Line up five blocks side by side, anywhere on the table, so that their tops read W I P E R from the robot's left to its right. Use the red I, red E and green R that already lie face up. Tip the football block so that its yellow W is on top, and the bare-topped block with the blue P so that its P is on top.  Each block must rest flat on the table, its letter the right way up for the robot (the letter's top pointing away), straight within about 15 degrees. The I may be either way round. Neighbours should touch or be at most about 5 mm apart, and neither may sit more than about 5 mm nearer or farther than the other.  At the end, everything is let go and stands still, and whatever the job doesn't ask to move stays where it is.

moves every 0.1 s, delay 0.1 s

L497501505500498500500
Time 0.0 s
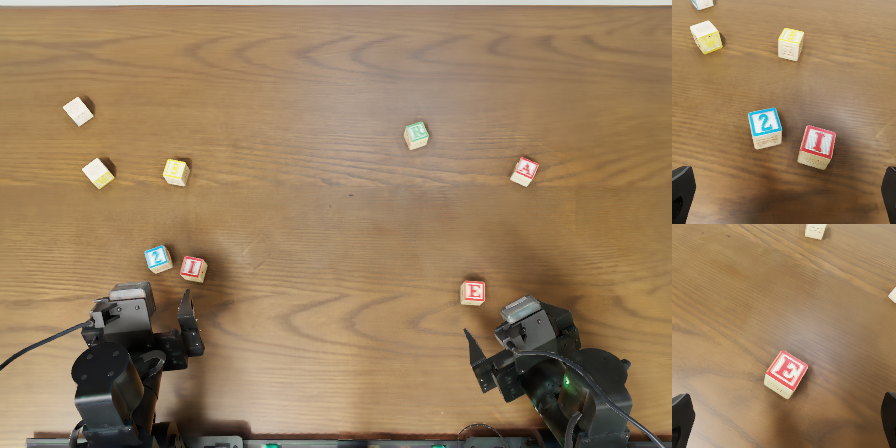C571 R551696289469554578588484545090 L436695294492547588599496511090

L494501511499495500500
L485505523498489501500
L478509531496484501500
L472508539497480501493
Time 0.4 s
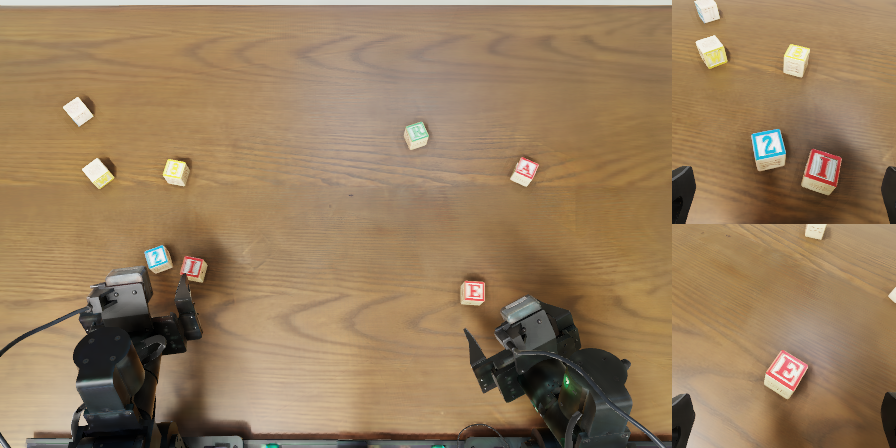C571 R551696289469554578588484545090 L434694302486546588598496517090

L468503544499478501493
L465502548501476502488
L463499553503474503491
L459502559506472503488
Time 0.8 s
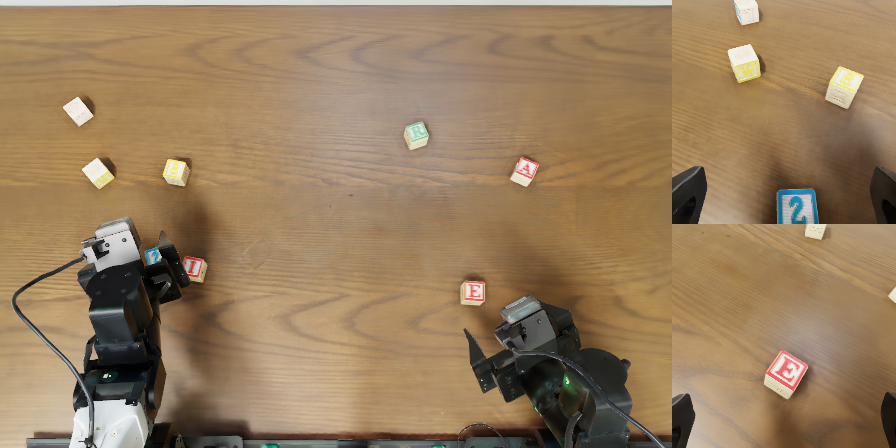C571 R551696289469554578588484545090 L424699318467548581593499538075

L456506562507471504492
L457508558508473504491
L458510551509476505495
L466508535508482504500
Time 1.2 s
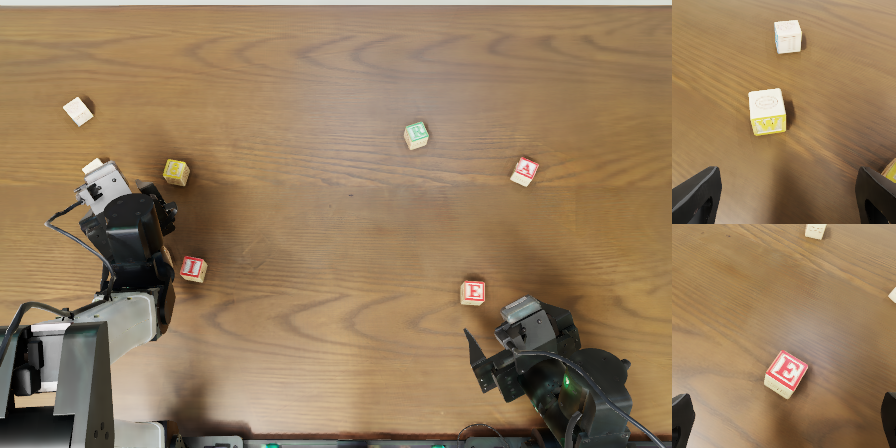C571 R551696289469554578588484545090 L415705336450543575583499556064

L471507523505487503500
L480505506502491502500
L487505498500494502500
L491501496500496501500
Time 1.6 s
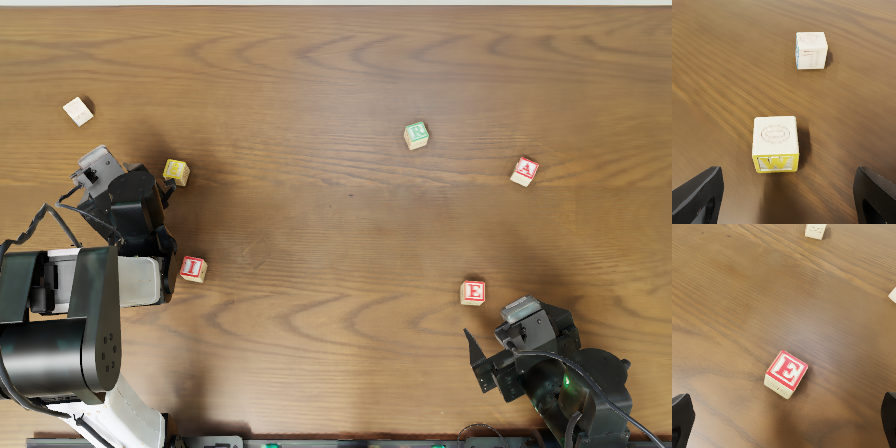C571 R551696289469554578588484545090 L410709342441540570577500564063

L492500497501496501500
L492500497501496501500
L492500497500496501500
L492501497500497501500
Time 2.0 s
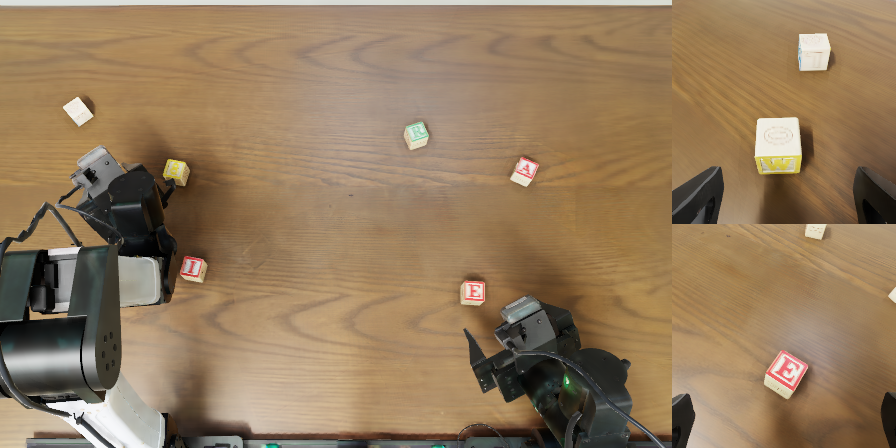C571 R551696289469554578588484545090 L409709342441540570576500565063

L493501497500497501500
L493501497500497501500
L493501497500497501500
L493501497500497501500
L493501497500497501500
L493501497500497501500
L494501498
L496501498
L498500499
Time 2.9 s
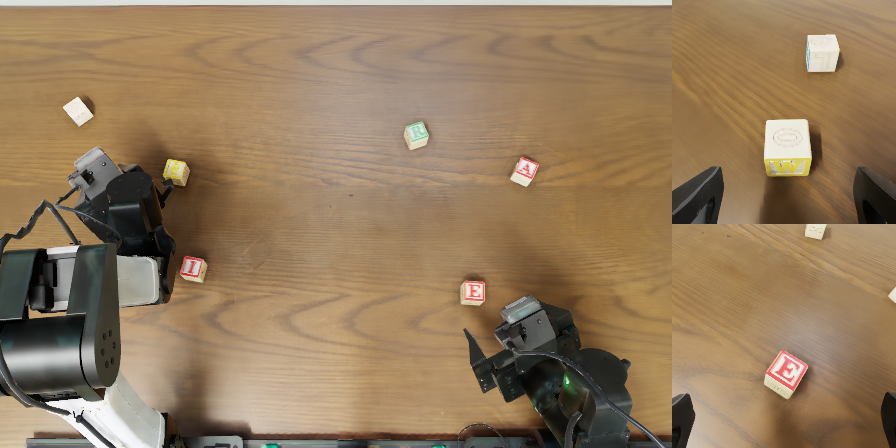C571 R551696289469554578588484545090 L408709342439540569575501566063

hold
hold
L494502511502499500500
L489504523504499500500
L484511529503499500495
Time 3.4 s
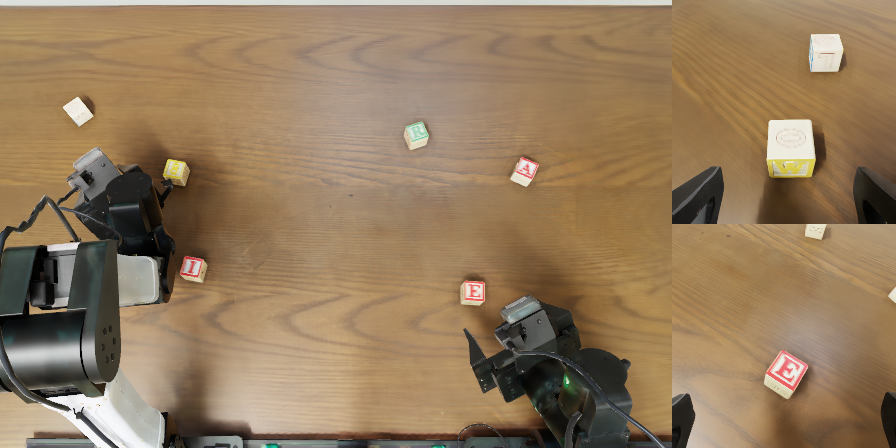C571 R551696289469554578588484545090 L407711342438539568574501567063

L483513532503500500495
L487513525
L493511520502503500500
L499507511500504500500
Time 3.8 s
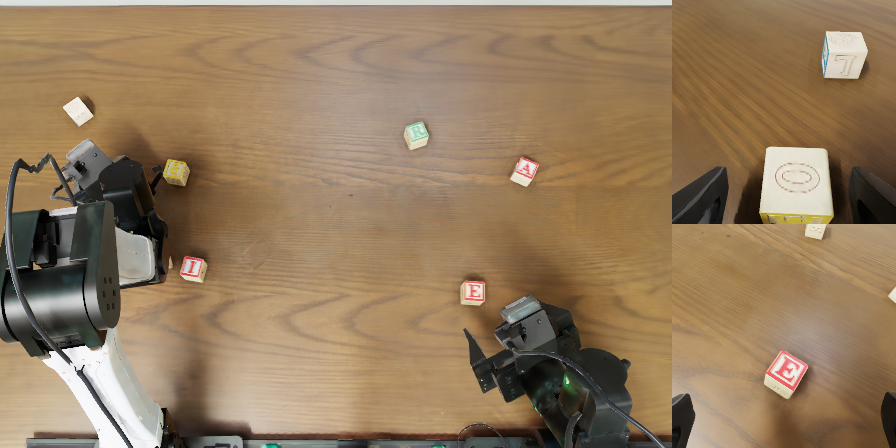C571 R551696289469554578588484545090 L401717348435538566571499570058

L503507503498504500500
L504503502499503500500
L504502503499503499500
L504503502499503499500
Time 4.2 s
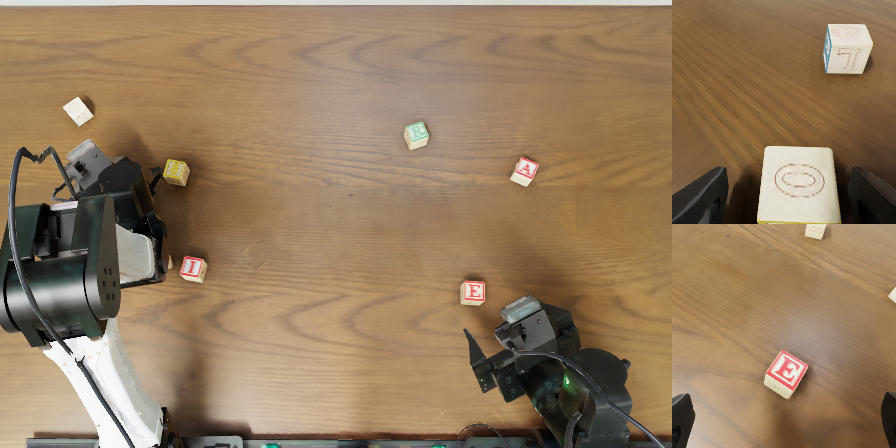C571 R551696289469554578588484545090 L400719349436538566572500570058

L504503502499503499500
L504503502499503499500
L504503503499503499500
L504503503499503499500
L503502502
L503502502
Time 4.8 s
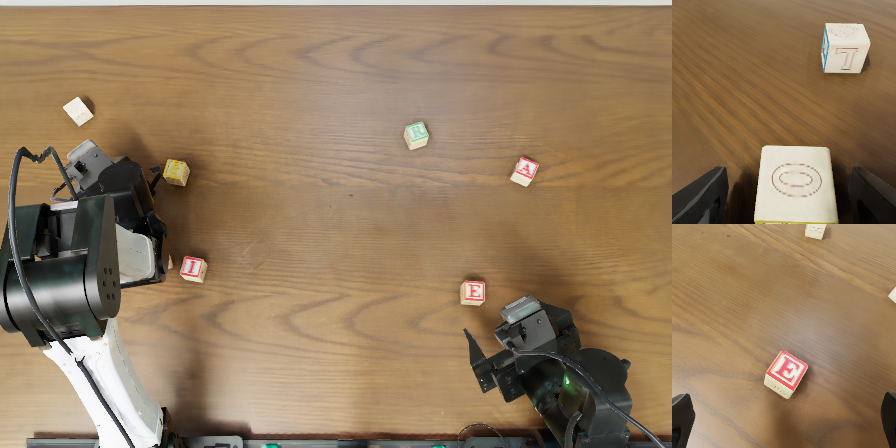C571 R551696289469554578588484545090 L400719349436539567572500569058

L502502502
L502502502
L502502501
L502502501
L502502501
L502502501
L502502501
L502502501
L502502501
L502502501
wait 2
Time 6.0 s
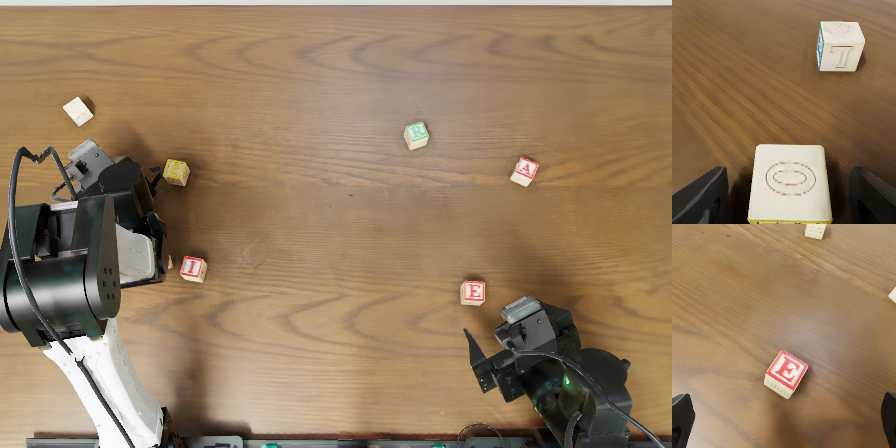C571 R551696289469554578588484545090 L401719350437539568573499568058

hold
L500501500500500500460
L500500500500500500460
L500481501502500500479
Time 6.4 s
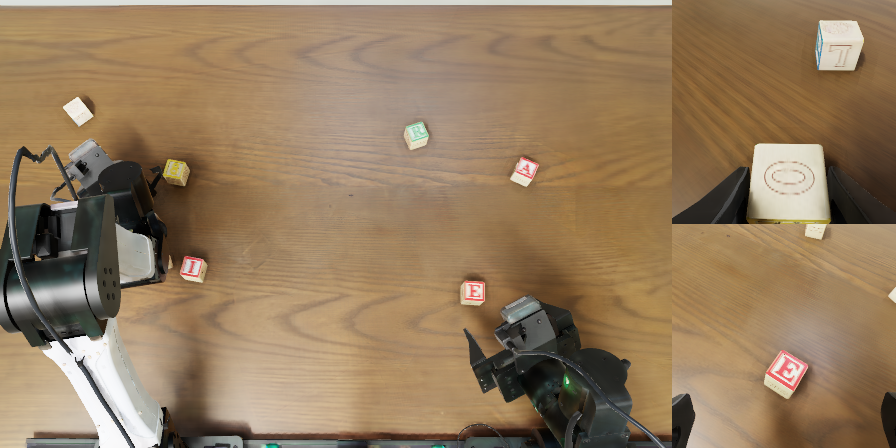C571 R551696289469554578588484545090 L401719350438539568573499568034

L499461503504500501486
L506448504500500500486
L512437508498501499486
L520443508493502497490
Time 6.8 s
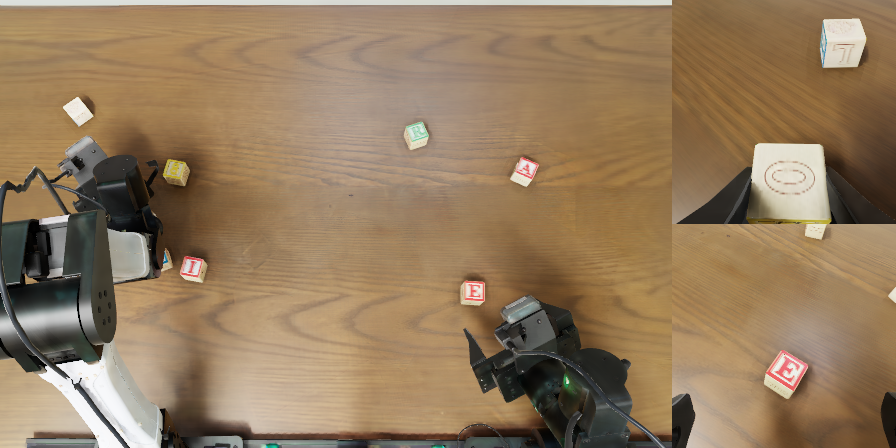C571 R551696289469554578588484545090 L401715347438547563573505568030

L527449508491503496490
L534460504487504494490
L536466502485505493490
L540477501481506491490
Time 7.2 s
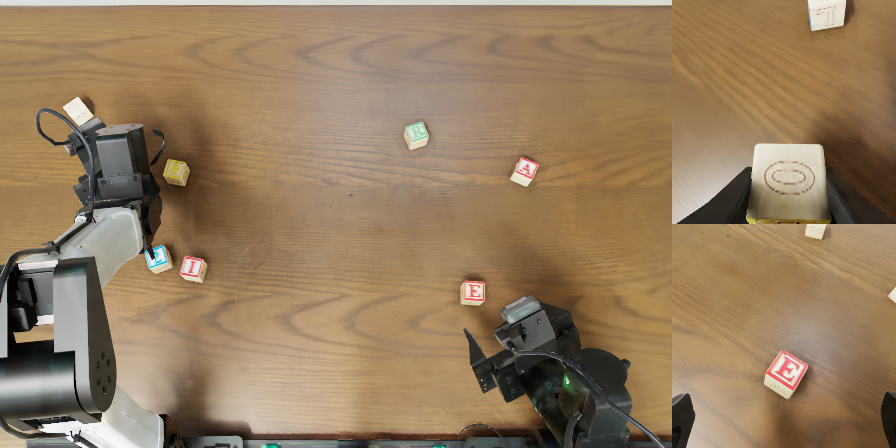C571 R551696289469554578588484545090 L409709342444567548577520561030

L544487500477508489490
L550491500474510485490
L554498497470511483490
L558501496470513479490
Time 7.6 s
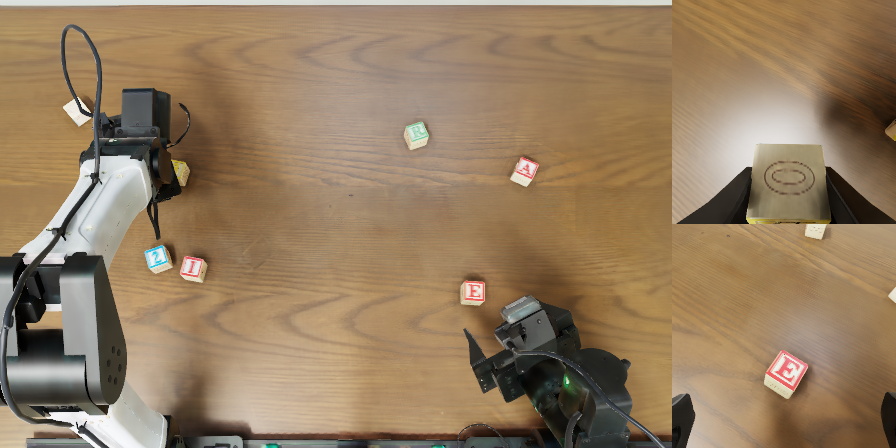C571 R551696289469554578588484545090 L422707336457588520585532543030

L560503496471514477490
L558507496474514476490
L556510495475514475490
L551512495479513477490
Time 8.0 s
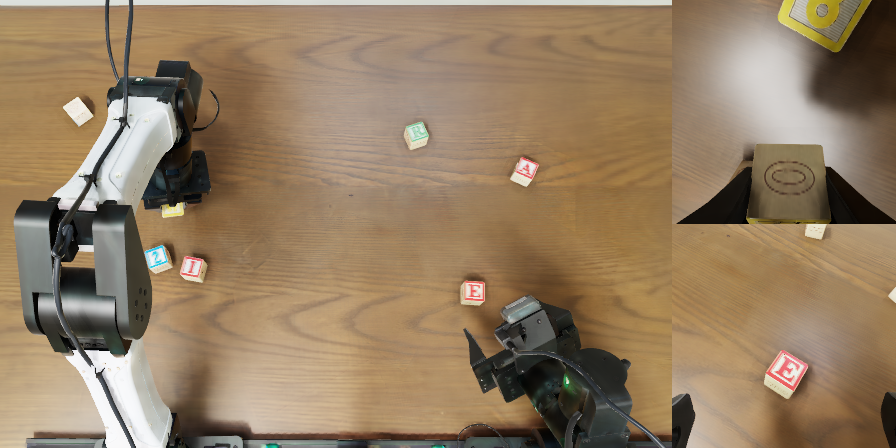C571 R551696289469554578588484545090 L437710330478597486595524520030

L546512496482511478490
L537514498487509482490
L530516501492507485490
L521517499495505491490
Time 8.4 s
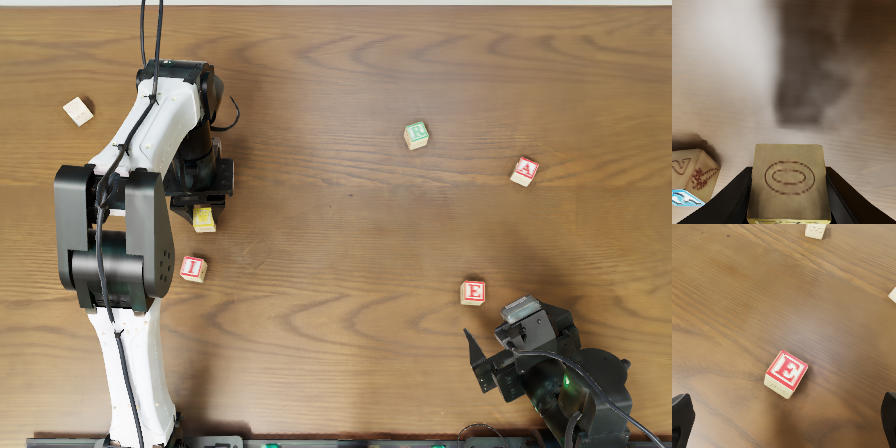C571 R551696289469554578588484545090 L448716327495593465599508508030

L514515495497504495490
L511509498499503497490
L508505498
L508503500
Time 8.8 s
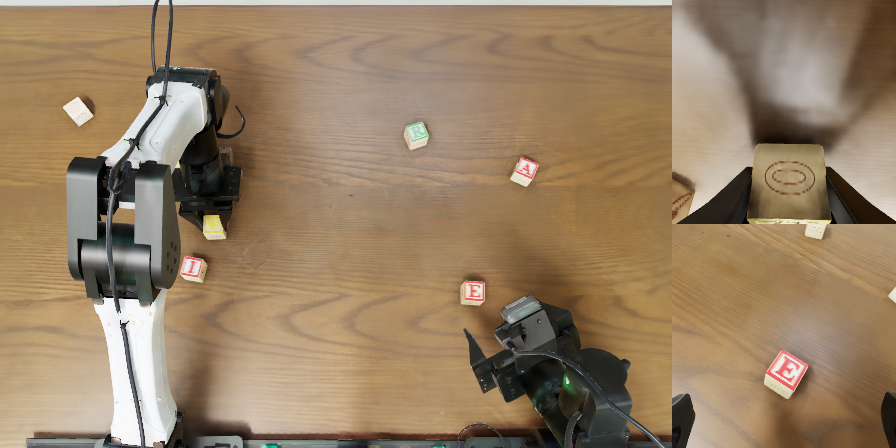C571 R551696289469554578588484545090 L450720326499592461600503505030

L507502500
L507502500
L507502500
L507502500
L507502500
L506502500
L504502500
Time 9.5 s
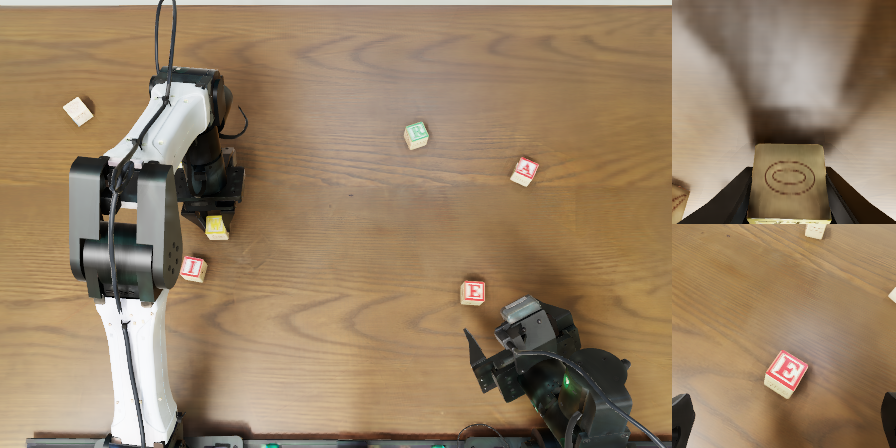C571 R551696289469554578588484545090 L451720326499592461600502504030

L501501500
hold
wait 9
L501501499500499500533
L501501499500499500533
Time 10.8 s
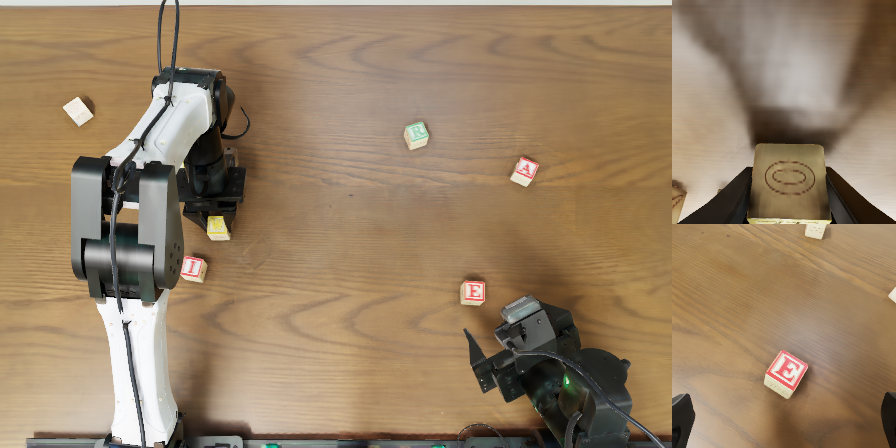C571 R551696289469554578588484545090 L452721326500592460600502503036

L500500500500500500520
L498498501
L498498502
L497498502
L497480509504499501500
L497462517507499501500
L494452510511487506500
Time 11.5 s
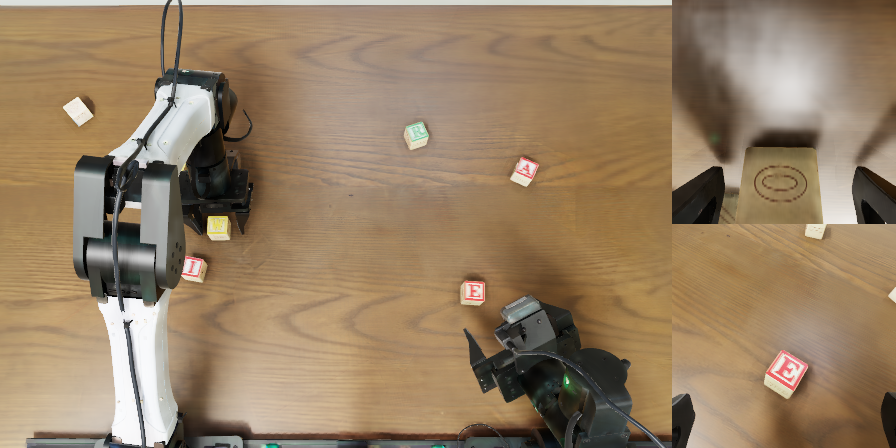C571 R551696289469554578588484545090 L453720325500591459600501503062

L491448501515474511500
L487452488517460515500
L484459485519451517500
L483469481518446516500
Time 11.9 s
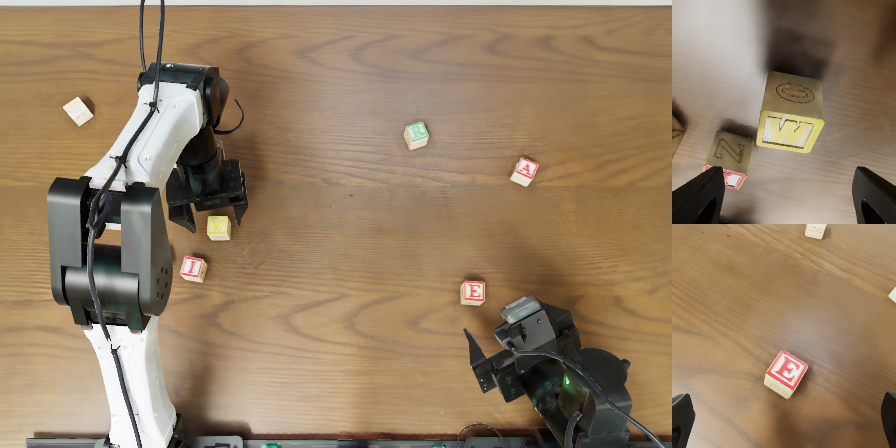C571 R551696289469554578588484545090 L452708322500596472594509532062

L481477478517442515500
L479483478516440513500
L477486478516439511500
L477492481515444509500
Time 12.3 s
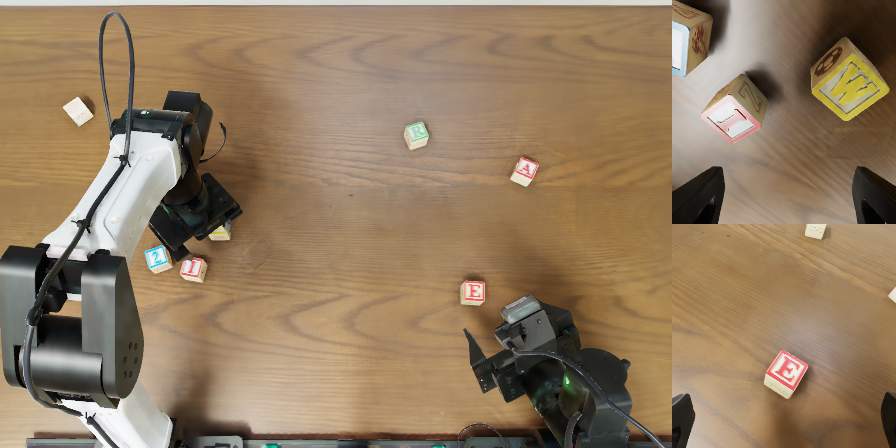C571 R551696289469554578588484545090 L451706314501599486569510572062

L478497482514449507500
L481502489510461506500
L483505493507471505500
L485505498504481505500
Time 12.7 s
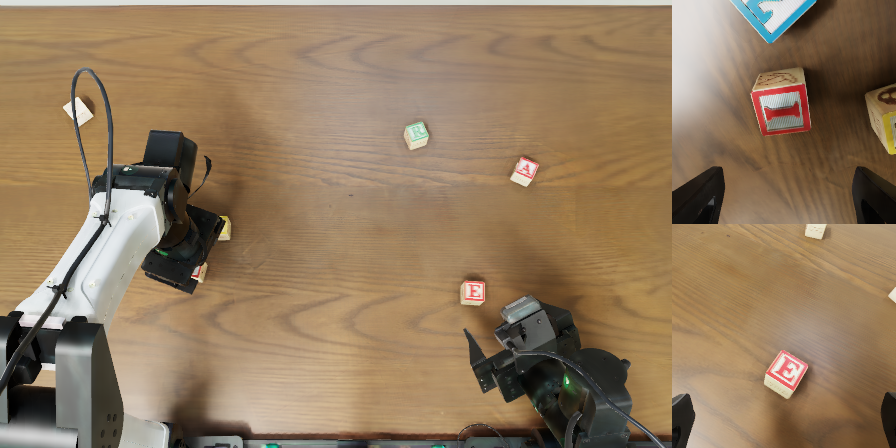C571 R551696289469554578588484545090 L448709308501600497531503595062

L486502498501488505500
L487497502502492504500
L487495503502494504500
L487495503502495504500
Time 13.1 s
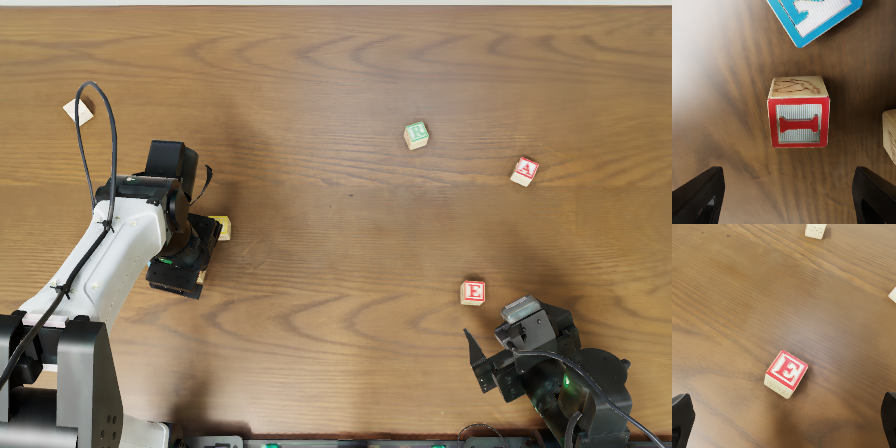C571 R551696289469554578588484545090 L448711306500600496522504597062

L487495503502496504500
L487495503502496504500
L487495503502496504500
L488495503502496504500
L488495503502496504500
L488495503502496504500
L488495503502497504500
L488495503502497504500
L489495503502497504500
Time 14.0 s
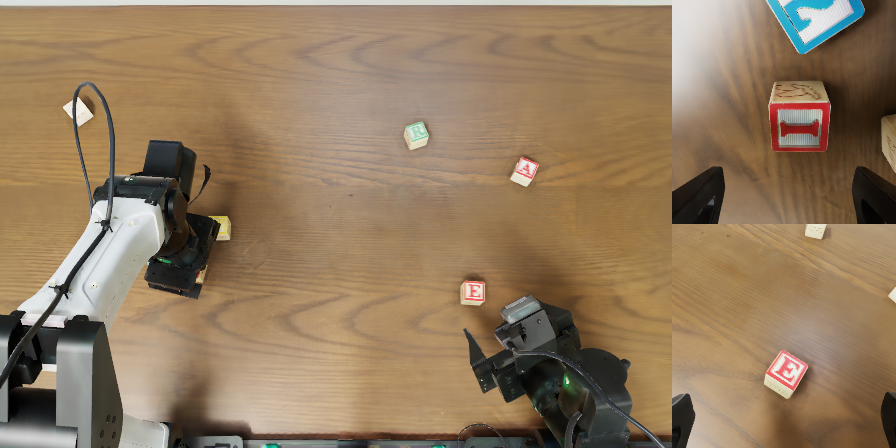C571 R551696289469554578588484545090 L447711306500600496521504598062

L491495503502497504500
L491495502502498503500
L491495503502498503500
L492495502502498503500
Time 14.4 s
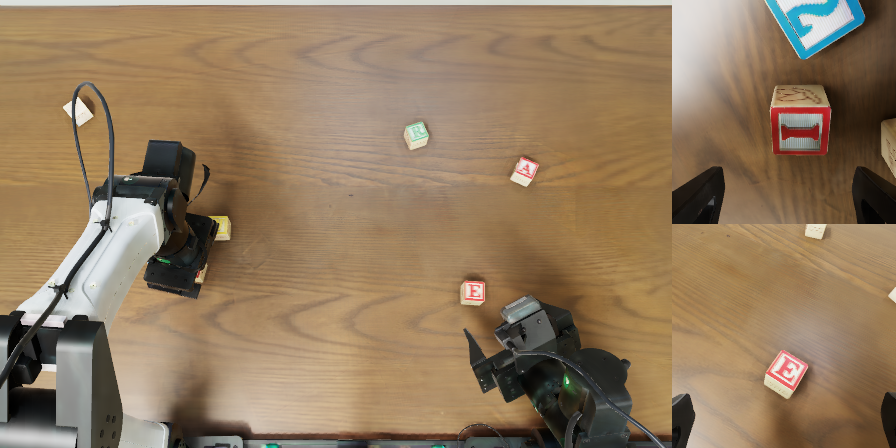C571 R551696289469554578588484545090 L447711306499600496520504598062

L492495502502498503500
L492495502502498503500
L492495502502498503500
L492495503502498503500
L493495502502498502500
L495495502
L496496502
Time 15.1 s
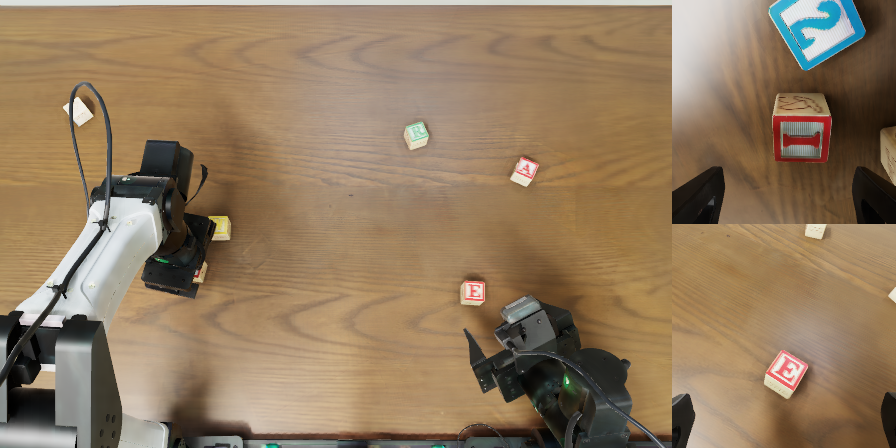C571 R551696289469554578588484545090 L445711307498600496519504598062

L497496502
L497496502
L497495502
L498505503
L500514505501500501500
L499523503
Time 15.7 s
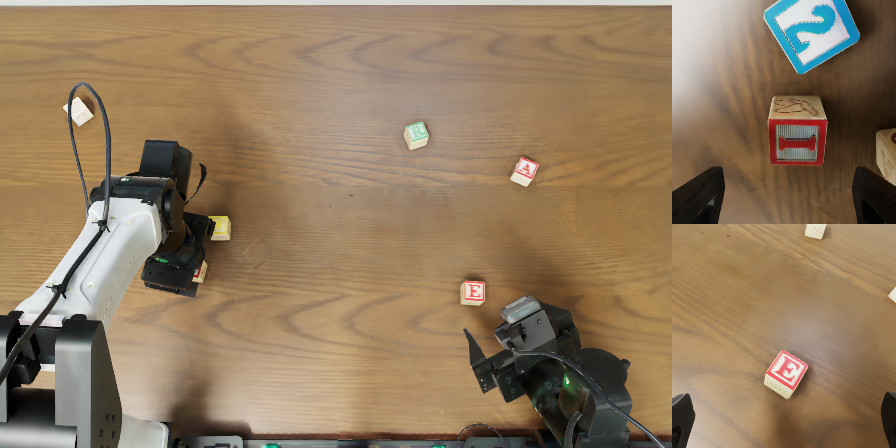C571 R551696289469554578588484545090 L445712308498600499519501598062

L499528500
L499524498498500501494
L499517498499500501494
L499510498
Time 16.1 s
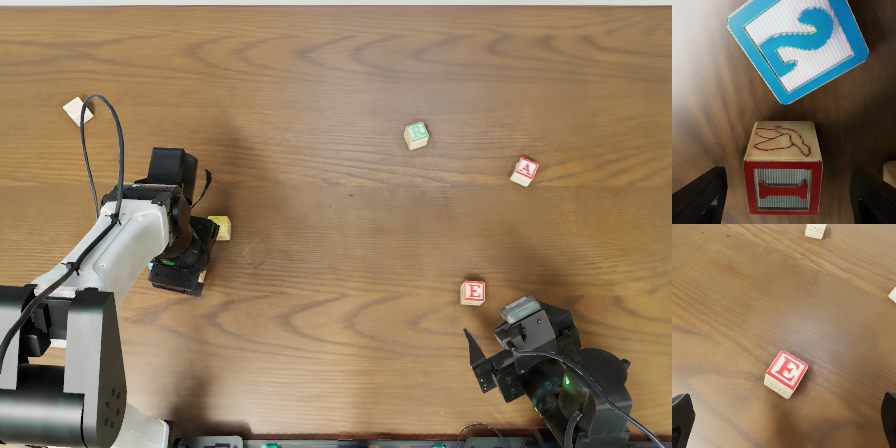C571 R551696289469554578588484545090 L445719309497600498518502598058

L499505498
L499503498
L499503498
L500503498
L500502499
L499502500
L500502499
L500502499
L500502499
L499502499
L500502499
L500502499
L500502500
L500502500
L500502499
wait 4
L500501500500500500460
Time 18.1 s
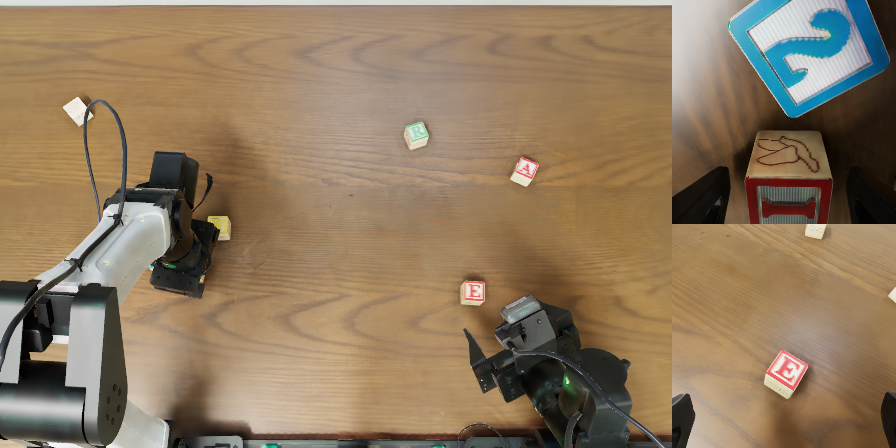C571 R551696289469554578588484545090 L445721308497600498518502598057

L500500500500500500460
L502480506503500500481
L503461512506500499486
L519449524506496499486
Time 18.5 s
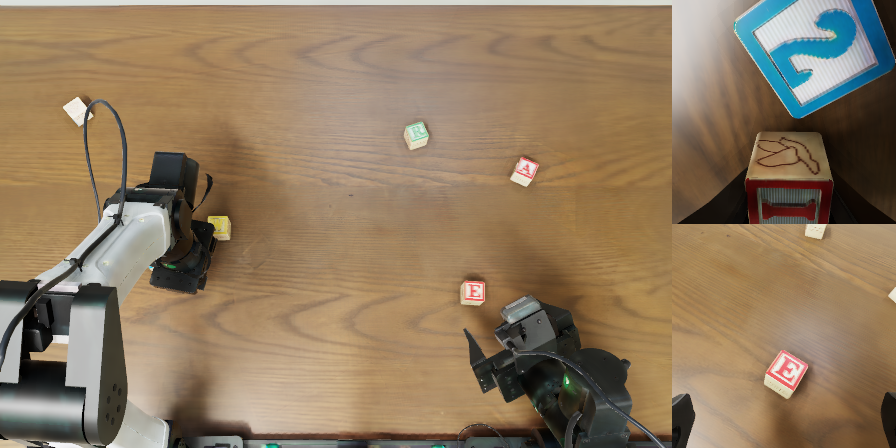C571 R551696289469554578588484545090 L445720307497600496518504598030

L536444537506492499486
L552461544505487499490
L557482546503482499490
L544509538501482499490
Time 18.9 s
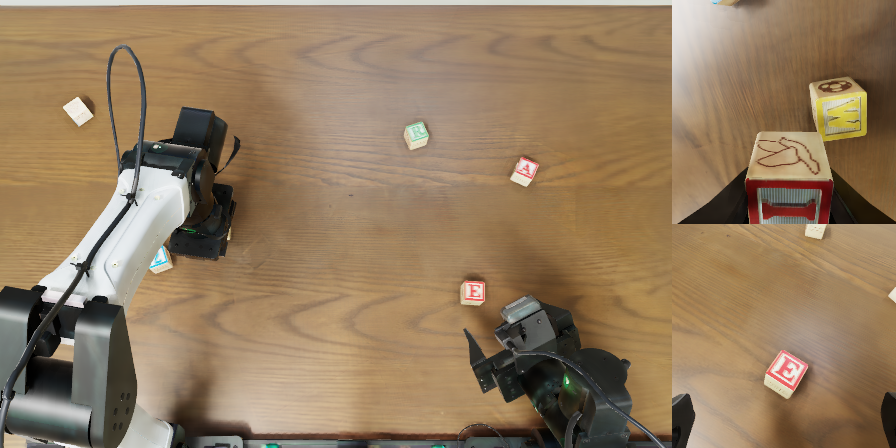C571 R551696289469554578588484545090 L457706318497600501513500599030

L529523532501482499490
L506529516499487500490
L492530503498492501490
L488521498499497501490
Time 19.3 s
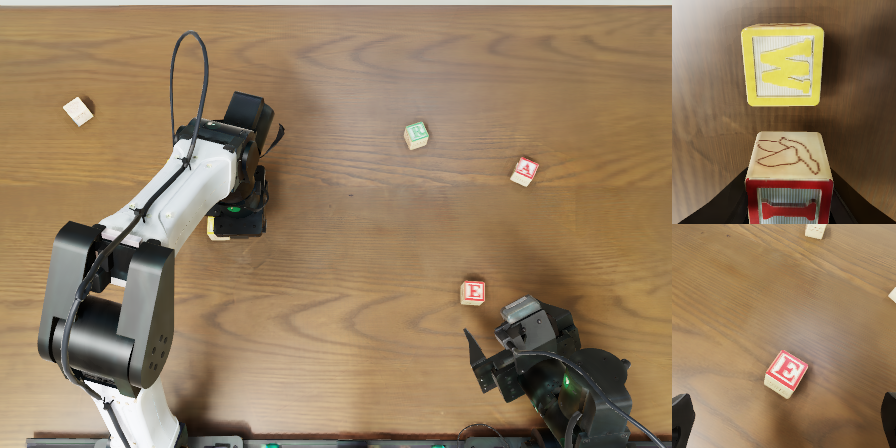C571 R551696289469554578588484545090 L465715326497600499498501600030

L485517495
L489509499
L493504500
L496502500
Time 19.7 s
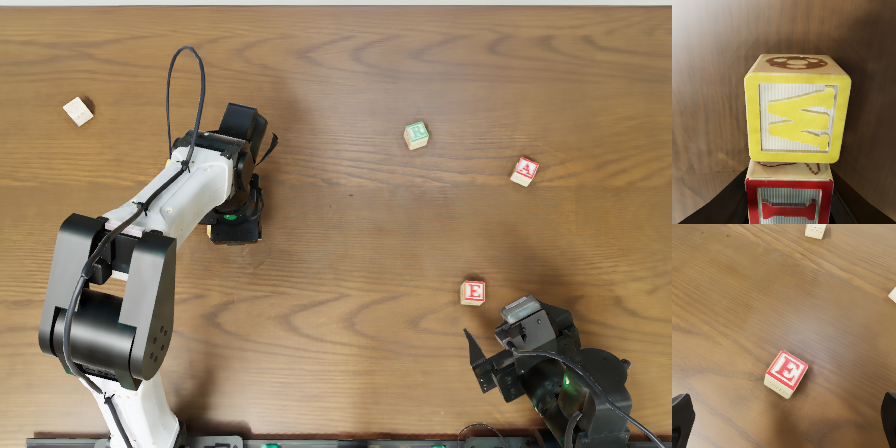C571 R551696289469554578588484545090 L462720325496600498496502600030

L497501500
L496501500
L497501500
L497501500
L497501500
L497501501
L497501501
L497501501
L497500501
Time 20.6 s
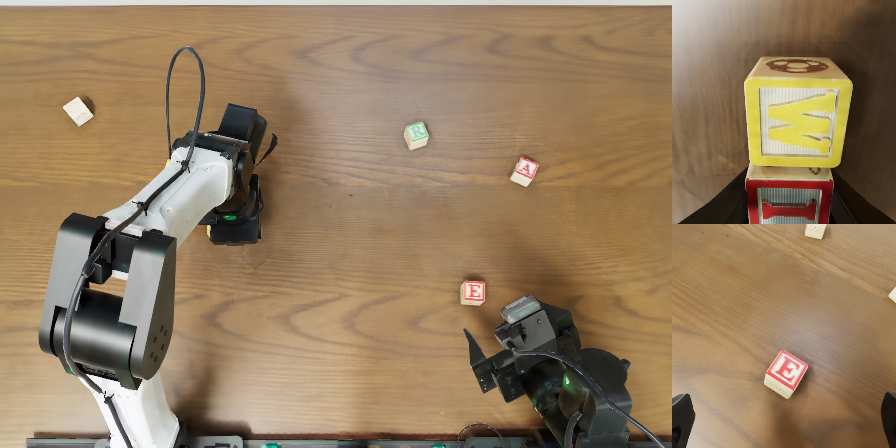C571 R551696289469554578588484545090 L462720325496600498496502600030

L497500501
L498500501
hold
hold
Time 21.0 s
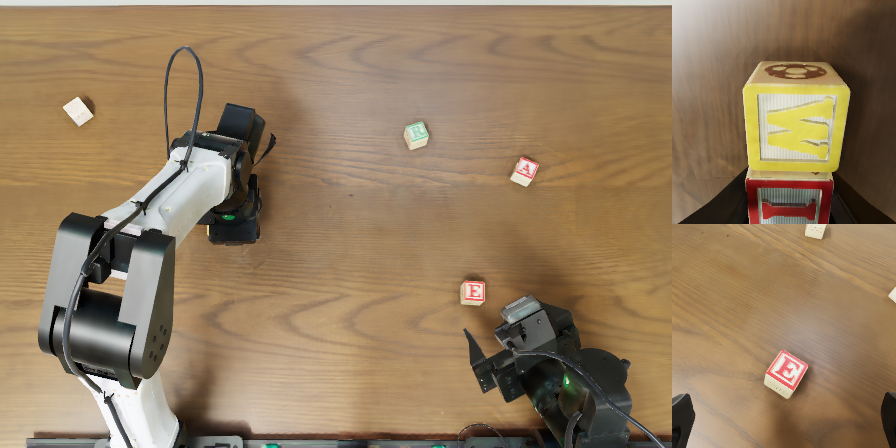C571 R551696289469554578588484545090 L462720325496600497496502600030

L499500500500500500533
L499500500500500500533
L500500500500500500521
hold
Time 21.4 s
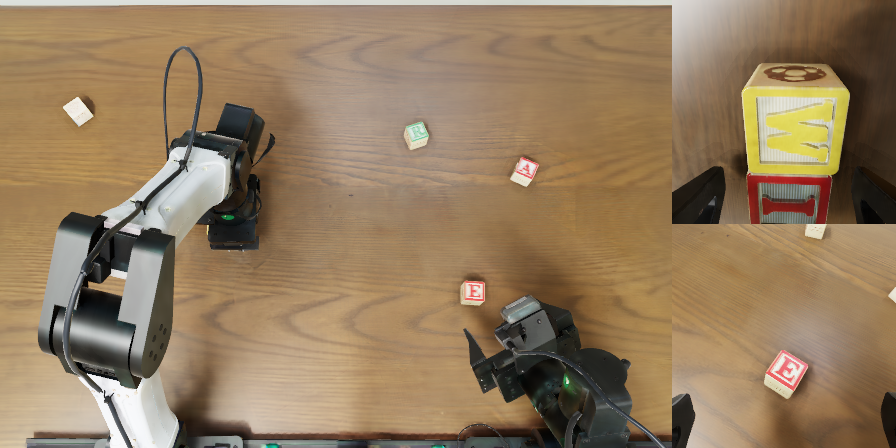C571 R551696289469554578588484545090 L461720325496600497496503600062

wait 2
L502479506503500499500
L503458511507500498500
L492445517511508496500
L481437523516517493500
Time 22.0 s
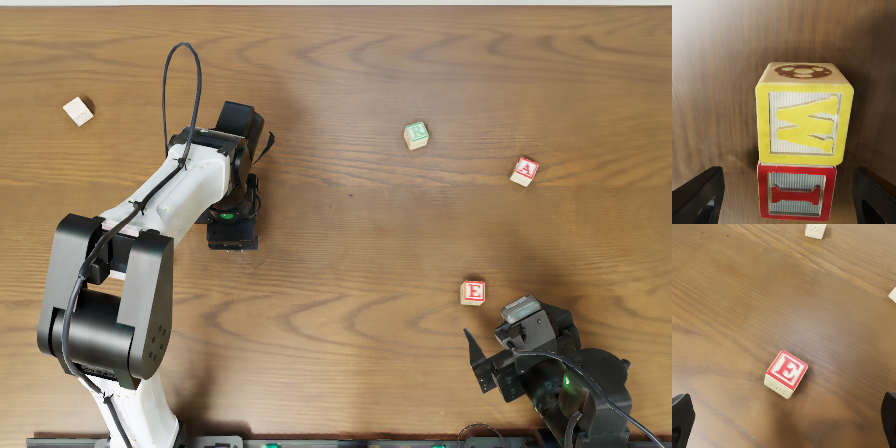C571 R551696289469554578588484545090 L461717325496600497497503600062

L467451522518529492500
L462469519517539491500
L462484520518546492500
L463492520518551492500
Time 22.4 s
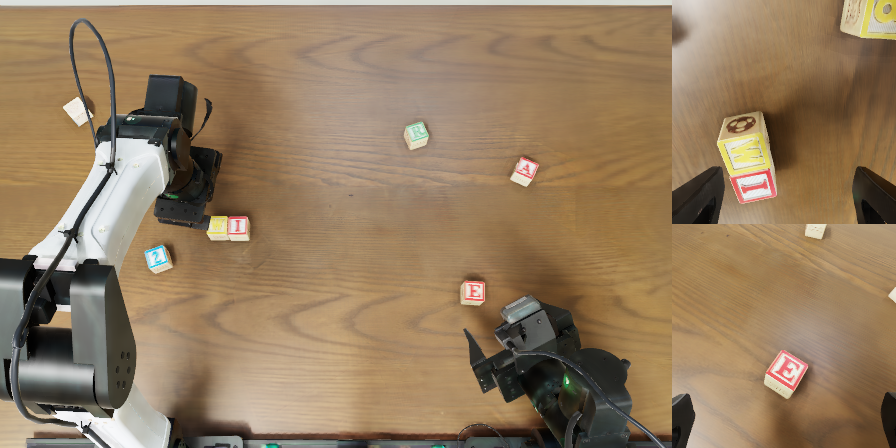C571 R551696289469554578588484545090 L447706332503599513518487597062

L465489525522553494500
L465488531526555495500
L465488535530555497500
L464486537534555498500
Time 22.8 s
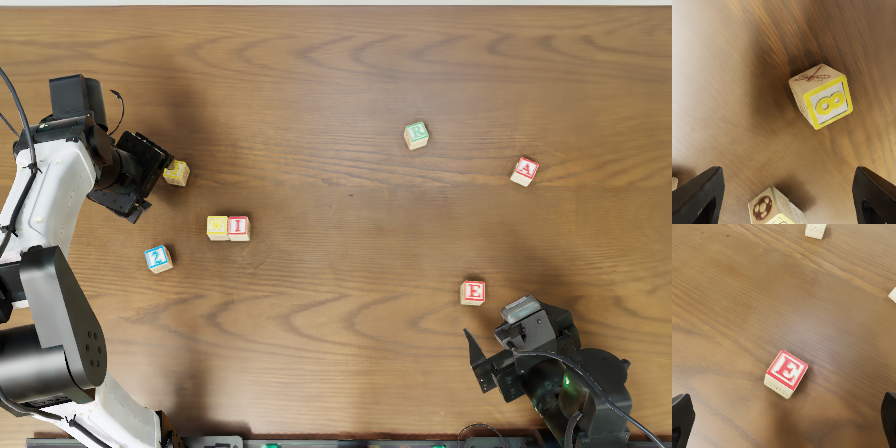C571 R551696289469554578588484545090 L429706339517595527556469577062

L465485536536553501500
L465484537539552503500
L466485537542550504500
L465485537544548505500
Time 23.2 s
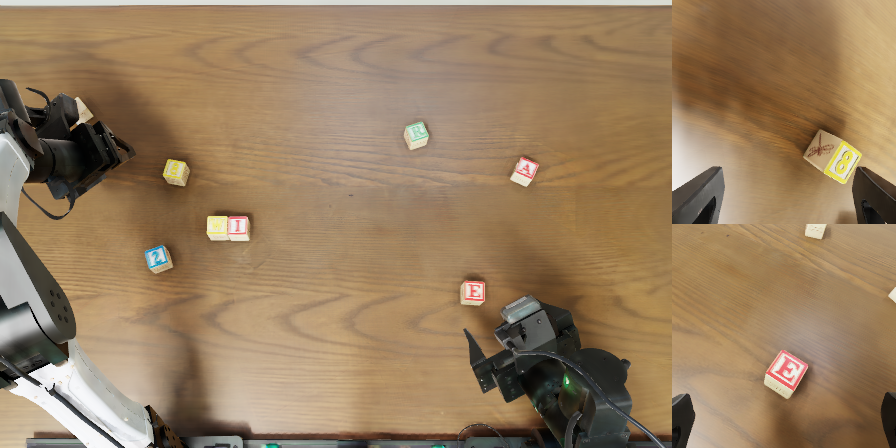C571 R551696289469554578588484545090 L412707349532585542582453532062

L465485536546546507500
L466484536547544509500
L467485536549541510500
L467485537552538512500
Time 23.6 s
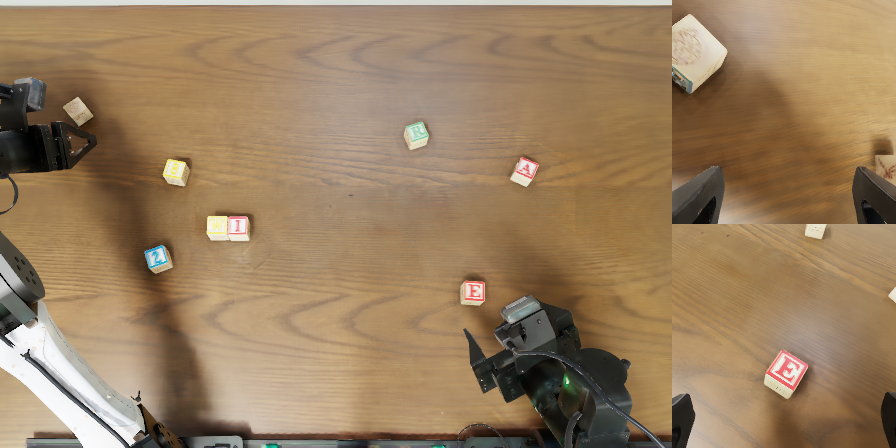C571 R551696289469554578588484545090 L396708359547569555588457479062

L473487534549532511500
L478487531546528510500
L490487526537521507500
L497489522530515506500
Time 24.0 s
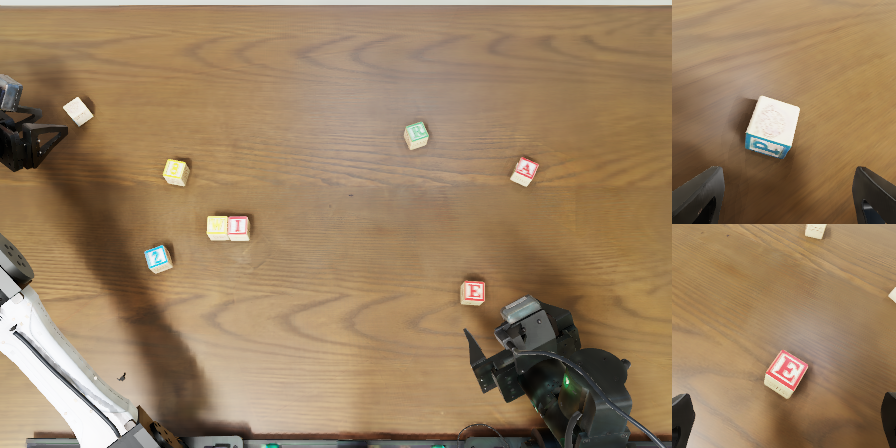C571 R551696289469554578588484545090 L384711369558551564579484441062

L505490512519510501500
L507491506511506498500
L508490504508504496500
L507489503506503496500
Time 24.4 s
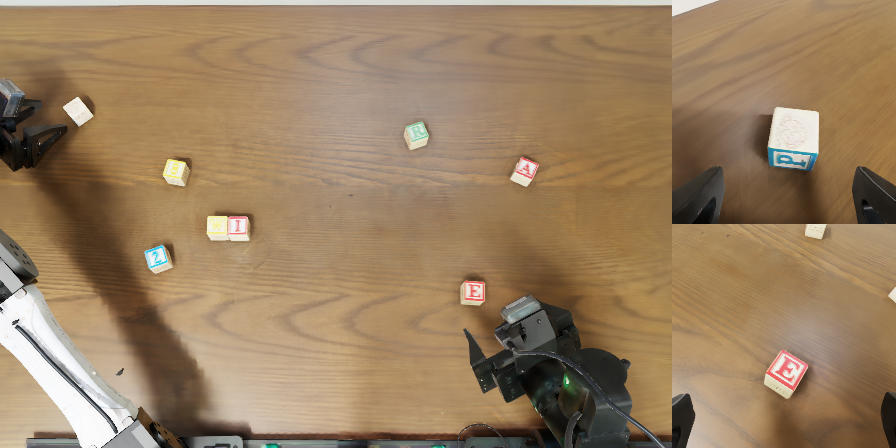C571 R551696289469554578588484545090 L384713372562544565574496433062

L507489503505502495500
L507490503505502496500
L506490503505502496500
L507490502504502495500
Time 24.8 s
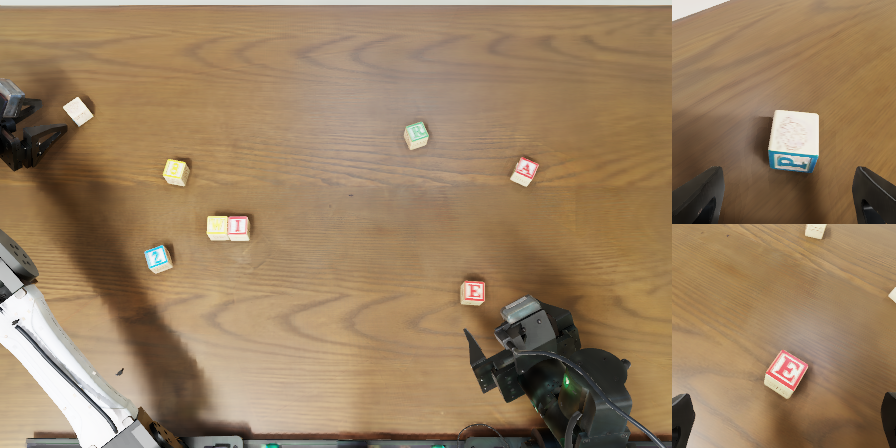C571 R551696289469554578588484545090 L384713372562544565574497433062

L507489502504502495500
L507489502504502495500
L507489502504502495500
L507489502504502495500
L507490502504502495500
L506491503504502496500
L504493502503501498500
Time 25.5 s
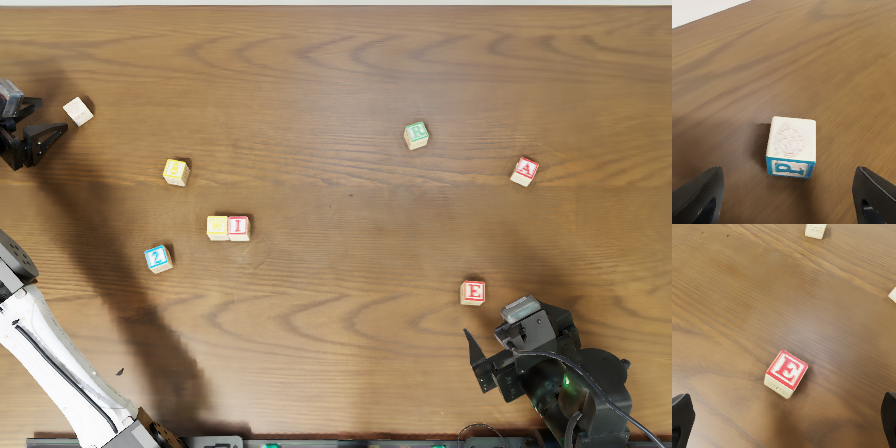C571 R551696289469554578588484545090 L384711372563541566573497432062

L503494502
L503495501
L503495501
L503495502
L503495501
L503495502
L503495501
L503495501
L503495501
L503495502
L503495502
L503495502
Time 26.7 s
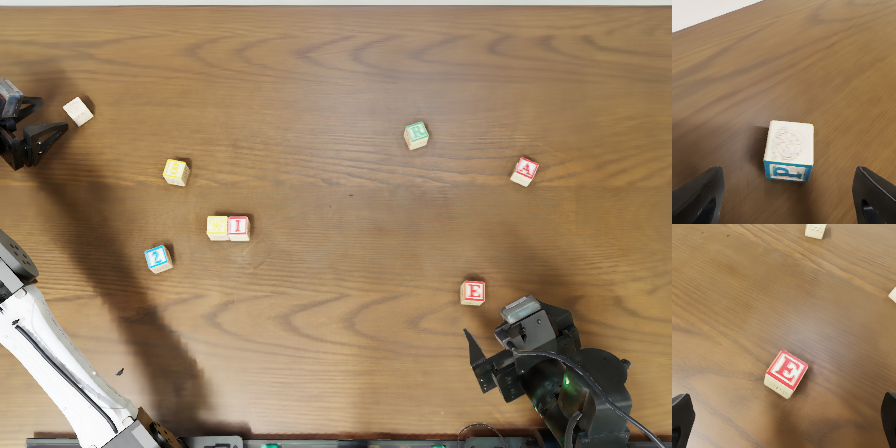C571 R551696289469554578588484545090 L385711372564540566573496432062

L503496502
L504489507503500501500
L506481512505499503500
L513490516504498502496
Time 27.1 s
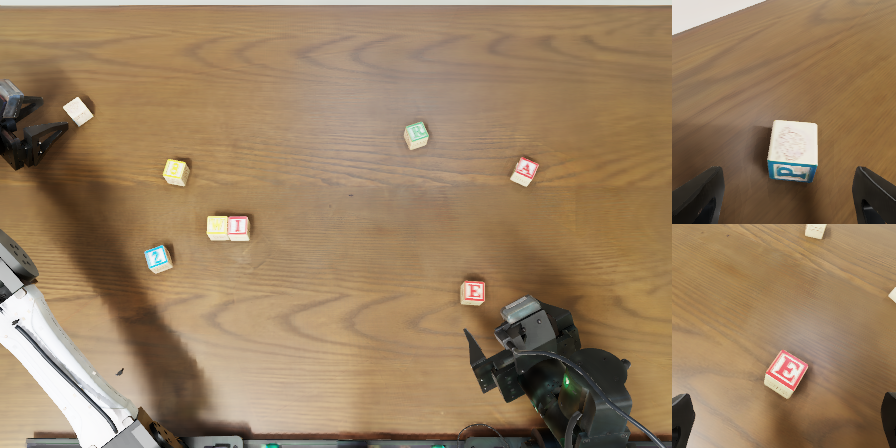C571 R551696289469554578588484545090 L384712373563539567573499432062

L518495519
L522507516498499497500
L521519511494499495500
L513515506494499496500
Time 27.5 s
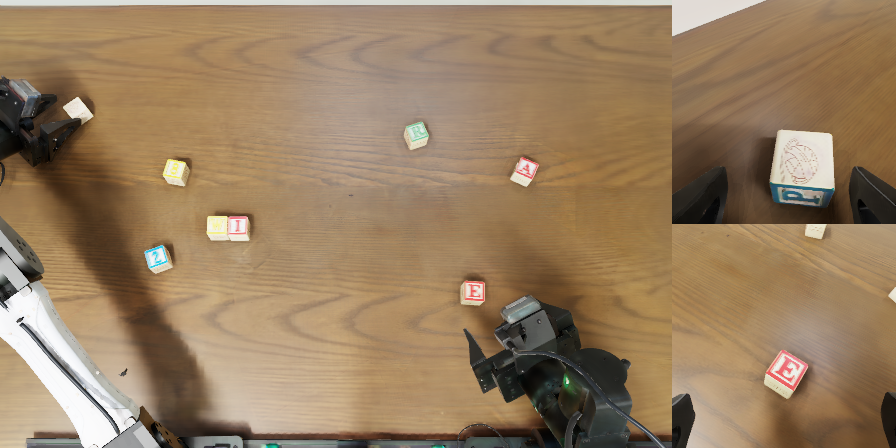C571 R551696289469554578588484545090 L388716377562537569574502433059

L507512502495499497500
L505511501496499498500
L505508502497500499500
L505507502
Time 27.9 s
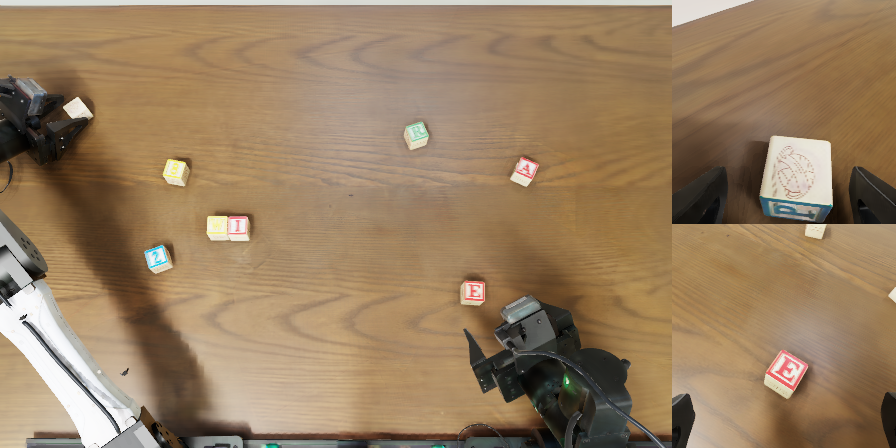C571 R551696289469554578588484545090 L389718378562537569574498433059

L504507502
L504506502
L504505503
L504504503
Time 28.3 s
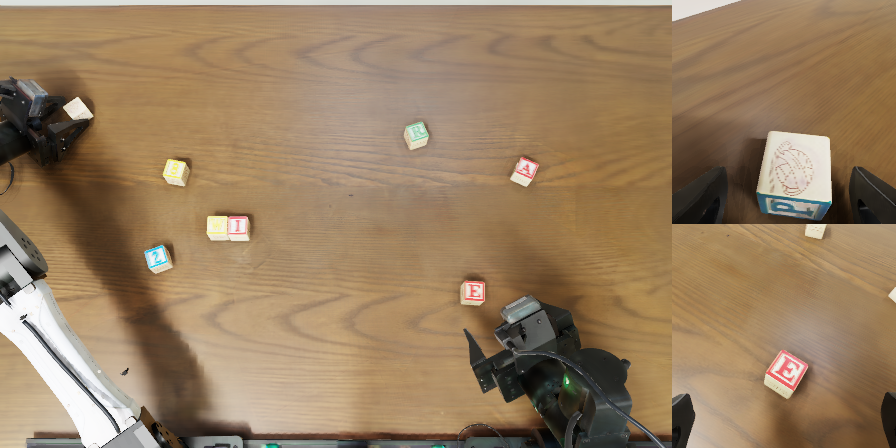C571 R551696289469554578588484545090 L389719378563537568574498433059

L504503503
L504503503
L504503503
L504503503
L504503503
L504503503
L503502503
L501500502
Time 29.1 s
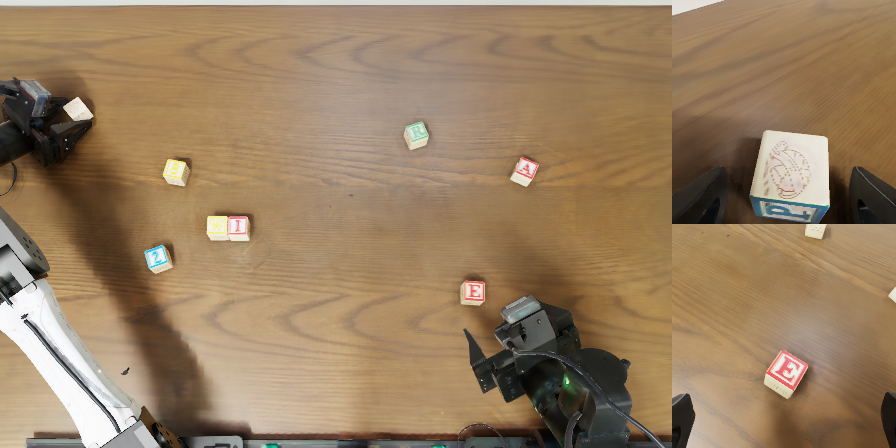C571 R551696289469554578588484545090 L390720378563538568574497433059

L499499502
L499499502
L499499502
L499499501
L499499501
L499499501
L499499501
L499499501
L500499501500500500460
L500500500500500500460
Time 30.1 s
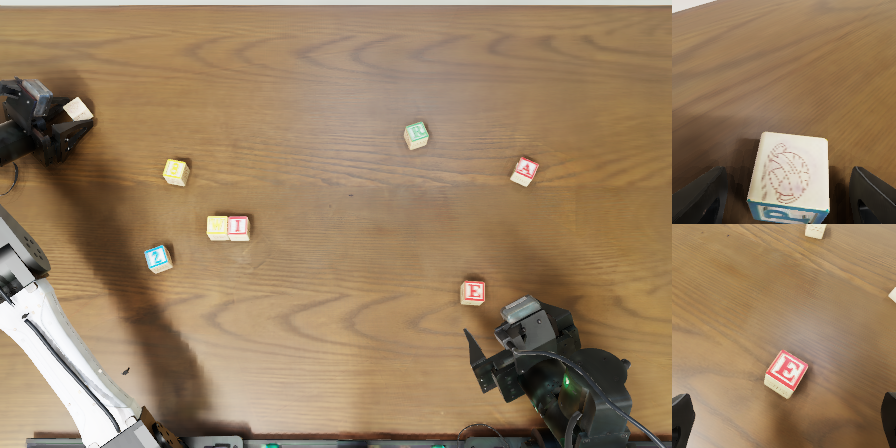C571 R551696289469554578588484545090 L390720378563538568574496433048

L500478500501500502478
L501455499503500505486
L518446489501502517486
L535440480500503530486
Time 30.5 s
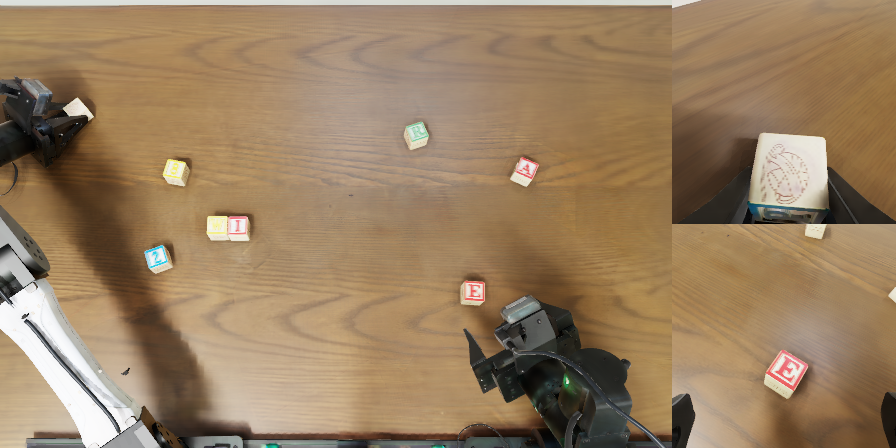C571 R551696289469554578588484545090 L391718376563541566575494434030

L550444473497507541490
L555457469495509546490
L553476462491510548490
L548489457488510548490
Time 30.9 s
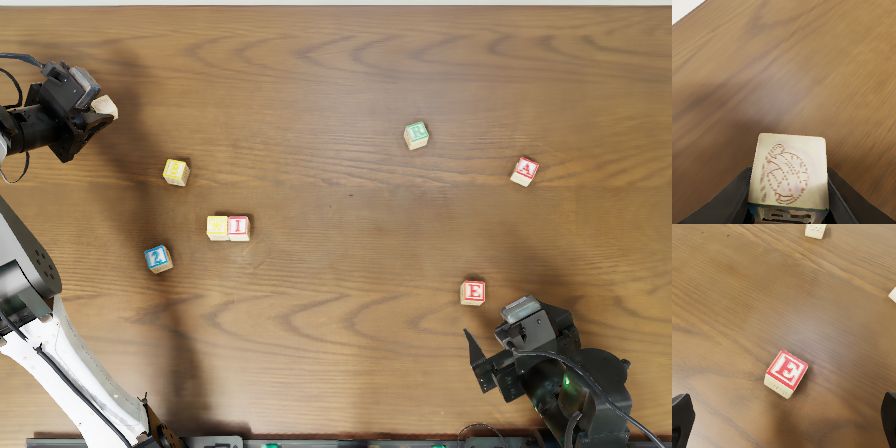C571 R551696289469554578588484545090 L411703368550565558566514426030

L544493455485510548490
L541491455485511548490
L539484462487511547490
L538478468488511546490
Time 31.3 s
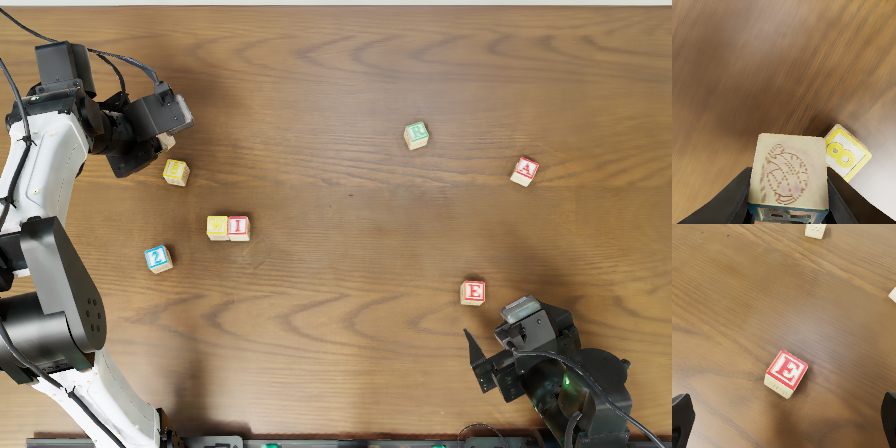C571 R551696289469554578588484545090 L434701354524590536542524413030

L537489467484512545490
L537499469482512544490
L532505476484510539490
L528512479486508534490
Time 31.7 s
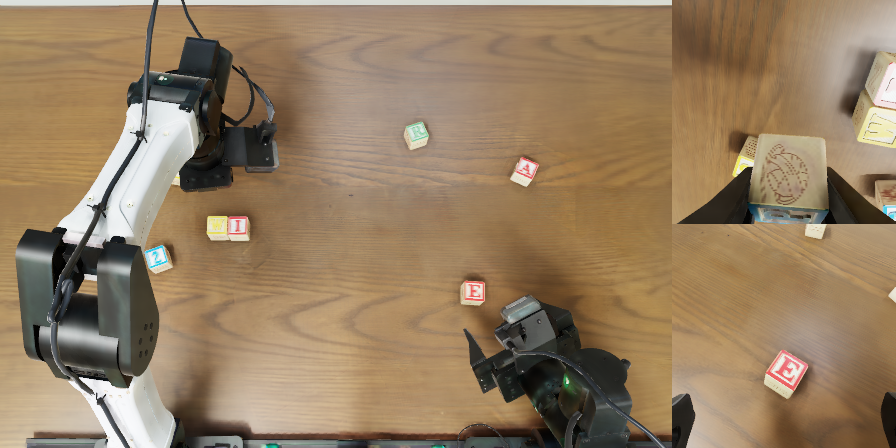C571 R551696289469554578588484545090 L454701340489599510512512401030

L514511488493504525490
L506508498499501517490
L497506499501499510490
L492505497500498506490
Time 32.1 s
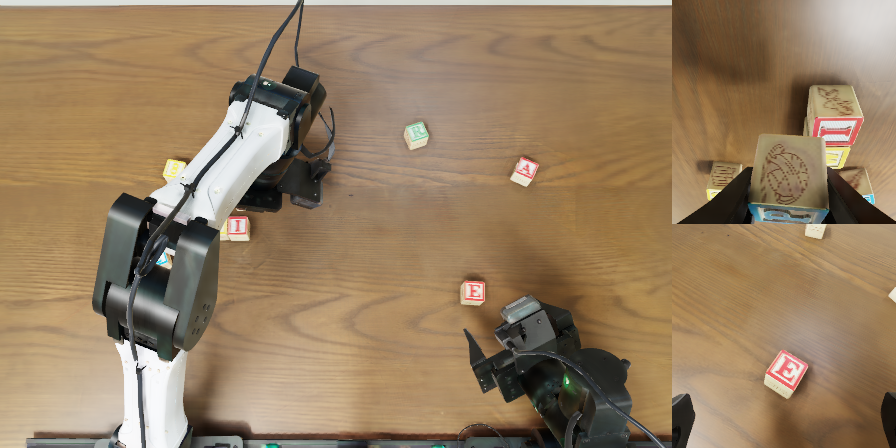C571 R551696289469554578588484545090 L463707334466594499502500400030

L491502497500499504490
L492502497500499504490
L492502497500499504490
L492502497500499503490
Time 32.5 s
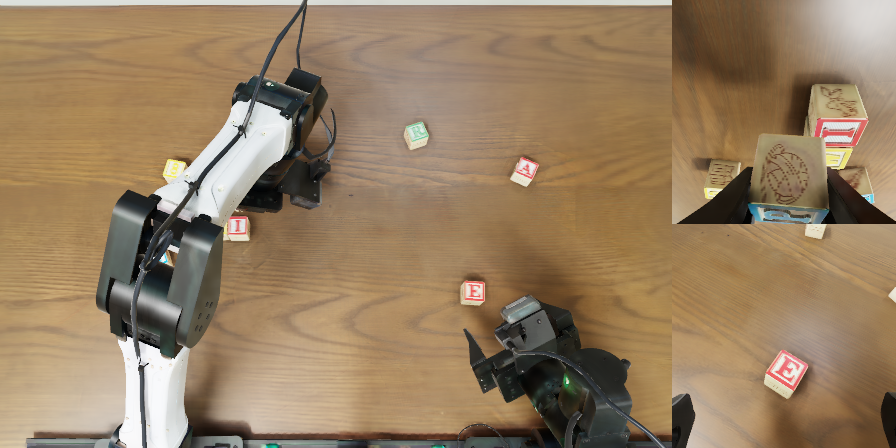C571 R551696289469554578588484545090 L463707334464593499503500400030

L493502496500500503490
L493502496500500503490
L493502496500500503490
L493501497
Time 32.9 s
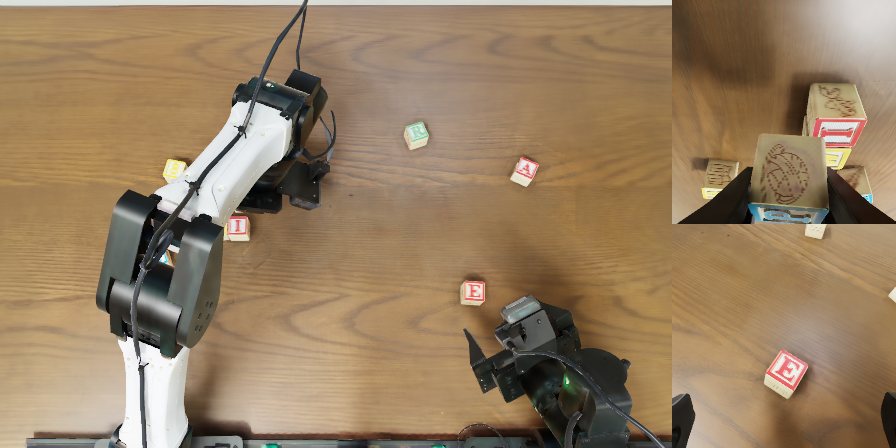C571 R551696289469554578588484545090 L462708334464593498504500400030

L493501497500500503490
L493500497
L493501497
L493501498
L493500498
L493500497
L493501498
L494501498
L493501498
L493501498
L493501497
L493501497
L493500497
L493500497
L493501497
L494501498
L493501497
L506498498
L519496497502500502490
L526509487502500502490
L525522478501499502490
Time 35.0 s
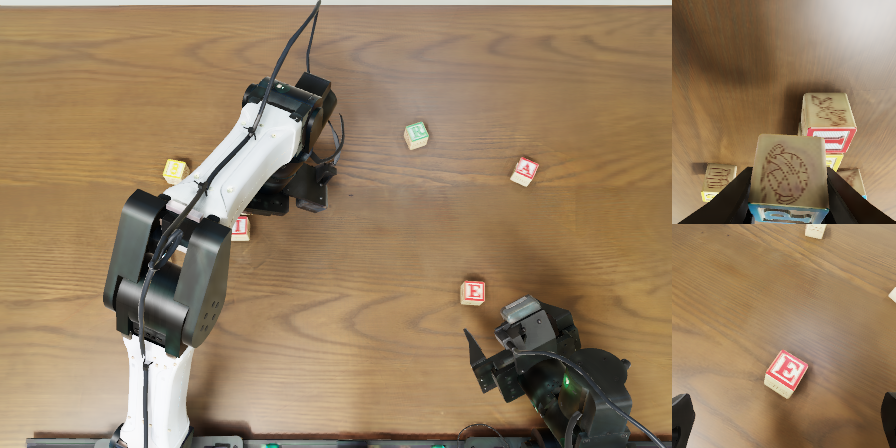C571 R551696289469554578588484545090 L468708332463593499502500400030

L506524479501498501490
L491520487503497500490
L484518492501498500490
L481516494499498501490
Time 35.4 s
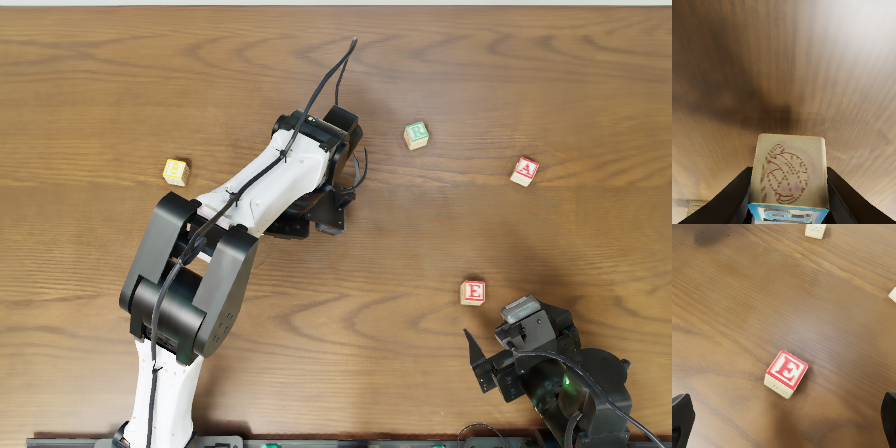C571 R551696289469554578588484545090 L471716327462593499501500400030

L484508498
L488503498
L491501498
L491501498
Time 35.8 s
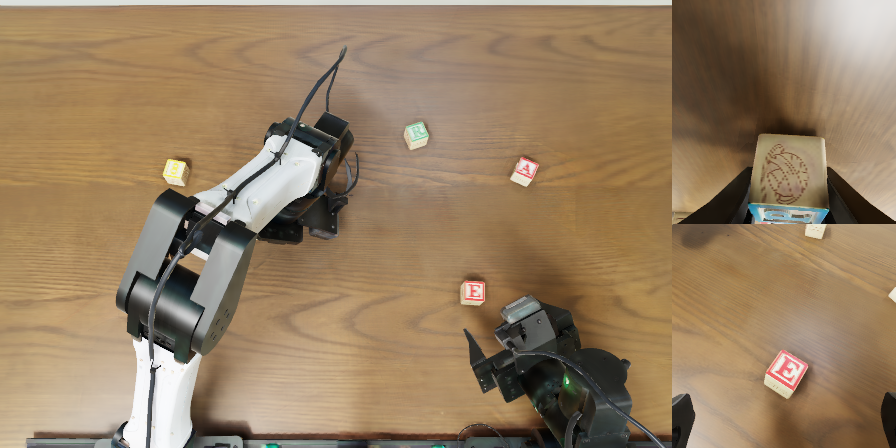C571 R551696289469554578588484545090 L468719326462593499503500400030

L492501498
L492501499
L492500499
L492500499
L492500499
L492500499
L492500499
L493500499
L494499499
L494499499
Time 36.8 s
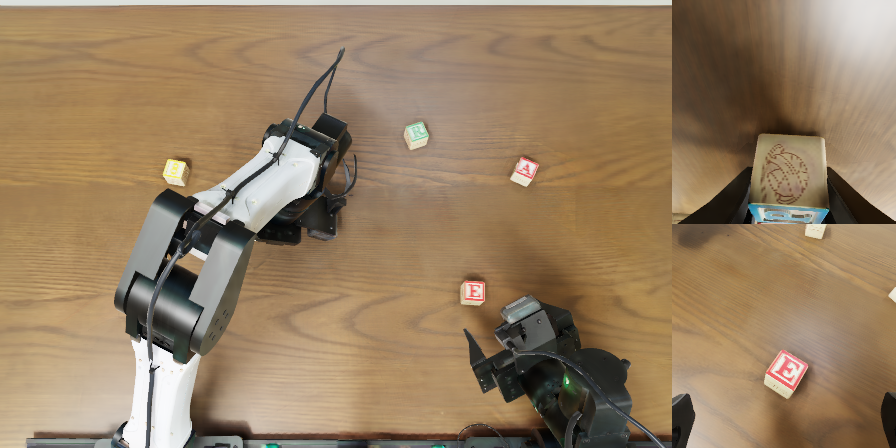C571 R551696289469554578588484545090 L468719326462593498503499400030

L495500499
L493498498
L491496498500498502490
L492496498
L494497499
L499497500501500501490
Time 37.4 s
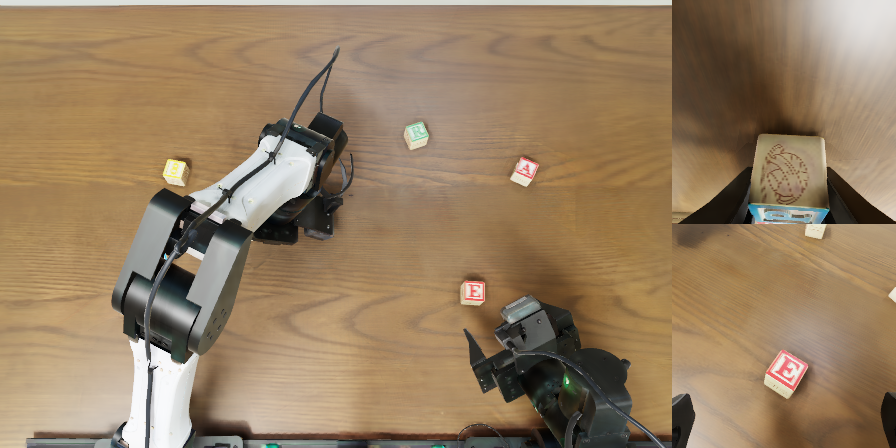C571 R551696289469554578588484545090 L467719326462592498503499400030

L502498500
L501497500
L501497500
L501497500
L501497500
L501497500
L501497500
L501498501
L501498501
L500498501
L500498501
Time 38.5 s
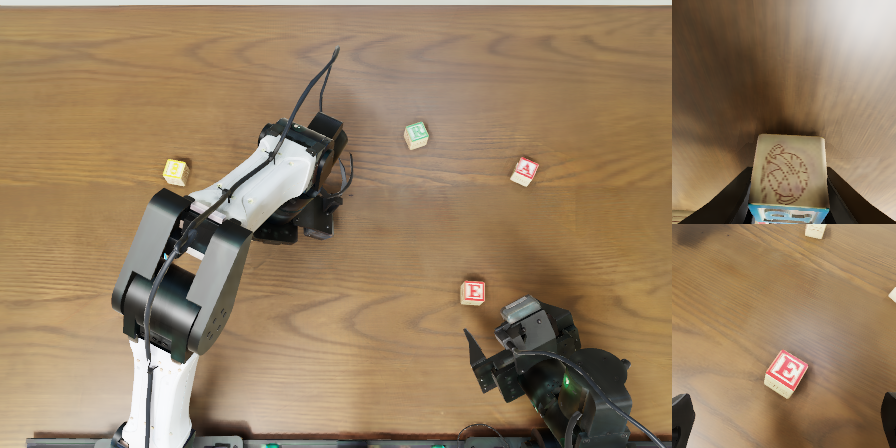C571 R551696289469554578588484545090 L466719326461592498504500400030

L501498501
L501498501
L501498501
L501498501
L501498501
L501498501
L501498502
L501498502
L501499502
L501499502
L501499502
L501499501
L501499502
L501498501
L501499502
R500494503500498497500 L501499501500500499533
R500488505499496494500 L501499501500500499533
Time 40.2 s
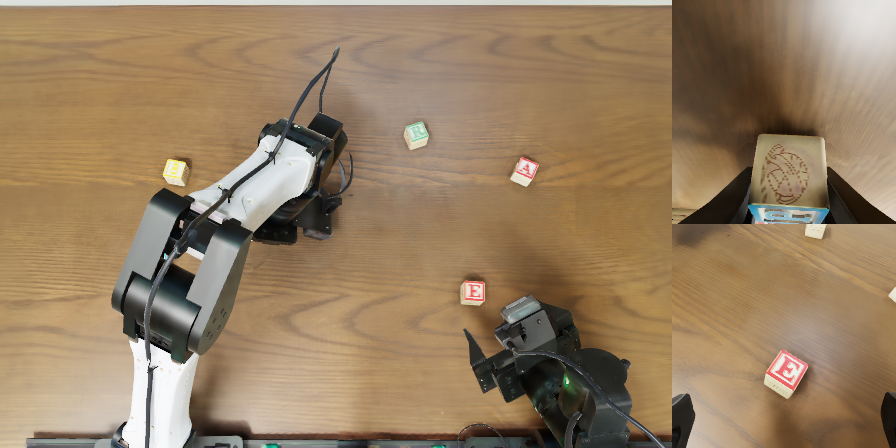C571 R551697289469554578588484545090 L466719326461592498504500400036

R500490510493488486500 L506479505504500498520
R500491515488481479500 L511460509507500496500
R498499518482470474489 L515452488512494490500
R495502520480462472489 L517452465516490485500
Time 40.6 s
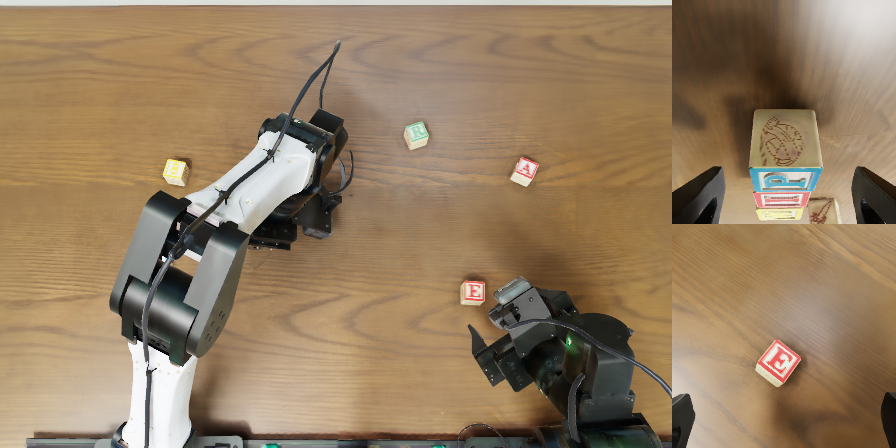C571 R552697291472570566580480556087 L467714326461592499505501400061

R495505523480454474485 L516461439516484479500
R495509523479450477490 L518473429516480474500
R495513521482451484488 L518481425514476470500
R494516520485453489492 L518483424512475468500
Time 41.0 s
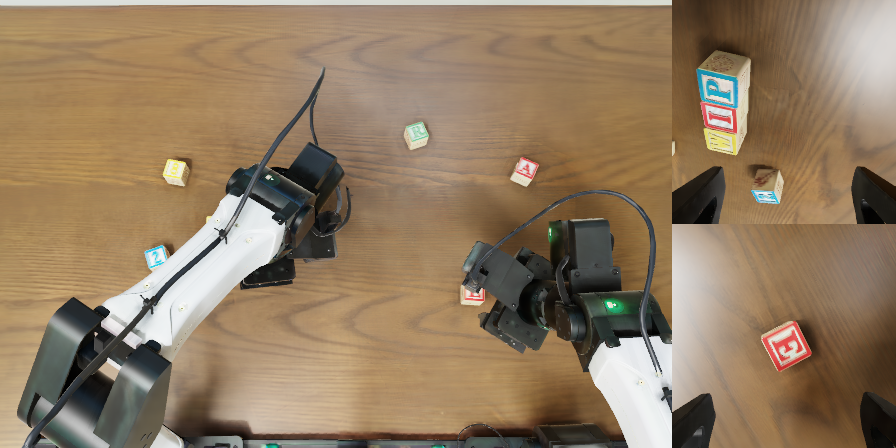C571 R551701297473593525545489589068 L469699308478596515519519404061

R495521511489464494500 L516488431509476470500
R495527502492474497500 L514492439506477473500
R496518497496485499500 L512497456502482479500
R497509498499491500500 L509500468499485484500
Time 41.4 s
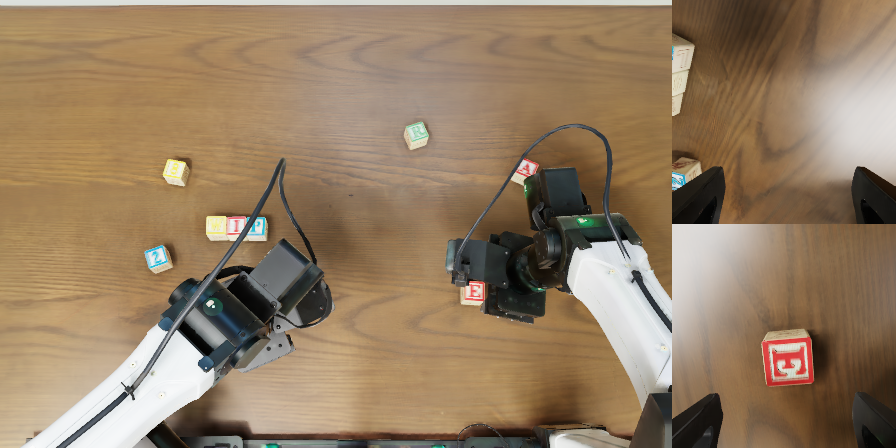C571 R551709299475597502513502599063 L473693286501596528543524413061

R498504500500495500500 L506506481496490491500
R498503499500496500500 L504510488495494496500
R498503499499497500500 L503510492495497499500
R498503498 L503508494496499499500
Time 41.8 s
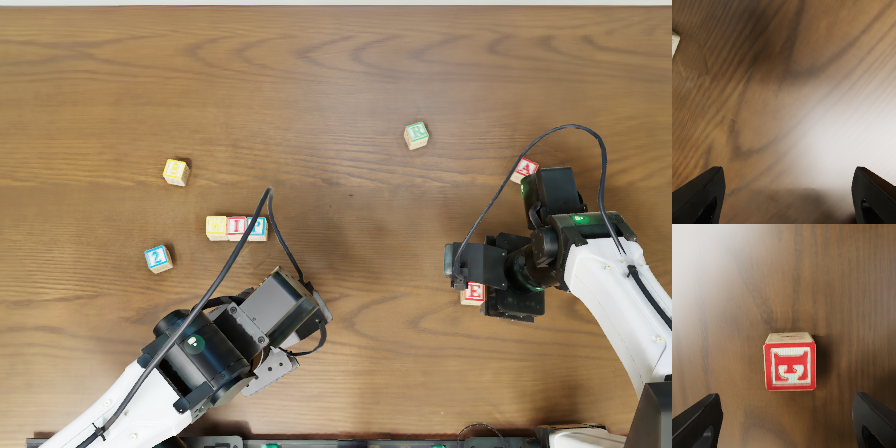C571 R550709300475597501509501600063 L474692282507595529554521419061

R498503499 L503507494496500499500
R498503499 L502507494497501499500
R498503499 L502507494497501499500
R498503499 L502507494497501499500
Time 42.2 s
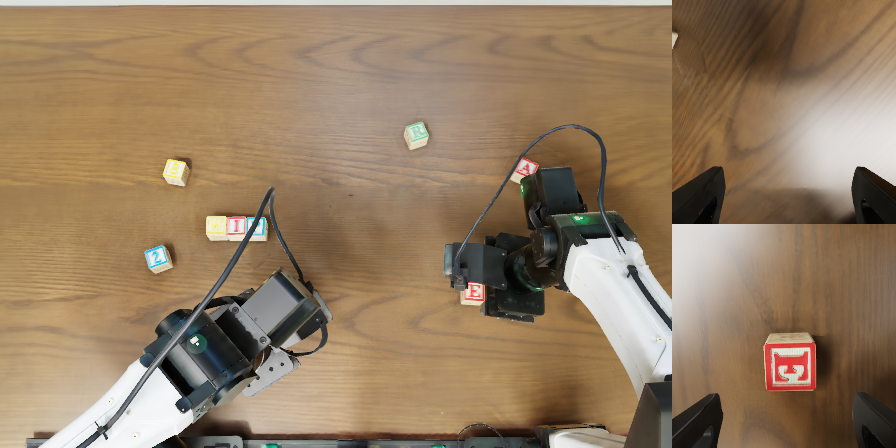C571 R550709300475597501508501600063 L474693281507596529555520419061

R498503499 L503506495497501499500
R499503499 L503506495497501499500
R499502499 L503506495497501499500
L503506495497501499500
L503506495497501499500
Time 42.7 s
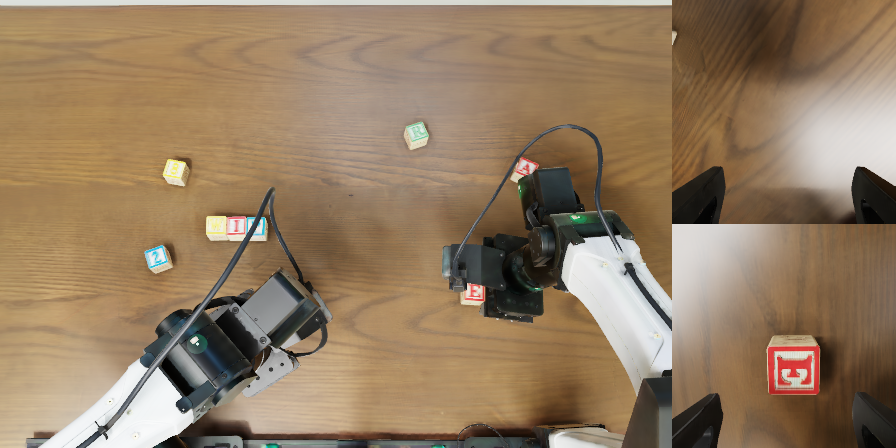C571 R550710299475597500507502600063 L474693281507596528555520419061

L502505496497501499500
L502504497
L502502499
hold
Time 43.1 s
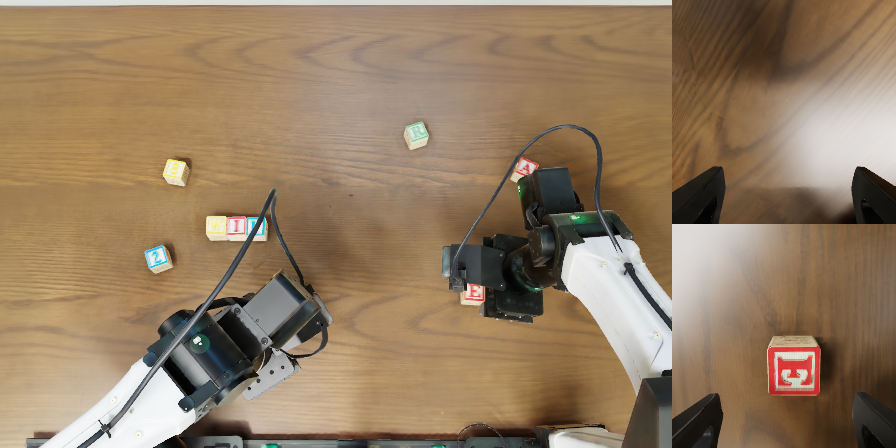C571 R550710299475597500507502600063 L474694280507596526555518418061

hold
hold
R499508501
R497516503
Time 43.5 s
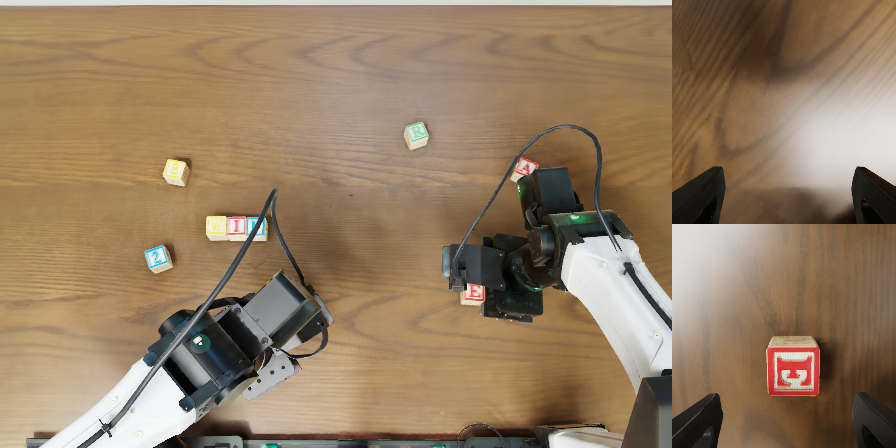C571 R550710300475597500507501600063 L474694280508596526555517418061

R496525500498500500495
R496530496497501500495
R497525495497502500500
R498519493497502500500
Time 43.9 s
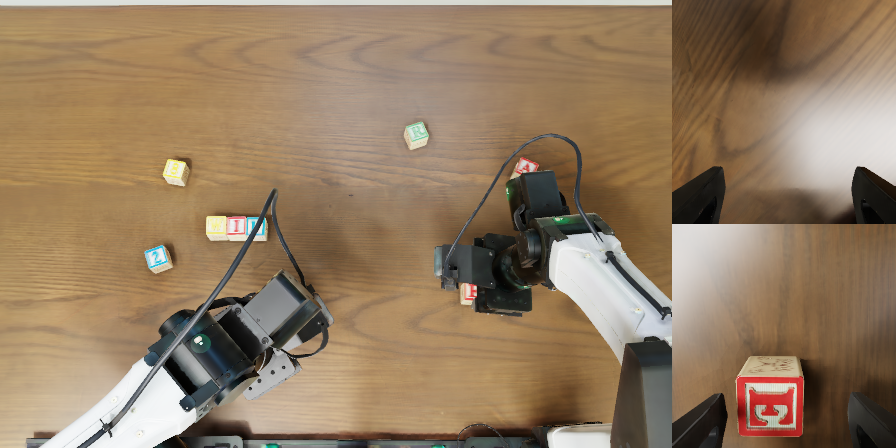C571 R548718302475597502505500600058 L474694280508596526555517418061

R499510495498502500500
R500505495498502500500
R501502496498503500500
R501502496498503500500
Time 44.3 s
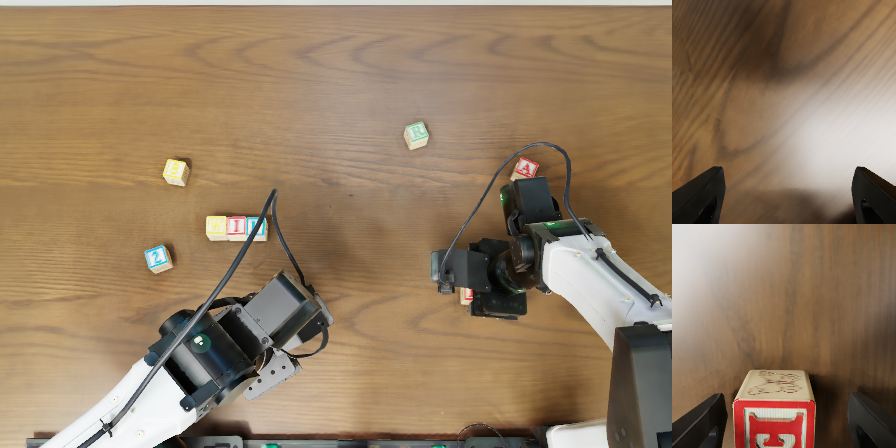C571 R548721301475597501505500600058 L474694280508596526555517418061

R501502496498502500500
R501502496498502500500
R501502496498502500500
R500502496
R501502496
R501502496
R501502496
R501502496
R501502496
R501502496
R500501497
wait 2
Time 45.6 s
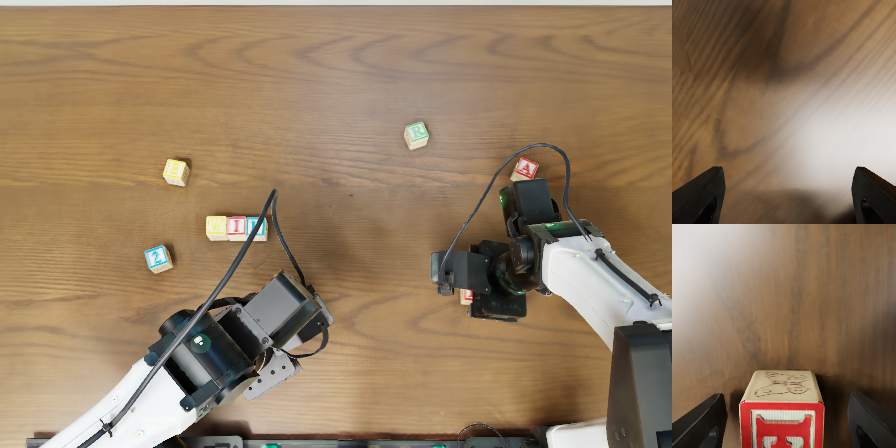C571 R548721301475597500506502600058 L474694280508596526555517418061

hold
R500500500500500500460
R500500500500500500460
R499483507503500500479
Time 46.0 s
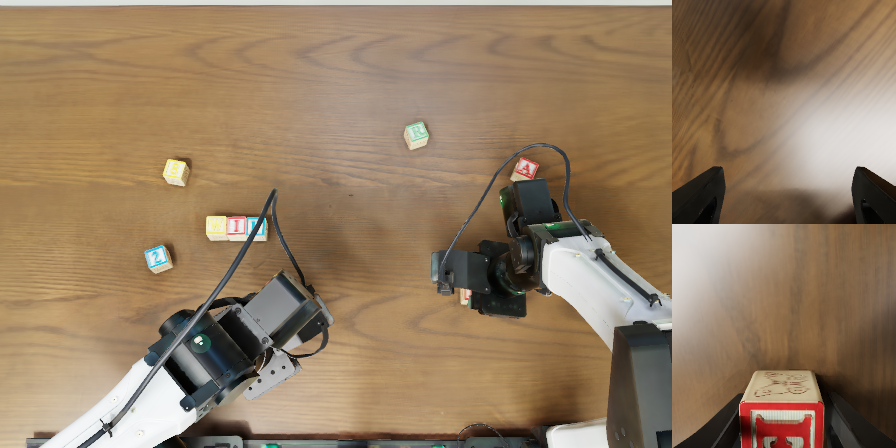C571 R548721301475597500506502600033 L474694280508596526555517418061

R498465513506500501486
R475461524506499501486
R452462535507498501486
R433473535504498501490
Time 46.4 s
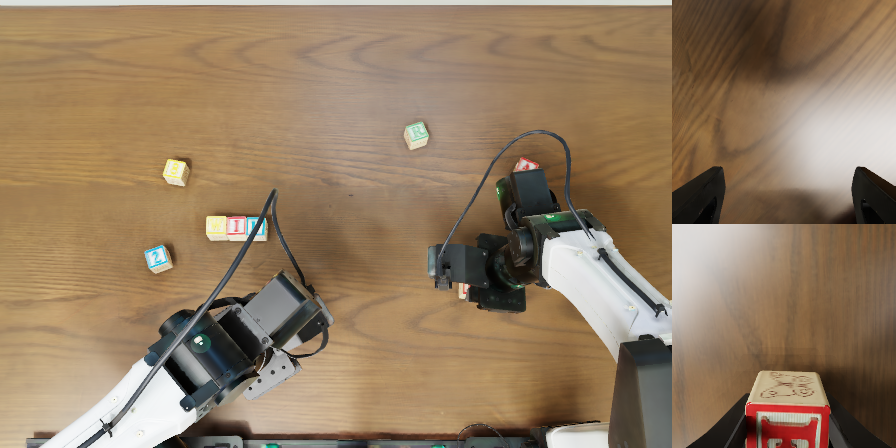C571 R544715303475597500504501600030 L474694280508596526555517418061

R428484531500500500490
R426490531
R425491533501503500490
R425493533501503500490
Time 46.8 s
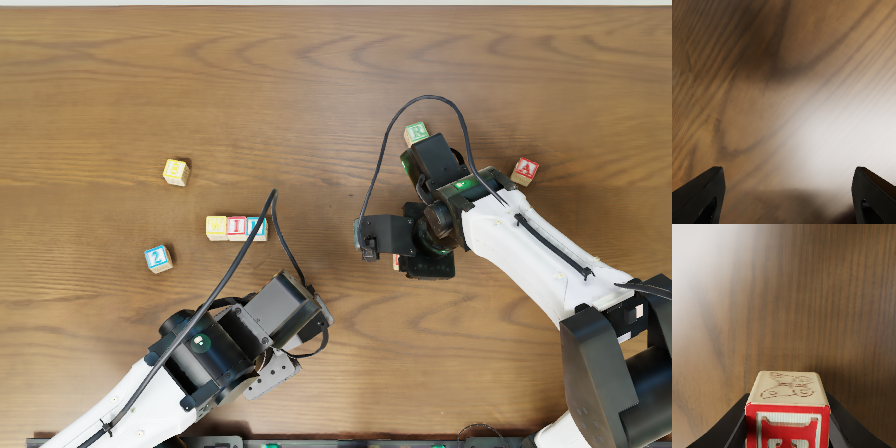C571 R519711312474597499497501600030 L474694280508596526555517418061

R425495532502503500490
R430498529502502501490
R434500527
R444502524502502500490
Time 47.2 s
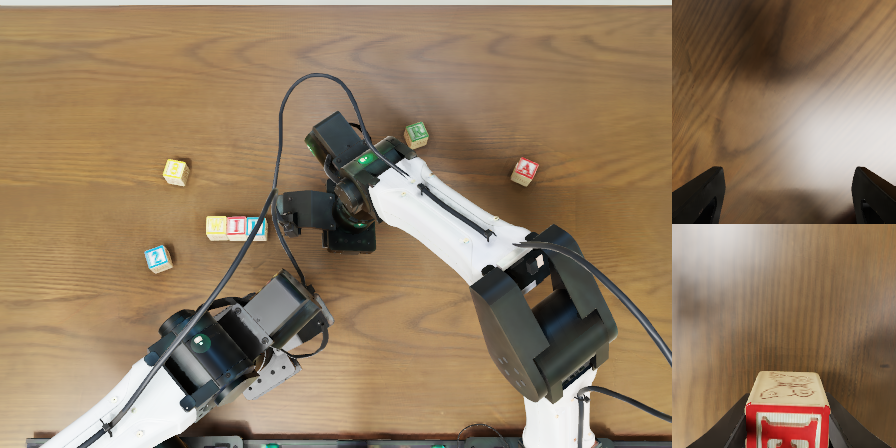C571 R493712321474597498496501600030 L474694280508596526555517418061

R449503521
R460506516502501501490
R467508514503501502490
R478508510503501501490
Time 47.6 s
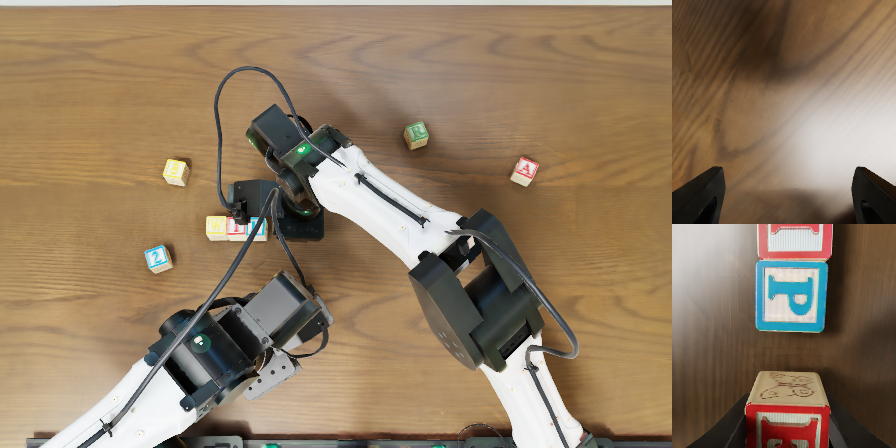C571 R478716325474597498496501600030 L474694280508596526555517418061

R483506508
R491504504502501500490
R497504502501501499490
R498501503
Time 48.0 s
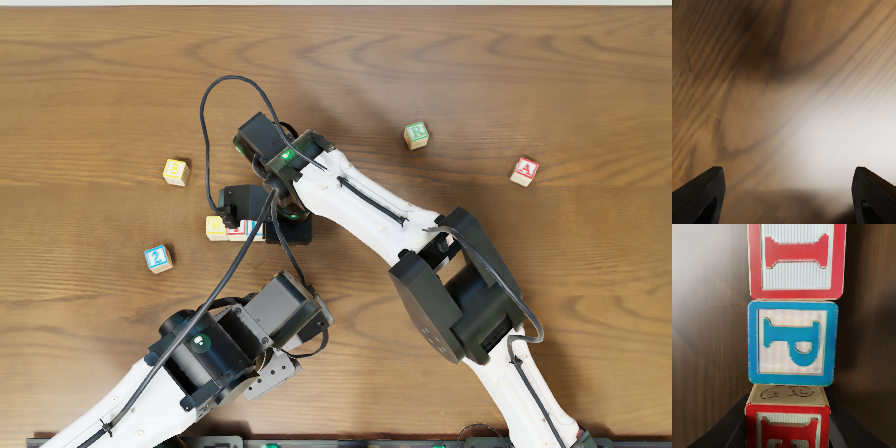C571 R475721325476597497497503600030 L474694280508596526555517418061

R498501503
R498501503
R498501503
R498501503
R498501503
R498500503
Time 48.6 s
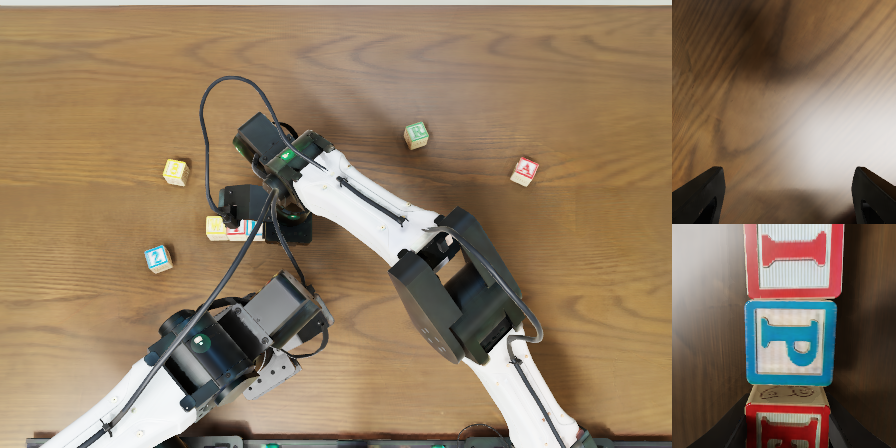C571 R475721325476597497498503600030 L474694280508596526555517418061

R497498503
R497498503
R497498503
R498498503
R498498503
R498498503
R498498502
R498498502
R498498502
R498498502
R498498502
R498498502
R498498502
R498498502
R498498502
R498498502
R498498502
R498498502
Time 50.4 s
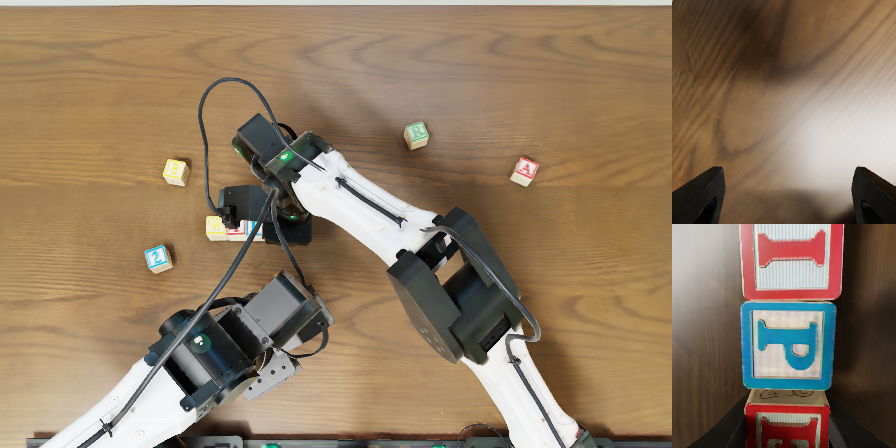C571 R475721325477597498498502600030 L474694280508596526555517418061

R499498501
hold
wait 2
R497497500
R494496500500499501490
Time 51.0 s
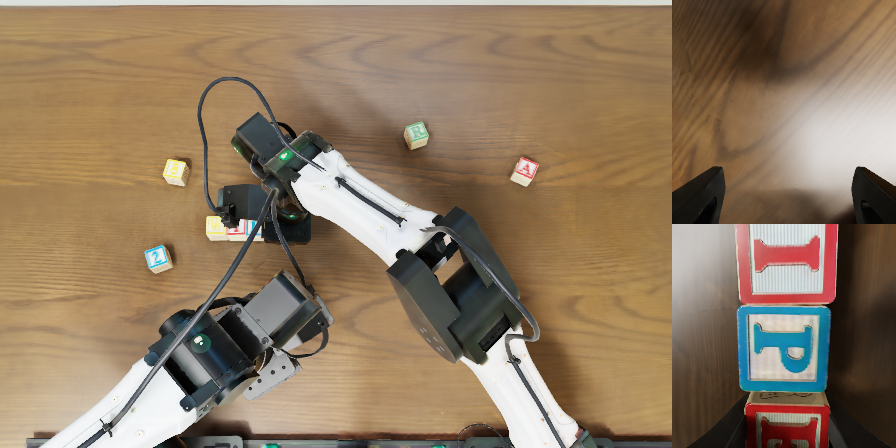C571 R474721326476597498498501600030 L474694280508596526555517418061

R494496500
R498499498
R502501497
R503502496
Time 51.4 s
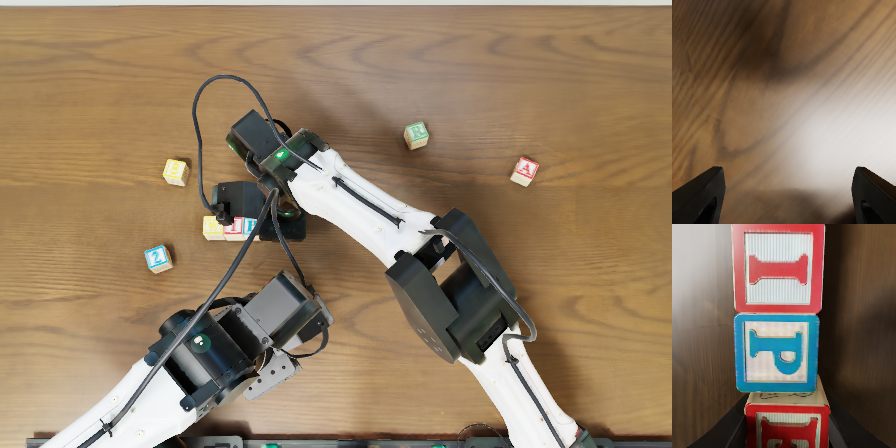C571 R472720327475597500497500600030 L474694280508596526555517418061

R504503496
R504503496
R504502496
R504503496
R504503496
R504503496
R504503496
R504503496
R504503496
R504503496
R503502496
R503502496
R503502496
R503502496
R503502496
R503502496
R503501496
R503501497
R502501497
R502501497
R502501497
R502501497
R502501497
R502501497
R502501498
R501500498
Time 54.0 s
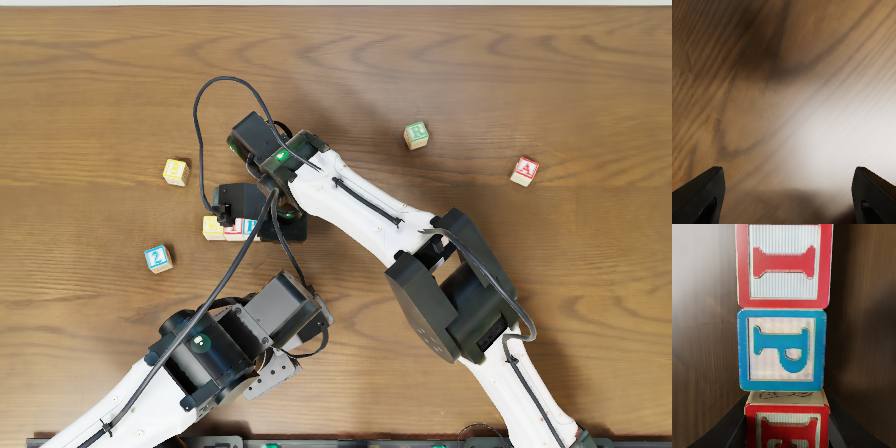C571 R473721326476597499497500600030 L474694280508596526555517418061

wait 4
R498497499
R496496498499500500490
R495496499
R494495501
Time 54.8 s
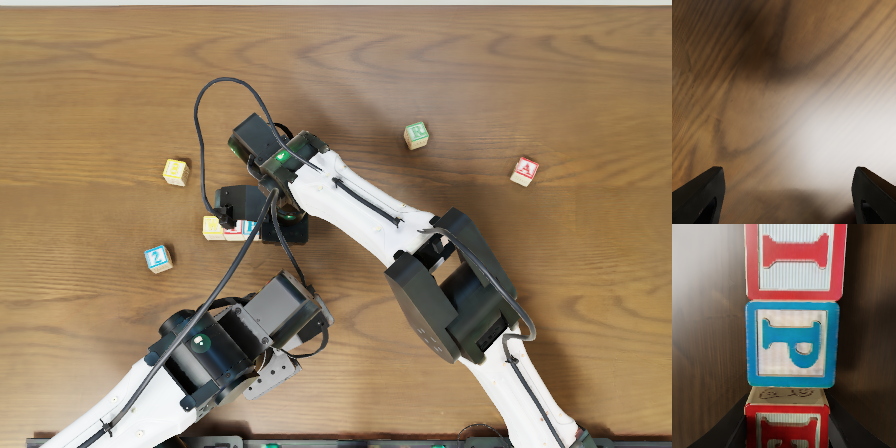C571 R474721325477597497497502600030 L474694280508596526555517418061

R491495504
R491495504
R491495504
R492497503
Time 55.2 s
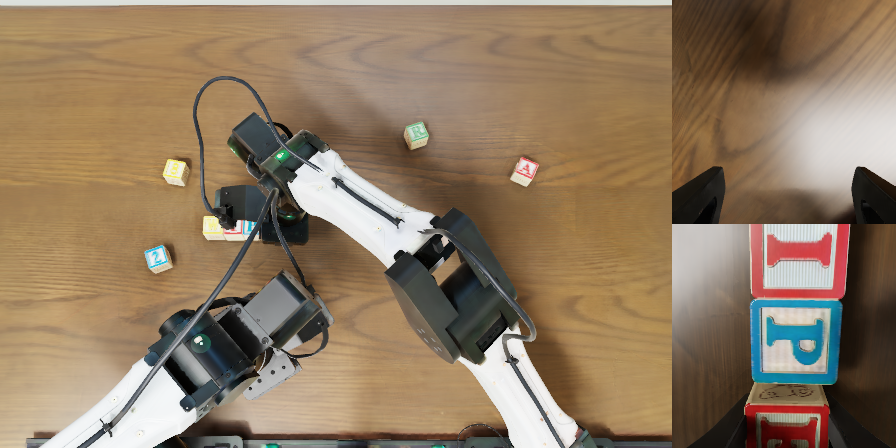C571 R474721325477597497497502600030 L474694280508596526555517418061

R492497503
R492497503
R492498503
R492498503
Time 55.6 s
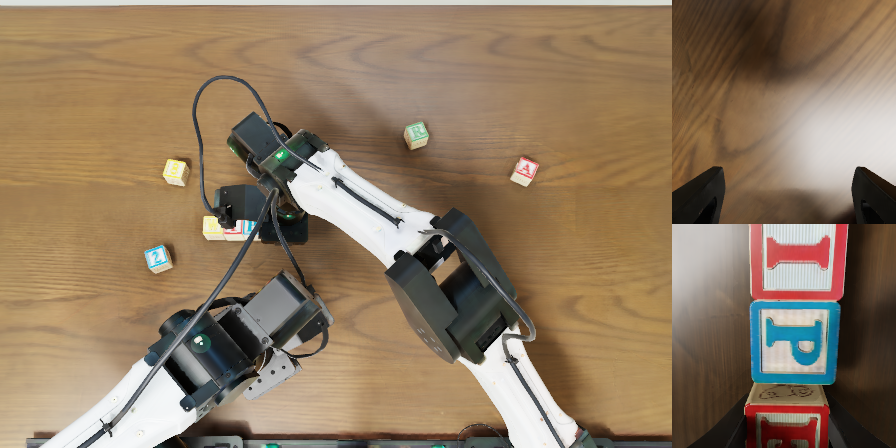C571 R474720325477597497497502600030 L474694280508596526555517418061

R493498503
R493497503
R493497503
R493497503
R493497503
R493497503
R494498502
R496499501
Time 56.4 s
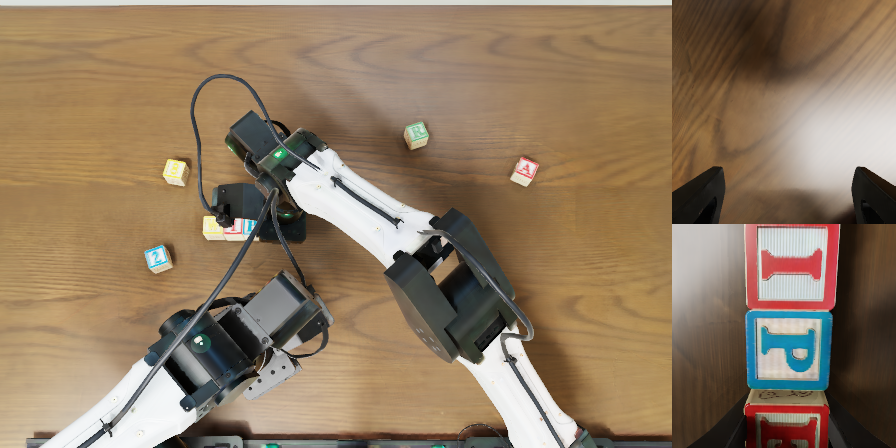C571 R473720326476597498497502600030 L474694280508596526555517418061

R498500500
hold
hold
R499500500501500500533
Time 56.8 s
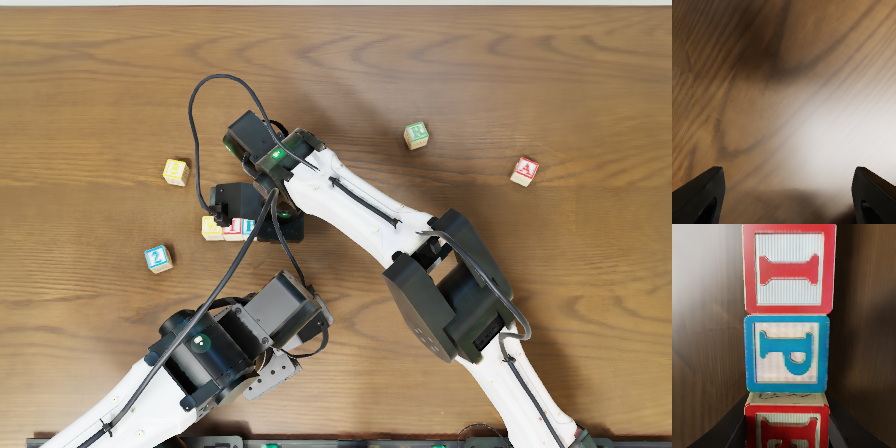C571 R472720326476597498497501600030 L474694280508596526555517418061

R499500500501500500533
R500500500500500500520
hold
hold
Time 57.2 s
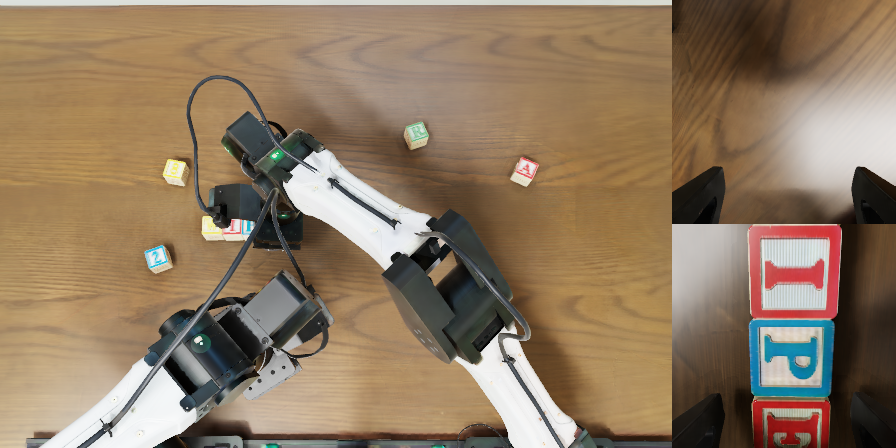C571 R472720325476597498497502600061 L474694280508596526555517418061

hold
R500472506503500503500
R500444510506500505500
R520435524509497503500
R540432537512495502500
R562447552513492498500
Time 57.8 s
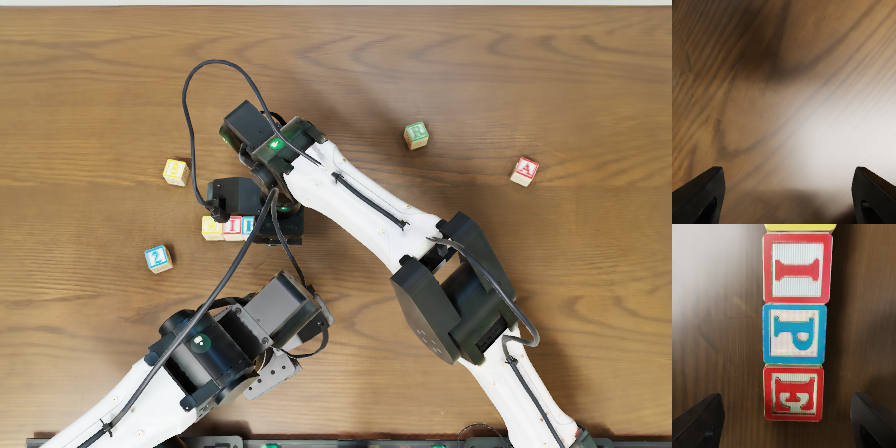C571 R474712326477597497496502600061 L474694280508596526555517418061

R574465558513490494500
R578484557512487490500
R578494555510485488500
R578500555510483487500
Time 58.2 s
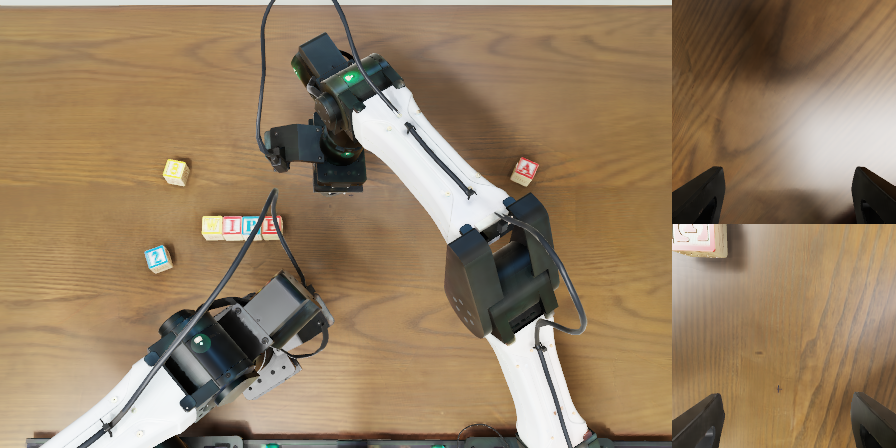C571 R497702344481598503491495599061 L474694280508596526555517418061

R579507555509483486500
R574512549508484486500
R567512545507485488500
R549519528504487489500
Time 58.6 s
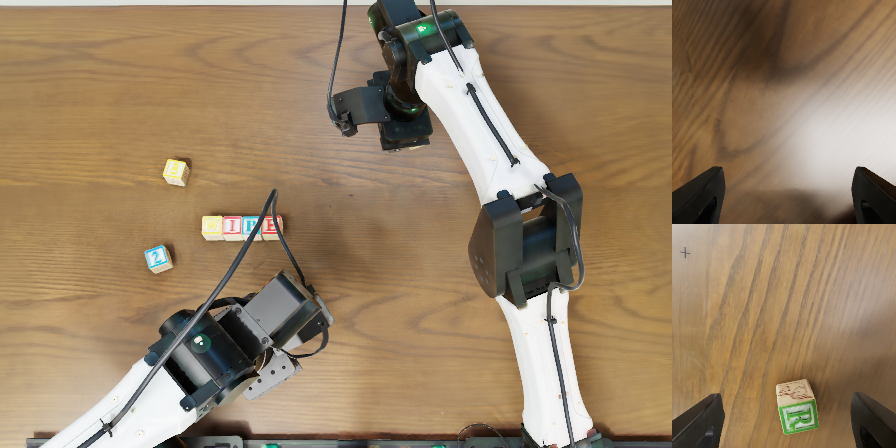C571 R522704363490599509478489597061 L474694280508596526555517418061

R535526516501490491500
R521520506500493493500
R513514502499495495500
R510509499499497495500
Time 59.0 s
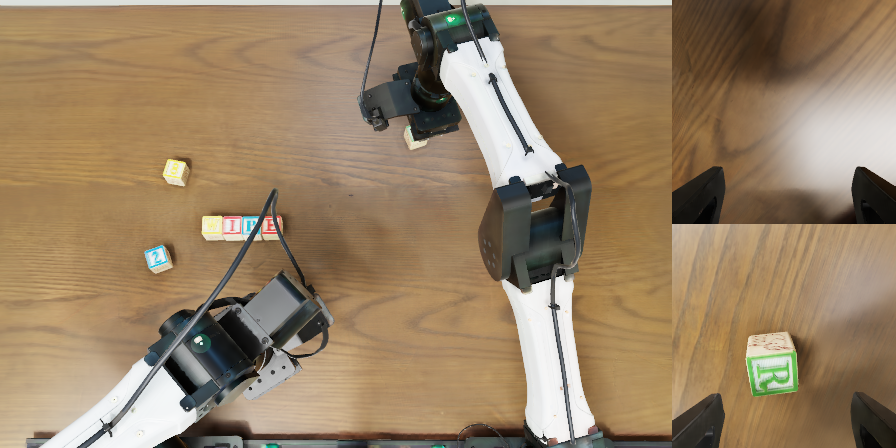C571 R529708366493599510471489595061 L474694280508596526555517418061

R508508499499498496500
R508507499499498496500
R508507499499498496500
R508507499500498496500
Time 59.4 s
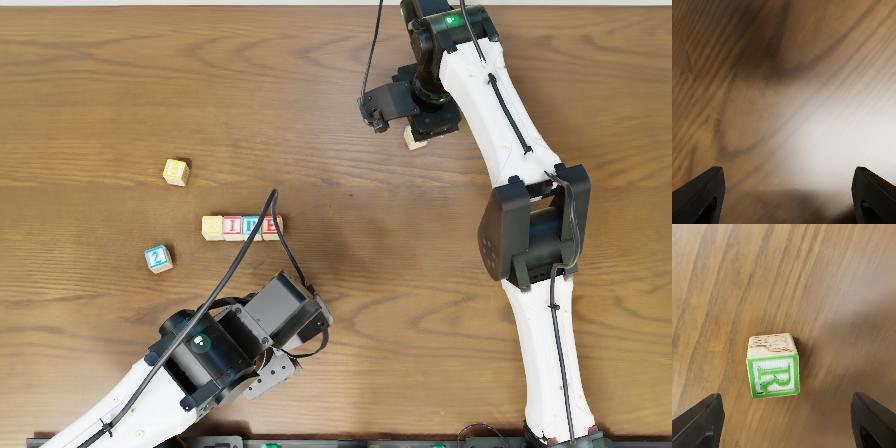C571 R529709366493599509470489595061 L474694280508596526555517418061

R508506500500499496500
R509506499499499496500
R509504499499499496500
R508504500500499496500
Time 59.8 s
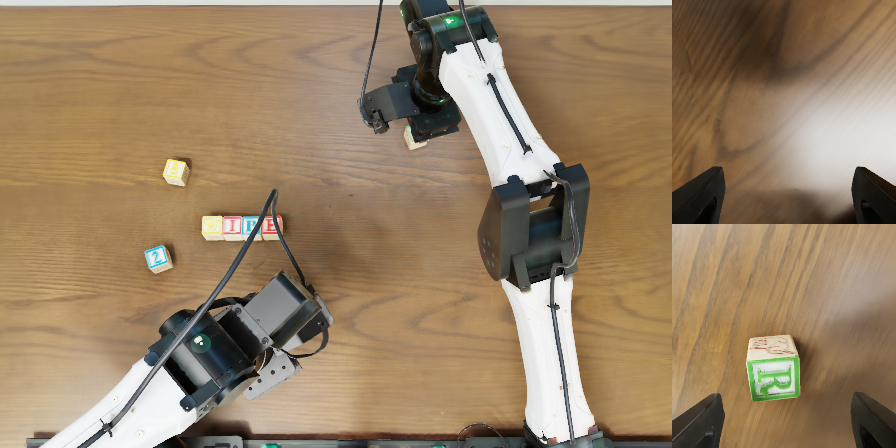C571 R529710366493599509470489595061 L474694280508596526555517418061

R507503500500499497500
R508503500500499497500
R508503500500499496500
R508503500500499496500
R508503500500499496500
R508503500500499497500
R508503501500499497500
R508503500500499496500
R508503500500499496500
R508503501500499496500
R508503501500499497500
R508503501501499497500
R507503500501499497500
R508503499500499496500
R508501499500499496500
R508500500500499496500
R508500501501499497500
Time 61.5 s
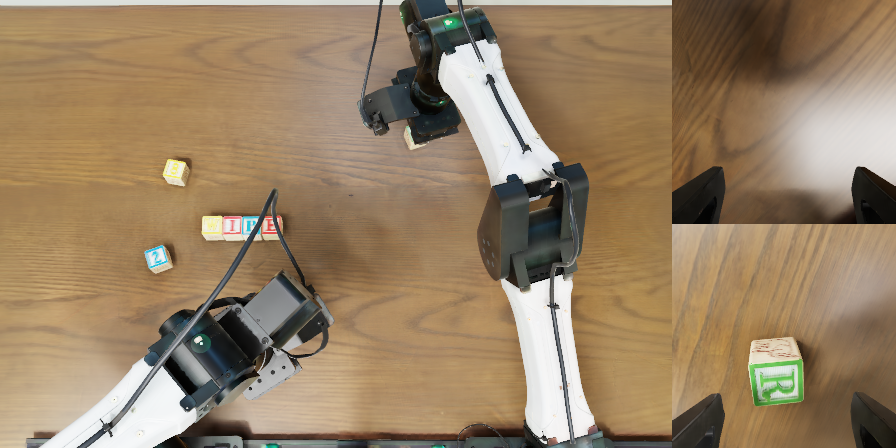C571 R529710366494599509470490595061 L474694280508596526555517418061

R507508500500497497500
R506517498498495497500
R508526497497495496500
R511534497497495495500
R511533496497497495495
R510528495497499495495
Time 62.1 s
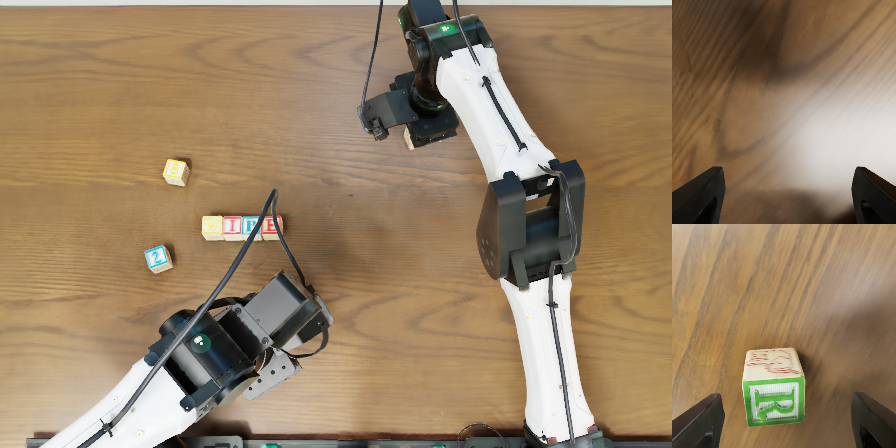C571 R529716366494599508466490594060 L474694280508596526555517418061

R509516498499500496500
R508508501500500496500
R508506500500500497500
R508506500500500497500
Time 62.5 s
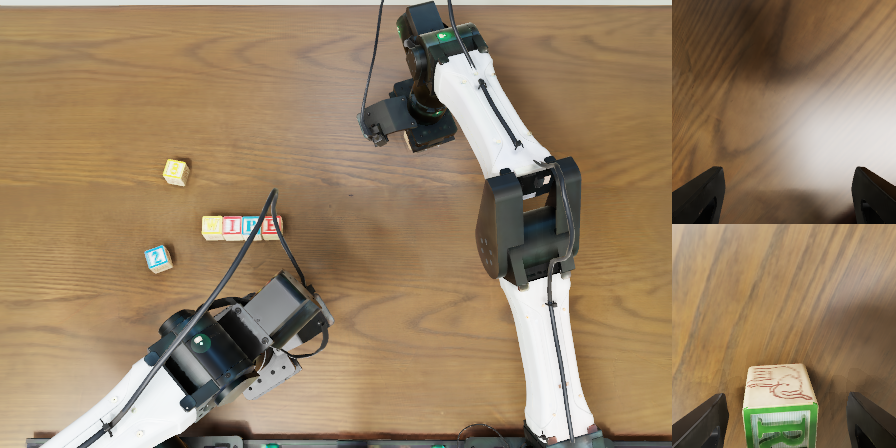C571 R529719366494600507466491594057 L474694280508596526555517418061

R508506500500500497500
R509506500500500496500
R509506500500500496500
R508506498499500497500
R507505498499500497500
R507506498
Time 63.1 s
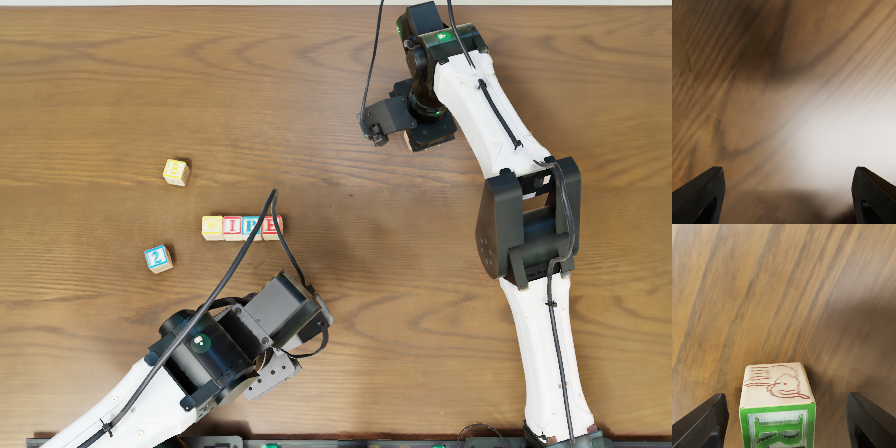C571 R529719366494600508466491594057 L474694280508596526555517418061

R507506498
R507506498
R507506498
R507506498
R507505498
R506505499
R505503500
R504503499
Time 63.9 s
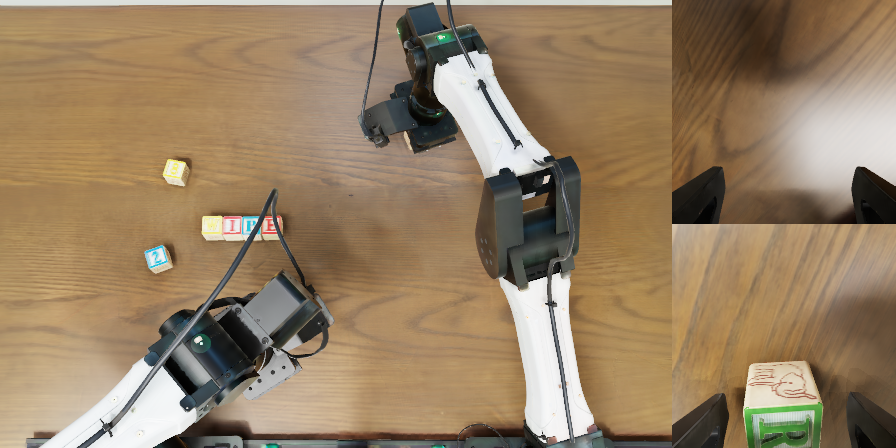C571 R530720366496600507466492594057 L474694280508596526555517418061

R504503500
R504503499
R504502500
R504502499
R504502500
R504502500
R504502500
R504502500
R504502500
R502501500500500500460
R500500500500500500460
R499474503504500501480
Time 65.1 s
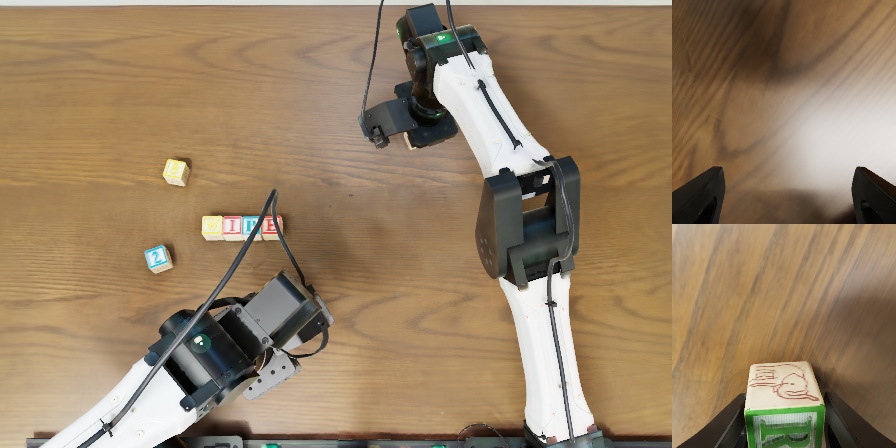C571 R530720366496600507466492594033 L474694280508596526555517418061

R498448506507500502486
R481445487505504502486
R463446471504508502486
R446457453501512502490
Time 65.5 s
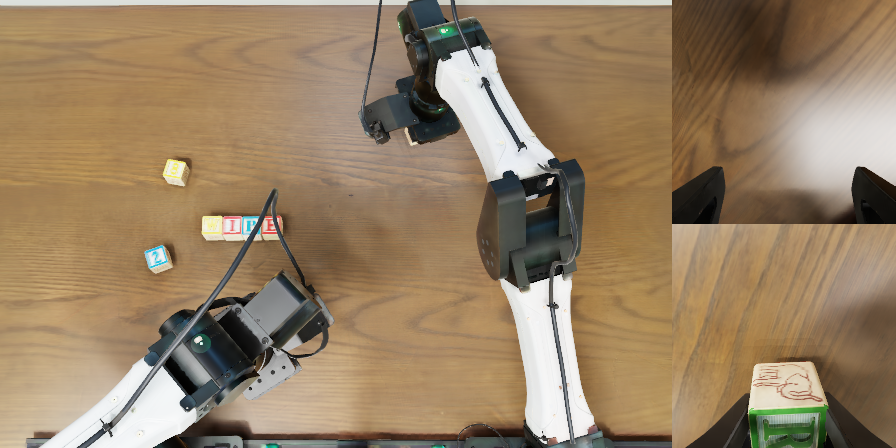C571 R529714364497600507468492594030 L474694280508596526555517418061

R434467446500513502490
R434478444499516502490
R439483445498518501490
R443493453498519500490
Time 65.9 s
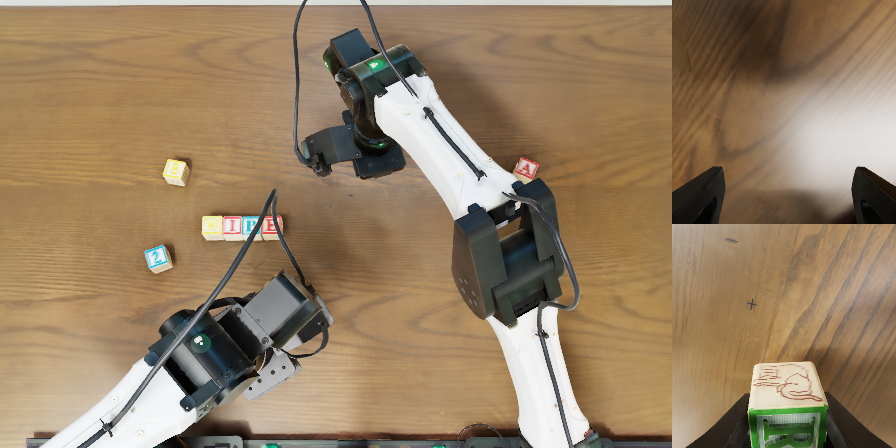C571 R507710345498600503475497597030 L474694280508596526555517418061

R444500460498519500490
R452504466498517500490
R457508472499515500490
R465511481500512501490
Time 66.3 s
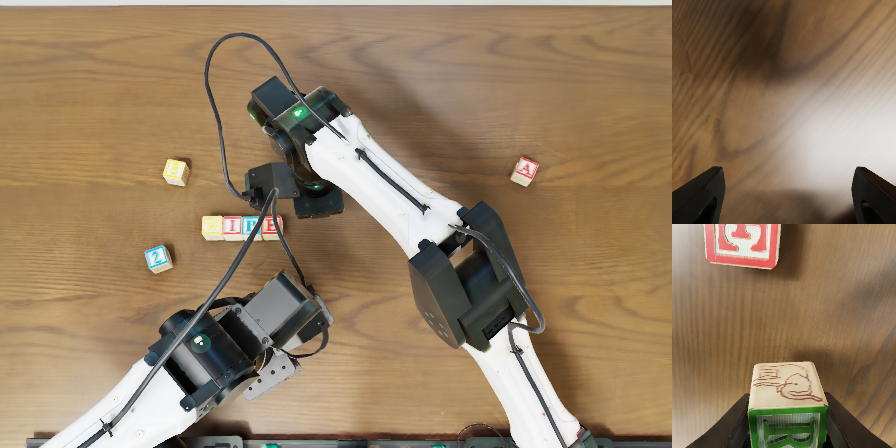C571 R489712331499600500487500599030 L474694280508596526555517418061

R469511489501510501490
R477508497501507502490
R482506502502505502490
R491504500501503501490
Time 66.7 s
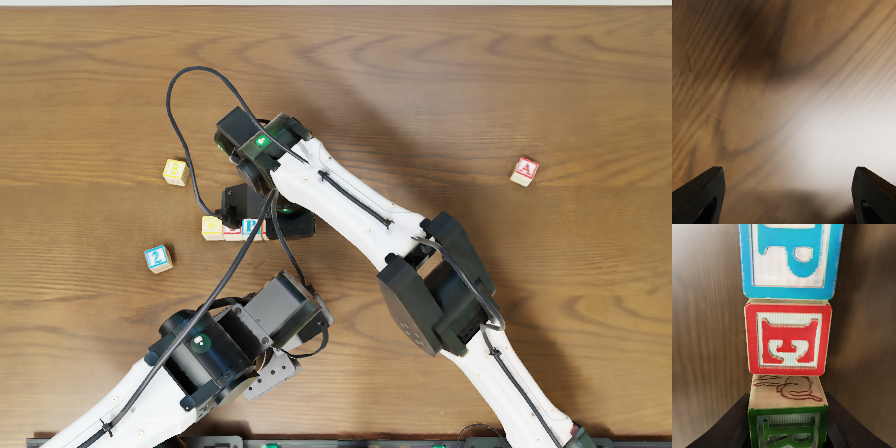C571 R481718326501600498495502600030 L474694280508596526555517418061

R496503498500502500490
R496500498
R496500498
R496499498
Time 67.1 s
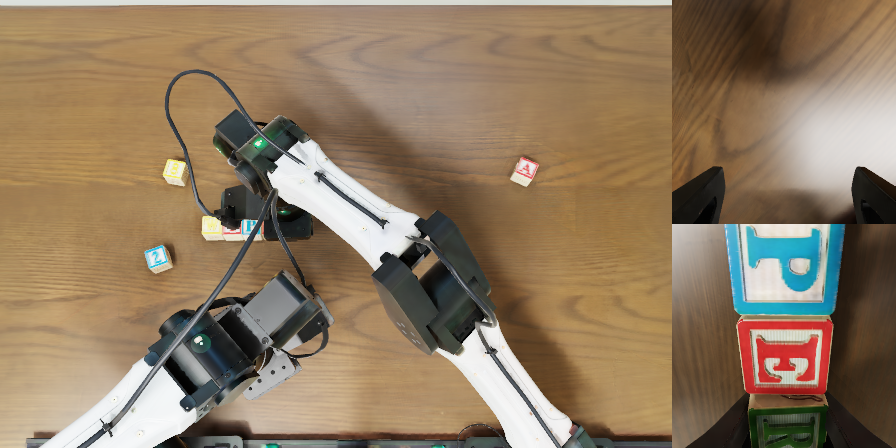C571 R481719326502600498497502600030 L474694280508596526555517418061

R496498499
R496498499
R496498499
R496498499
R496498499
R496498499
R496498499
R496498499
R497497500
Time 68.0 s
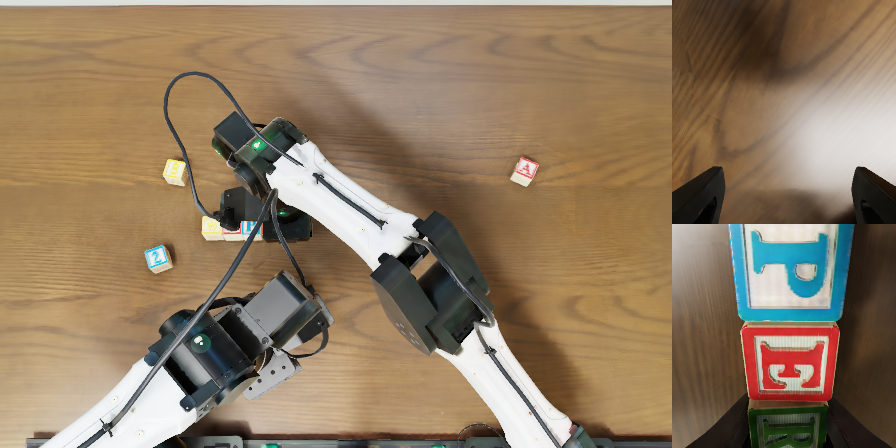C571 R481720326502600498497502600030 L474694280508596526555517418061

R497498500
R498497501
R498497501
R498497501
R498497501
R497497501
R498497501
R497497501
R497497501
R497497501
R497497501
R497497501
R497497501
R498498501
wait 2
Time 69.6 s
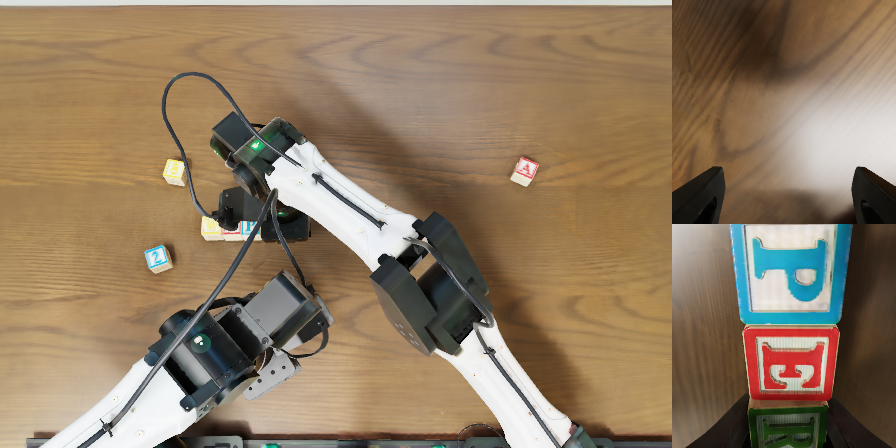C571 R480719326502600498497502600030 L474694280508596526555517418061

R499499500500500500533
R499499500500500500533
R499499501500500501520
hold
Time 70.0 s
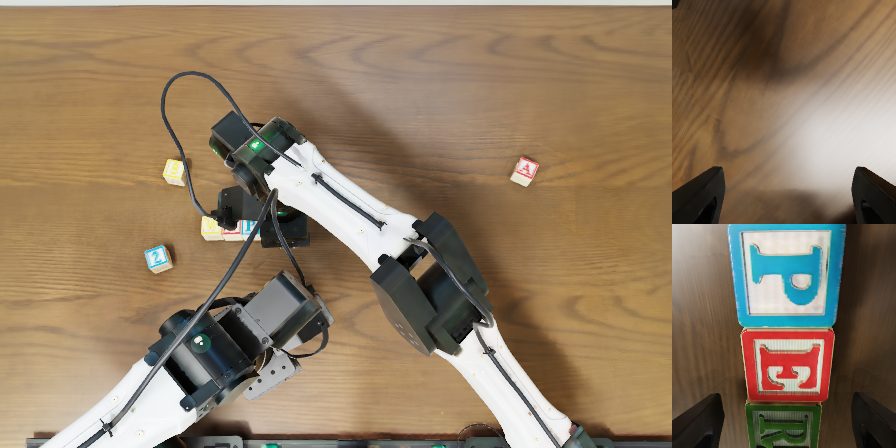C571 R480719326501600498497502600061 L474694280508596526555517418061

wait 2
R500486502501500500500
R499472503502500501500
R509452506505505504500
R521440506508510507500
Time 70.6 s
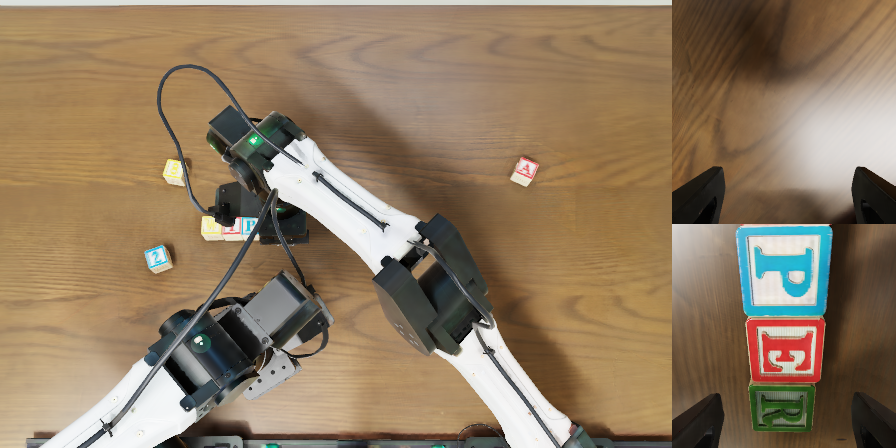C571 R479715326501600499497501600062 L474694280508596526555517418061

R539436506510518509500
R550434513513524512500
R552449514511526511500
R549466510508524509500
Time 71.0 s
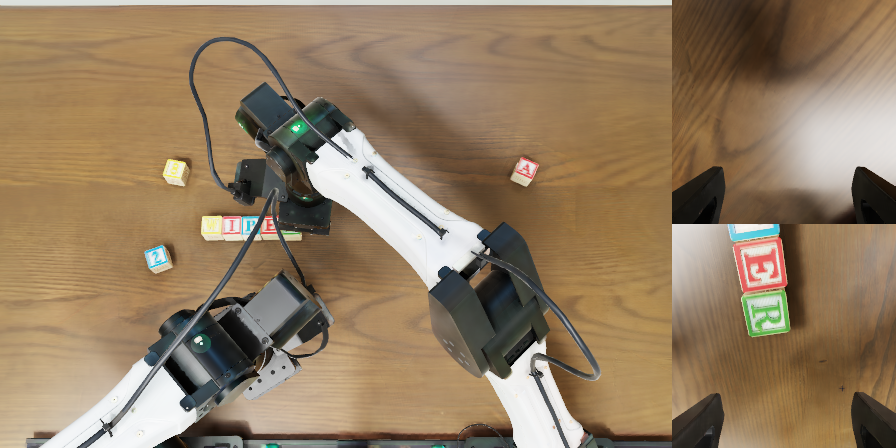C571 R489699328492599509514492599062 L474694280508596526555517418061

R535481504505517506500
R526486501503513505500
R516497500501508502500
R511506499499505500500
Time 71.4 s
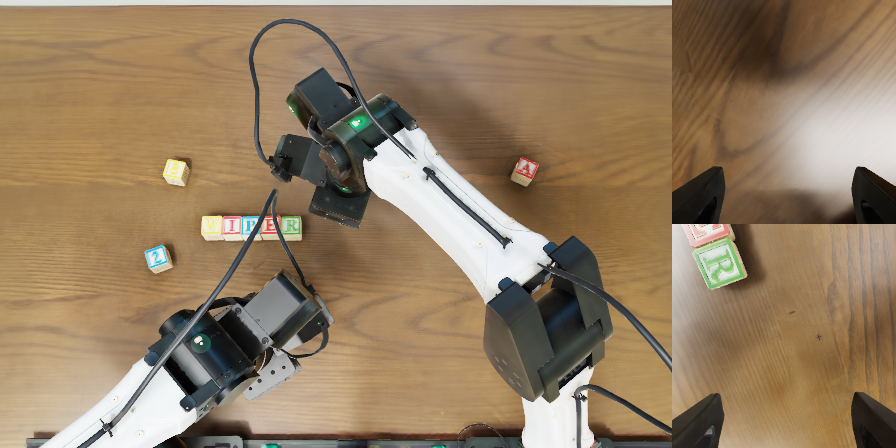C571 R499695331489598515531489594062 L474694280508596526555517418061

R508505499499503499500
R507503499
R506502500
R506502500
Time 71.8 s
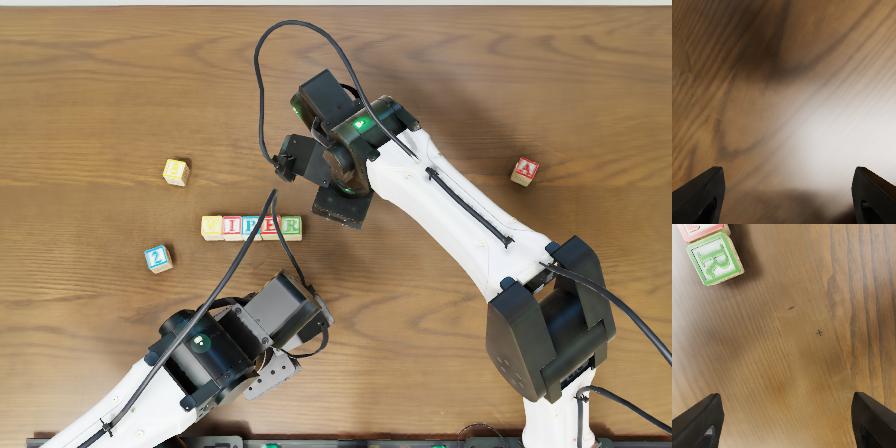C571 R500696330489598515533490594062 L474694280508596526555517418061

R506502500
R506502500
R506502500
R506502500
R505501500
R504501500
R504500500
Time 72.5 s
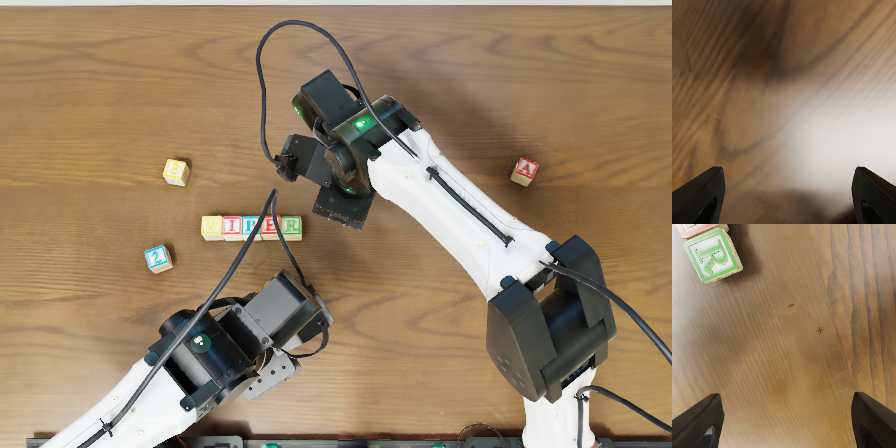C571 R501696330490598514534490594062 L474694280508596526555517418061

R504500500
R504500500
R504500500
R503500500
R503499501
R503498501
R502498501
R502498501
R502498501
R502498501
R502498501
R502498500
R501498500
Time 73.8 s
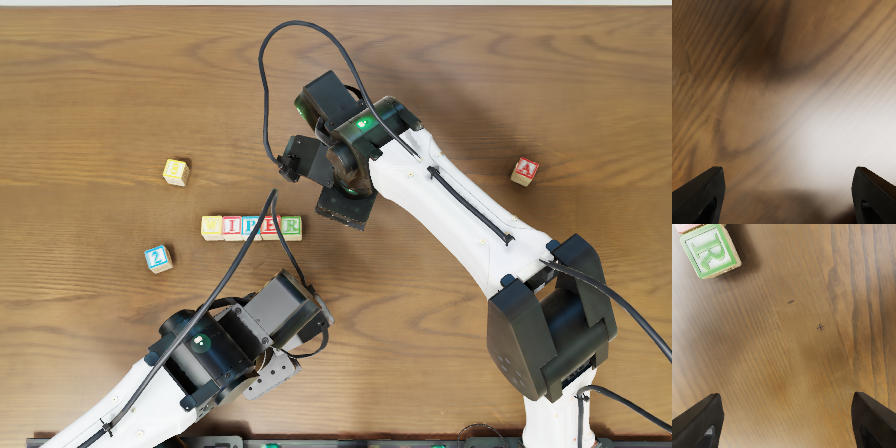C571 R501697330490599514534491593062 L474694280508596526555517418061

R500497500
R500496500
R500496500
R500496500
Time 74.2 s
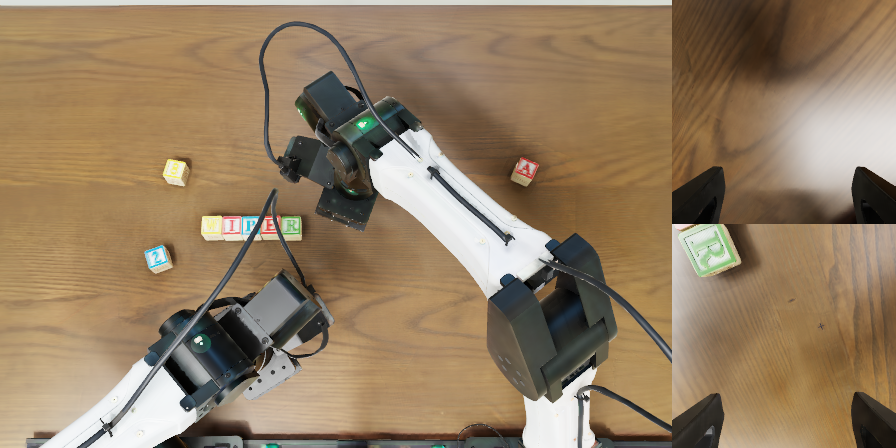C571 R501697330490599513534491593062 L474694280508596526555517418061

R500496500
R500496500
R500496500
R500496500
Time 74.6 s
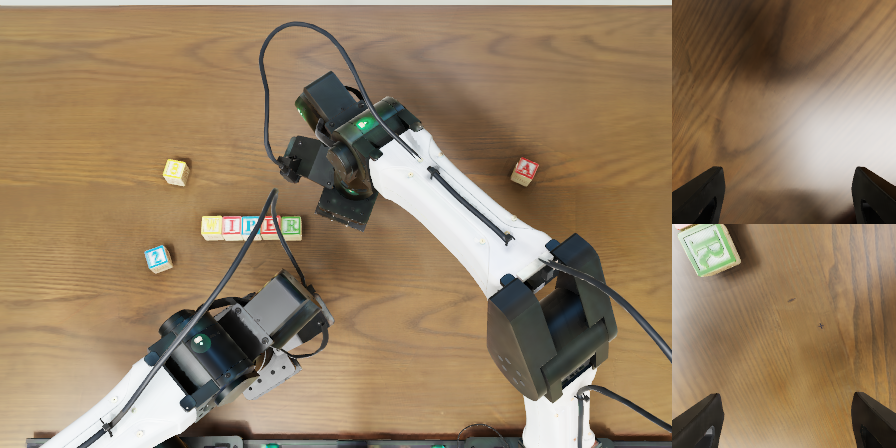C571 R502697330490599513534491593062 L474694280508596526555517418061

R500496500
R500496500
R500496500
R499496500
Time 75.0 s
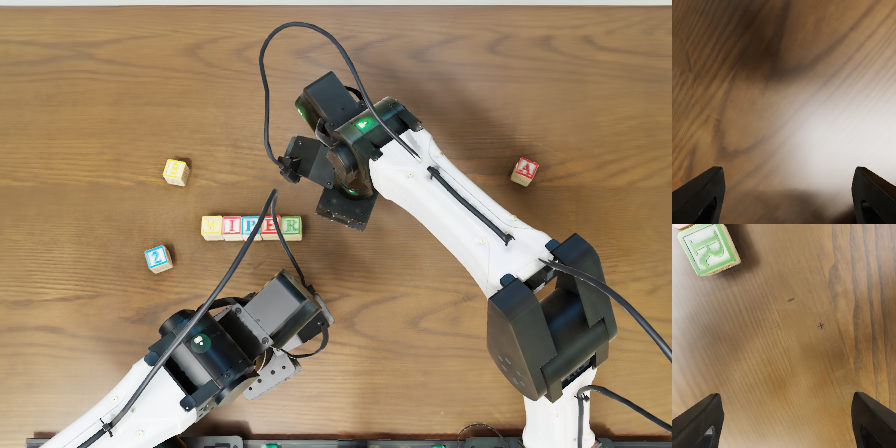C571 R502697330491599514534490593062 L474694280508596526555517418061

R499496500
done
